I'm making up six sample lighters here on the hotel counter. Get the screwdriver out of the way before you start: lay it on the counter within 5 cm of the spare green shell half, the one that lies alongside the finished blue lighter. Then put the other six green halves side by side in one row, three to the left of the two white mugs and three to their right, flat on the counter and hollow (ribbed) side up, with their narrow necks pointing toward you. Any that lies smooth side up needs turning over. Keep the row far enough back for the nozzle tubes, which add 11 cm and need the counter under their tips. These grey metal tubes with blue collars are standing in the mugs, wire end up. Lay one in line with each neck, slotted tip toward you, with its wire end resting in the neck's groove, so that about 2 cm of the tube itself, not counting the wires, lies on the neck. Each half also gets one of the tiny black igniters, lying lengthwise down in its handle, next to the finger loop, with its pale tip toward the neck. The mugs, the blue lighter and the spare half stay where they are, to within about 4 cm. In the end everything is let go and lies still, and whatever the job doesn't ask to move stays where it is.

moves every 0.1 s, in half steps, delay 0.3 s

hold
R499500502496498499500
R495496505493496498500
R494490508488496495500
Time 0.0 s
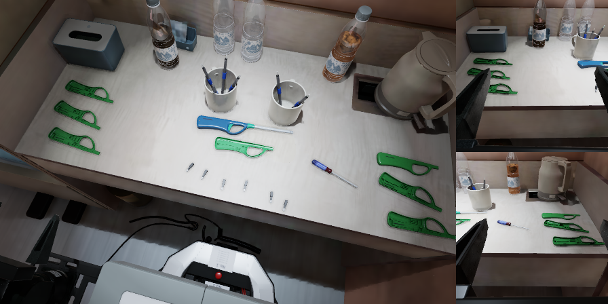C566 R567617230521494597598502479100 L412618274521496598598499479100

R493488512484494494500
R494484516481494493500
R493484521477492492500
R493484527475490492500
R491482536473488491500
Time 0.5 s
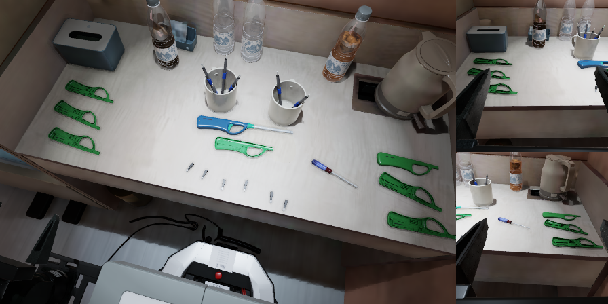C566 R566613232518500598598494482100 L412618274521496598598499479100

R489484543468486490500
R491486550466486491500
R492488560466484491500
R494494568464482491500
R502500574464484491500
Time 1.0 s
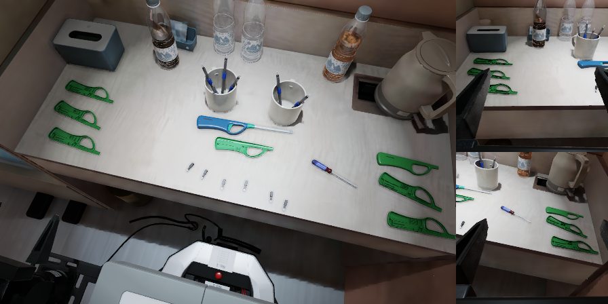C566 R564607239510517598598482494100 L412618274521496598598499479100

R504508582463484494500
R504516590463482494500
R504526596463478494500
R503538601463478496500
R506550602462478498500
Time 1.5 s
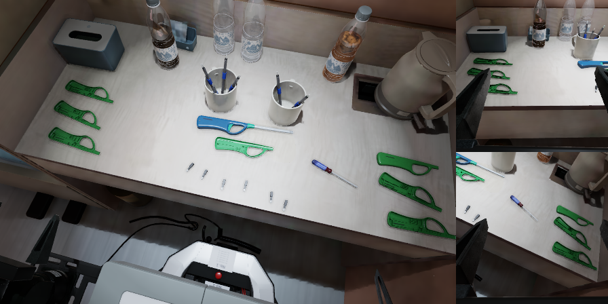C566 R562604255496538592595472516100 L412618274521496598598499479100

R506562602465476499500
R506572602465476501500
R509584599467478501500
R508592595468478503500
R506602588470478504500
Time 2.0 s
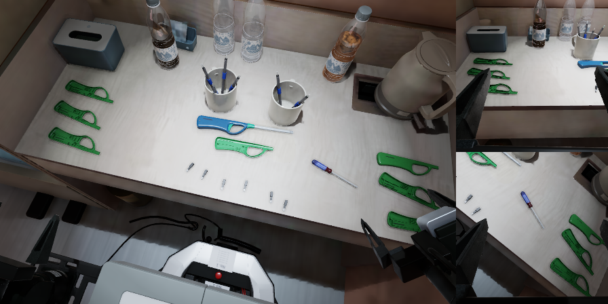C566 R561609275481556581587472540100 L412618274521496598598499479100

R506608579472480506500
R505614571472480506500
R503616563473480508500
R503616555475482509500
R502614543479486508500
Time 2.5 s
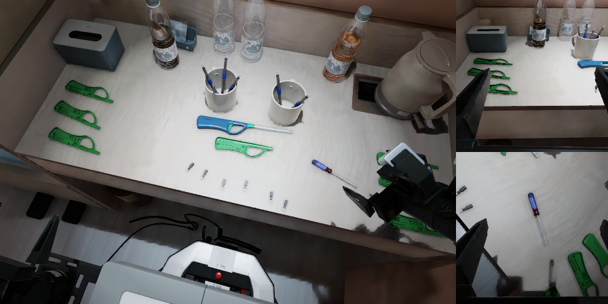C566 R562628297466570562575481563100 L412618274521496598598499479100

R501610535481488507500
R501600527483488507500
R500590521486488508500
R500578515488492508500
R503566510489494505500
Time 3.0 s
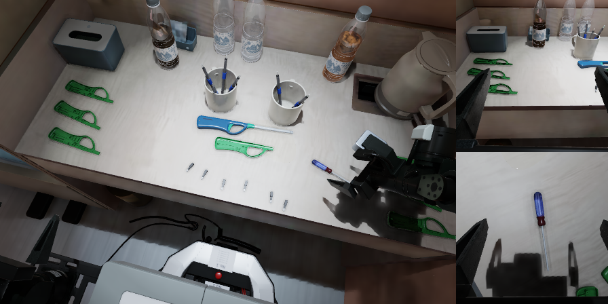C566 R561649308455575548565492575100 L412618274521496598598499479100

R502550506491496505500
R502532501493498504500
R502518499
R503508497
R504502499
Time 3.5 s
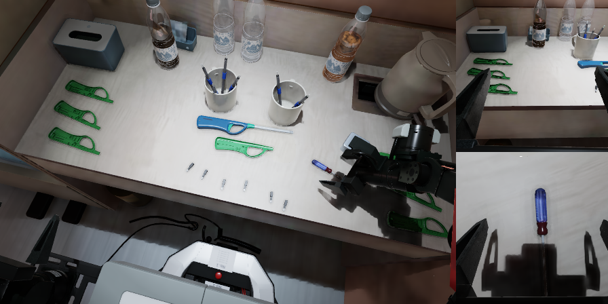C566 R560662311450577540561498579100 L412618274521496598598499479100

hold
hold
R503500497
hold
hold
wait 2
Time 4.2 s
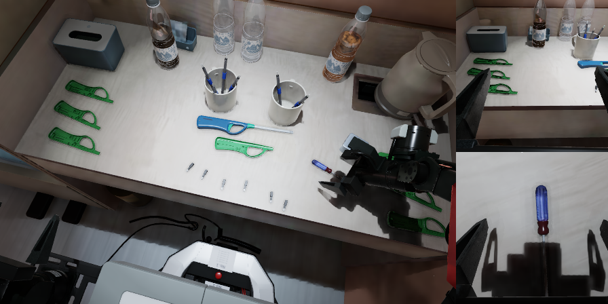C566 R561662311449577540561499579100 L412618274521496598598499479100

hold
R498502501500500500490
R497504503500498500490
R495508505500496500478
R493510506500496500483
R494510508500496500475
R490510509500494500483
R490512509500494500475
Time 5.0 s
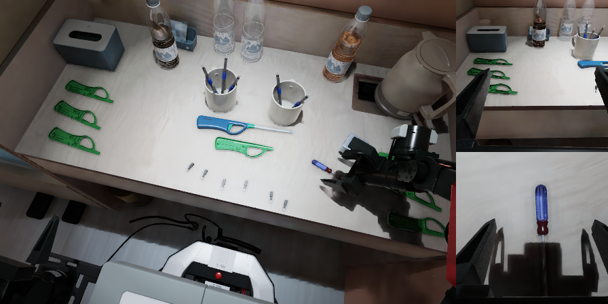C566 R561663311449577539560500580076 L412618274521496598598499479100

R490514507500496500483
R489516505500496500479
R488516508500496500487
R488520508500496500489
R488524508500496500495
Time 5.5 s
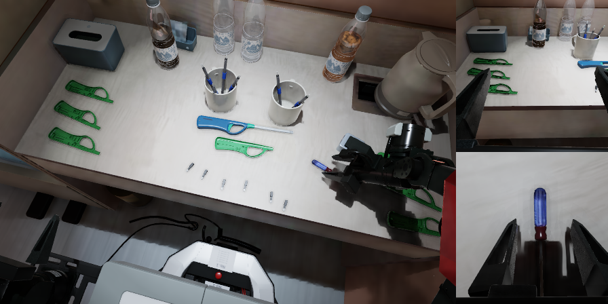C566 R560666312447577537558500582040 L412618274521496598598499479100

R489522505
R491520505
R493510504500500500471
R494506502500500500471
R494502502500500500484
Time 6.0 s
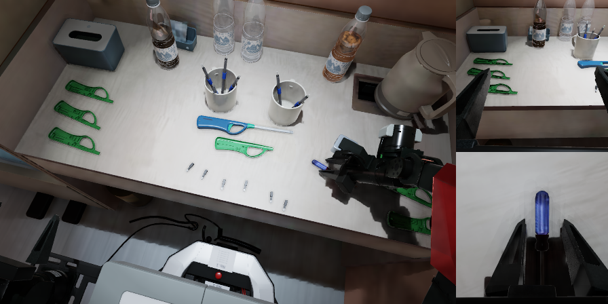C566 R558670314447577536556500583029 L412618274521496598598499479100

R496502501500498500489
R496502499500498500489
R496502499500500500489
R494486500
R492470500
R480462502500496500490
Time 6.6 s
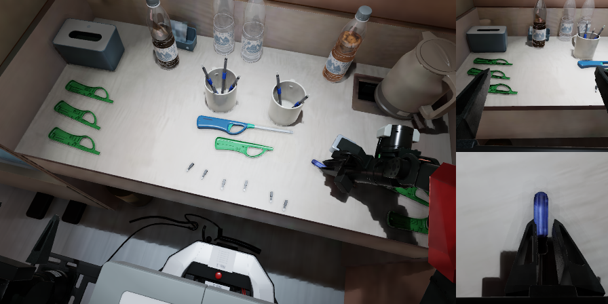C566 R558670314447576537556500583012 L412618274521496598598499479100

R469458509504492499490
R447468511504488499490
R430480509502486499490
R419490508502486499490
R415496507502484499490
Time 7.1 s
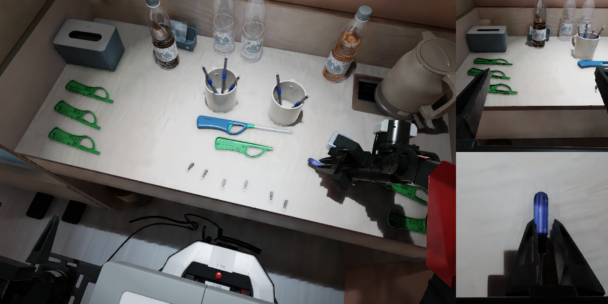C566 R552665314445576534553501585012 L412618274521496598598499479100

R415498507501484498490
R415498509501484498490
R417500507500482500490
R417500507500482500490
R417502507500484500490
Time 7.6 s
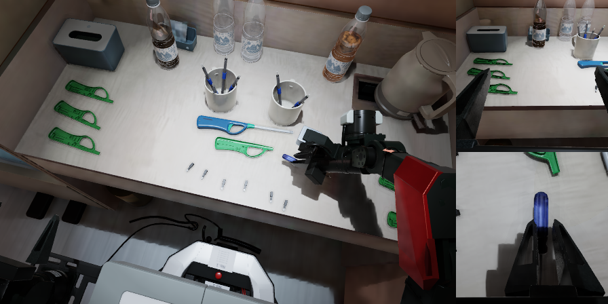C566 R534663316442576528543500590012 L412618274521496598598499479100

R414502505500484500490
R416502505500484500490
R418502504500484500490
R424504504500486500490
R433504504500488500490
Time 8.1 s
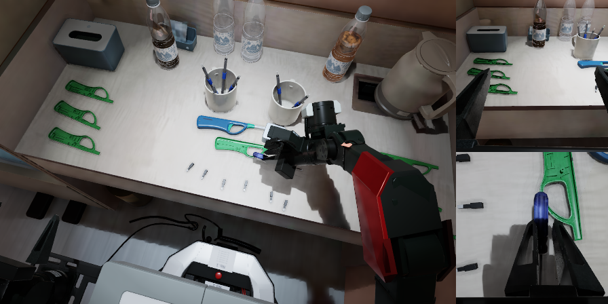C566 R516662318439576521532500595012 L412618274521496598598499479100

R455506502500492500490
R463504502500492500490
R467504501499494498490
R474500503
R475502501500496500490
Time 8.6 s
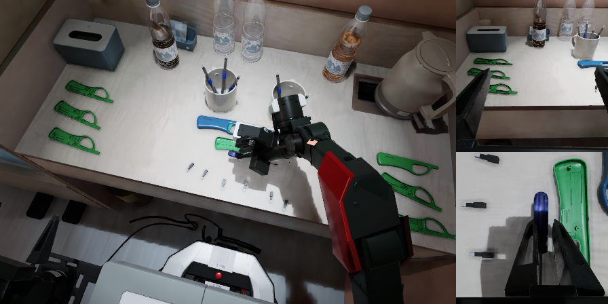C566 R503663318437576515524500597012 L412618274521496598598499479100

R480502502500496500490
R482500503
R488500501
R488502501500496500490
R487504504
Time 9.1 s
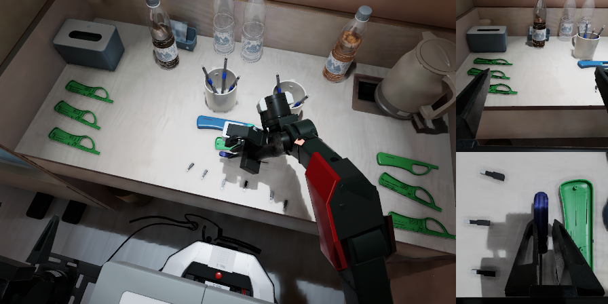C566 R497663319437576514521500598012 L412618274521496598598499479100

R488506503
R492508500
R496508501
R498504501
hold
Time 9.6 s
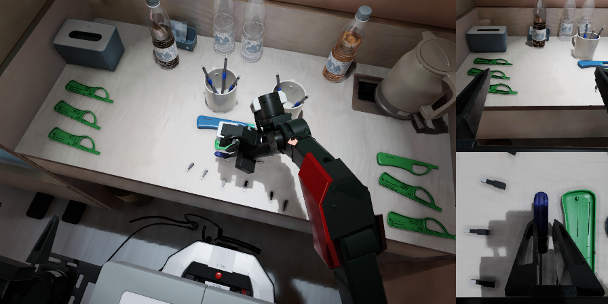C566 R495664319437577512519500598012 L412618274521496598598499479100

hold
hold
R501506502
R501514502
R502522501
R504528501
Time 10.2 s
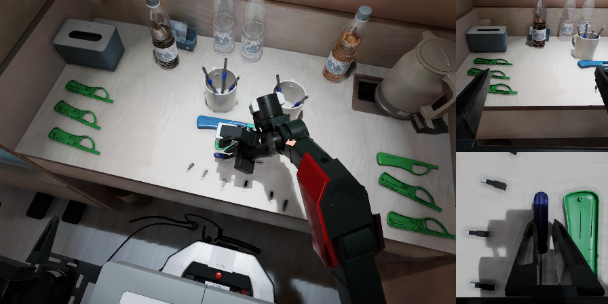C566 R494664319437576512519500598012 L412618274521496598598499479100

R504524501
R504518501
R502510501500500500514
R503502503500500500511
R502500501500500500509
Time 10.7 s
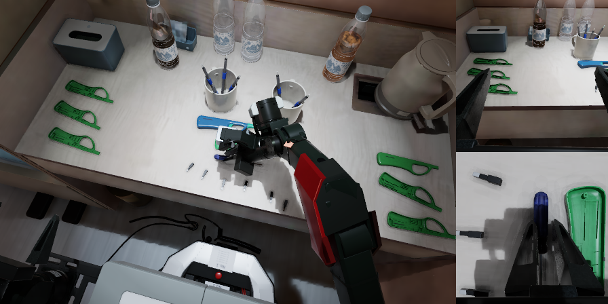C566 R494669319437576512519500598012 L412618274521496598598499479100

R502500501
R502482501
R502462501
R521454500501500498500
R539452499503502497500
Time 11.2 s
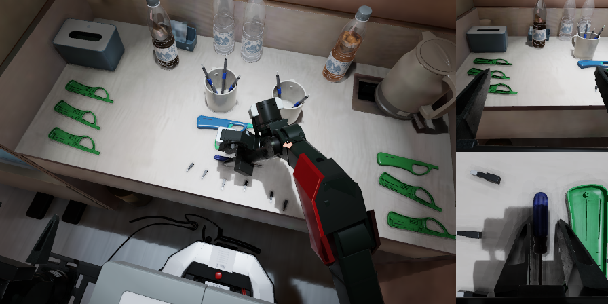C566 R495670319437577512519501598022 L412618274521496598598499479100

R561466495501506496505
R575480494500508494505
R581488492498508494506
R583490491498508494500
R585490491498508492505
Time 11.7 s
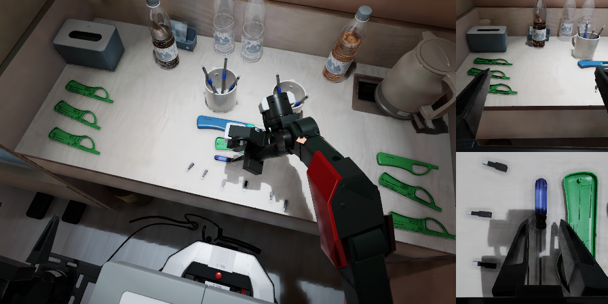C566 R503663317439579512520501598026 L412618274521496598598499479100

R584492489498508492500
R582492490498508494505
R584492489498510494500
R584492489498510492505
R584492489498508492500
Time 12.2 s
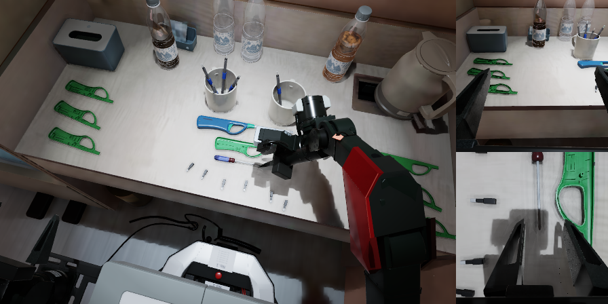C566 R521663314444582512524502597032 L412618274521496598598499479100

R582494490498508492506
R584496489498510492500
R584496487498508494505
R584494487498508494500
R586494487498510492505
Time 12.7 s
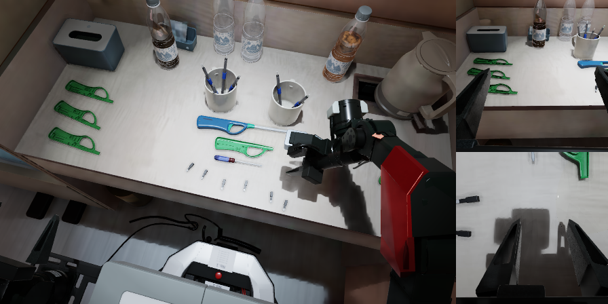C566 R539663311450586513529502596040 L412618274521496598598499479100

R586496487498510492500
R584496487498508492505
R584496487498508492500
R584496489498508494500
R584496487498510494500
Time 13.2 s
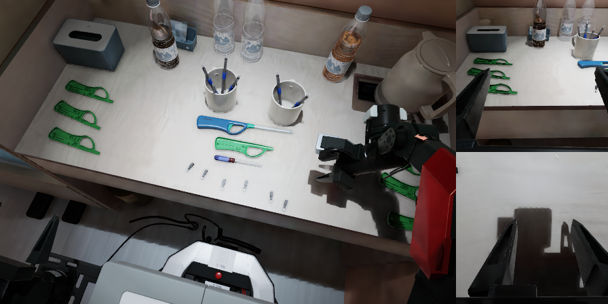C566 R557662308456589514533502594047 L412618274521496598598499479100

R584498487498510492500
R584498487498508492500
R584498489498508494500
R586500487498508494500
R583502485498510492500
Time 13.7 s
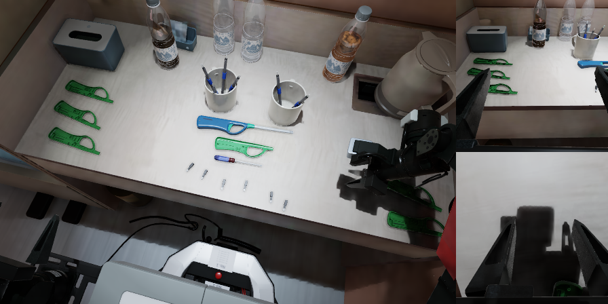C566 R574661305462591515538501593048 L412618274521496598598499479100

R581502486498510492500
R572502488498508494500
R563502489496506495500
R542504493
R536504494
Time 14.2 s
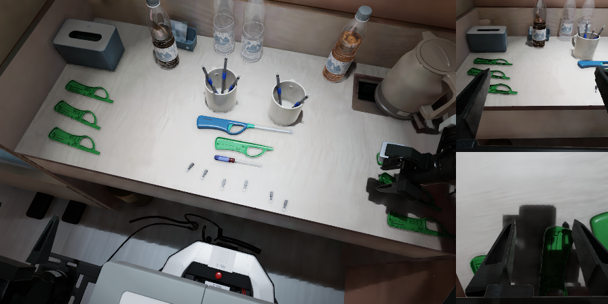C566 R592661302468594515543499590048 L412618274521496598598499479100

R533504493499504498500
R528502494
R526502495
R522500496499502498500
R524502495
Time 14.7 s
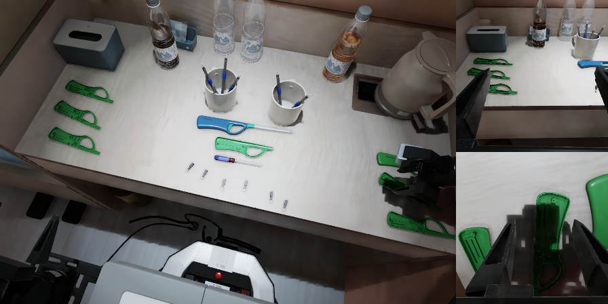C566 R599661301470594515544500590048 L412618274521496598598499479100

R515502496
R516504498499502498500
R515504496
R515504496
R513506496
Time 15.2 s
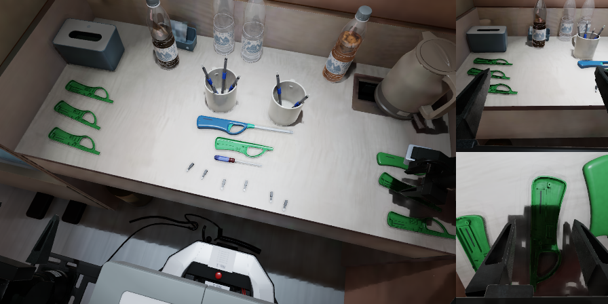C566 R603661300471595515546500589048 L412618274521496598598499479100

R510508497499500498500
R508506498
R504502499
R504500499
R504500499
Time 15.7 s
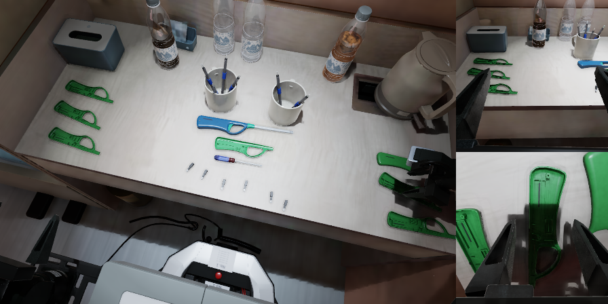C566 R605662300472595515546500589048 L412618274521496598598499479100

R504500499
hold
hold
hold
L499498502495498497500
L495496505490496494500
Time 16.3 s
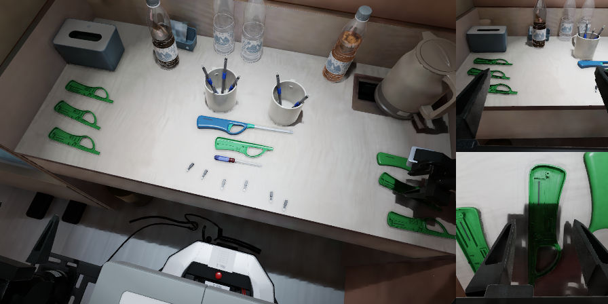C566 R605662299472595515546499589048 L412618274521496598598499479100

L492492508488494493500
L491492513483492492500
L492490517478492489500
L489490522473488487500
L489490526471486485500
L486490533471484485500
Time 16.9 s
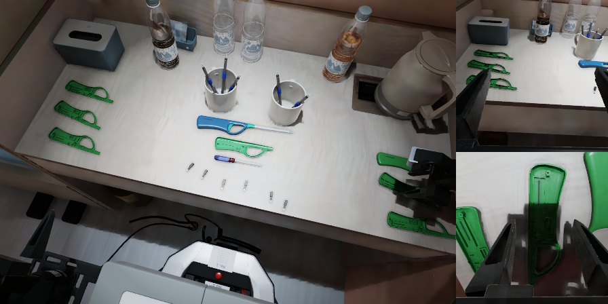C566 R605662299472595515546499589048 L410616277516505599598490485100

L486490539469482486500
L490494544467482484500
L485496552464476483500
L481502557464472483500
L484508563465472485500
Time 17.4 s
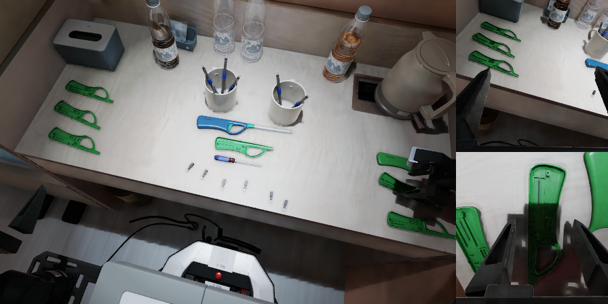C566 R605662299472595515546499589048 L407614284506526596597476501100

L483516567465470487500
L483524571466470489500
L481530574466468489500
L479540572466466491500
L479548572469466492500
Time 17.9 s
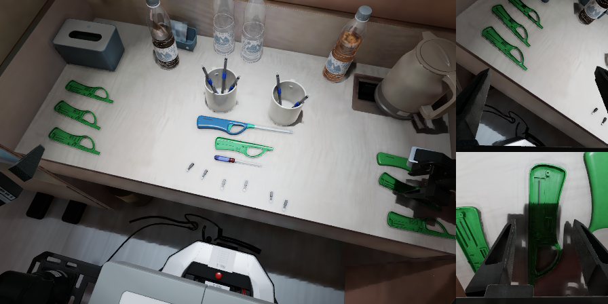C566 R605662299472595515546499589048 L403617300488555583587466535100

L478556570469466494500
L476564569470466496500
L475570565472466497500
L474574557475466499500
L475576551476468503500
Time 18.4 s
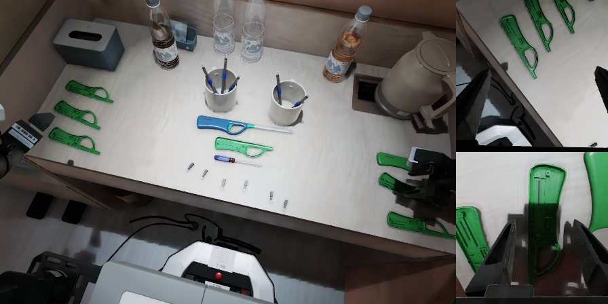C566 R605662299472595515546499589048 L397628317471575560569473567100

L477578544478472504500
L477578537480474503500
L477576529482476503500
L478570525485478504500
L480564518487480504500
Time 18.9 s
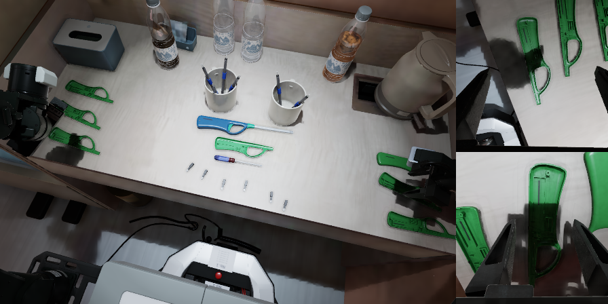C566 R605662299472595515546499589048 L391646328457583535548488587100

L483556513488484503500
L486544508491488505500
L489532505493492504500
L495520504496494501500
L496508501
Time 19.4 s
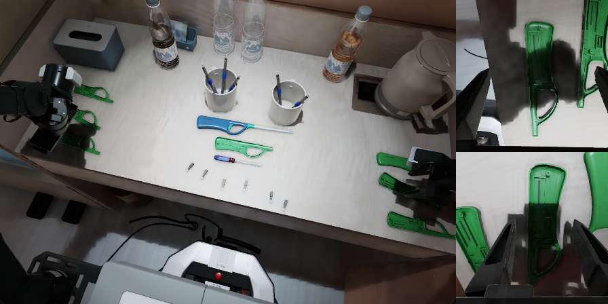C566 R605662299472595515546500589048 L387660333451585520534498594100

hold
hold
hold
hold
R502514501 L500504500498500501488
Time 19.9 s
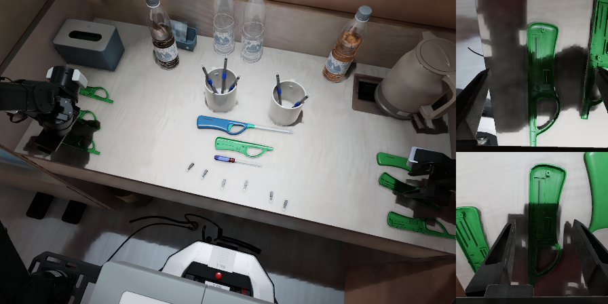C566 R605662299472595515546500589048 L386663333450585517532500595100

R503530503 L501510502500500500488
R505540503 L501516502500500500475
R502544499 L500520500500500500481
R501536498 L500522500500500500474
R501526498 L502524499500500500483
R502512499498500501460 L502526501500500500484
R502506499498500499460 L502530501500500500492
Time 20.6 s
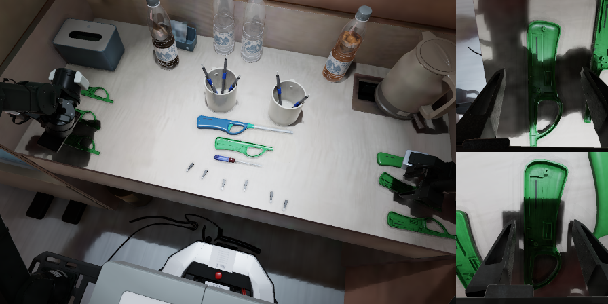C566 R606668300472595515546499589048 L386665333450585517532500595068

R502502501499500498465 L502526499
R500502500500500500470 L501522498
R500502500500500500470 L502512499500500500460
R500500500500500500470 L502504501500500500460
R498486501500502500490 L502504499498500501466
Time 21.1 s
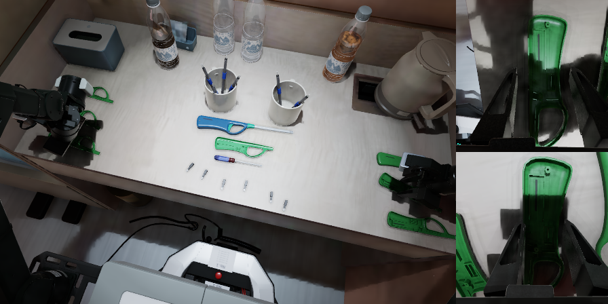C566 R606671300472595514546500589031 L386671333450585516531500595048

R499470502 L502504499498500501470
R493462510500510500490 L501504498500500500470
R487462520502518499490 L501504498500502500470
R473472530504526499490 L503488497
R465482537504532499490 L506474498
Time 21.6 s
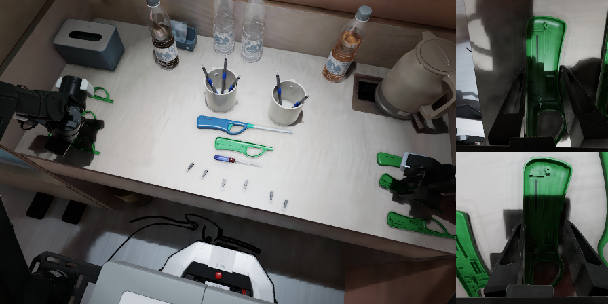C566 R606668300472595514549502587031 L386671334449584517531500595031

R459488538504534499490 L519464507500510500490
R456490537502534499490 L530460519502518499490
R457490539501534498490 L548472524504530499490
R457492539501536498490 L559482527504536499490
R455494540504534499490 L568490529504540499490
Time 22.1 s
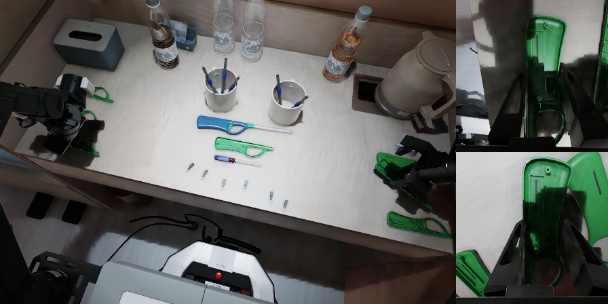C566 R601666306477595521571502570031 L388668333449584517534502594031

R454494538504534499490 L570492528502540499490
R454494538502534499490 L570494528504540499490
R453492540502534499490 L571494530504540499490
R453494540502534499490 L571492530504540499490
R454496542504534499490 L571492530504540499490
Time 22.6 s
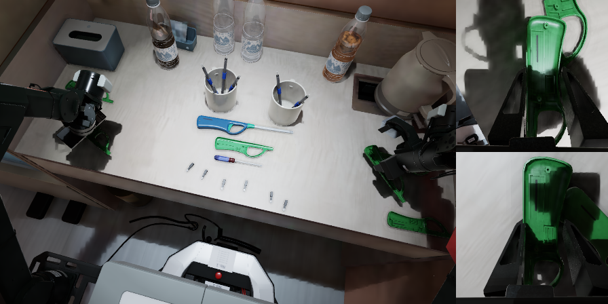C566 R592665315488595528593501538031 L404666339458585533565502576031

R455496540502534499490 L571492532504540499490
R455500540500532500490 L571492532504540499490
R458500537502530499490 L571494532503540497490
R459504532500526500490 L571494532503540497490
R464504527500522500490 L571494532504540499490
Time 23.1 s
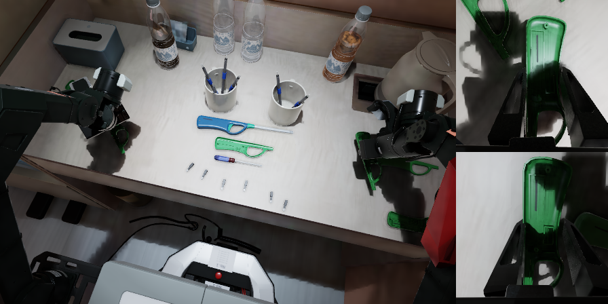C566 R584663324499595531600500504031 L421665345473585545587502549031

R468504528500520500490 L573494532504540499490
R474508520500516500490 L573494530504540499490
R478512517500512500490 L569492531503538497490
R484514509501508502490 L564492530503534497490
R490510507 L555492526504530499490
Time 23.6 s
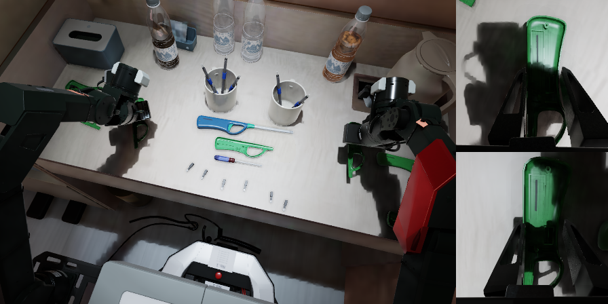C566 R578663330506595532598500482031 L437666351490586551599502516031

R493506504 L536494517504518499490
R494502502 L528494513502516499490
R494500502 L528494513502518499490
R496498501 L524494512502512499490
R496498501 L519494509502510499490
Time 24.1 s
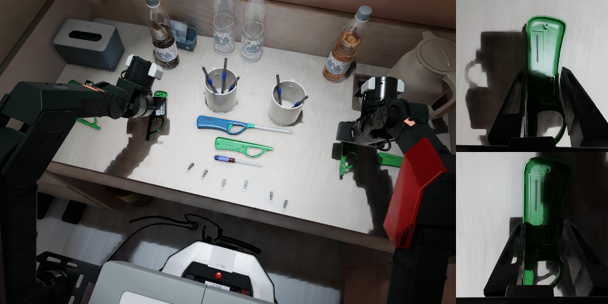C566 R576665331507595531598500478031 L448665356502585553600501495031

L519496507502512499490
L519494507502510499490
L512496507502506499490
L512496507502506499490
L512500507502508499490
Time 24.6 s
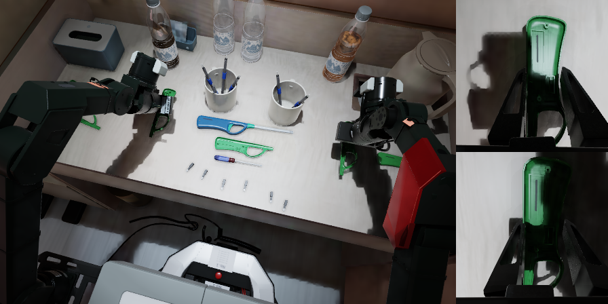C566 R576665331507595531598500478031 L453665358508585552599501484031

L512500505502508499490
L509500504
L507500504
L506498507
L504496505
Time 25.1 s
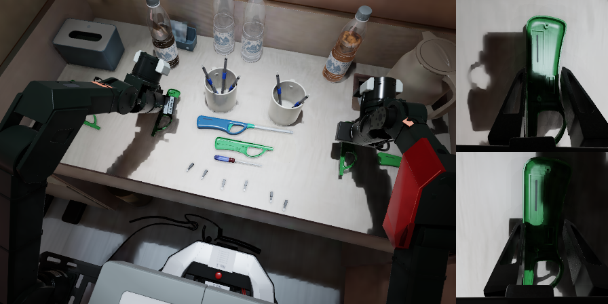C566 R576665331507595531598500478031 L455666358510585551598501479031

L504494505
L504492505
L504492505
L503494503
L503494503
L502496501
hold
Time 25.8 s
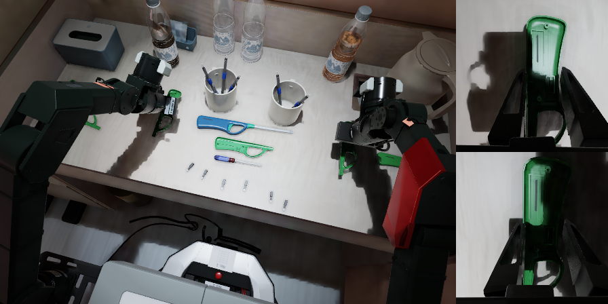C566 R576665331507595531598500478031 L456667358510585551598501479031

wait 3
R500508500 L501508502
R500516500 L501514504
R500522500 L501520504
R502524499 L501528502498498501490
R502520499 L500524500
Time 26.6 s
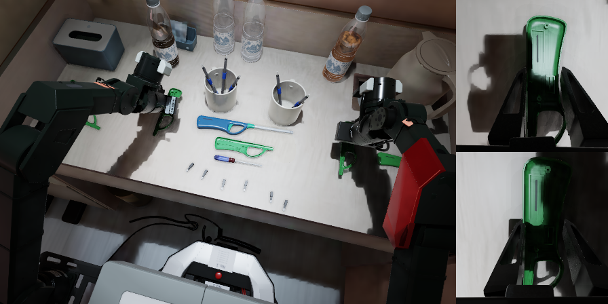C566 R576667331507595531598500478031 L456667359511584553598501479031

R501518498 L500518500
R501510498498500499514 L499508502500498500514
R502504499498500499514 L498504501500498500514
R500502500500500500512 L498504501500498500512
hold
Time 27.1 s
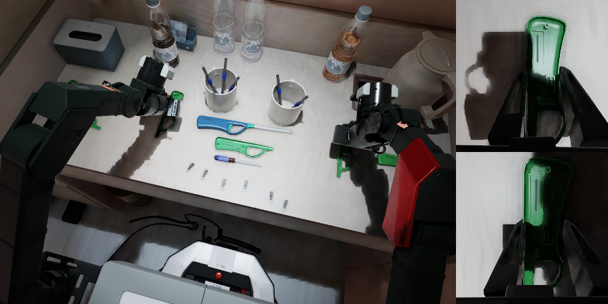C566 R576670332507595531598500478032 L457671359511585552598501479031

R502482499 L499484498
R502462499 L499466498
R510454499503510497500 L481458499498490499500
R520454498507520494500 L463452502501480498500
R529470492508528492500 L442472500499470498500
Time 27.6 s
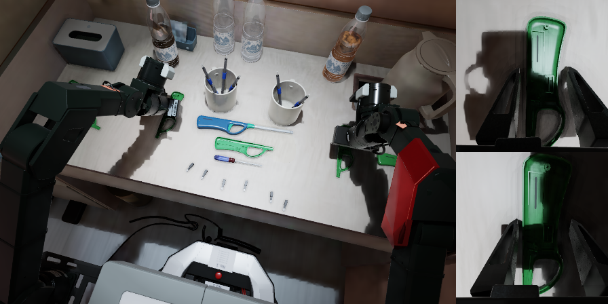C566 R576669331507595529598500478043 L456670359510586551598501479043

R532484487508532492500 L428490495496464499500
R535492484507534490500 L423502492494462500500
R537492483507536490500 L423502490494462500500
R537492483508536492505 L423502490496462499500
R537490485508536492505 L423496492496462501500
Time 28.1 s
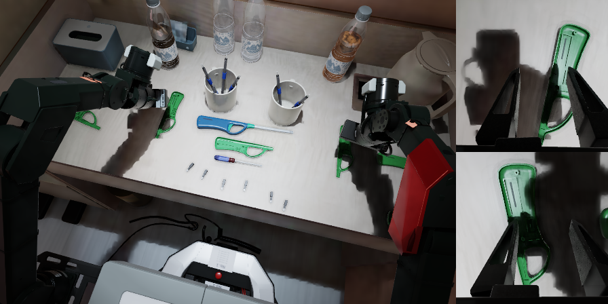C566 R581664329520593532589496455043 L445663359500586552600498503043

R539492485507536490500 L421498493496464501506
R539496485507536490500 L423498492496464499506
R537498485507536490500 L421498493496462499500
R537498485507536490500 L423498492496462499500
R537498485508536492500 L424498494496462499500
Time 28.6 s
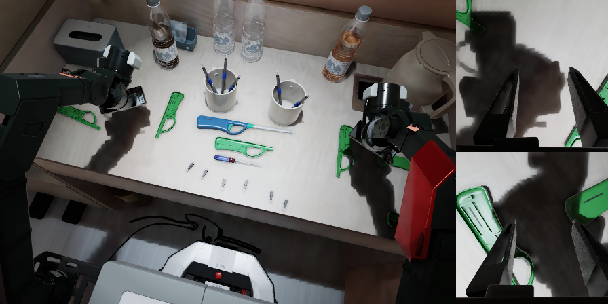C566 R590663326537588528570494428047 L427664358485587547594498535048

R539498483506536492500 L424498494496462499500
R539500483506536490500 L424498494496462499500
R539502485506536490500 L424500494496462499500
R536504486506534492500 L426500494496462499500
R536504486506532492500 L428500495496464499500
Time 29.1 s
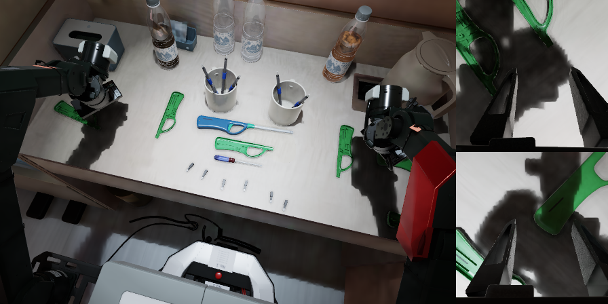C566 R598661322552583521542496409047 L410663356473589537578497563048

R536504486504530493500 L436500495496468499500
R532506487502528493500 L445500495498472501500
R521506492501516496500 L464500498498484501500
R517512495501512496500 L470500498498486501500
R517510493501514496500 L470500496498484501500
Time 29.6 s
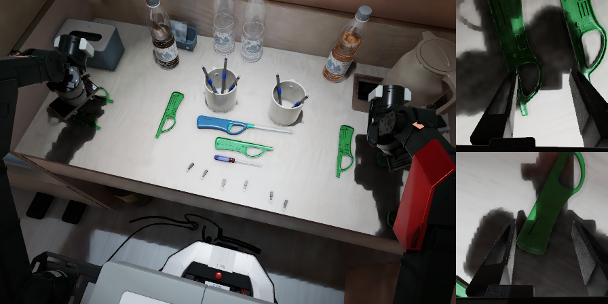C566 R605660320561578511518500402047 L395663355465590527558498581048

R515508494501512498500 L476500496498488501500
R512508497499506498500 L478500496498490499500
R509506495 L481500497498490499500
R508506498499504498500 L478502496498490501500
R506502498 L485502498498494501500
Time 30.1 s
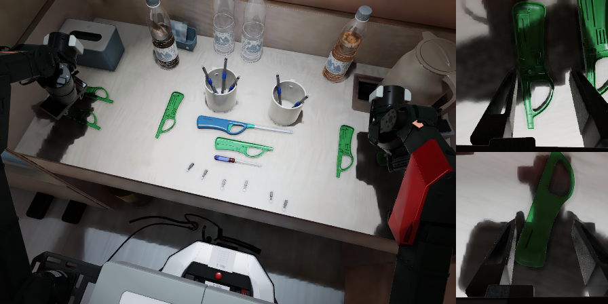C566 R608661318564577505507501400047 L389663355463590522549499587048

R506502498 L487504497498494501500
R505502496 L485504498500492500500
R505500496 L484504496498492501500
R504500499 L486504496
L491506498
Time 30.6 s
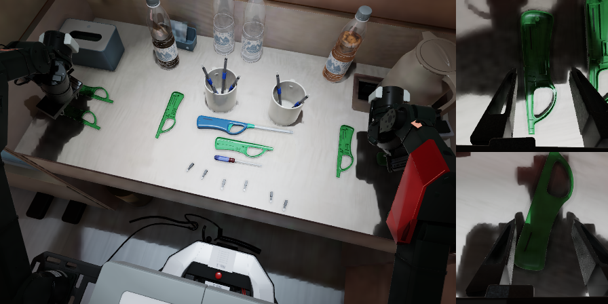C566 R608662318565576504506500400047 L386663355462591519544499590048

L493504498
L495502497
L495502497
L495500497
L495500497
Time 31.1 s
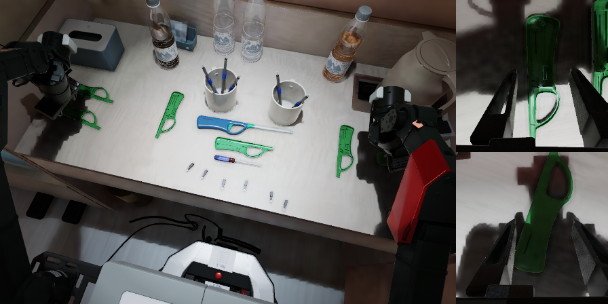C566 R609662318565576504505501400047 L385664354462591518542500591048

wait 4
R502514501 L500514500
R502528501 L501528502500498500500
R502540501501502502500 L502540501
R502544499 L502542501
R501534498 L502530499
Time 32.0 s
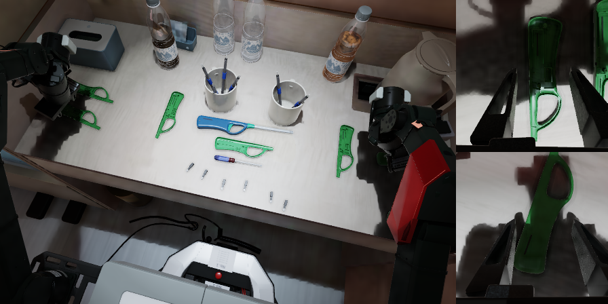C566 R609664319565576505505502400047 L384666354461591517541500591048

R501526496 L502520499
R499514498498500501460 L502510501502498499460
R500506500500500500460 L502506499502498499460
R498504501500500500466 L501506498498500501465
R498502501501500502468 L501506498498500501470
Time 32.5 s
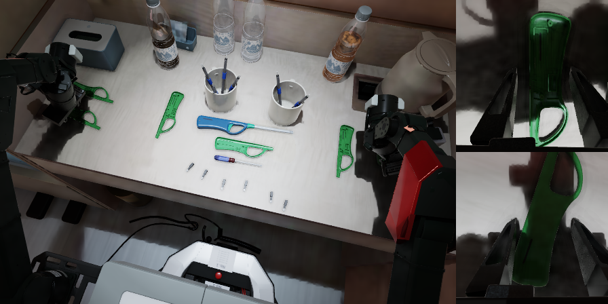C566 R609670318565576504505501400035 L384671354461590517540500592035

R498502501501500502468 L504504499498500499470
R498504501501500502468 L503504497499502498470
R496488499 L503490497
R496472499 L503474497
R484464500500496500490 L515464502498510501490
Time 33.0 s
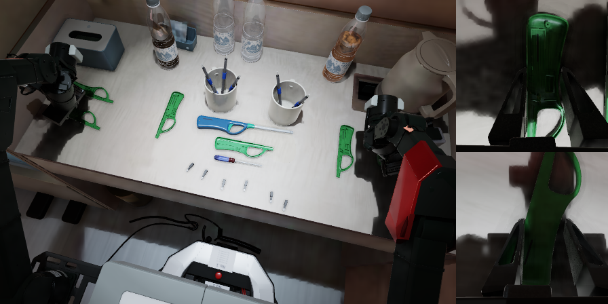C566 R610670319565576504505501400033 L384671355461590518540499592031

R469462502502494499490 L527458509502518499490
R446468500502490499490 L546466514504530499490
R429476499502486499490 L553478512504536499490
R419484500502484499490 L561490510502538499490
R416484498502482499490 L563494509502540499490
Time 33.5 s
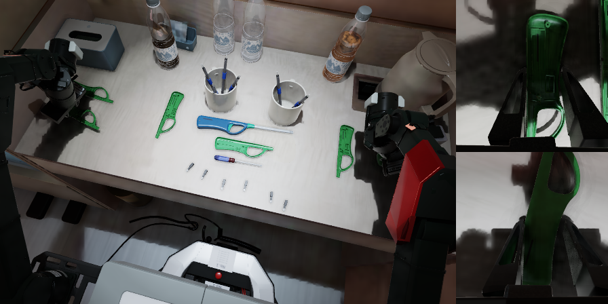C566 R606666317564577504506499400032 L388667354462591520550502587031

R416486498502482499490 L563492511504540499490
R416486498502482499490 L561490512504540499490
R415488499502482499490 L561490512504540499490
R414488497502482499490 L562492514504540499490
R414490497502482499490 L563492511502540499490
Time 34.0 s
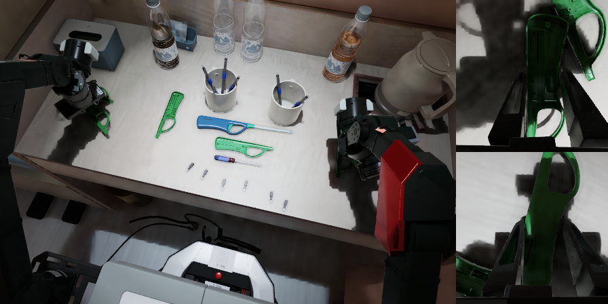C566 R588665316563577511518499402032 L402667356471591531576502565031

R414490497502484499490 L563490511502540499490
R414492497502484499490 L563490511504542499490
R414492497502482499490 L562490514505542496490
R413494495500482500490 L561490512503540497490
R415494495502482499490 L561490512502538499490
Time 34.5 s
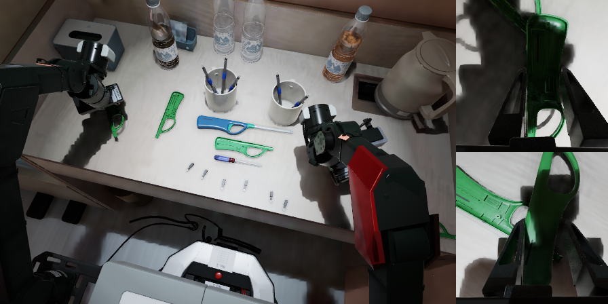C566 R571665315561577519529500404032 L417667358484591538594502534030

R415494495501482498490 L560490514504538499490
R417494494502482499490 L558492513504536499490
R424494494500484500490 L548494509502530499490
R434494495500486500490 L543492511502526499490
R456494500502490499490 L527492507502516499490
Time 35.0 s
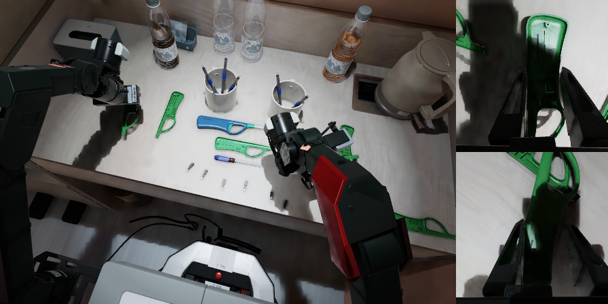C566 R553665314559576527541500409032 L430666360498591541600501502030

R463496500502492499490 L522494506501514498490
R466496499502494499490 L524494504501516498490
R473498499 L520494505502512499490
R475498499500494500490 L518496503502508499490
R477498498 L516498504502508499490
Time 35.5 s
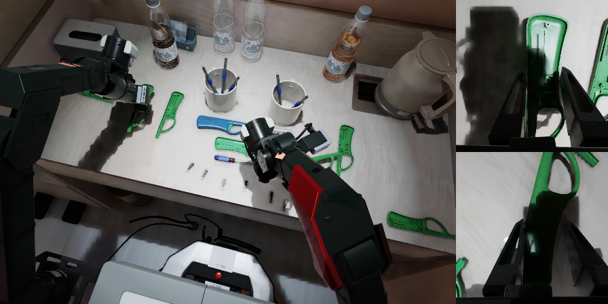C566 R543663313556576531547501412032 L437666361506591542599500486030

R477498498 L513498503502510499490
R483498499500496500490 L509496504502506499490
R484502500 L507498504
R484502500502496499490 L507498504502504499490
R485502500 L507498502
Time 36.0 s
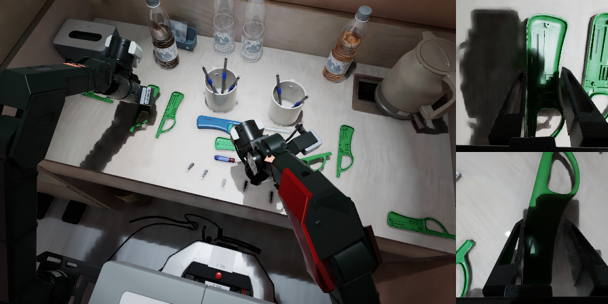C566 R539663313556577532549501413032 L440666361508591541598501480030

R487504499 L505496505
R491504498 L505494505
R494504500 L505494503
R496500499 L505494503
L505492503
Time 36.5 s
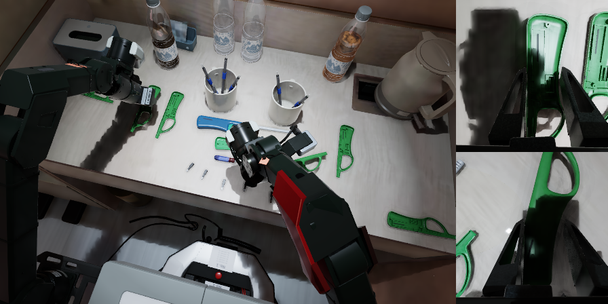C566 R537664312555577533551501414032 L440667361508591541598501479030

L503494503
R496498501 L501496502
hold
hold
hold
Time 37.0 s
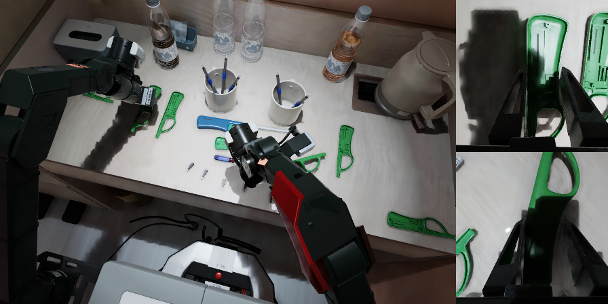C566 R536665312555577533551501414032 L441667362508591541598501478030

hold
R500506500500488500490 L501506502
R502514499500478500490 L501514502500498500490
R505520495498474499490 L501522502
R503516497500472500490 L500528500
R504512499501478502490 L502526499496496501490
R507508496501486502490 L502520499
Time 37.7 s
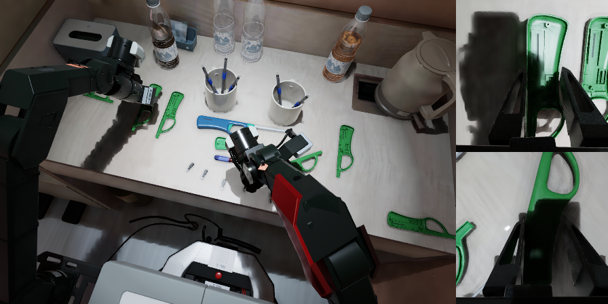C566 R536669313551576540562500421032 L441668363509590543598501478030

R508504498500494500514 L502510499500498500514
R506502498500498500514 L499504498500498500514
R506502498498500501512 L498502499500498500512
R506502498 L498504499
R506482498 L498484499
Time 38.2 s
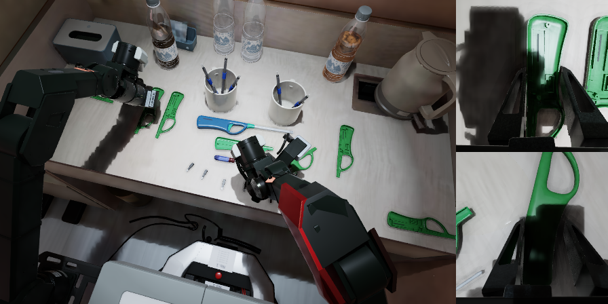C566 R536670313546576547571501429043 L442672363509591542598500479042

R504462499 L498464499
R513454496498490499500 L485454504502488501500
R523452494496478501500 L470454511505478503500
R541468482492472500500 L453476509505470503500
R552480479491468498500 L441492510507462502500
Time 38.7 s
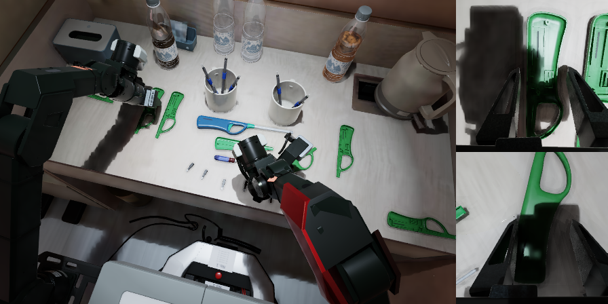C566 R536666312545576546573498432044 L441667363507590542598500482043

R556486478491468498500 L434500510507460504500
R558488476491468498500 L436500509507460504500
R558488476491466498500 L439498511507460504505
R560490475491468498500 L439498513507460504505
R561490475491468498500 L439500513507460504500
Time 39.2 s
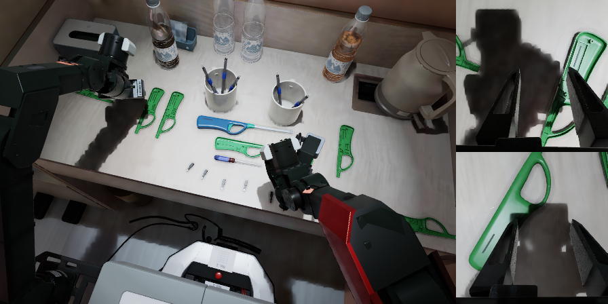C566 R545664307532581550591490459044 L428664365490588547599503514043

R560490475491468498500 L437500511507460504500
R561492475491468498500 L436504509505460505500
R560492477489468499500 L436504509505460505500
R562492476489470499505 L439502511505460503500
R562492476491470498505 L439502511505460503500
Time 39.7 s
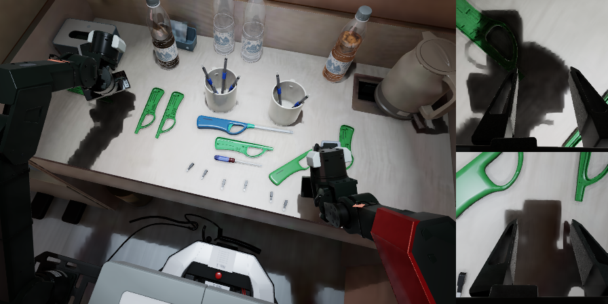C566 R556663302516585550599485494044 L413663369471583547588504548047

R563496472489468497500 L439500511505462505500
R561498473487468497500 L443502510505464505500
R561496475489470497500 L450502508505468503500
R561494479491470496500 L455502508505472503500
R560496477489470497500 L460500507503476503500
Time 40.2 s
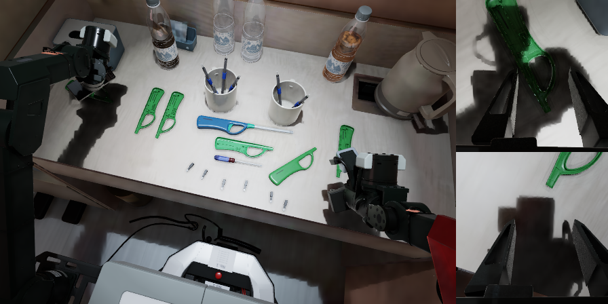C566 R568663296503590544594483529048 L399662372453579539567502575047

R560496477489468499500 L466502505503480503500
R560498477487468499500 L472504504502484501500
R560500475487470497500 L478506502502486501500
R558502476487468497500 L484508500501490502500
R556502476487468497500 L490510501498494501500
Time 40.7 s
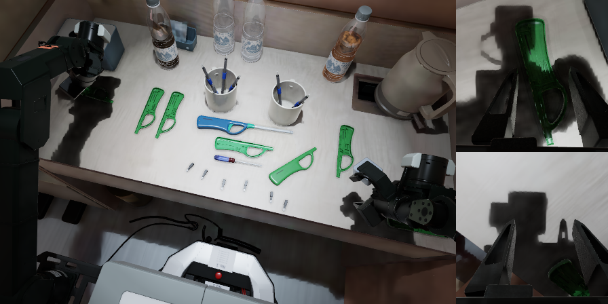C566 R580662290493594534578484560048 L390662373445577533551500586047

R558502476487468499500 L494506500
R558502476487468499500 L496504499
R556504476487470497500 L497502497
R552504477487470497500 L497502497
R534504486492484500500 L497502497
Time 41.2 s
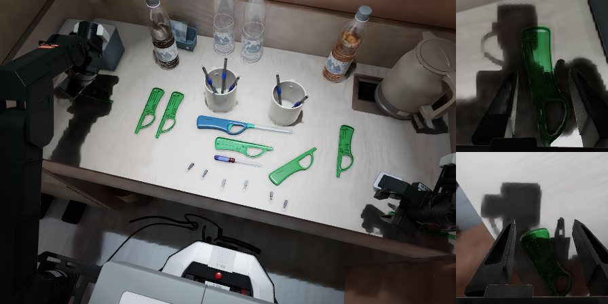C566 R591661284487597521553489584048 L388663374443577530547500588047

R532506487494486500500
R529504486491480498500
R526502489494488500500
R523504492496490499500
R520504488494488500500
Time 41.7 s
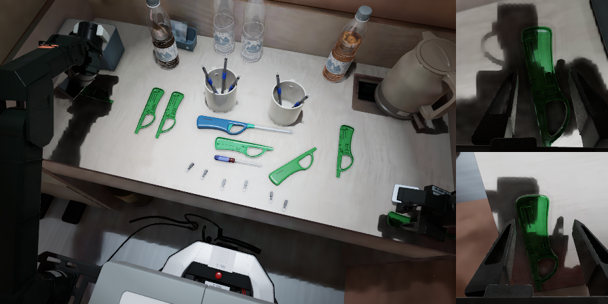C566 R600661280486598510533495594048 L388664374443577530547500588047

R520502490494488500500
R513502494498494499500
R513504494498494499500
R512506492496492499500
R514506492496492499500
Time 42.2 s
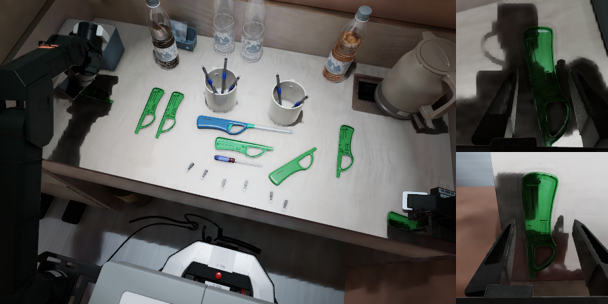C566 R604661278486599506525498597048 L388664373443577530547500588047

R511508495
R507508496
R505506496
R503502497
R504502499
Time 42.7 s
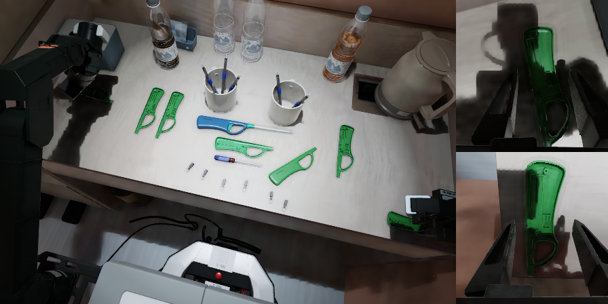C566 R605662277487599503520499598048 L388664373443577530547500589047

hold
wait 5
R502514501 L501514502
R502526501 L501526504
R502538499 L503538503
R501542498 L502542501
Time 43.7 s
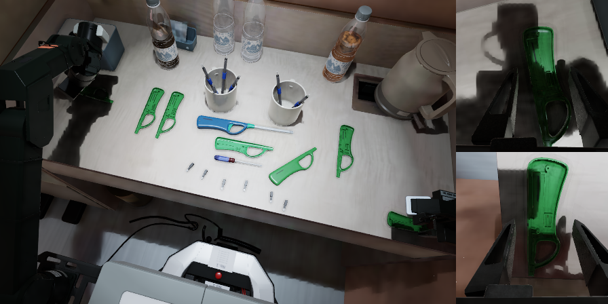C566 R606663277487599503520499598048 L388664373443577530546500589047

R499534496 L502532501
R499524496 L502522501
R497512497499498502460 L502510501502498499460
R499506498498498501460 L502504501502500499460
R498502499498500501465 L502504499500500500466
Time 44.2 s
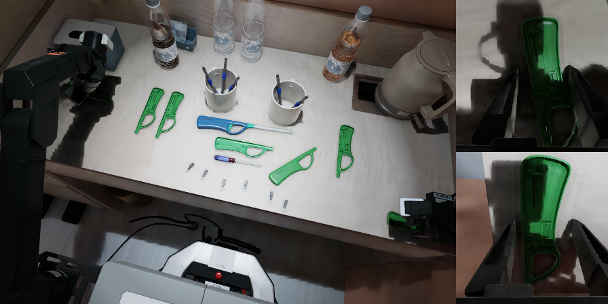C566 R607670278487599503520499598048 L388671374443577529546501589047

R498502499500500500470 L502504499498500501467
R498502499500500500470 L504504499498502501467
R498502499500500500470 L504504499
R498486501500502500490 L503488497
R498472501 L504474499
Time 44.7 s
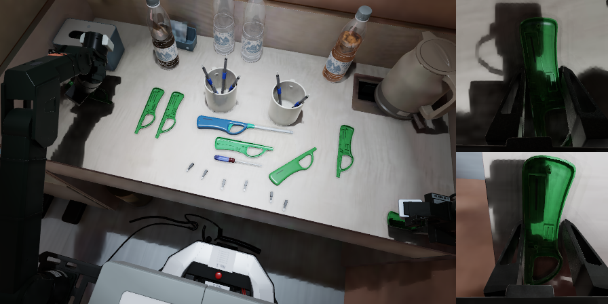C566 R607671278487599503519500598031 L388671374442576530545500589033

R497462511501510502490 L510464499500510500490
R496460524504518501490 L519460501502518499490
R490472538506526500490 L531468498504528499490
R484482546506532500490 L538482496502534499490
R481490551506534500490 L541494491500538500490
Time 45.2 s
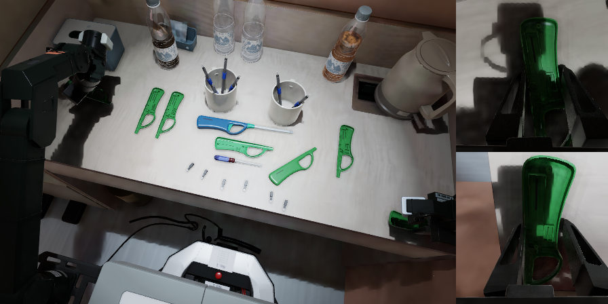C566 R607667278486599503526501596031 L389668373444577531550502586033

R482494553507534502490 L542496488500538500490
R482496553507534502490 L542496488502538499490
R482498553505536503490 L543494490502540499490
R480498553505536503490 L541496491502540499490
R478498554507534502490 L541494491504538499490
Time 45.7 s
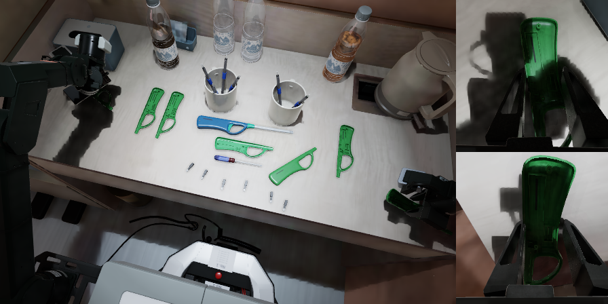C566 R604664289487599511557498582031 L398666372457577547575502566033

R477498552507534502490 L541494491504538499490
R477496552507534502490 L543494490502538499490
R480496553507534502490 L541492491502538499490
R480498553504536501490 L543492492502540499490
R479498552504536501490 L542492493502538499490
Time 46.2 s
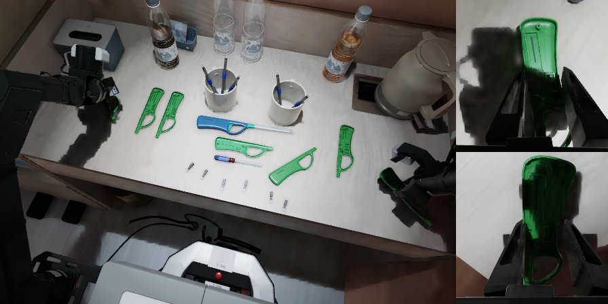C566 R600663300490598519582497557031 L408666369476577559593501536033

R479500552505534503490 L542494493502538499490
R479500552507534502490 L538492494502536499490
R479500552506534500490 L536492494502534499490
R477500550504534501490 L532492495504530499490
R477500550505534503490 L528492496504526499490
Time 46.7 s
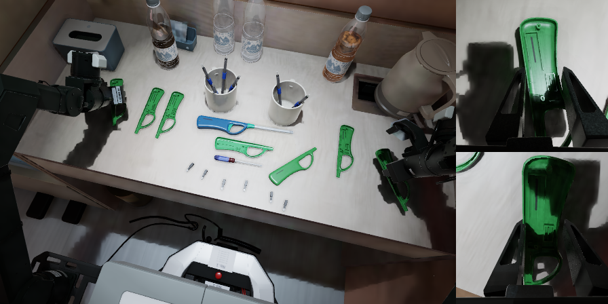C566 R597662311496597525597498525031 L418666367498578563600501503033

R479500545504530501490 L522496496502522499490
R482502538502524501490 L516498500502516499490
R484502525501514502490 L511496501502510499490
R487504522502512501490 L507498502
R491504519502514501490 L503500503
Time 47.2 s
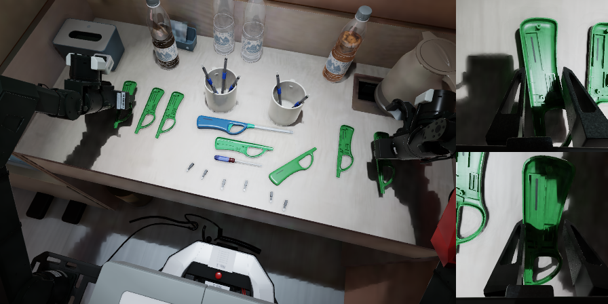C566 R593662322503596529600499495031 L425666365512578562598500481033

R491500519502512499490 L503500503
R491500513500506500490 L503498503
R491502513501506502490
R492504515501510502490 L502498501
R494504514502508499490
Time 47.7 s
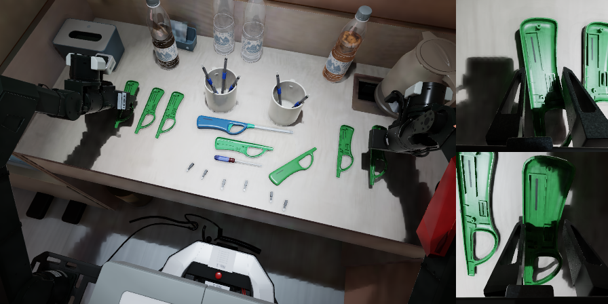C566 R592662326505595530599499485031 L425667365513577562598500480033

R493506510 L502498501
R493506506500502500490 L502496501
R495504505
R495500505
R495498504
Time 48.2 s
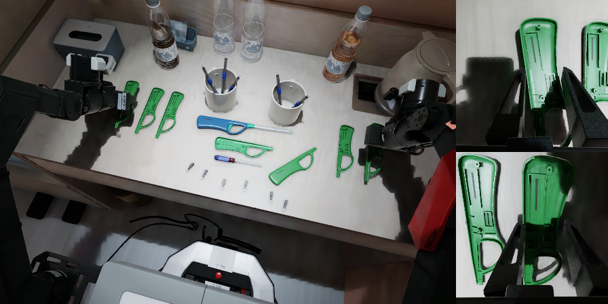C566 R591663327506595529598500479031 L426667365513577562598500480033

R496498501
R497498503
R496498501
R496498501
hold
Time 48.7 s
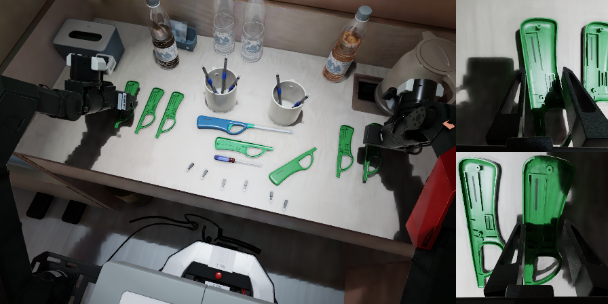C566 R591663328506595529598500479031 L426667365513577562598500480033

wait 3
R502508499 L501508502500506500490
R501514498 L501516502500512500490
R503520495 L501522504500514500490
R503520495 L497528503500512500490
R503516497 L497522503500508500490
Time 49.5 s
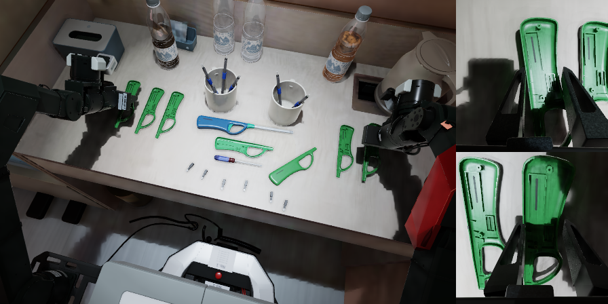C566 R590665328506595529598500479031 L427667365515577562597500476033

R501514498 L496518501500506500490
R502514499 L496510501500504500514
R502516499 L494504500498500501514
R501514498 L494502500498498501512
R501514498 L496502501
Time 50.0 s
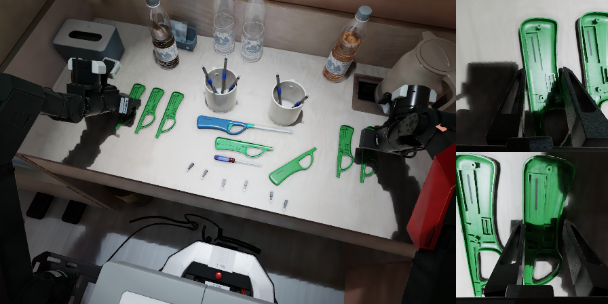C566 R590668328507595530598500479031 L428671366522576561594500466034

R503510497500500500514 L496484499
R503508497498500501514 L496464499
R501506496498500501512 L514456492502502499500
L532452489506506498500
R502488499 L553474475503510497500
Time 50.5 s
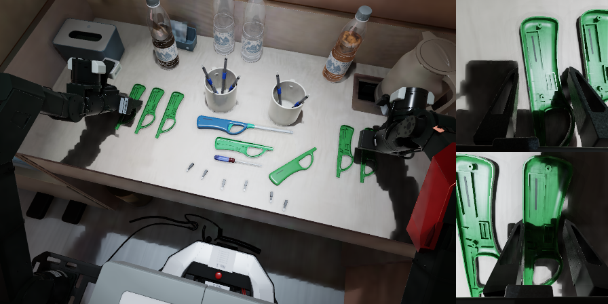C566 R590670328507595530598500479042 L427670365521578559594500466045

R502476499 L565494463501512498500
R502466501 L568502462501512498500
R503460503 L568502462501512498500
R503462503 L569498464503512497500
R503470503 L569498464503512497500
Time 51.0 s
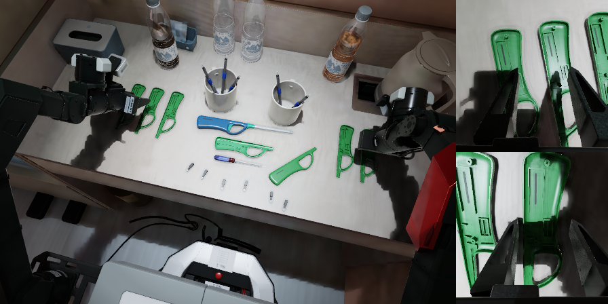C566 R590668327506596529598500479043 L439664360527575560591500459045

R502484501 L567500465503512497500
R502494501 L567498465503512497500
L567498465503510497500
L569498466503510497500
L569498466503512497500
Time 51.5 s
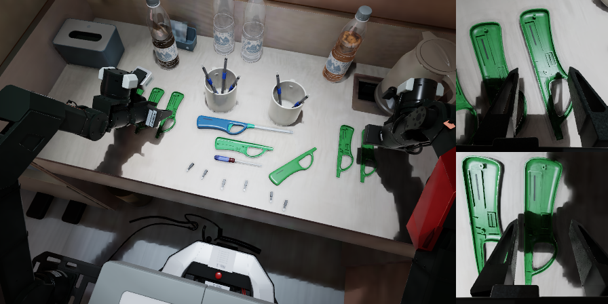C566 R590662328507595530598500479043 L455664352536573559586498449045

L568498467503512497500
L567500465503512497500
L569500464504512499500
L569500464504512499505
L569500464503512497505
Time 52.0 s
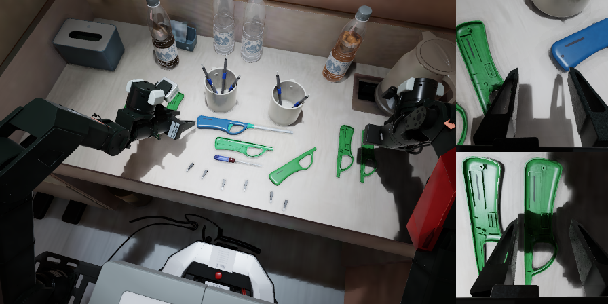C566 R590662328507595530598500479043 L472663344544570557581498441045

L568500467503512497500
L568500469503512497500
L570500468503512497500
L570500468503512497500
L569500466503510497500
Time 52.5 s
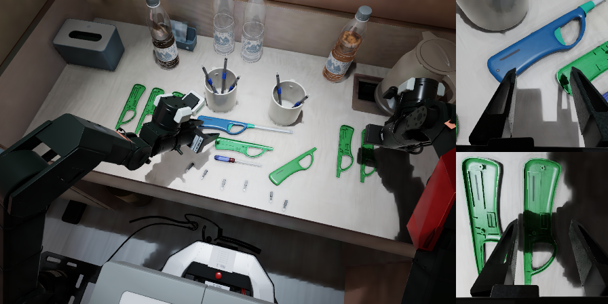C566 R591662328507595530598500479043 L488663336551567554574499433050

L569500466503510497500
L571500466503512497500
L570500468503512495500
L568500469503512497500
L568502467503512497500
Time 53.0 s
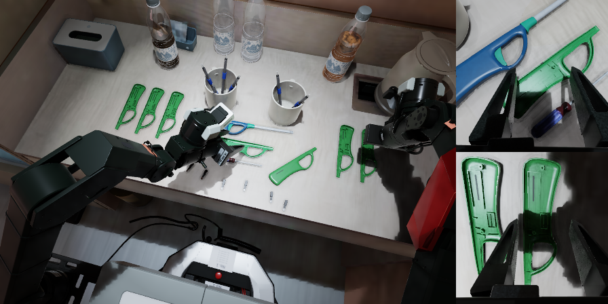C566 R591662328507595530598500479043 L503663329557564551567499426050

L568500467501512498500
L566502467501510498500
L560502471501508498500
L553502473502508499500
L531502483
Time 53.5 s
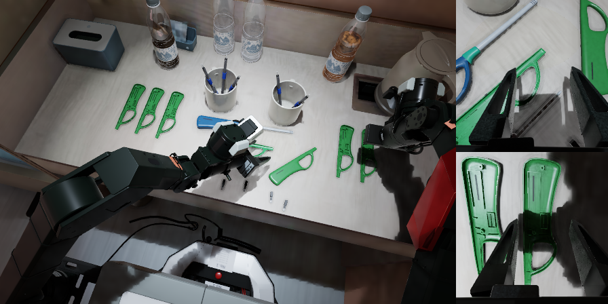C566 R591662328507595530598500479043 L522662320565561546559499419050

L526502489502504499500
L524502489502504499500
L518504491
L518504489500502500500
L516502491500502500500
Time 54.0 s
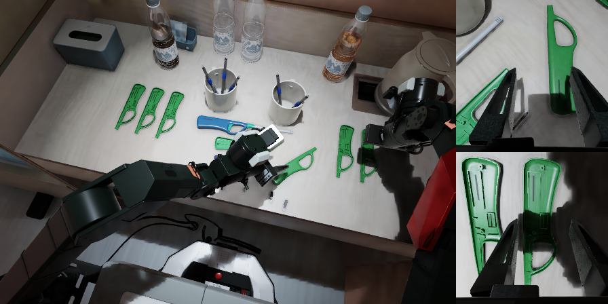C566 R591662328507595530598500479043 L531662316568559544554500416050

L515502494
L509504495
L509506495500502500500
L509508493
L509508495
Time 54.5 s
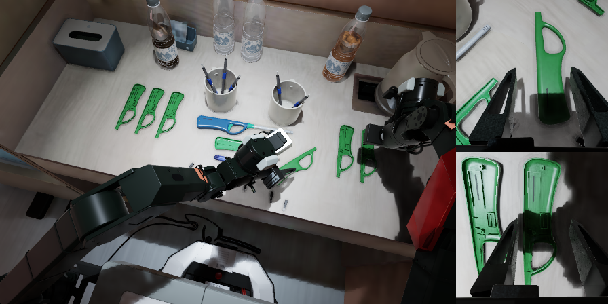C566 R591662328507595530598500479043 L535662314569558543553500415050

L507506496
L505506496500502500500
L501506498
L500506500
hold
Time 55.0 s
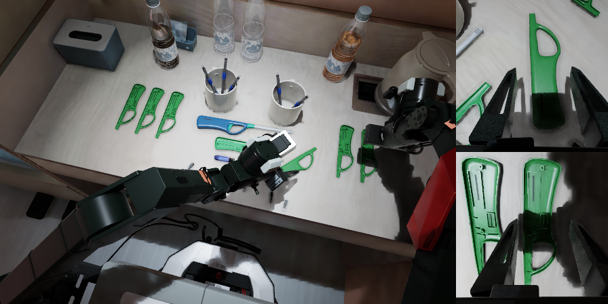C566 R591662328507595530598500479043 L536663313570558542552500414050

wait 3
L501516498
L503530495
L504540491501498502500
L500546492
L500534494
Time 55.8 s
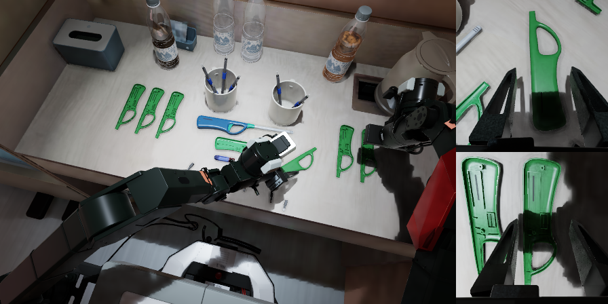C566 R591662328507595530598500479043 L537665313570558542551500414050

L499524498
L500510500499498498460
L498508499498500501460
L496506499498500501464
L496506501498498501470
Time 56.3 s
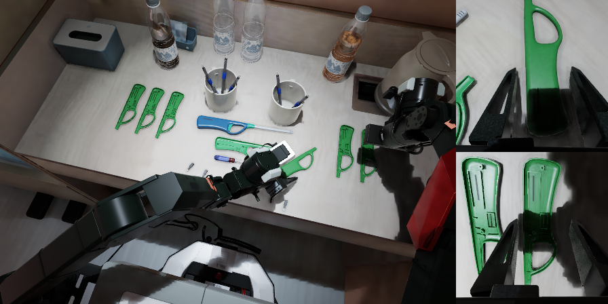C566 R591662328507595530598500479043 L537671312569558543552501414037

L496506499499498502470
L498504499499500502470
R483496499508492498500 L496490499
R466492497515486496500 L496474499498498501490
R445482490519478493500 L487462497491496498490
R431468492524472489500 L482452497484496494490
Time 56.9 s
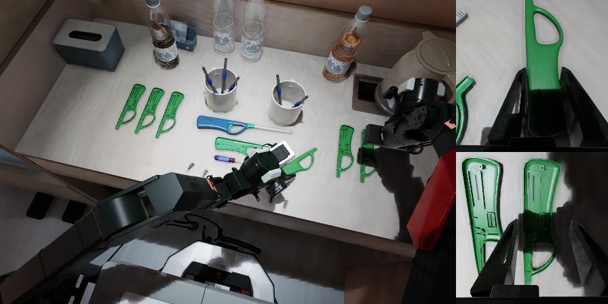C566 R591663328507595532598500480043 L537671312569558542552501415031

R426464494528470488506 L470454498476494490490
R423466490528468490506 L459462501470492488490
R423470490528468490506 L451474501464492489490
R425472490528470490500 L449476502464492491490
R425474490526470491500 L451474503466490491490
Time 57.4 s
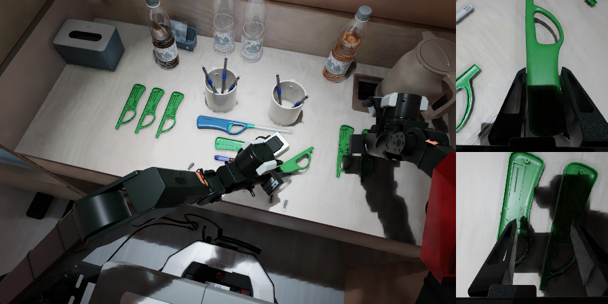C566 R578660327506587550600493500048 L532664310571562534554483418031

R422476489526468489500 L453472503464490489490
R423476490526468489500 L454472505464492489490
R422478489526468491500 L453474509466490489490
R425480490526470491506 L453474511466490489490
R424484488526470489506 L453474511464490489490
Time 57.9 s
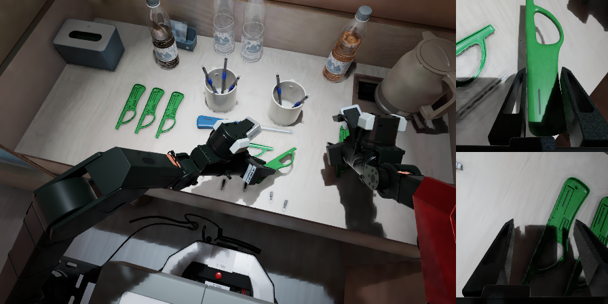C566 R562655326499573569596481522051 L521660309574564518557453432031

R424486488524468489506 L454474515464490489490
R424486488524468489500 L454472515466490489490
R426486487525470491500 L455474517466490489490
R424488488525470491500 L455474519464490489490
R423490486524470489500 L456474521464490489490
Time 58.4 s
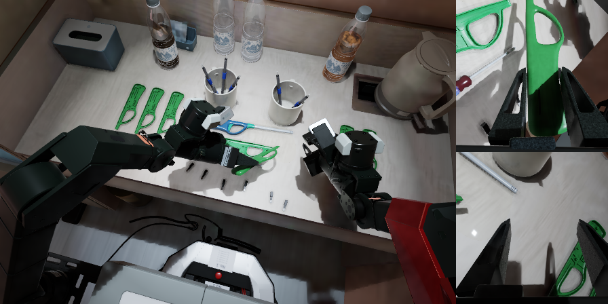C566 R547651325486556582586465538058 L510654311580561503556429456031

R423490486524468489500 L456474523464490489490
R423496486524468489505 L459472526466492489490
R426496487524470489505 L460472528466490489490
R428498487522470488500 L461474530466490489490
R425498486522470488500 L458478528464490489490
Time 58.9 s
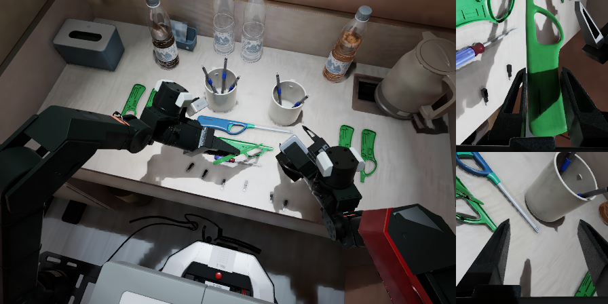C566 R532645323471539587572449547059 L500650313584553491551416484031

R426496487522470490500 L461478532466490489490
R425496486522468490500 L462478534468492490490
R428498487522470490500 L467480530473492491490
R431496490524472489500 L473482528473492493490
R433494492522474490500 L477484523479494493490
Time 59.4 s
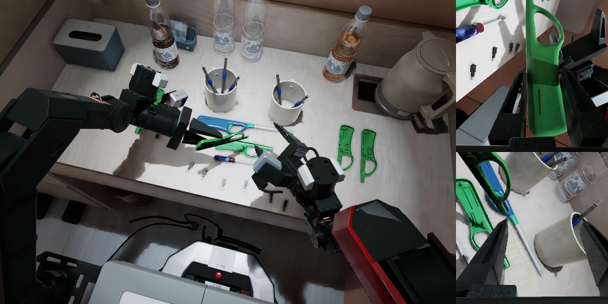C566 R514641321450523584552431550062 L490643320590539482542411517031

R442496491519476493500 L479486522482496495490
R460498492511484495500 L487490514489496497490
R468502496507488496500 L489492513491496496490
R469500500509488495500 L487488514488498495490
R475500501506492498500 L491492511493498496490
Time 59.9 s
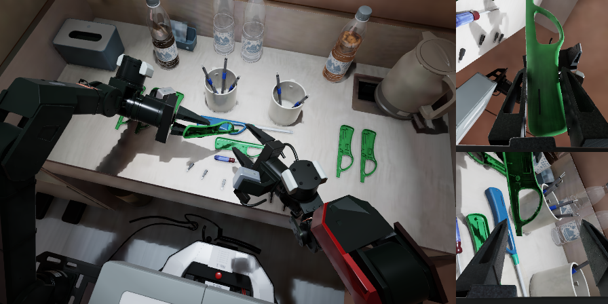C566 R502639319437513576538419545062 L484641325593531480537414537031

R481506505502496499500 L491494513495498497490
R482508509 L494492508497498497490
R484506509502496499500 L495494505
R486508508 L497494505
R488508510 L499494502
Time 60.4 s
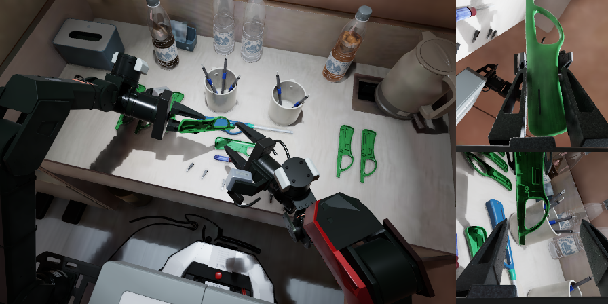C566 R497638321433511573534417543062 L482639326594527479534416543031

R488508510 L501496502
R488508510 L501496502
R490508507 L501494502
R492506502 L501496502
R494506500
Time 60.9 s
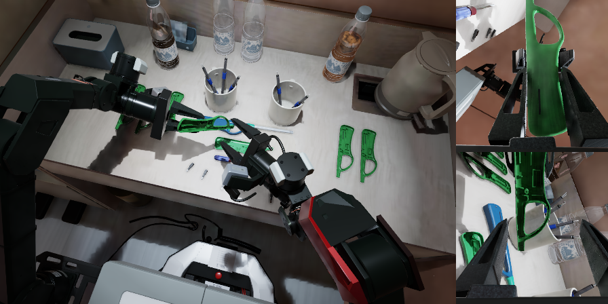C566 R495639323432510573534416543062 L482639327594527480533416544030

R496504499
R495502497
R495502497
R495502497
R496502499
R498502499
hold
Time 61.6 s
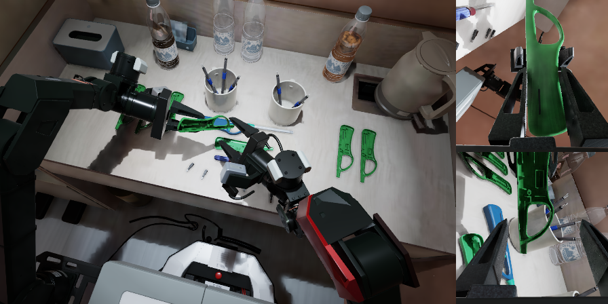C566 R495640324432510573534416543062 L482639327594527480533416543030

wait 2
R494504510
R487508520
R482510526
R484510525
R487510520
R493506512
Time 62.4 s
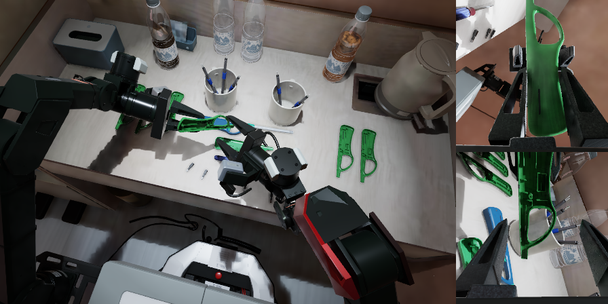C566 R492640327432510572533416543062 L482639327594527480533416543030

R494506510
R493506512
R492504515
R495506512
R494504510
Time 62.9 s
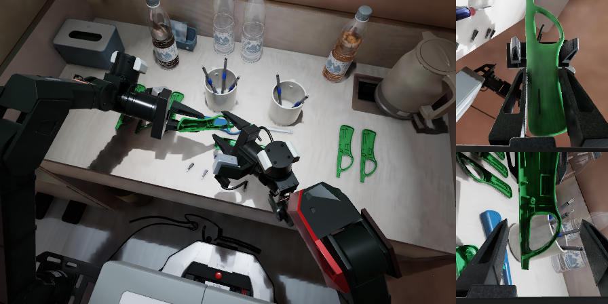C566 R490642330432510572533416543062 L482639327594527480533416543030

R496504509
R498502507500500500460
R499502502500500500460
R501500502500502500460
R501500502498502501461
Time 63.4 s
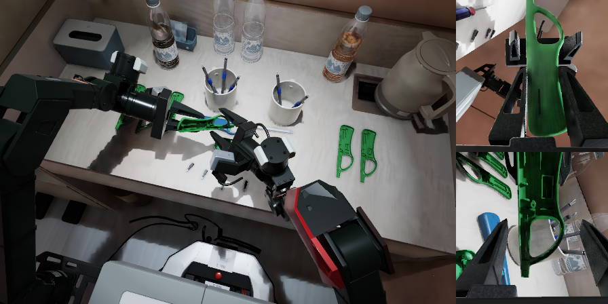C566 R489642332432511572533416543050 L482639327594527480533416543030

R500502500498500501461
R500500500500500500461
hold
hold
L499500498498500501520
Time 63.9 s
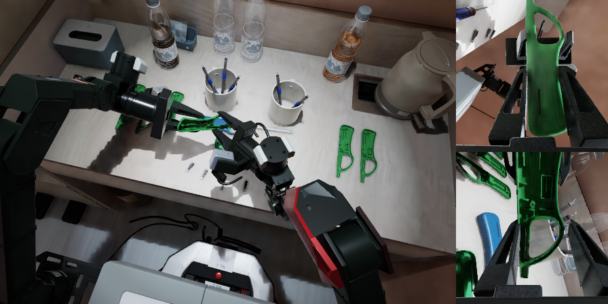C566 R489642332432510572533416543041 L482639327594527480533416544030

L499500498498500501520
L500500500500500500517
hold
R509498487498502501490 L493504510
R518494474 L486508523
R536496465492508502490 L479512535
R549486466489514505490 L476516540
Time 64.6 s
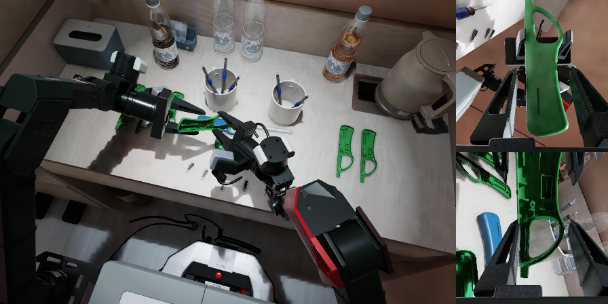C566 R489643332432511573533416544041 L482639327594527479533416543049

R562490470484520509490 L481516528504502507500
R572494476480526510490 L483518515514506513500
R575500479478528510490 L491518496520508519494
R575502479478528510490 L494518485525510522494
R574502482475530509490 L496518478528512525492
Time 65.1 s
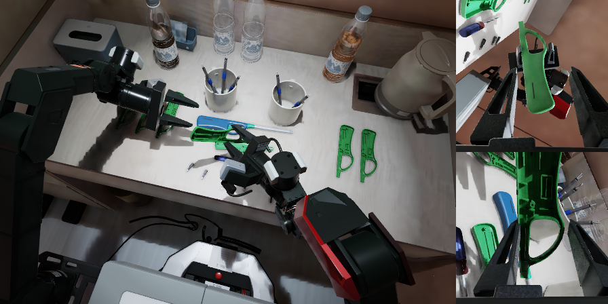C566 R500646324441519578542425550041 L477642334593531479537415537049

R572504482475530509490 L497514474528512525495
R569500485476530511490 L497514474529512523493
R567500486476530511490 L497516474529512523495
R565502488476530511490 L497518474530512525493
R564500491478530510490 L497518474530514525500
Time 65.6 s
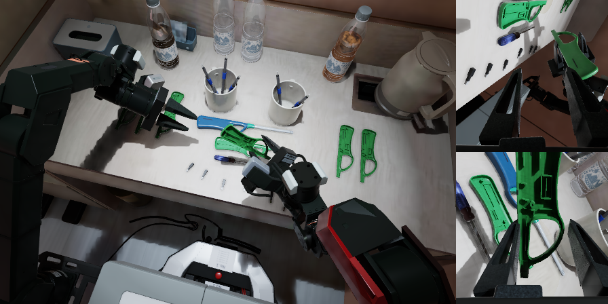C566 R514649320457532585559439553041 L475647330583553481555418516039

R562502493478530510490 L497516474529514523493
R560502494476530511490 L497516474529512523495
R557502497475530509490 L497516474531512522494
R554498501478530510490 L496518472531514522500
R551498504478528510490 L496518472530514525495
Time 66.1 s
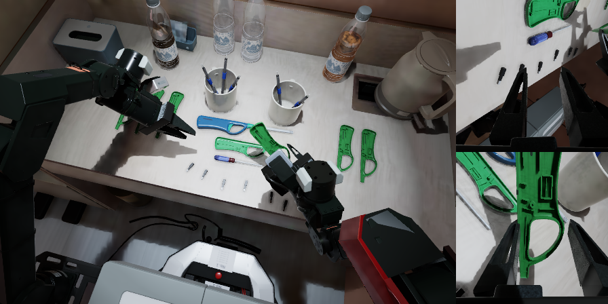C566 R530654316477551583578459547041 L474653325566575491574434487027

R552500506478530510490 L496518472530514525500
R550502509478530510490 L497516474529514523500
R546504510478530510490 L495518474529512523500
R545506512475530509490 L495518474529512523500
R543506513475530509490 L496518472530514525500
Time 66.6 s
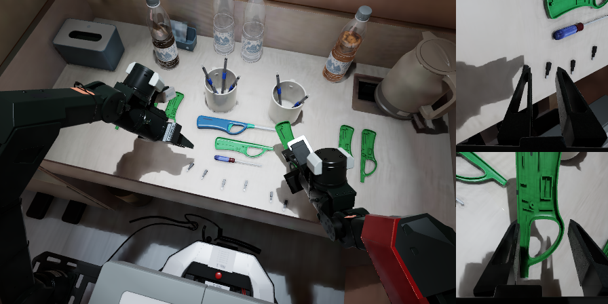C566 R541657315491568573591476533041 L472657320548588506583457463021

R542508517476530511490 L496518472529514523500
R540514516476530511490 L496518472527514524500
R538516518475530509490 L495518476524512520500
R536516519474528509490 L498518480521510517500
R533518522474528509490 L498516486513506511500
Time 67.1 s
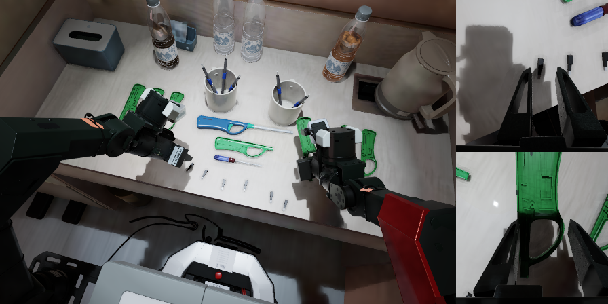C566 R550658317501581558599489513041 L470662315530592526584487447021

R531518522475528509490 L499512488506504507500
R521516515485518506490 L499506496
R516518514487514506490
R515516510483516507490
R514514515485516506490
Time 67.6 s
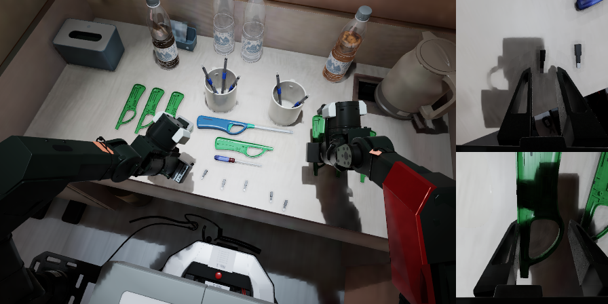C566 R556660321506591541600497493040 L470665312524591534582500443021

R514516515489514505490
R513520511489512505490
R511518509491510505490
R510516507492506502490
R507514504494504502490
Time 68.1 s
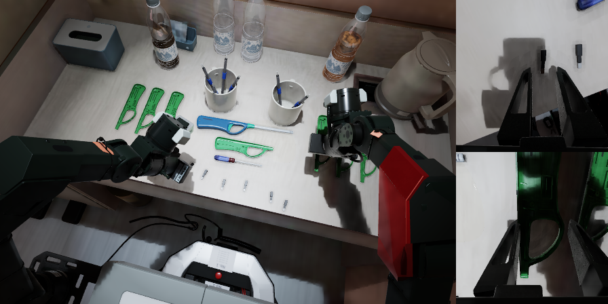C566 R558663323506595530598499482041 L470665312524591534582500443021

R505510503
R504506501
R504502501
R502498501
R502498501
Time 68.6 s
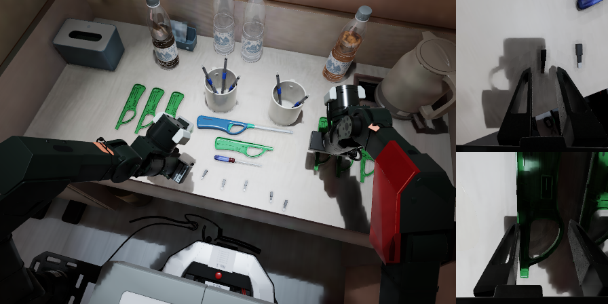C566 R559665323506596526598499479041 L470665312524591534582500443021

R502500501
R502500501
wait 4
R501506502 L505512505500502500500
R501514502 L512524507500504500500
R500522500 L513536509500504500495
R500528500 L513538509498504501495
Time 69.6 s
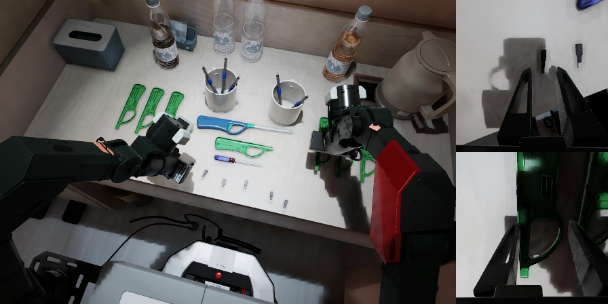C566 R559665324506597526598500478040 L471665312524591535582500442021

R499524498 L508530506
R499520498 L505522503
R499512498500500500514 L503508503499500498483
R499506498500500500514 L500506500500500500483
R499502496500500500512 L498506499498500501495
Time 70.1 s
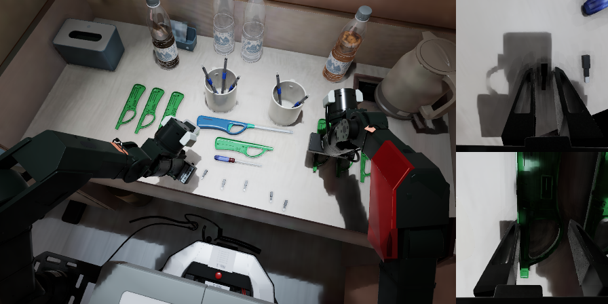C566 R559669324506596526598500478040 L473672315525591535580501441017

L497506497
R499482498 L497506497
R499462498 L497506497
R488454487504500499496 L498490499
R477452475506502498500 L496476501
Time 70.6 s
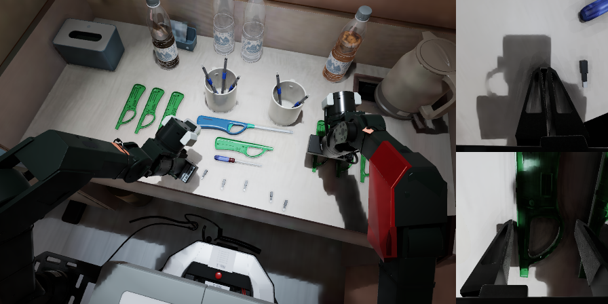C566 R559671324506597525598500478053 L473672315525590535580501440003

R462468454506504498489 L494464514500494500498
R452478447510504497491 L492458531502490499498
R447486438509504495487 L485466552503486497498
R444484435509502495491 L480478564503482497498
R443484437510502497487 L474488572501480498498
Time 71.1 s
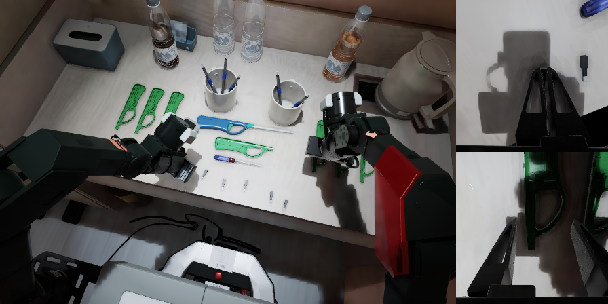C566 R555665317507596528596500473042 L472668316523591533581501442003

R445486436510502497491 L474494572500480500498
R445486438510502497491 L473494574500478500498
R445488438507502496495 L475492575502478499498
R449488444507502496495 L475492573502480499498
R453492449508500498500 L474492572502480499498
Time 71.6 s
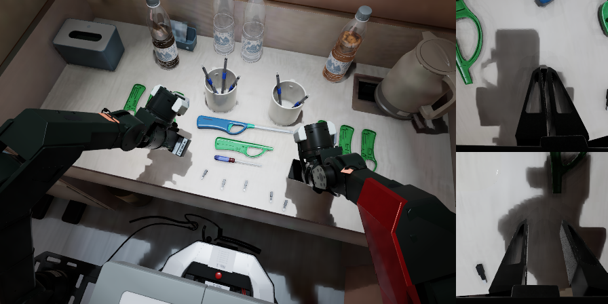C566 R544664303511594533594500467024 L466666331519591537589500454003

R461492457506500498500 L477492565501482498498
R469494463505500496500 L481492557501484498498
R480494479 L487492537502490499498
R482496480 L490492532502492499498
R484498481502500499500 L492492529502492499498
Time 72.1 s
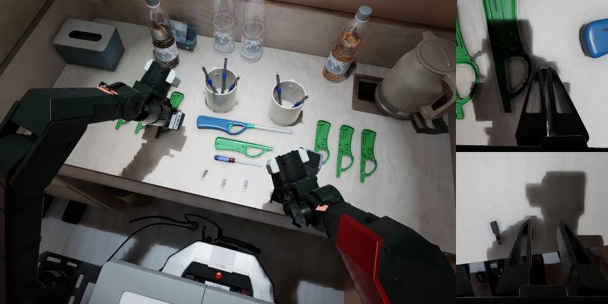C566 R535663292515592537593500462020 L461666346513591539595500468003

R485498483 L492492525502492499498
R488500487 L491494521502492499498
R490500488503498497500 L493494519502494499498
R490502488 L493494521
R493502490 L494494514502496499498
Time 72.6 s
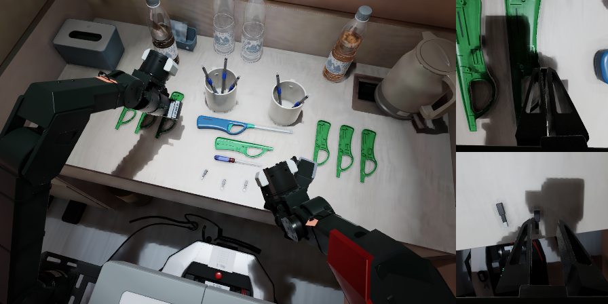C566 R532663289515591538593501462020 L459665352511591540596500473003

R494502493 L494496514502496499498
R496504495 L494498514500494500498
R497504497 L495498512
R499502496 L496498509
L498498507
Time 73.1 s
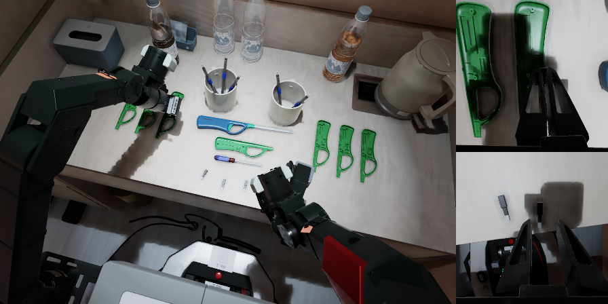C566 R531663288515591539593500463020 L458666355510591541597500475003

L497498505
L497496505
L499494504
L499494502
L499494504
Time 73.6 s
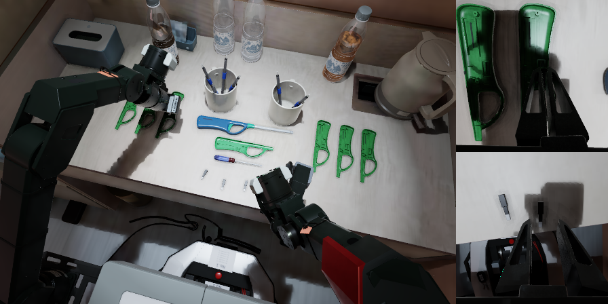C566 R531664287516591539593500463020 L457667356509591540597501477003

L499494504
L499494502
L499496502
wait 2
R502512508 L500506500
R506524513501496502500 L498514501
R510536514500494500500 L499520502
R515544510498496499500 L498524501
R510536506 L498524501
R507528502 L498518501
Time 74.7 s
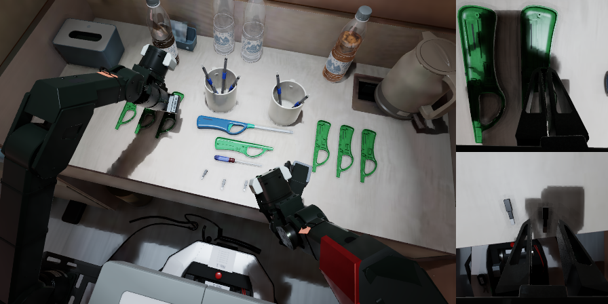C566 R531666289514590542594502465020 L457668356509591541597500477003

R504516501496500501480 L498510501
R504508501496500501480 L500504500
R504504501498500501492 L500504500500500500514
R502504501 L500504500500500500507
R502502501 L500504500
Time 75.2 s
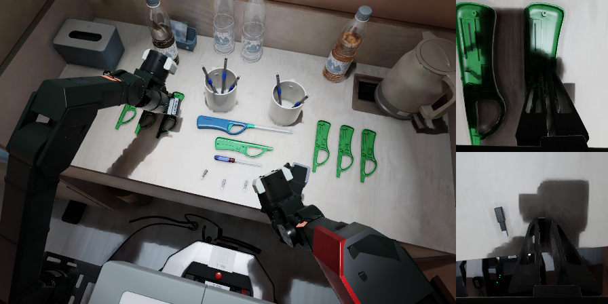C566 R532670290514590541594501466007 L457671357509591541597500478003

L499504498
R504488501 L499482498
R505474503 L501464498
R510464514 L510456483499504498500
R512458530 L519450470503506497500
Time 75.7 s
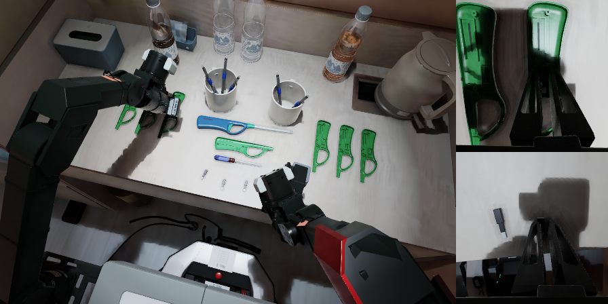C566 R532670290514590541594501466005 L457671357509591541597501478009

R526468547504498501496 L525468449502508499500
R535480557502496501496 L536488434500510500500
R544490560 L538498429500510500505
R548498561500500500496 L534500428500508500505
R549502563500498500496 L532498429500510500506
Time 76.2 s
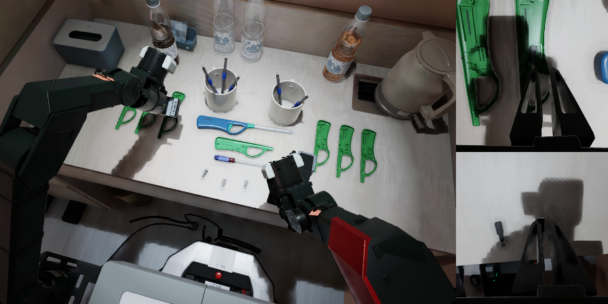C566 R536664297513590541595500470005 L460663348511591541597500474009

R549502563 L535494430502510499500
R549502563500500500496 L535496430502510499500
R549504563500498500496 L535496430500510500500
R546504562 L535496430500510500500
R548506559500500500496 L533496433502510499500
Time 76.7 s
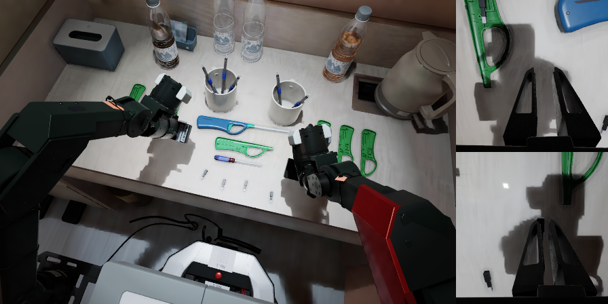C566 R546663312511590542596500473005 L468664332513591540594500467015

R542506553498498501496 L532496437502510499500
R538506546 L526496445500508500500
R525506530 L518496466
R520504526500500500496 L515494473501504498500
R517504522 L515496473
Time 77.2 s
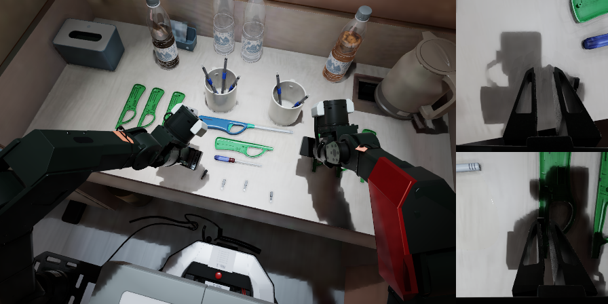C566 R555662325510590542597500476005 L475664316516591538592501461015

R514502519 L513496478502504499500
R513502515500498500496 L513496480
R510502514 L510494485
R511500516 L510494485501504498500
R507500510 L507496490
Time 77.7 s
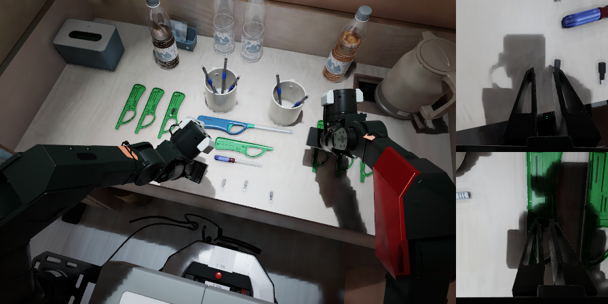C566 R558663329510590542597500477005 L478665311516591538591501459015

R507502509 L507498490
R507504509 L509500487
R507504510 L509500487
R504506507 L506500492
R501506504 L505500495
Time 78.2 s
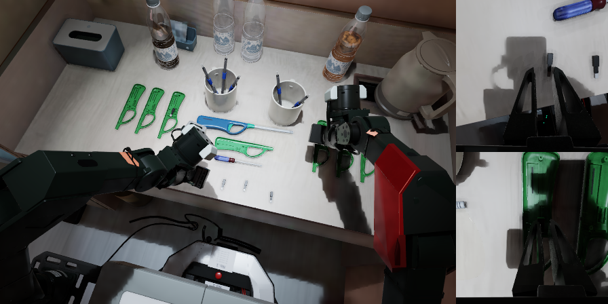C566 R560663332510590542597500477005 L479665308518591538591500458015

L503500497
L503498497
L504498499
L504498499
L502496499
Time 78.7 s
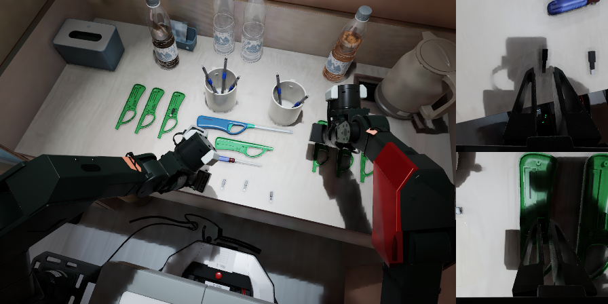C566 R561665333510590542597500477005 L479665307518591538590500457015

L502496499
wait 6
R500508500500498500496 L506512507500504500500
R501516502 L511524511500506500500
R500522500 L512536513
R499530498498498501496 L510540512499504502500
R499528496 L507532509
R501524496 L504522507
R501514498 L501510504498500501484
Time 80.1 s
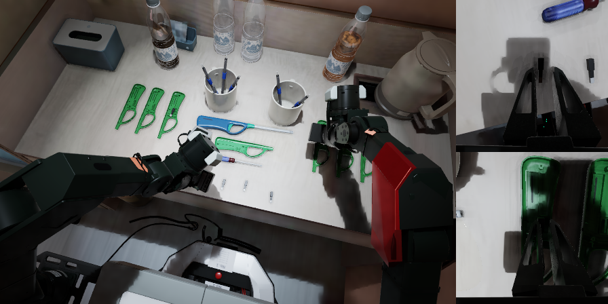C566 R560667334509590543598500478005 L482670309519590539589501455015

R501506498 L499506502498500501484
R501504498500500500514 L498506501498500501495
R501504498500500500506 L498506501
R501504498 L496506501
R501504498 L496504501
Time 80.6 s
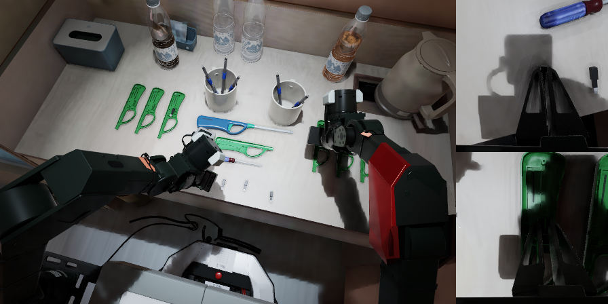C566 R560669333509590543598500479007 L483672309520590539589500454003

R499484498 L496490501
R500464500 L497474503
R486454487 L489464511
R473450478 L484460525502498499498
R456464460502498499500 L472470541502494499498
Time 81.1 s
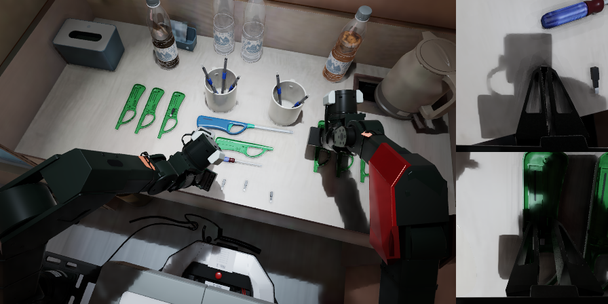C566 R561669332509591540598500479011 L482671309518591537589501454003

R445478451 L464482549502492499498
R439486444502494499504 L457490554501490498498
R438486442502494499500 L455494556499490498498
R438486442504496499505 L454494558500490500498
R437486445 L455494560502492499498
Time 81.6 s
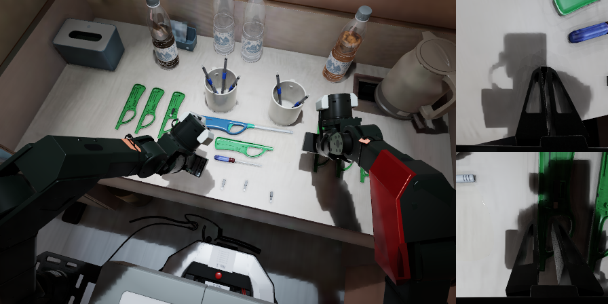C566 R553664323508591540598500479012 L475666318517591538591501458003

R436488443 L453498557500492500498
R436488443502494501500 L453498557500490500498
R439488444502494501500 L454496558500490500498
R439488446 L455496556499492498498
R442490450 L456496558499492498498
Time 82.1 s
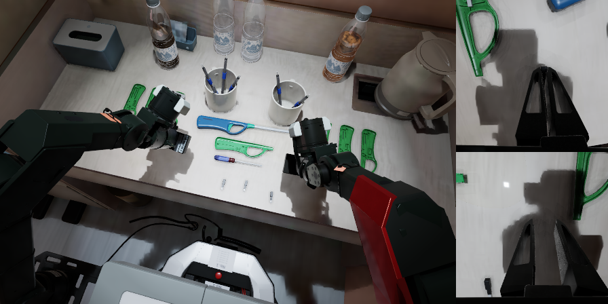C566 R540664310508591541598500480016 L464665332514590540593501464003

R445492453502494499500 L454496558500490500498
R453492459502494499500 L455496556500490500498
R461492465 L457496554502492499498
R467494472 L460496549502494499498
R473494476 L466496543500494500498
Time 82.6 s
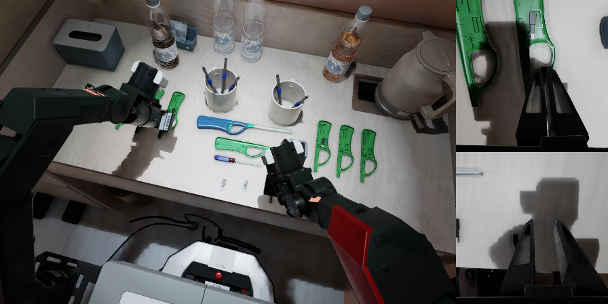C566 R529663298507591541598501482016 L453665346512591540596500471003

R481496484 L480496526
R484498488 L486496523500496500498
R485500490 L485496521
R487500491 L488498518
R490500494 L487498514
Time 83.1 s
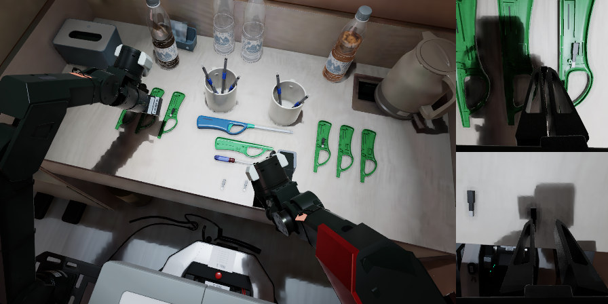C566 R525663293507591541598501483016 L446665354510591541597501476003

R495502497 L489498511500498500498
R495502497 L489498513
R496500499 L492496508
R496500499 L494500508
L494502508500498500498
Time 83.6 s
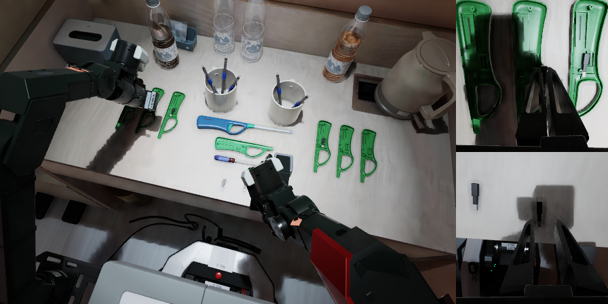C566 R523664292506591541599501483016 L443665358509591541597501477003

L494502508
L495504505
L497504503
hold
hold
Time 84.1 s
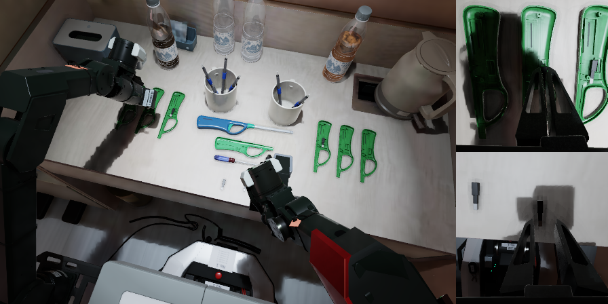C566 R523664292507591542599501483016 L442666360509591541598501478003

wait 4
R504512507500496500500 L501504502
R506524513500492500500 L501512502
R508534514499494498500 L501520502
R511542511 L500528500
R508536508 L499524498
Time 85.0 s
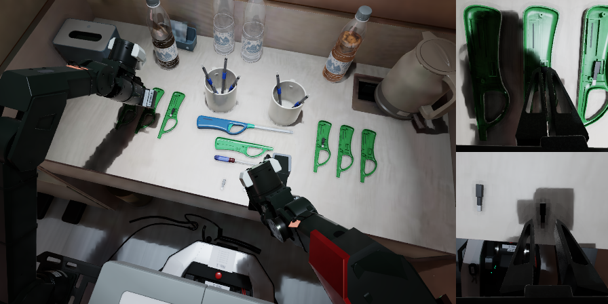C566 R522664293505590543599501485016 L442666360509591541598501478003

R507528504 L499518498
R507518502498498501484 L502508499
R504508501498498501484
R504504499498500501495 L502502499500500500514
R504504499 L502500499500500500507
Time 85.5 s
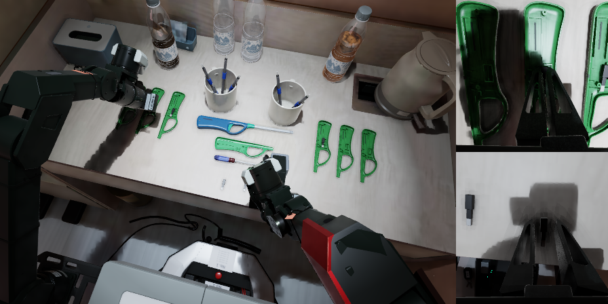C566 R523670296505590544599501487006 L442671360509591541598501478003

R504502499
R504502499
R504488501 L499482498
R505472503 L500464500
R517462510 L513456486
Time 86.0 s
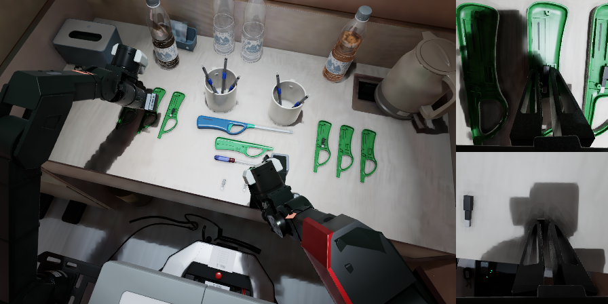C566 R523670296505590544599501487005 L442671360509591542598501478009

R525458522 L525452477
R543468536504504501496 L538470458
R557480542502506501496 L546488448
R567488546502508501496 L547498443500504500500
R571492547502508501496 L548498443
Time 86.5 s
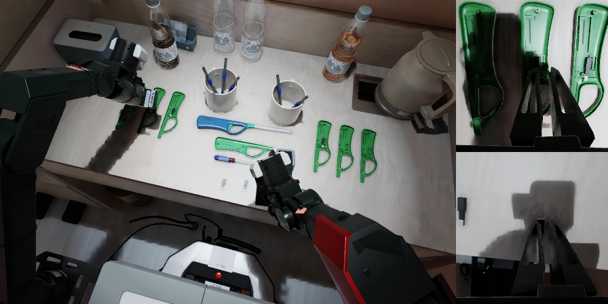C566 R528666298505591542599500488005 L445664356509591541598500479009

R573498546500508500496 L547496443502502499505
R573500544500508500496 L549496445502502499505
R573500546501506502496 L547496445500504500505
R573500544501506502496 L547496443
R575500546500508500496 L547494445
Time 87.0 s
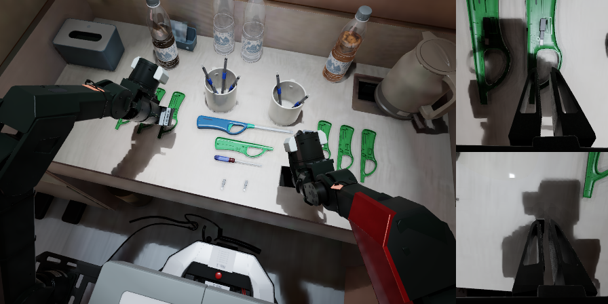C566 R543663308507590543599500485005 L456664343509591541598500478013

R573500544500508500496 L549496445
R571502545500506500496 L549496445
R570502543 L549496445
R565502540500506500496 L549496445502504499500
R562504537500508500496 L548496443
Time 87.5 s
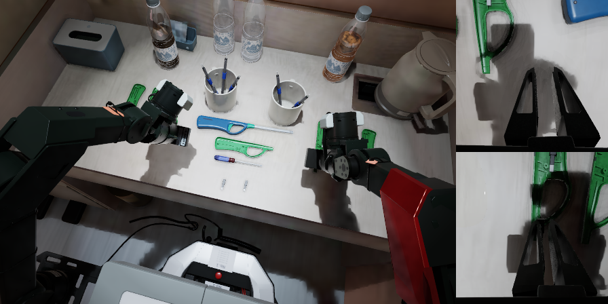C566 R558663318508590543598500482005 L467664329509591540597500477014

R550504532 L547496443500504500505
R542504526 L547496443500504500505
R535504521 L545496446
R532502518 L546494448
R525504516 L543494453
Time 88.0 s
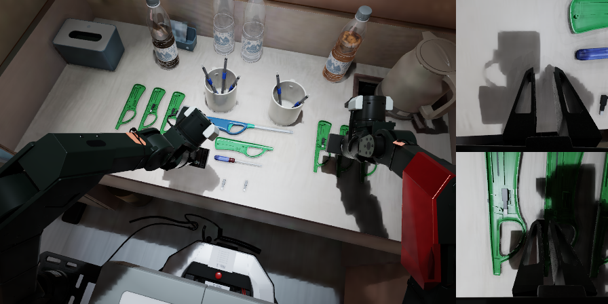C566 R570663326509590542598500479005 L479665317510591541597500476019

R520506513501502502496 L536496459
R510506507 L522496475
R507506504 L517500481
R503504503 L516500481501502502500
R503502503 L512498484
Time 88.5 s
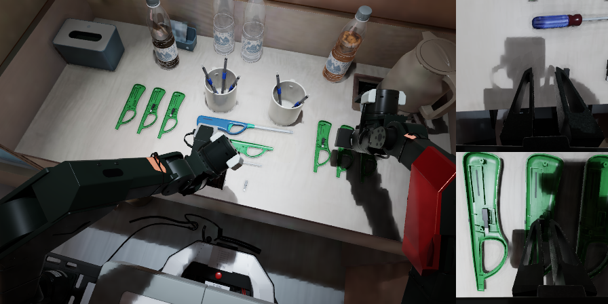C566 R576664329509590542598501478005 L488663306511591541597499474019

L512498484
L511498487
L511500487
L507500490
L506500492
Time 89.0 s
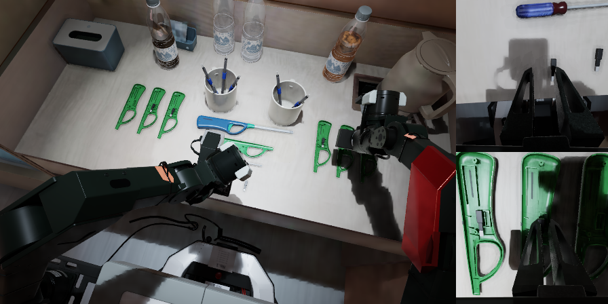C566 R576665329509591542598500478005 L490663303511591541597500474019

L508502492
L508502492
L504504493
L503504495
hold
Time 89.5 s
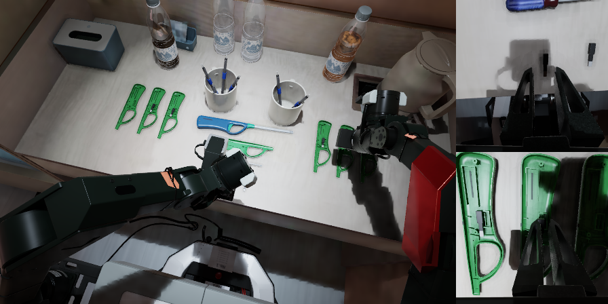C566 R576665329509590542598501478005 L492664301511591541597500474019

hold
hold
hold
R498508501 L504512505
R498514501 L507524510
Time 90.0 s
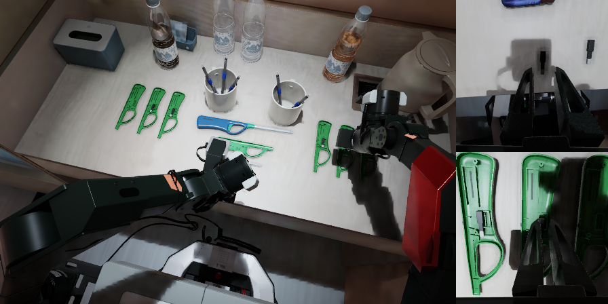C566 R576665329509590542598501478005 L493665300511591541597500474019

R498522501 L508534514500502500500
R497530497 L508536512
R497528497 L503528512
R497522497 L500520506
R498514499 L499508504500500500481
R498508499 L499504502500500500481
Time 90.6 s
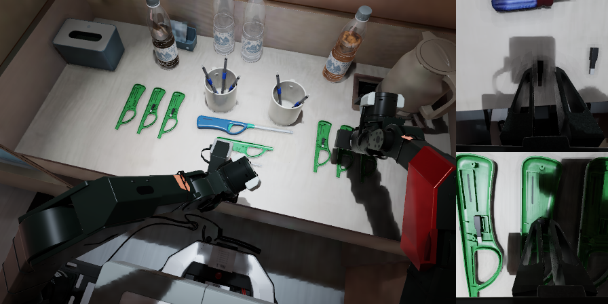C566 R576668330509590543598501478005 L494671302511590541596501473019

R497504497498502499514 L496504501500500500493
R498504499499502498506 L496504501
L496504501
R498502499 L496504501
R497484497 L494488502
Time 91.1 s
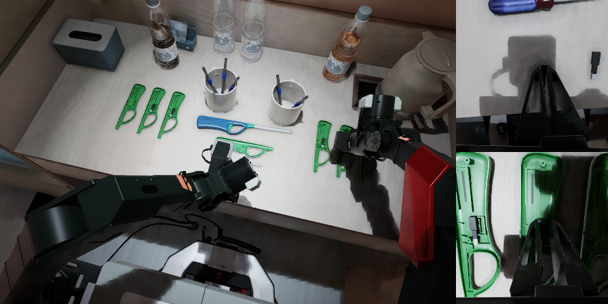C566 R576669330509590542598500478013 L495672303512590542596500473003

R498464499 L493474504
R481454493 L485464514
R466450491504502501500 L482458524
R443466483504502499500 L467468536
R431482476502502499500 L454480544
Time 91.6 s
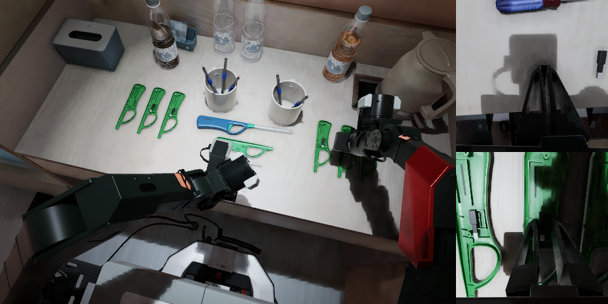C566 R575667329510591541597500477011 L493670303510591541596502473003

R422490472 L447490548
R421492470500500500500 L446492550
R423492470501502498504 L448492552501496498498
R422492472 L446492552
R419492471502500499505 L448492552
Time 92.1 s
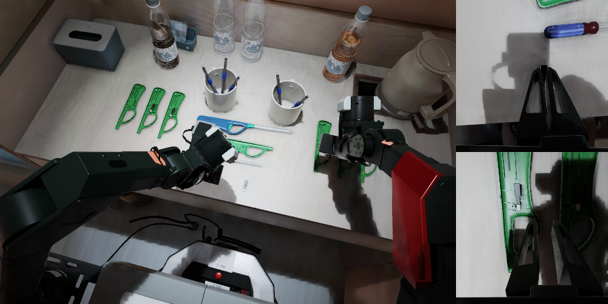C566 R562663323511591540596501473011 L482667313510591541596502473003

R421494470 L446490552
R421494470502500499500 L447490554
R423494470 L447490554
R421494470500498500500 L448490552501496498498
R421494470500500500500 L446492552
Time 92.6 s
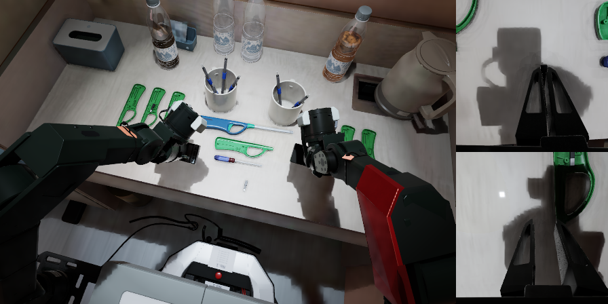C566 R545663316513591540595500469016 L468667325509591540597502474003

R421496468 L447492554
R421496468502500499500 L447494556
R421496470 L447494554
R424496471502500499500 L447492554501496498498
R428496474 L447492554
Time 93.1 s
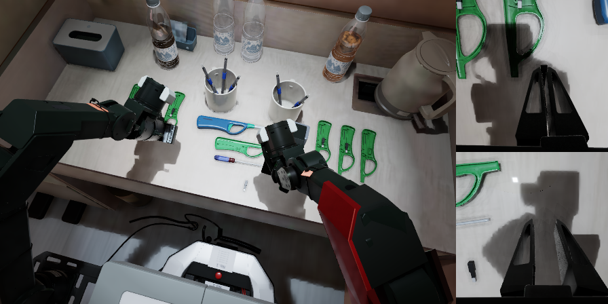C566 R529663309514591540594501466016 L454666337509591540597501475003

R435498475499498498500 L447494554
R446500478 L446494552
R453502482500500500500 L446494552
R461502486 L451492549502496499498
R468502488 L460494542
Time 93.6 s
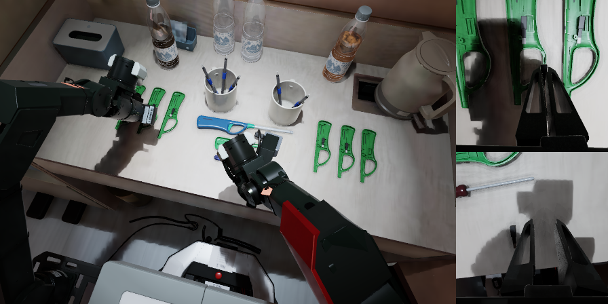C566 R514662303515590540593501465016 L441665350510591541597500476003

R479500493 L478494527
R484502494 L484494523
R486504496 L481494522
R489504497 L484494519
R491504498 L485494514
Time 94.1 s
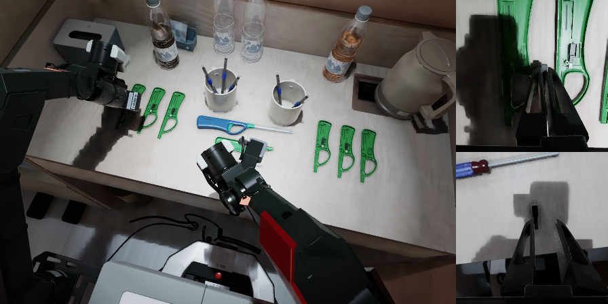C566 R508662300514590540593501464016 L432665358509591541597501478003

R494504500 L489494513
R496504499 L490494515
L493494510
L494496510
L494498510
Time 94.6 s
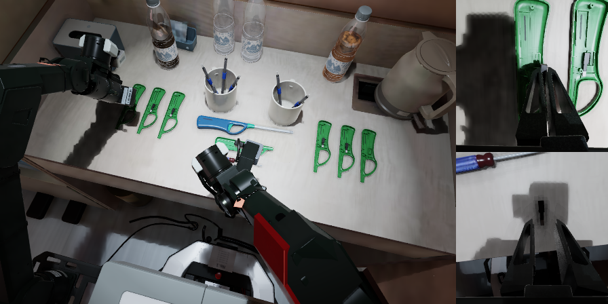C566 R506663299514591540593501464016 L428665361509591541598501478003

L494500510
L495500505
L499502504
L501498504
L501498504
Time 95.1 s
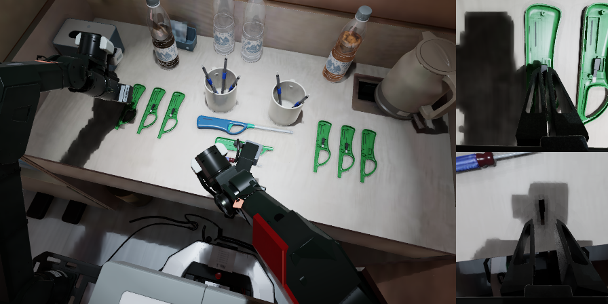C566 R506663299515590540593501464016 L427666363509591541598501478003

L503494503
L503494503
L503494503
L503494503
L502494501
L502496501
hold
R504512507500494500500 L502506501
R508526514500488500500 L502512501
R514536515498488499500 L503520503
R518540514498490499500 L502528501
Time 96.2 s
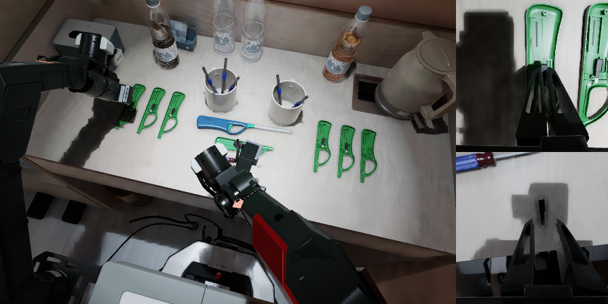C566 R505663300514590541594501466016 L427666363509591541598500478003

R515532508 L504524499
R511526503 L503518497
R507514502498500501484 L504508499
R504506501498500501484 L502506499
R504502501498500501495 L502504499500502500514
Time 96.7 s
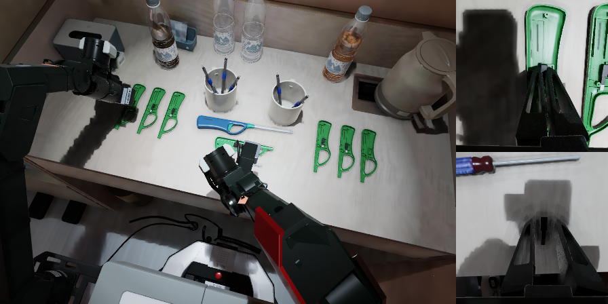C566 R507670303511590542596501473016 L427670364509591541597500478003

R504502501 L500504500500500500507
hold
L499504498
R504486501 L499484498
R504472501 L499464498
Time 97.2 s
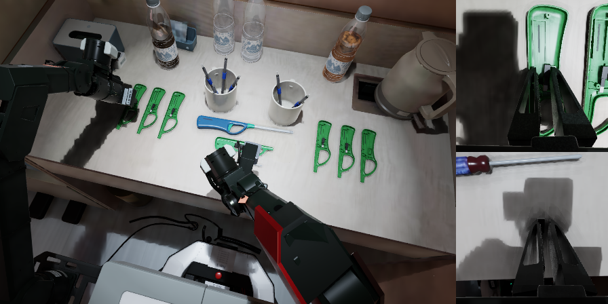C566 R507671303511590542596501473005 L427671364509590542597500477009

R516462504 L516448500509500495500
R524458512 L534436503520498490500
R545466519 L554448500525498485500
R562478520 L563464495529500484500
R574488519 L564472492531500483506
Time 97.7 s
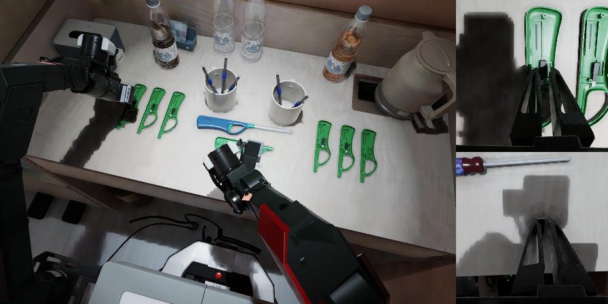C566 R510667303512591540596499474005 L429664364511588546598499479009

R578492520 L566474490531498483506
R579492522502502501496 L566472490530498481507
R579492522 L566468492533498483500
R579492522 L564468492531498483505
R579492522500502500496 L566470492531498483500
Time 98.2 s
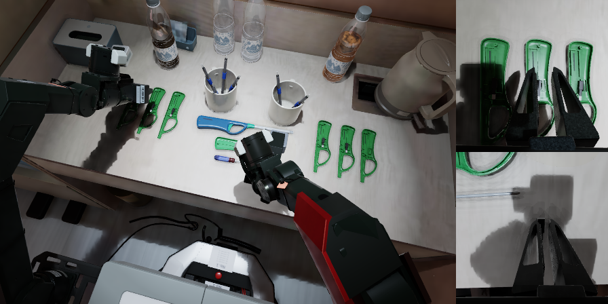C566 R525665308511591541597500475005 L446656364523571567597489479015

R579494522 L566468492532498481500
R581494521 L566470492532498481500
R580496519 L564476492529498484500
R580496519 L562480493527498484500
R578496520502502501496 L556480493525500485500
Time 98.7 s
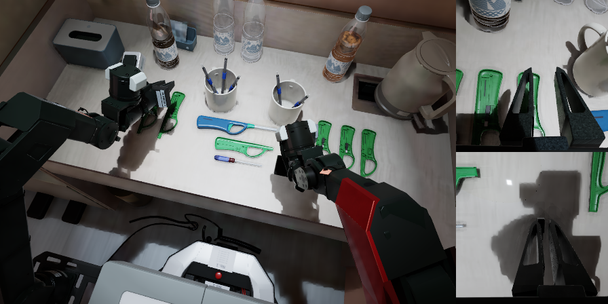C566 R542664312511591541597499476005 L461646364529544585595480478019

R579496522 L550480494523500487500
R579496524 L539486498520498488500
R581496523 L534488497516498489500
R581498521500502500496 L527494501510498493500
R580500519 L524494506509500493500
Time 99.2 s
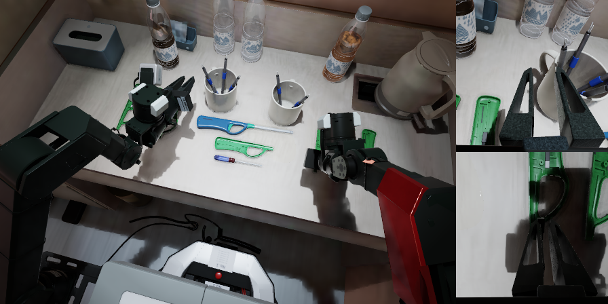C566 R559663317510590542597500477005 L474641363532522592593474474019

R578500520 L518500512505500496500
R576502518 L513504515
R569502518 L508504514
R560502514500502500496 L505504511
R538502508 L502504506
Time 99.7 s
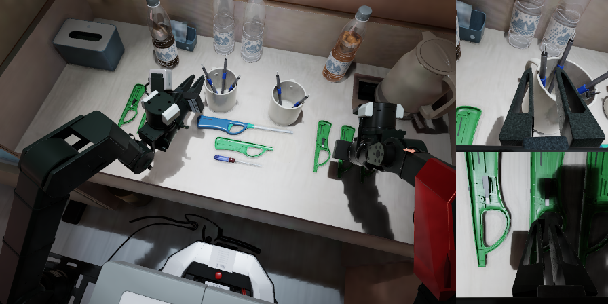C566 R576663322510590542597500478005 L479641364532515593592472473019

R531502506 L501502504
R527500507
R523498508
R521500507
R518500505
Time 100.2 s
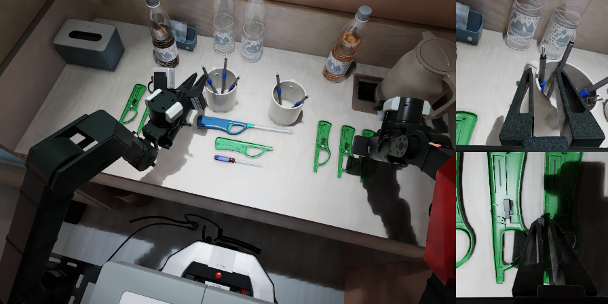C566 R585663324510590542597500477005 L480642365532515594592472473019

R518500503
R511500503
R511502503501498502496
R511504503
R511504503
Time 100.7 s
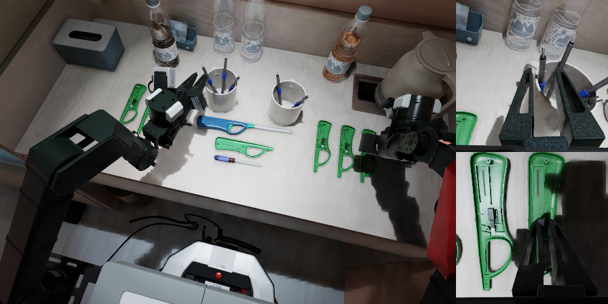C566 R589663325511590542597500477005 L480642365532515594592472473019

R507506502
R502506501
hold
hold
hold
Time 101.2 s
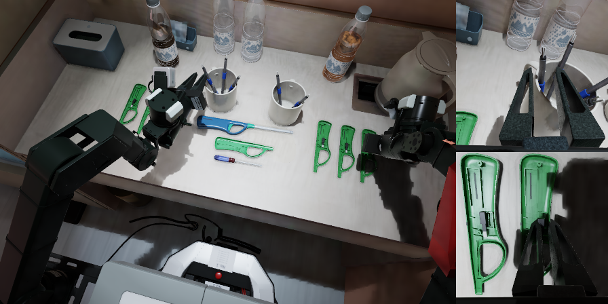C566 R591664326509590542597500478005 L480642366532515594592472473019

hold
R501506502 L506508507
R499512502 L513516515499500498500
R498522501 L516524520
R498528499498498501496 L517524522
R497524497 L514516519
R495520497 L510510514
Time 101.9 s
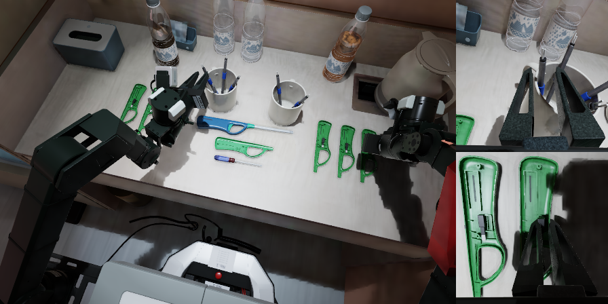C566 R591666326510590543597500478005 L481644368532515594592471473019

R498512499 L504506507499500498493
R498506499 L503504503499500498493
R498502499500500500514 L500502500499500498483
R498502499500500500506 L500502500500500500487
L500502500500500500495
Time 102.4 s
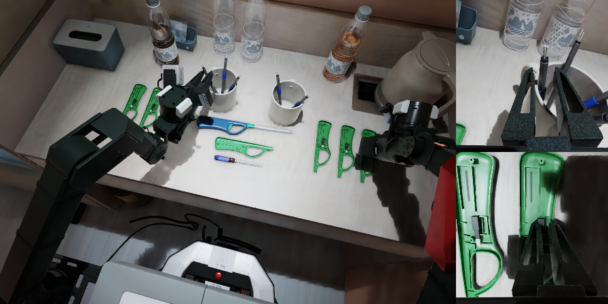C566 R591669326509590542598500478005 L483646371532515594592471473014

L500500500500500500495
R498482501 L500502500500500500495
R500462500
R484448500510504497500 L500476500
R467438501521510494500 L500450500
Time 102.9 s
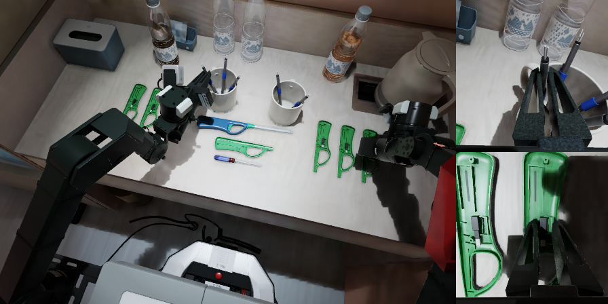C566 R591669326509590542598500479011 L483646371532515594592471473006

R448446498527510492500 L499426498
R439456496529510492500 L502406499
R447468496523508494500 L502418501
R443472495525508493505 L501426502
R438470501531512491505 L498424501
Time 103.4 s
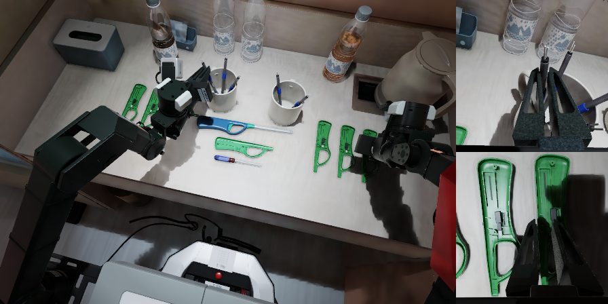C566 R585661325516583553595501469011 L483637370532516593592471474006

R446478499521506494500 L498442501
R438476503524506495500 L496440501498502501495
R440472506531514493500 L494450500491502505495
R425472508535514490505 L484464500479502508495
R418474512535512490505 L481466497474504509495
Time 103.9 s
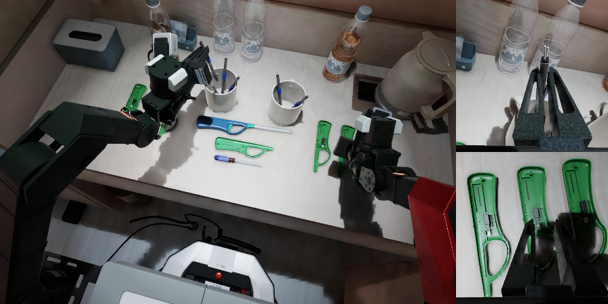C566 R575656325527570566591503459015 L484623370532517593592471474006

R417476517535510492500 L476484494468504513495
R420480520533512493500 L473492493467504515495
R423488521531512491500 L474502489465504516495
R422488526531512491500 L472504487466504514495
R424486532533512493500 L472510481466504514495
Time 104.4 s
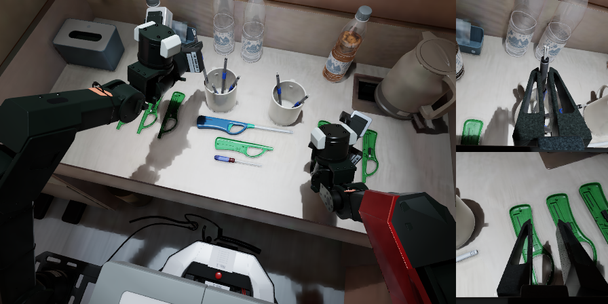C566 R561647329544544578584511447019 L479621369532544584594476477006

R427488535533512493500 L471518479465504516495
R433492535529512494500 L470530473464504518495
R439498534525510493500 L471532471463504517495
R450500529521508494500 L470536467465504516495
R459502526517508495500 L470540467465504516495
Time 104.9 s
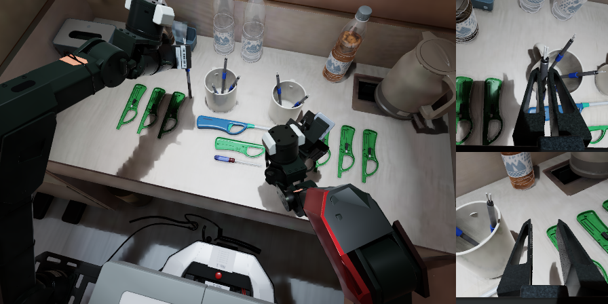C566 R547641336558518580577522440019 L472626363526571565597482481006

R473506522512506497500 L468546461464506514495
R479508522510504497500 L468548461466506514495
R493512519 L468548459469504515495
R499514519 L472550458471504514495
R504512515 L473552456470504512495
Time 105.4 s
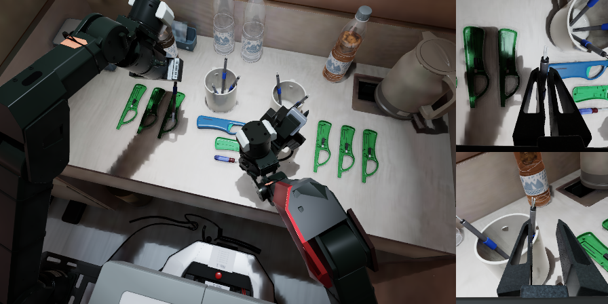C566 R540639341563504577573528438019 L464637353517591538598490481006

R508508512 L471552454470502512495
R506504507 L471552456472502512495
R503502503 L473552456474504511495
L476548457476504511495
L479544460479502508495
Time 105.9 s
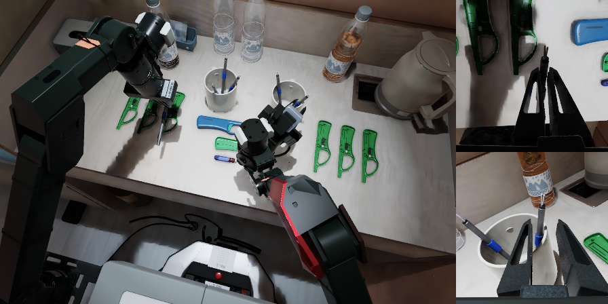C566 R540641344564503577573529438019 L458650343507599515598496480006

L487526477488500503495
L489520482490502503495
L491518484490502503495
L492514488493500504495
L493516490495500504495
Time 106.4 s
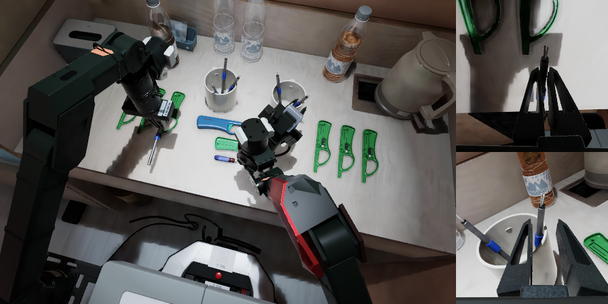C566 R540641344564503577573529438019 L453659335501600500598499478006

L493514490494502502495
L493512491
L493510498
L492512500
L492512500
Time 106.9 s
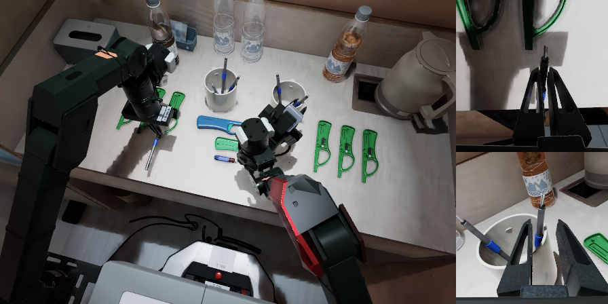C566 R540641344564503577573529438019 L452662332498600495597500477006

L496504501
L496502501
L497502503
L497502503
hold
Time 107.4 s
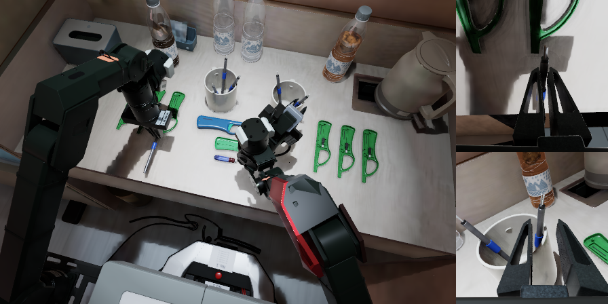C566 R540641344564503577573529438019 L450666332498600494597500478006

hold
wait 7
R507508509 L498506501498500501495
R514514519502500501500 L498514501
R521522523 L496520501
R523526525 L496526499498498501495
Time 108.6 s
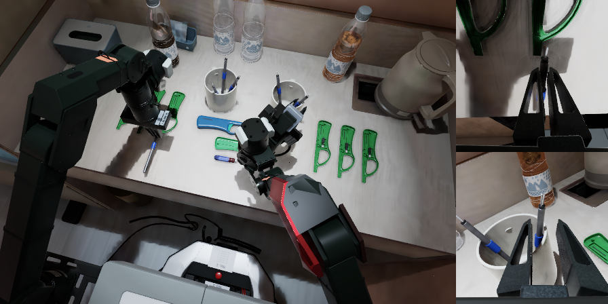C566 R540641345564503577573529438019 L450666332498600495597500477006

R518522520 L495524497
R513516515 L497518497
R507510509498500501494 L498510499
R503506503500500500494 L500506500
R502502499500500500483 L500504500500498500514
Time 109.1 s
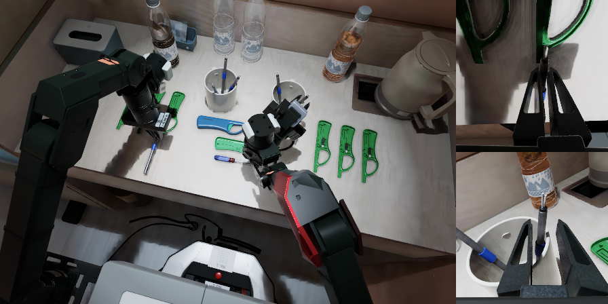C566 R543645350564503577573530439019 L449670332499600494597500478006

R500502500501500502486 L499504498498498501513
R500500500500500500495 L499502498498498501509
R500498500500500500495
R502500499500502500495 L499484498
L499464498
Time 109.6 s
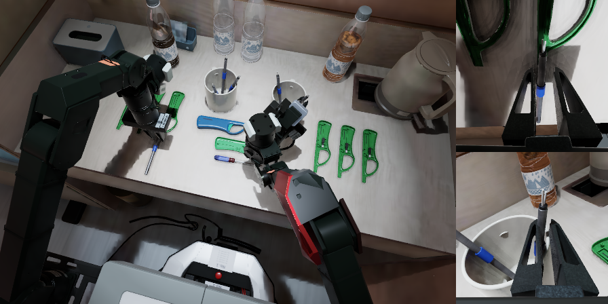C566 R544646350563503577573529439006 L449670333499600495598500478017

R500474500 L519452501511500495500
R500448500 L536450502522502488500
R500426500 L552458500527502484500
R500404500 L557474497527502484500
R500412500507500502495 L546486495521504486500
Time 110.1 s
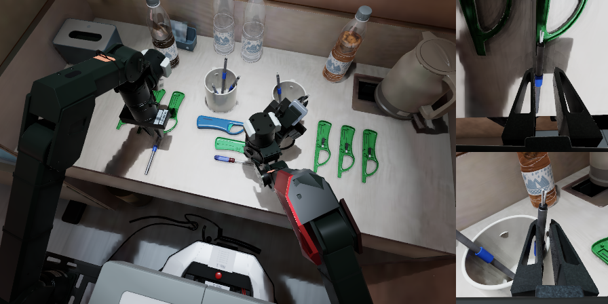C566 R544645350564505577574527438006 L451664333502600500598498479017

R500412500505500503495 L549488497523504485500
R502414499 L556484501528502482500
R501430498 L544486500522502488500
R500436494501498504495 L550484501523504485500
R501446489493496504495 L561482510530502481500
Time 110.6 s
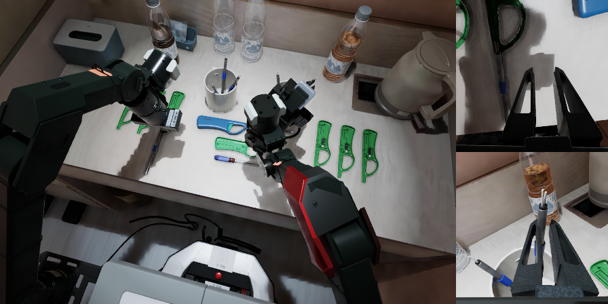C566 R544628351564505577573526437006 L464659334516596521597489477017

R503458481481490507495 L569480510534502480500
R503462474476488511495 L575478508536504480500
R505470465472488512495 L574478513533504478500
R506478463470488512495 L571480516531502479500
R506486463468486511495 L570480520534502480505
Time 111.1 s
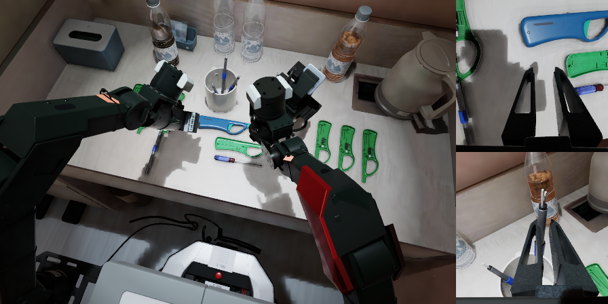C566 R544621348559518579576522439006 L479654337530584544594481471017

R508490462468486511495 L572482521534502480505
R508498462468488513495 L570488522530502481500
R509504464466488514495 L569488522530502481500
R507510467466486512495 L570484526530502481500
R509516466468488511495 L570486526528502482500
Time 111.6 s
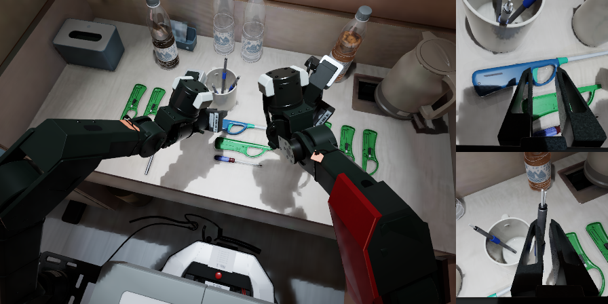C566 R544623339545547576582512444006 L496648343544562565590474464021

R509522466466488512495 L569486531528502482500
R509528466465486510495 L567484531530504481500
R510534468465486510495 L561484531527502484500
R509542466463488510495 L556486528523502485500
R509548466463488510495 L548486522520502488500
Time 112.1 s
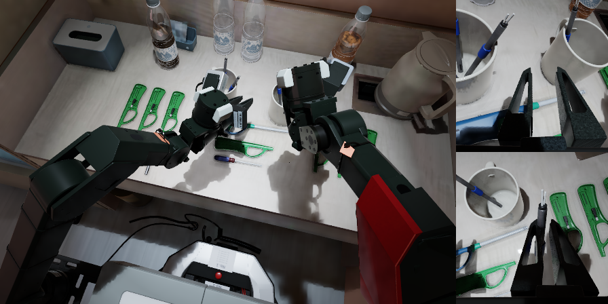C566 R544628330530572562588505452006 L512644351553536577584470456021

R508556469463486510495 L541488520518500489500
R509562466463486510495 L531494516512500492500
R509566466463488510495 L529498515509502495500
R509568466461488511495 L523502514505500496500
R508570469463488510495 L520506513
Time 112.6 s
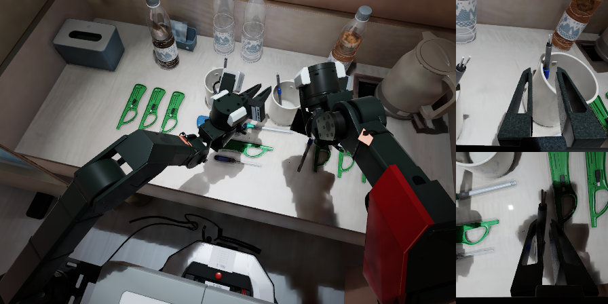C566 R545639321515590540593501464006 L522642357556519581581470451021

R509570473467490509495 L515508510
R507566473471492506495 L512508505
R506542484480494503495 L507504502
R503536489485494504495 L506502498
R503534489487494504495 L504502499
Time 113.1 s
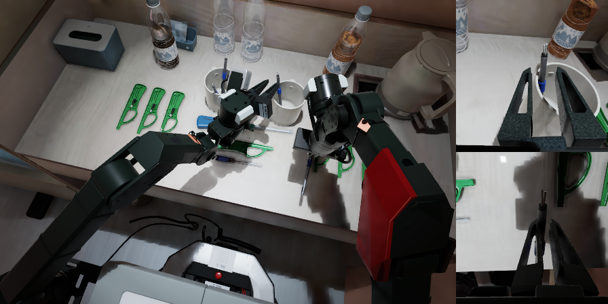C566 R546653314504599515597500474006 L525643360556516581581469450021

R504526491488498503495 L503502497
R504522493492498502495 L503504497
R504522493492498502495 L501504498
R504520493492498502495
R505518495
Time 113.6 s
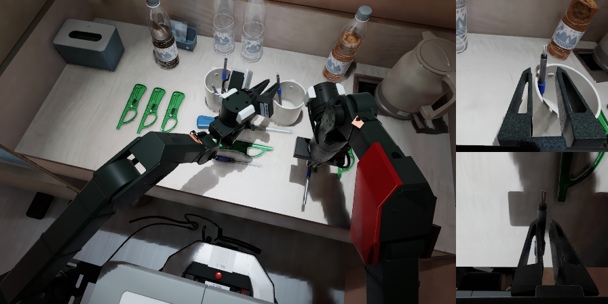C566 R546659311501600505598500478006 L526643360556515581581469450021

R507516496
R507516496
R505508496
R503506497
R506506498
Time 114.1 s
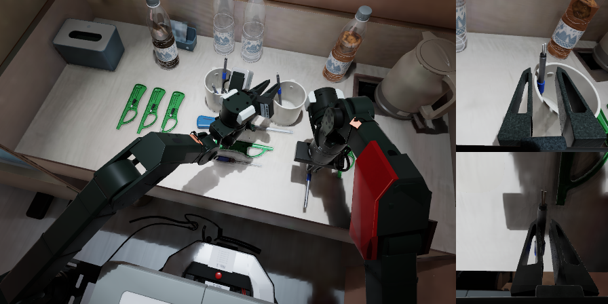C566 R548664310500600501598500479006 L526643360556516581581469450021

R504504499
hold
hold
hold
R508502498 L508506506
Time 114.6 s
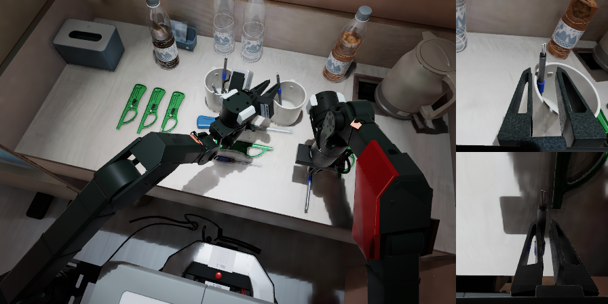C566 R549665310500600501598500478006 L526643360556516581581469450021

R515508496 L515512510
R519512495 L521518515
R519514495 L521516517
R513514496 L516510514
R510514497 L511504511
R506510498 L506498507500502500492
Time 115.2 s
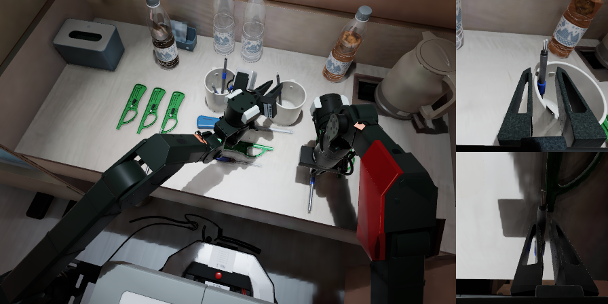C566 R551668309500600501598500479006 L529646362556516581581470450021

R502508499 L503496503500502500492
R500504500 L501496502502500499482
L501496502502500499486
R499502498498502501514 L501496502500500500495
R499502498498502501512
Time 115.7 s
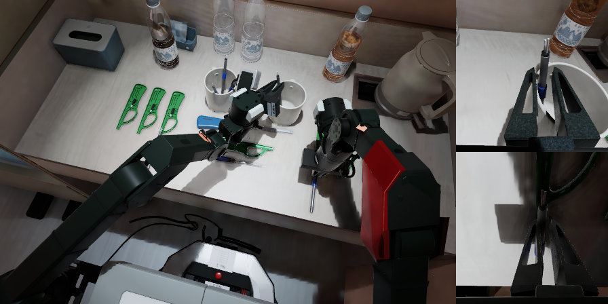C566 R553670309500600501598500479006 L531647364556517581581470450005

R500500500500500500509 L498496501
hold
R500482500 L500472500
R500464500 L500450500
R501460502 L500422500
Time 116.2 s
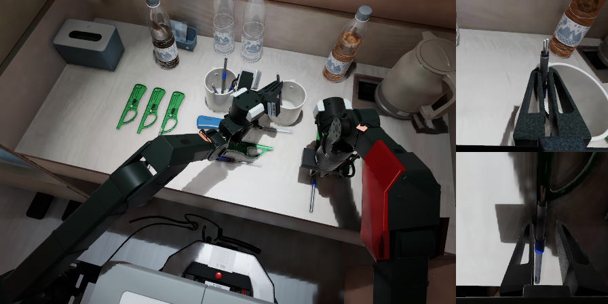C566 R552669309500600501598500479017 L531647364556517581581470450005

R501462504 L502406499
R501472502 L501420502
R501484504 L499426502
R501494502 L497426503
L498442501
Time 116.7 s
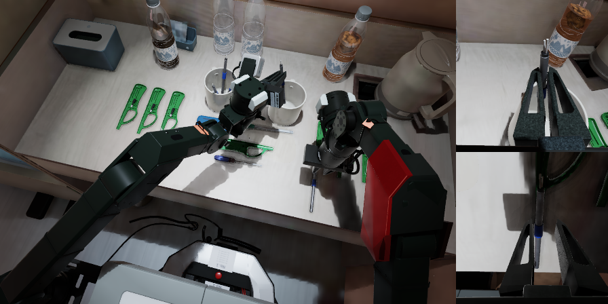C566 R552663309500600501598500479017 L531633363556517581581470450005

R490496509508494500500 L489444499498500501496
R478494517517490501500 L478452496495500504496
R463488523526484503500 L456462491486498508496
R451480524533478505500 L440472488480498512496
R447474527535476505500 L429488483475498515496
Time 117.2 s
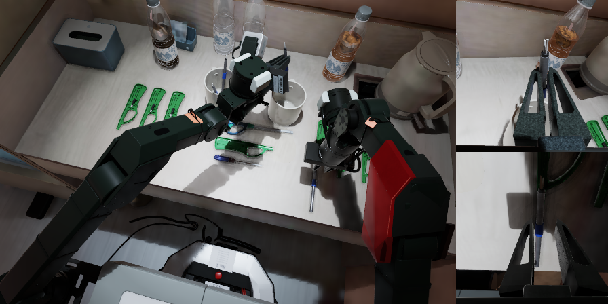C566 R552662311500600506598502480017 L530622363556520580582471450005

R449472527537476504500 L424500482473498516496
R447474527537478506500 L424508480471498516496
R447476525535478507500 L424508480473498516496
R447478525535476505500 L424510482474496518496
R449478527537478504500 L424512482474496518496
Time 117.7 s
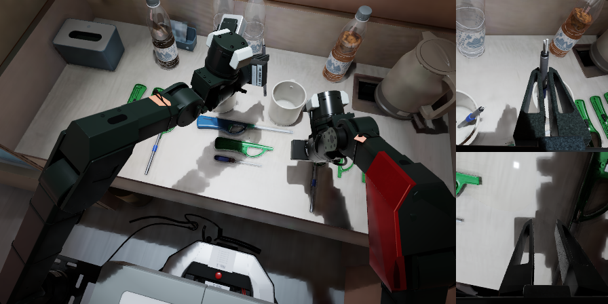C566 R542660318493595531600508498017 L516620359552540575585472456005

R449480525535478505500 L426516481473498516496
R448482523535478505500 L426514481475498515496
R447484525535478505500 L427516483475498515496
R448486523534476503500 L429518483475498515496
R449488525532476504500 L431522482475498515496
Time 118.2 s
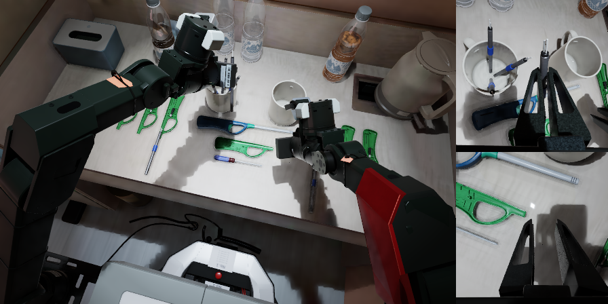C566 R530654327479579558597510521017 L496625353542566562590476464005

R449490525533478505500 L431524482475498515496
R449490527533478505505 L433526481477498515496
R450500522530478504505 L433530483477498515496
R450500522532478504500 L433534481475498515496
R449500525532478504500 L435534483477498515496
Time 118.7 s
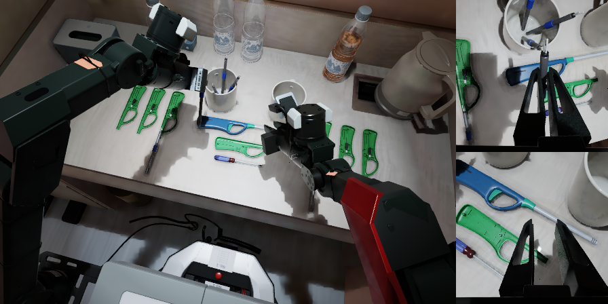C566 R519648334464557574591504541019 L480632348532583546593481470005

R449504525530478504500 L436540485477496515496
R449504525530478504500 L437544482475498515496
R449502527532478504500 L437544482475498513496
R449502527532480504500 L439544484477498513496
R451504526530480504500 L439544484479498514496
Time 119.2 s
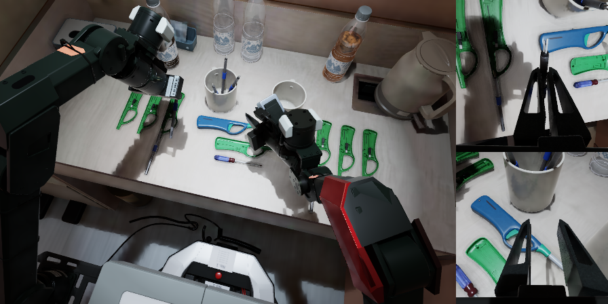C566 R508644341448532579582493557021 L464640343520594529596488474005

R453508526528480503500 L441548483477498515496
R459510524526482503500 L441550481477496513496
R462510521521484502500 L441550483478496512496
R467514517515488502500 L448544485480498512496
R473514516511492501500 L454540486482498511496
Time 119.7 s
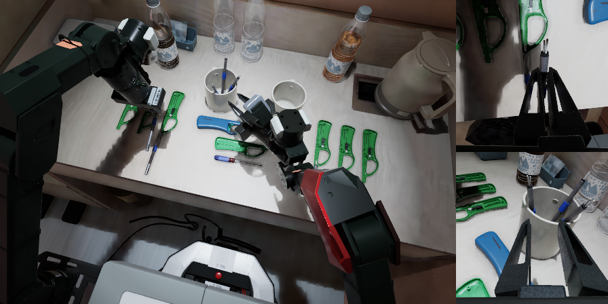C566 R497640348434508575572479566021 L451651339510599511597493476005

R482514509506496500500 L473526491490500507496
R484514509 L477518492493500506496
R482514511502498499500 L477518492491500507496
R484508509 L482514495493498504496
R487512506 L484516496495498504496
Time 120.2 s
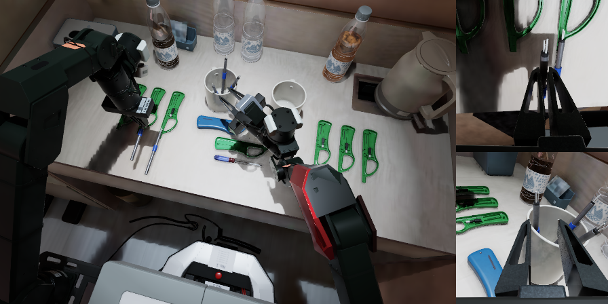C566 R493641351430501571569474568021 L442659336502600499597498478005

R490512503 L484516496497500503496
R490508503 L487514497496500501496
R492506500 L488514501
R494504500 L490514501
R496502499 L490514501499500502496
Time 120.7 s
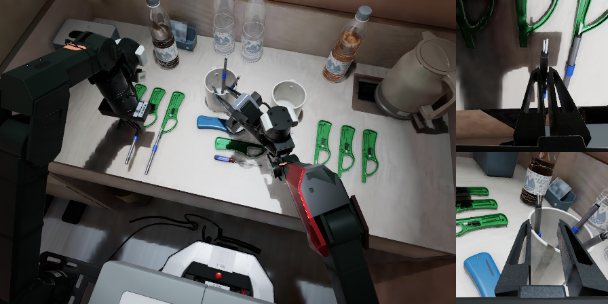C566 R491642353429500571568473568021 L438662335499600495598500478005

R496502499 L492508500
R496502499 L494508502
R495502497 L495508504
R498502499 L494506502
L496504501
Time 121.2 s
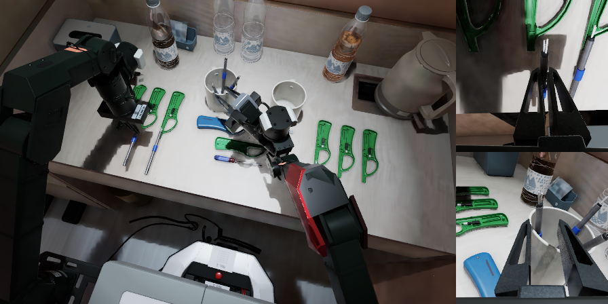C566 R491643353429500571568473568021 L436665335499600494598500478005

hold
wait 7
R494504508 L496506501
R490508517499498502500 L493512504500498500496
R485512521 L490518503
R483518521 L492520502500496500496
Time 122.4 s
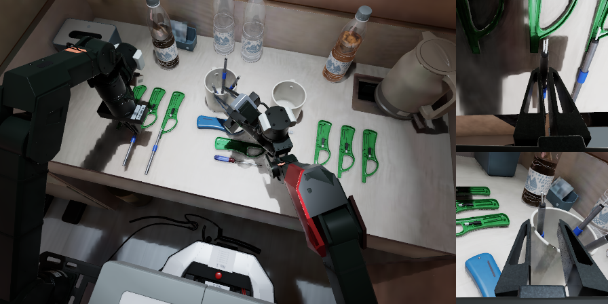C566 R490643353429500571568473568021 L436666335498600494598500478005

R483520515 L496518499
R486518510 L498514499
R491512505498500501492 L499510498
R494506502498500501492 L500508500
R496500499500500500482 L500506500
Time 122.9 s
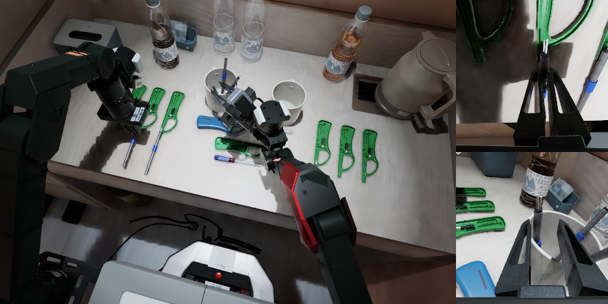C566 R487645358429500570568473569021 L434669336499600494598500479005

R498498499500500500486
R498498499500500500495 L500500500500498500514
R498496499501498502495 L500500500500498500513
R498498499500498500495 L500500500500498500510
hold
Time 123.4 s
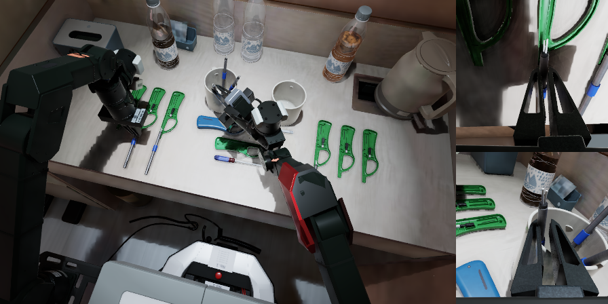C566 R487646358429500571568473568006 L434671336499600494598500479007

R500472500 L500480500
R500448500 L500462500
R500418500 L513446509506504492500
R500390500 L526438520512510484500
R500384500 L537444527519514478500
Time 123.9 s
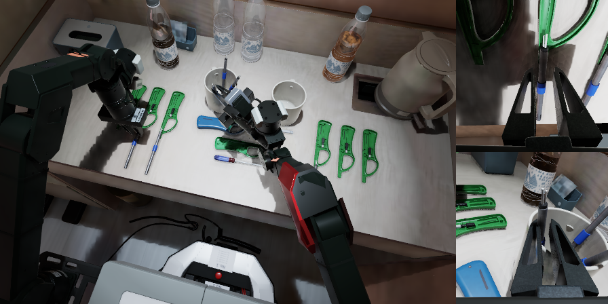C566 R487645358429503570568475569006 L434669335498600493598500480017

R502386499505500503495 L542456530521514478500
R502418499 L529474521514508484500
R511436495500504500495 L533476520516510481500
R518446491494506500495 L542472526518516476500
R534458480483512499495 L549466534524518473500
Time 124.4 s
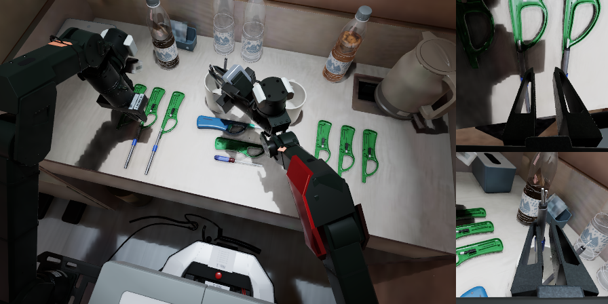C566 R486624358429502570568474569006 L441657341513599506595489471017

R546464473476516496495 L549466536525516472500
R559468467472518495495 L547470535524516473500
R563470464470520496495 L546472533524516475500
R565476463470522496495 L546474533524516475500
R564480461470522496495 L548476530524518473500
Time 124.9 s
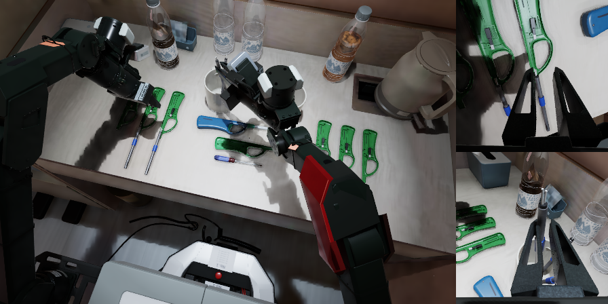C566 R493621353436517575573484566006 L453651349537591519586475456017

R563486459470522496495 L548478532524518473505
R564492461469520494495 L548482532522516473505
R564498461467520495495 L546484533524516473500
R565502463468522496495 L546492531522516475500
R563504466470522496495 L548494530522518475500
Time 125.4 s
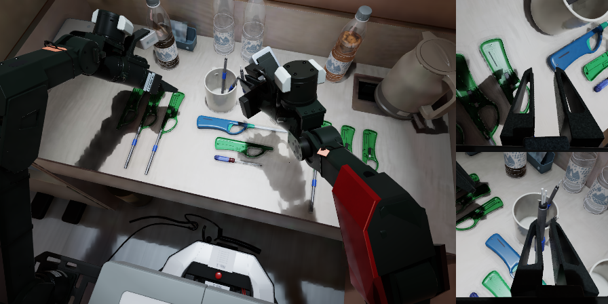C566 R506622344451543576583498555006 L465644358560574530571467438021

R563506466469522494495 L550494532522518473500
R563514466467522495495 L548496532524516473500
R563518466467522495495 L548498530522516473500
R564524468467522495495 L547500526520516476500
R564528468467522495495 L545504527519516478500
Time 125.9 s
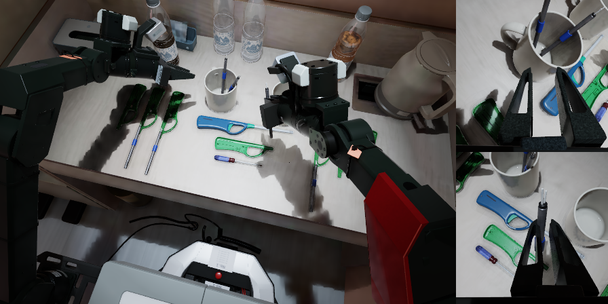C566 R520627335467567567592508538006 L476641366579551533554466423021

R562532468467522495495 L540502524517514481500
R562538468467522495495 L537500521516510483500
R562544468467520495495 L531502514513508486500
R562548468465520495495 L529504508510508491500
R560550469465522495495 L526510505505504495500
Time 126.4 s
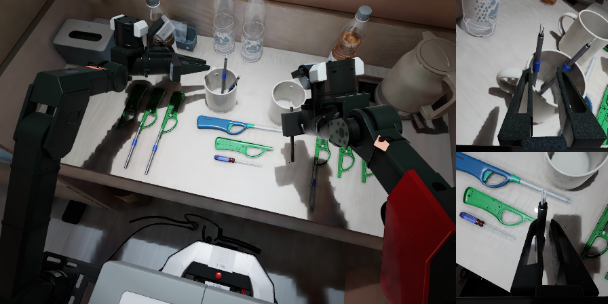C566 R533633325481584550598511519006 L485641373590530530539470413021

R558552471467522495495 L523510502
R558556469467520495495 L520508498
R558558469467520495495 L515506500
R556558470468520496495 L508502500
R552558471470518496495 L506500498
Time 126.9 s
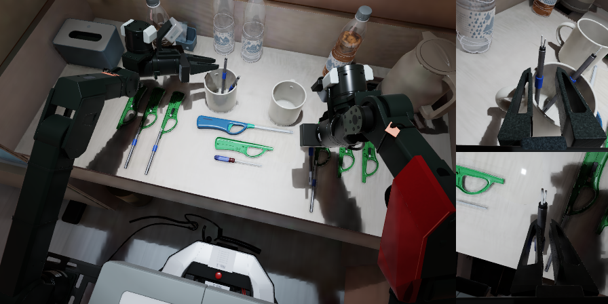C566 R546644317491596527600509500006 L490643374593525528534472410021

R549554474472516495495 L504500499
R541550476476514496495 L504500499
R528534488485510498495 L504500499
R523528487487508499495 L504500499
R524524489487508499495 L504500499
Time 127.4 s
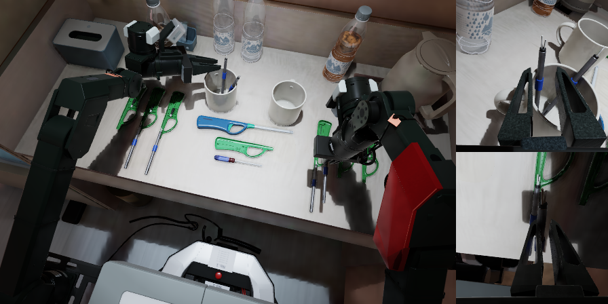C566 R556655310497600506599504485006 L491644374593525528534472410021

R520518490491506498495
R519518495493506498495
R516520491494506500495
R515518494494504500495
R515516494
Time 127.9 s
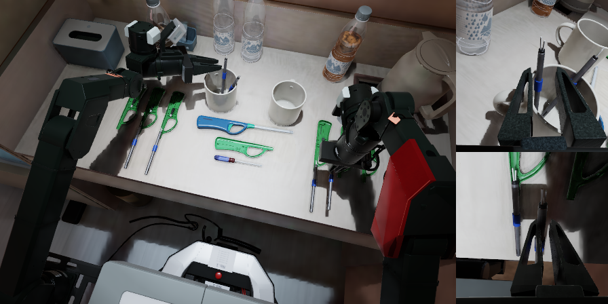C566 R560659308498600498598501481006 L491643374593525528534472410021

R513516496
R513516496
R512510497
R510508497
R510508497
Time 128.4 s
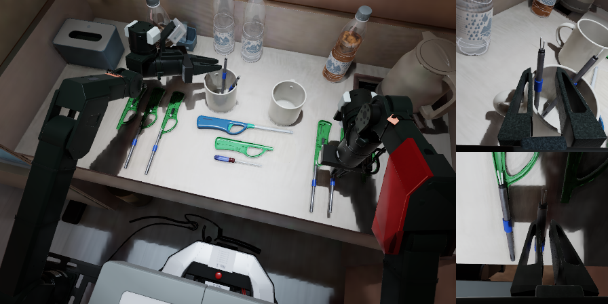C566 R562663307498600495598501479006 L491643374593525528534472410021

R510506497
R508500500
R506498500
R504498501
R504500501
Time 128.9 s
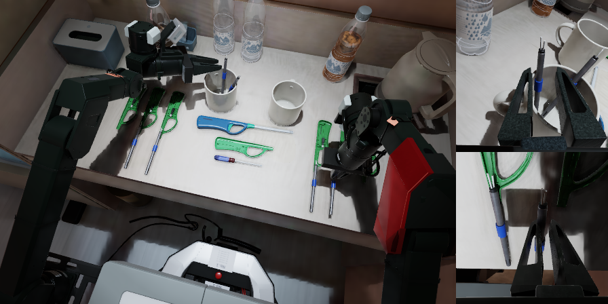C566 R563665306498600494598500479006 L491643374593525528534472410021

R504500501
R504500501
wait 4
R508504498500502500495 L509504502501502498500
R517510493 L516510504503502495500
R523514492 L522516504505502495500
R522516490 L523518502
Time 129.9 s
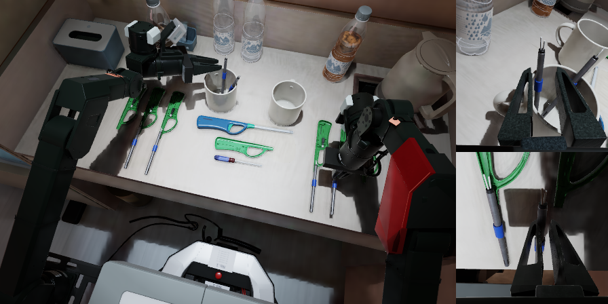C566 R564665306498600494598501478006 L492643375593524528534472410021

R515516494 L519512501
R509514493 L513506503
R503510497 L505500503501500498492
R501508498 L501500502499500498492
R499506498 L500500500502500499482
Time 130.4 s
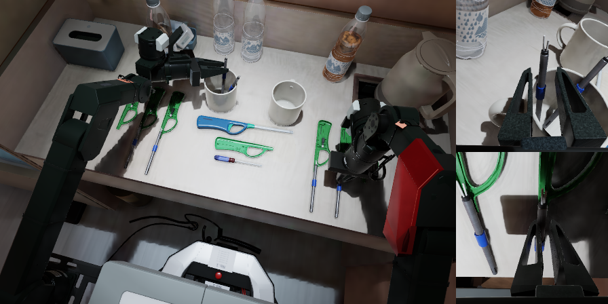C566 R568669305498600494597501478006 L496647375594522527532473409021

R499504498 L500500500500500500486
R499502498498502501514 L500500500500500500495
R500500500500502500512
R500500500500500500509
hold
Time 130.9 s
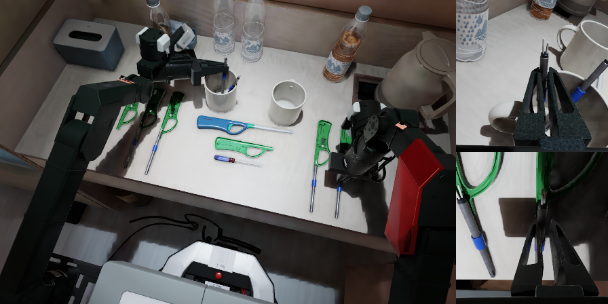C566 R568669305498600495597501478008 L497647375594521527532473409005

R499482498 L500474500
R500464500 L500448500
R489456511508502500500 L500422500
R477458523518502499500 L501404502
R472464520518500499500 L499420502
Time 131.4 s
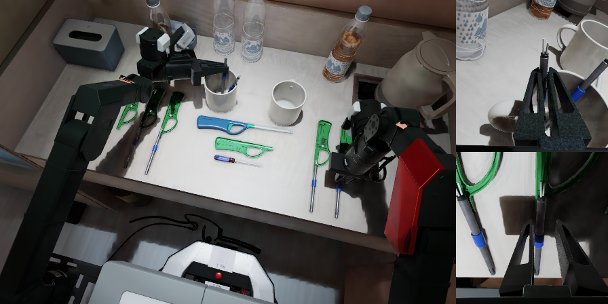C566 R568667304498600493597500478017 L497646375594523527533471410005

R459470526523500500500 L498428501
R449476533529502500500 L498426499
R457482524523500500500 L498442501
R451478524527498499500 L488446495501498502496
R445478534533502499500 L480456489498496507496
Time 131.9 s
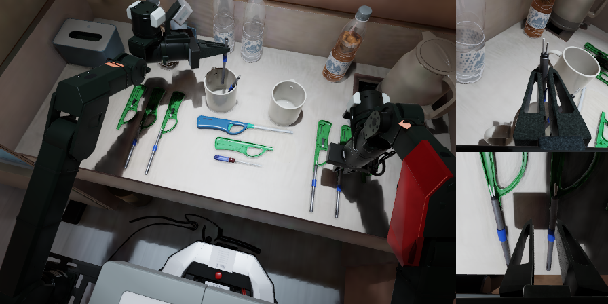C566 R563661311499599510596503474017 L497628375594522527533471410005

R434476537537500500500 L463474477491492513496
R430474538539500499500 L452488468488488516496
R430474538539500499500 L441506460483486521496
R429474536539500499500 L438518457482486524496
R429476536537500500500 L436520456479486522496
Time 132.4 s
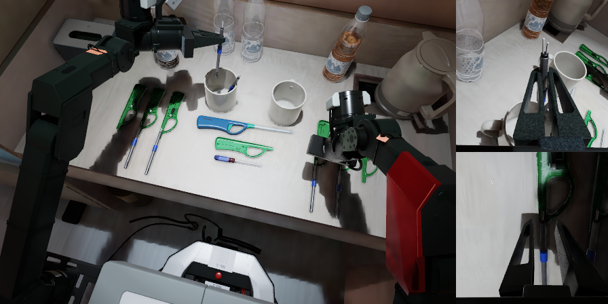C566 R551658320501593536596510472017 L492620371591529530538470413005

R427478537537500498500 L436520456479486522496
R427482537537500498500 L434522458480486524496
R427484535537498500500 L437522459480486524496
R427486535535498501505 L437524461480484524496
R429488534535500501505 L437526461482484524496
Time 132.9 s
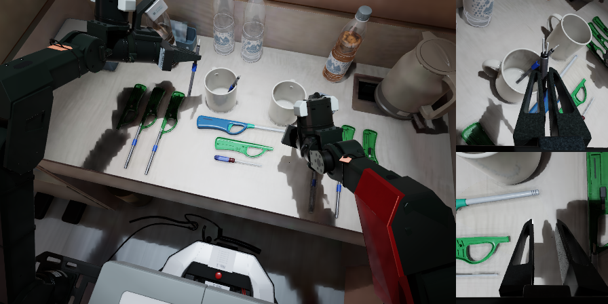C566 R538652331504576565595518473017 L477626361578552533555467423005

R429494534535500499500 L436528464482486524496
R429498534533500499500 L436530464480486524496
R427500535533500499500 L437532468480484524496
R427500537533502499500 L437532468480486524496
R429500536533500499500 L438534470480486524496
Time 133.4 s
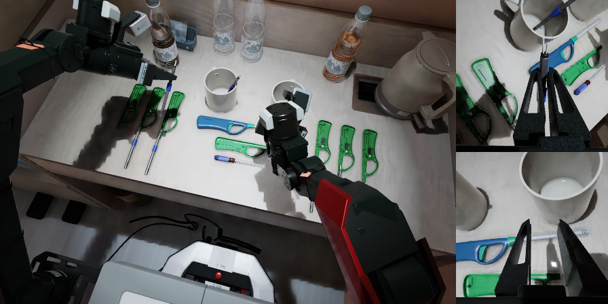C566 R524645341506550586594526478021 L462633352560573532571469437005

R429502534533500499500 L436538472480484524496
R438506530529500498500 L439538475480484524496
R441508527524500497500 L439540475480484524496
R452510522520500498500 L440542479479484522496
R458508520518498499500 L441548481477484523496
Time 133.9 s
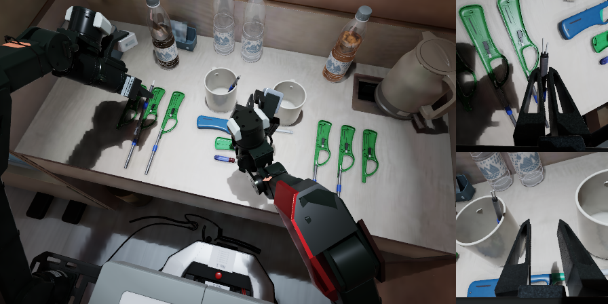C566 R511640350510522597593532484021 L447642345539589525584477452005

R467514517512498499500 L441550483478484525496
R476516517508500500500 L444548485480486524496
R482518517 L451542487483488519496
R486516518 L456538491484488517496
R491514511 L472524495491492511496
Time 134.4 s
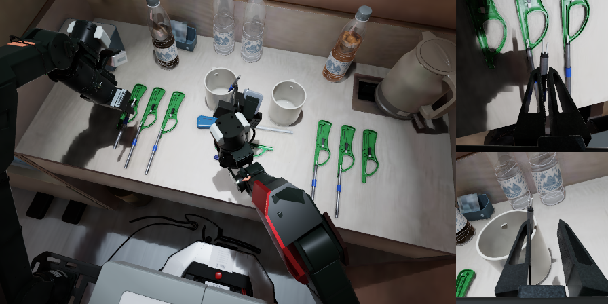C566 R503640355511508599593534487021 L433653341516598513593489466005

R494512508 L479520498492494508496
R496510507 L476520496493492510496
R497506505 L481514497494494508496
R499504502 L484516496493496506496
L485514500495496504496
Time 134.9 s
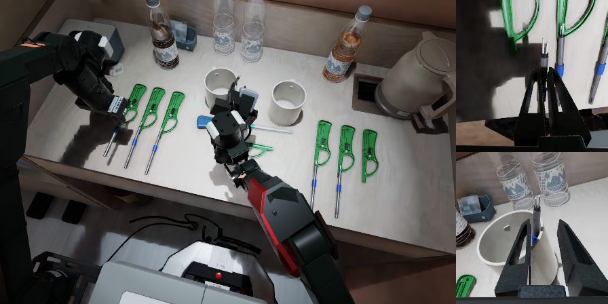C566 R502642358511507599593534488021 L426660340505600505596497473005

L485512500497496503496
L485512500
L489512499
L490512501499498502496
L492508500
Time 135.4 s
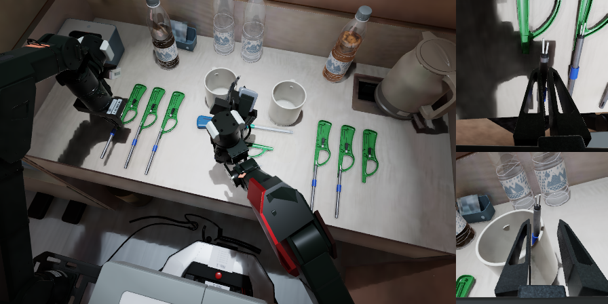C566 R502642358511507599593534487021 L423663339501600501597499476005

L494508502
L492508502
L492506502
L494504502
hold
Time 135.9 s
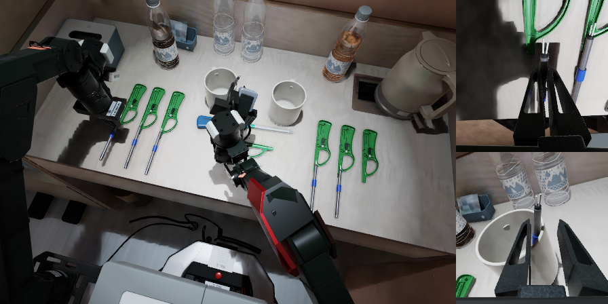C566 R502642358511507599593534488021 L422665339500600501597500476005

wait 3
R498502509501500498500 L494506500
R497504518501500496500 L490512501
R498510523 L487518499
R501516525497500497500 L490520501
R501518518 L494518500
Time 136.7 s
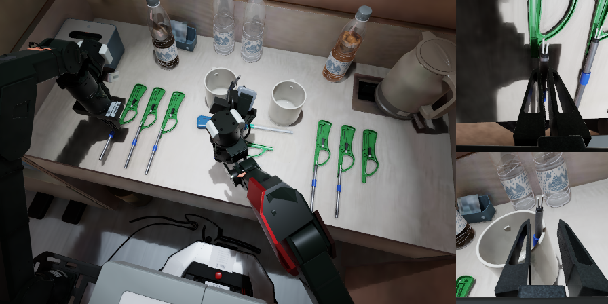C566 R501642360510506599594533488021 L420666339500600501597500477005

R502516514 L496514499
R502510506500500500492 L498510499
R501506502500500500492 L500508500
R500504500500500500482 L500504500
R500502500500500500486
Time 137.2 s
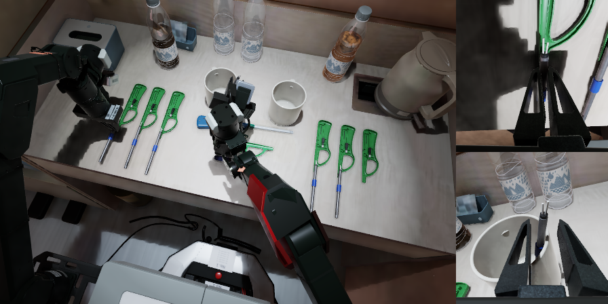C566 R501644364510507599594531488019 L419670339500600501597500477005

R500502500500502500495 L500500500500500500514
R500500500500502500495 L500500500500500500513
R500500500500500500495 L500500500500500500510
hold
R500474500 L500482500
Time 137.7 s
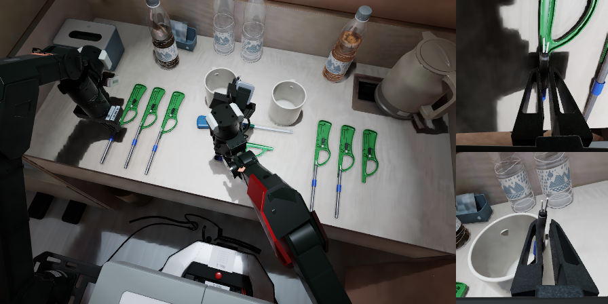C566 R501644364511507599594531488007 L419671339500600500597500477016

R500448500 L500462500
R500418500 L501448502506500498511
R500388500 L502440506513500496511
R500378500507500502495 L503448503517500495522
R500384500507500502495 L504462499517500495517
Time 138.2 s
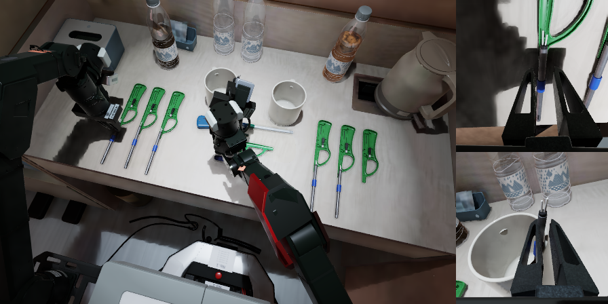C566 R501641364511511599595529486006 L419666340500600501597500477021

R502420499 L503480497512500497509
R511442495499500502495 L503480495513500496517
R520450488492498502495 L506472498517500495517
R537460475482498501495 L505466496521500494526
R552464465476498503495 L506464498523498494518
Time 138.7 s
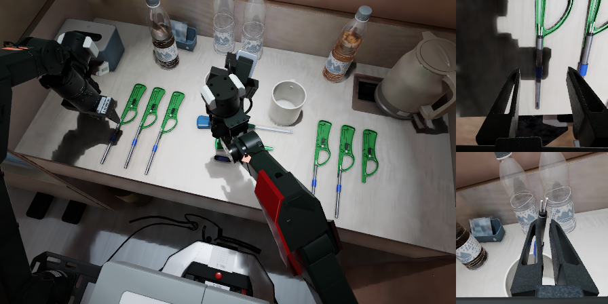C566 R501621363511508599595530487006 L419658340502599514597501477050

R562466456472498504495 L505464496523498494524
R568468452472498504495 L507462496523500494516
R570476452471500502495 L508456498527500492516
R571482451469500502495 L508454498531500491509
R570490452469498502495 L507460496527500492506
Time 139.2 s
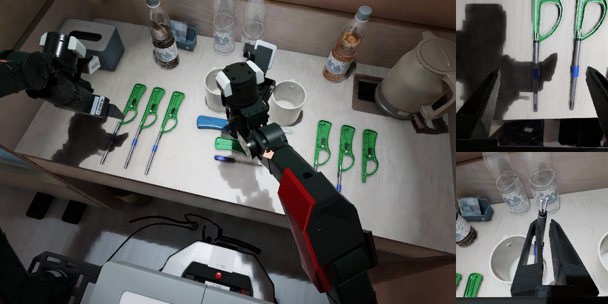C566 R511620356507532594595526484006 L420650341506594533597501477089

R570494453469498502495 L507468494523498494500
R570502453469500502495 L505482495515498496500
R569506456471500502495 L505494495508500498500
R567512456471500502495 L503498497
R567516456469498500495
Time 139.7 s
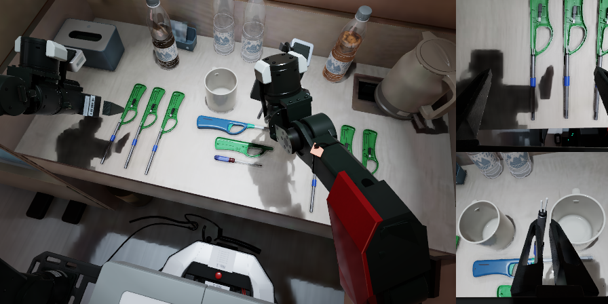C566 R525622344504558582596522480006 L421641341511585552598501479098

R565520457469498500495
R566522461471500502495
R564526461471500502495
R563528459471500502495
R562532462471500502495
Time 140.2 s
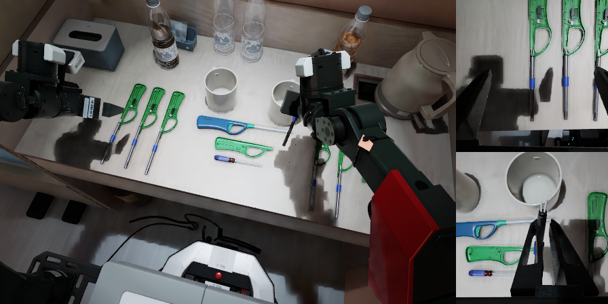C566 R539629333502578563596516478006 L421641341511584553598501478098

R560536462471500500495
R558542463471500500495
R558546463469500502495
R558548461469500502495
R559550465471500502495
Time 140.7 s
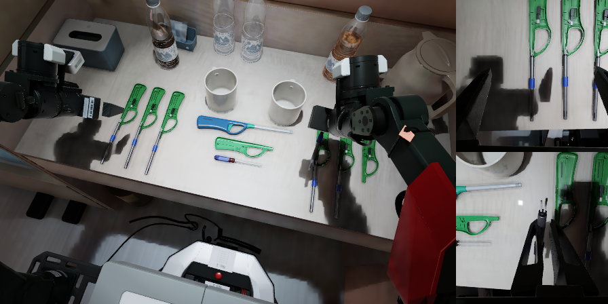C566 R550635324501589545597511477006 L421641341511584553598501478098

R554552464471500502495
R554554464471500502495
R552554465473500501495
R550554465473500501495
R545550469475500501495
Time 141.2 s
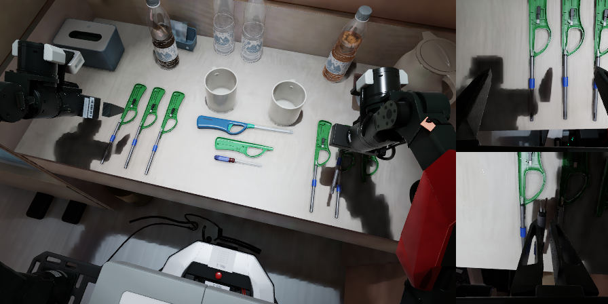C566 R564647314499598520597505478006 L421641341511584553598501478099

R540546472477502500495
R524532483485502500495
R521528486490500501495
R519524486490498501495
R516518489492500500495
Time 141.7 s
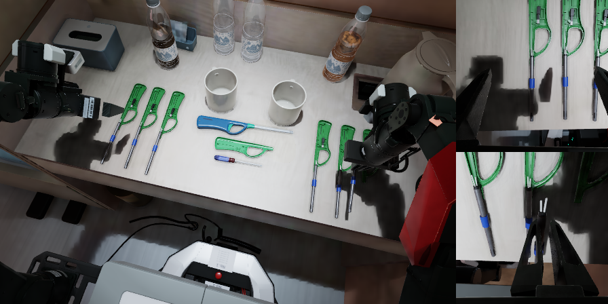C566 R573657307499600502598502478006 L421641341511584553598501478099

R516516491494502500495
R514518492494500500495
R512516492
R511514495
R511514495
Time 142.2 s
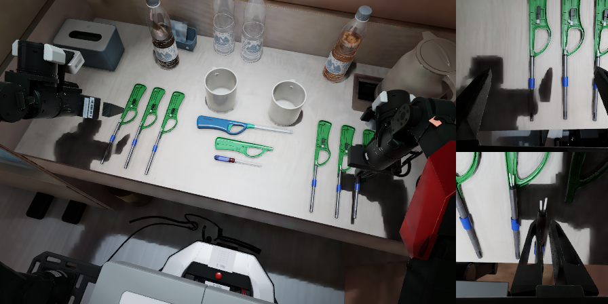C566 R576660305499600497598501479006 L421641341511584553598501478099

R511514495
R509510495
R508506498
R508508498
R506506498
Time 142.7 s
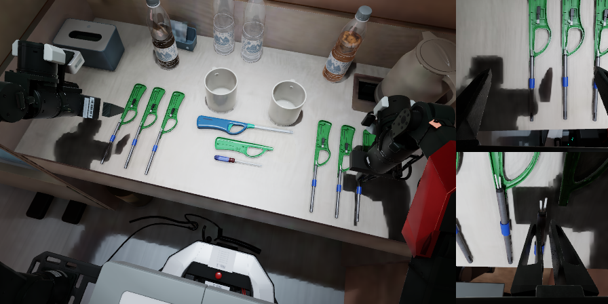C566 R578664304498600495598500479006 L421641341511584553598501478099

R503502497
hold
hold
hold
hold
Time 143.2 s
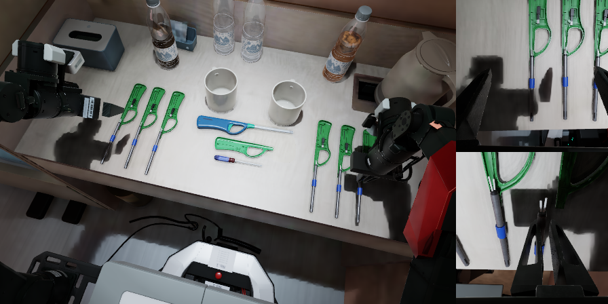C566 R578665303499600495598500479006 L421641341511584553598501478099

R510506499498502501495
R520510498
R525514499
R524520497
R518520499
R512520497
R506516498
R501512498
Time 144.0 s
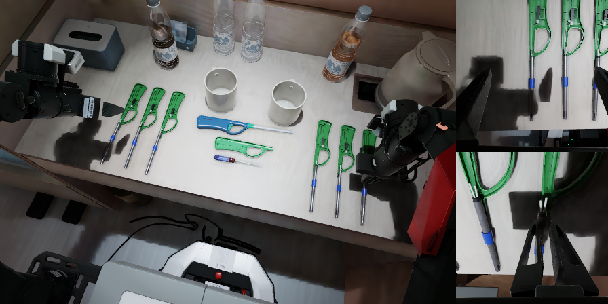C566 R583667303498600495598500478006 L421641341511584553598501478099

R500506500
hold
R500502500500502500514
R500502500500502500512
R500502500500500500509
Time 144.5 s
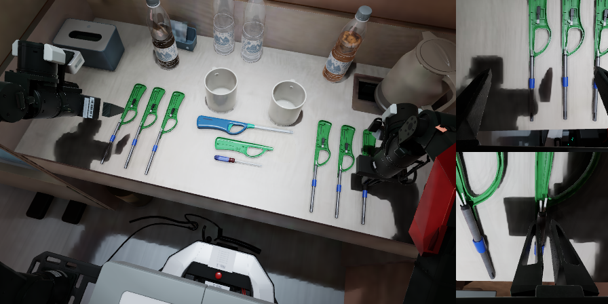C566 R583669303498600495598500478006 L421641341511584553598501478099

hold
R500482500
R500462500
R501446502508500498511
R500442506515500496511
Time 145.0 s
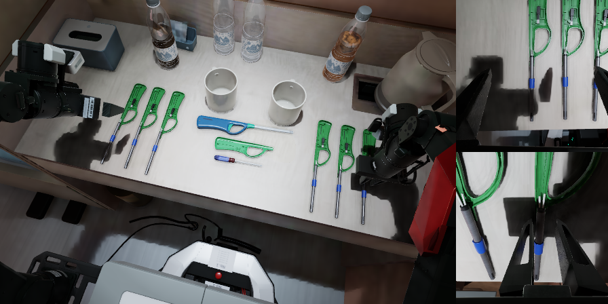C566 R583669303498600494598500478017 L421641341511584553598501478099

R499444504521500494523
R499450502525500493517
R498452499526500495526
R496450499528500494518
R494448502529500494527
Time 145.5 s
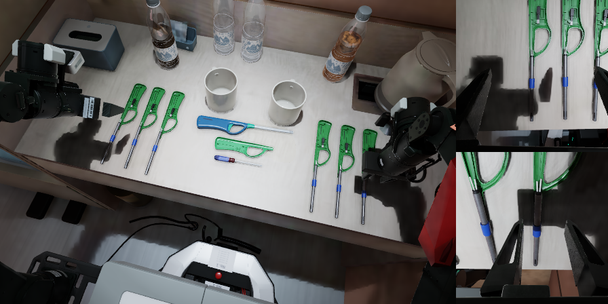C566 R584660304501600504598500478043 L421641341511584553598501478099

R494450500529500494519
R494448500529500494525
R494448500531500493516
R494444502535498492515
R492440500537498492508
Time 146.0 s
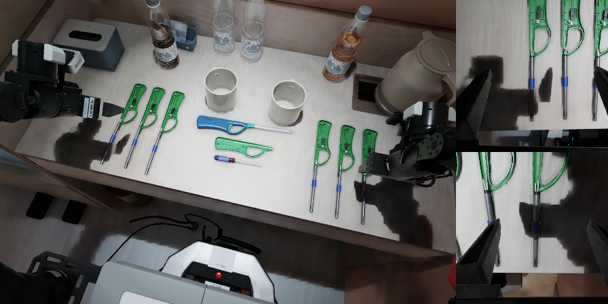C566 R584652304506597525597500478083 L421641341511584553598501478099

R493446498533500493505
R493454498529500494500
R493470498519500495500
R493482498512498497500
R494490500
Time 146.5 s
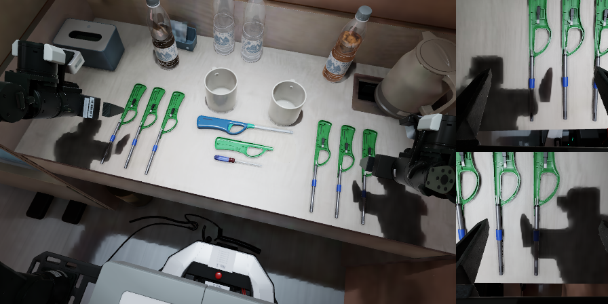C566 R583643305511586549597500478098 L421641341511584553598501478099

R496494499
R496496499
R496496501
hold
hold
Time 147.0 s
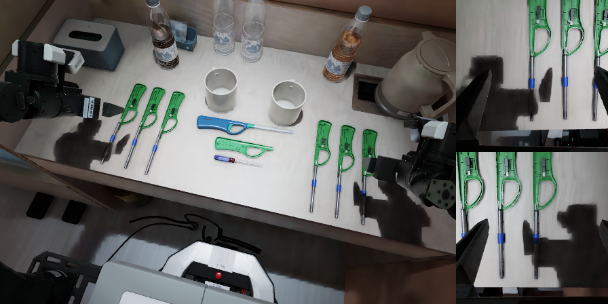C566 R583641304512584553597500477098 L421641341511584553598501478099

hold
hold
hold
hold
hold
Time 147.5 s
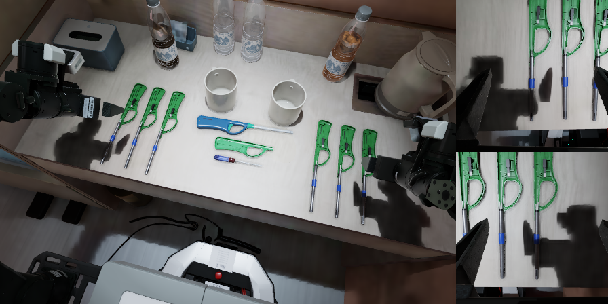C566 R583641304512584553597500478098 L421641341511584553598501478099

hold
hold
hold
hold
hold
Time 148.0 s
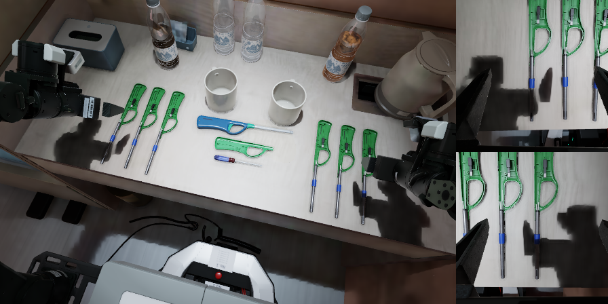C566 R583641304512584553598500478098 L421641341511584553598501478099

hold
hold
hold
hold
hold
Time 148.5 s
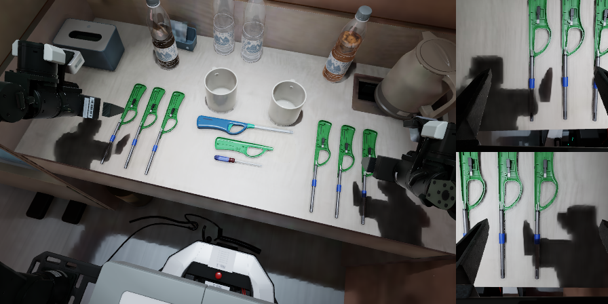C566 R583641304512584553598500478098 L421641341511584553598501478099

done
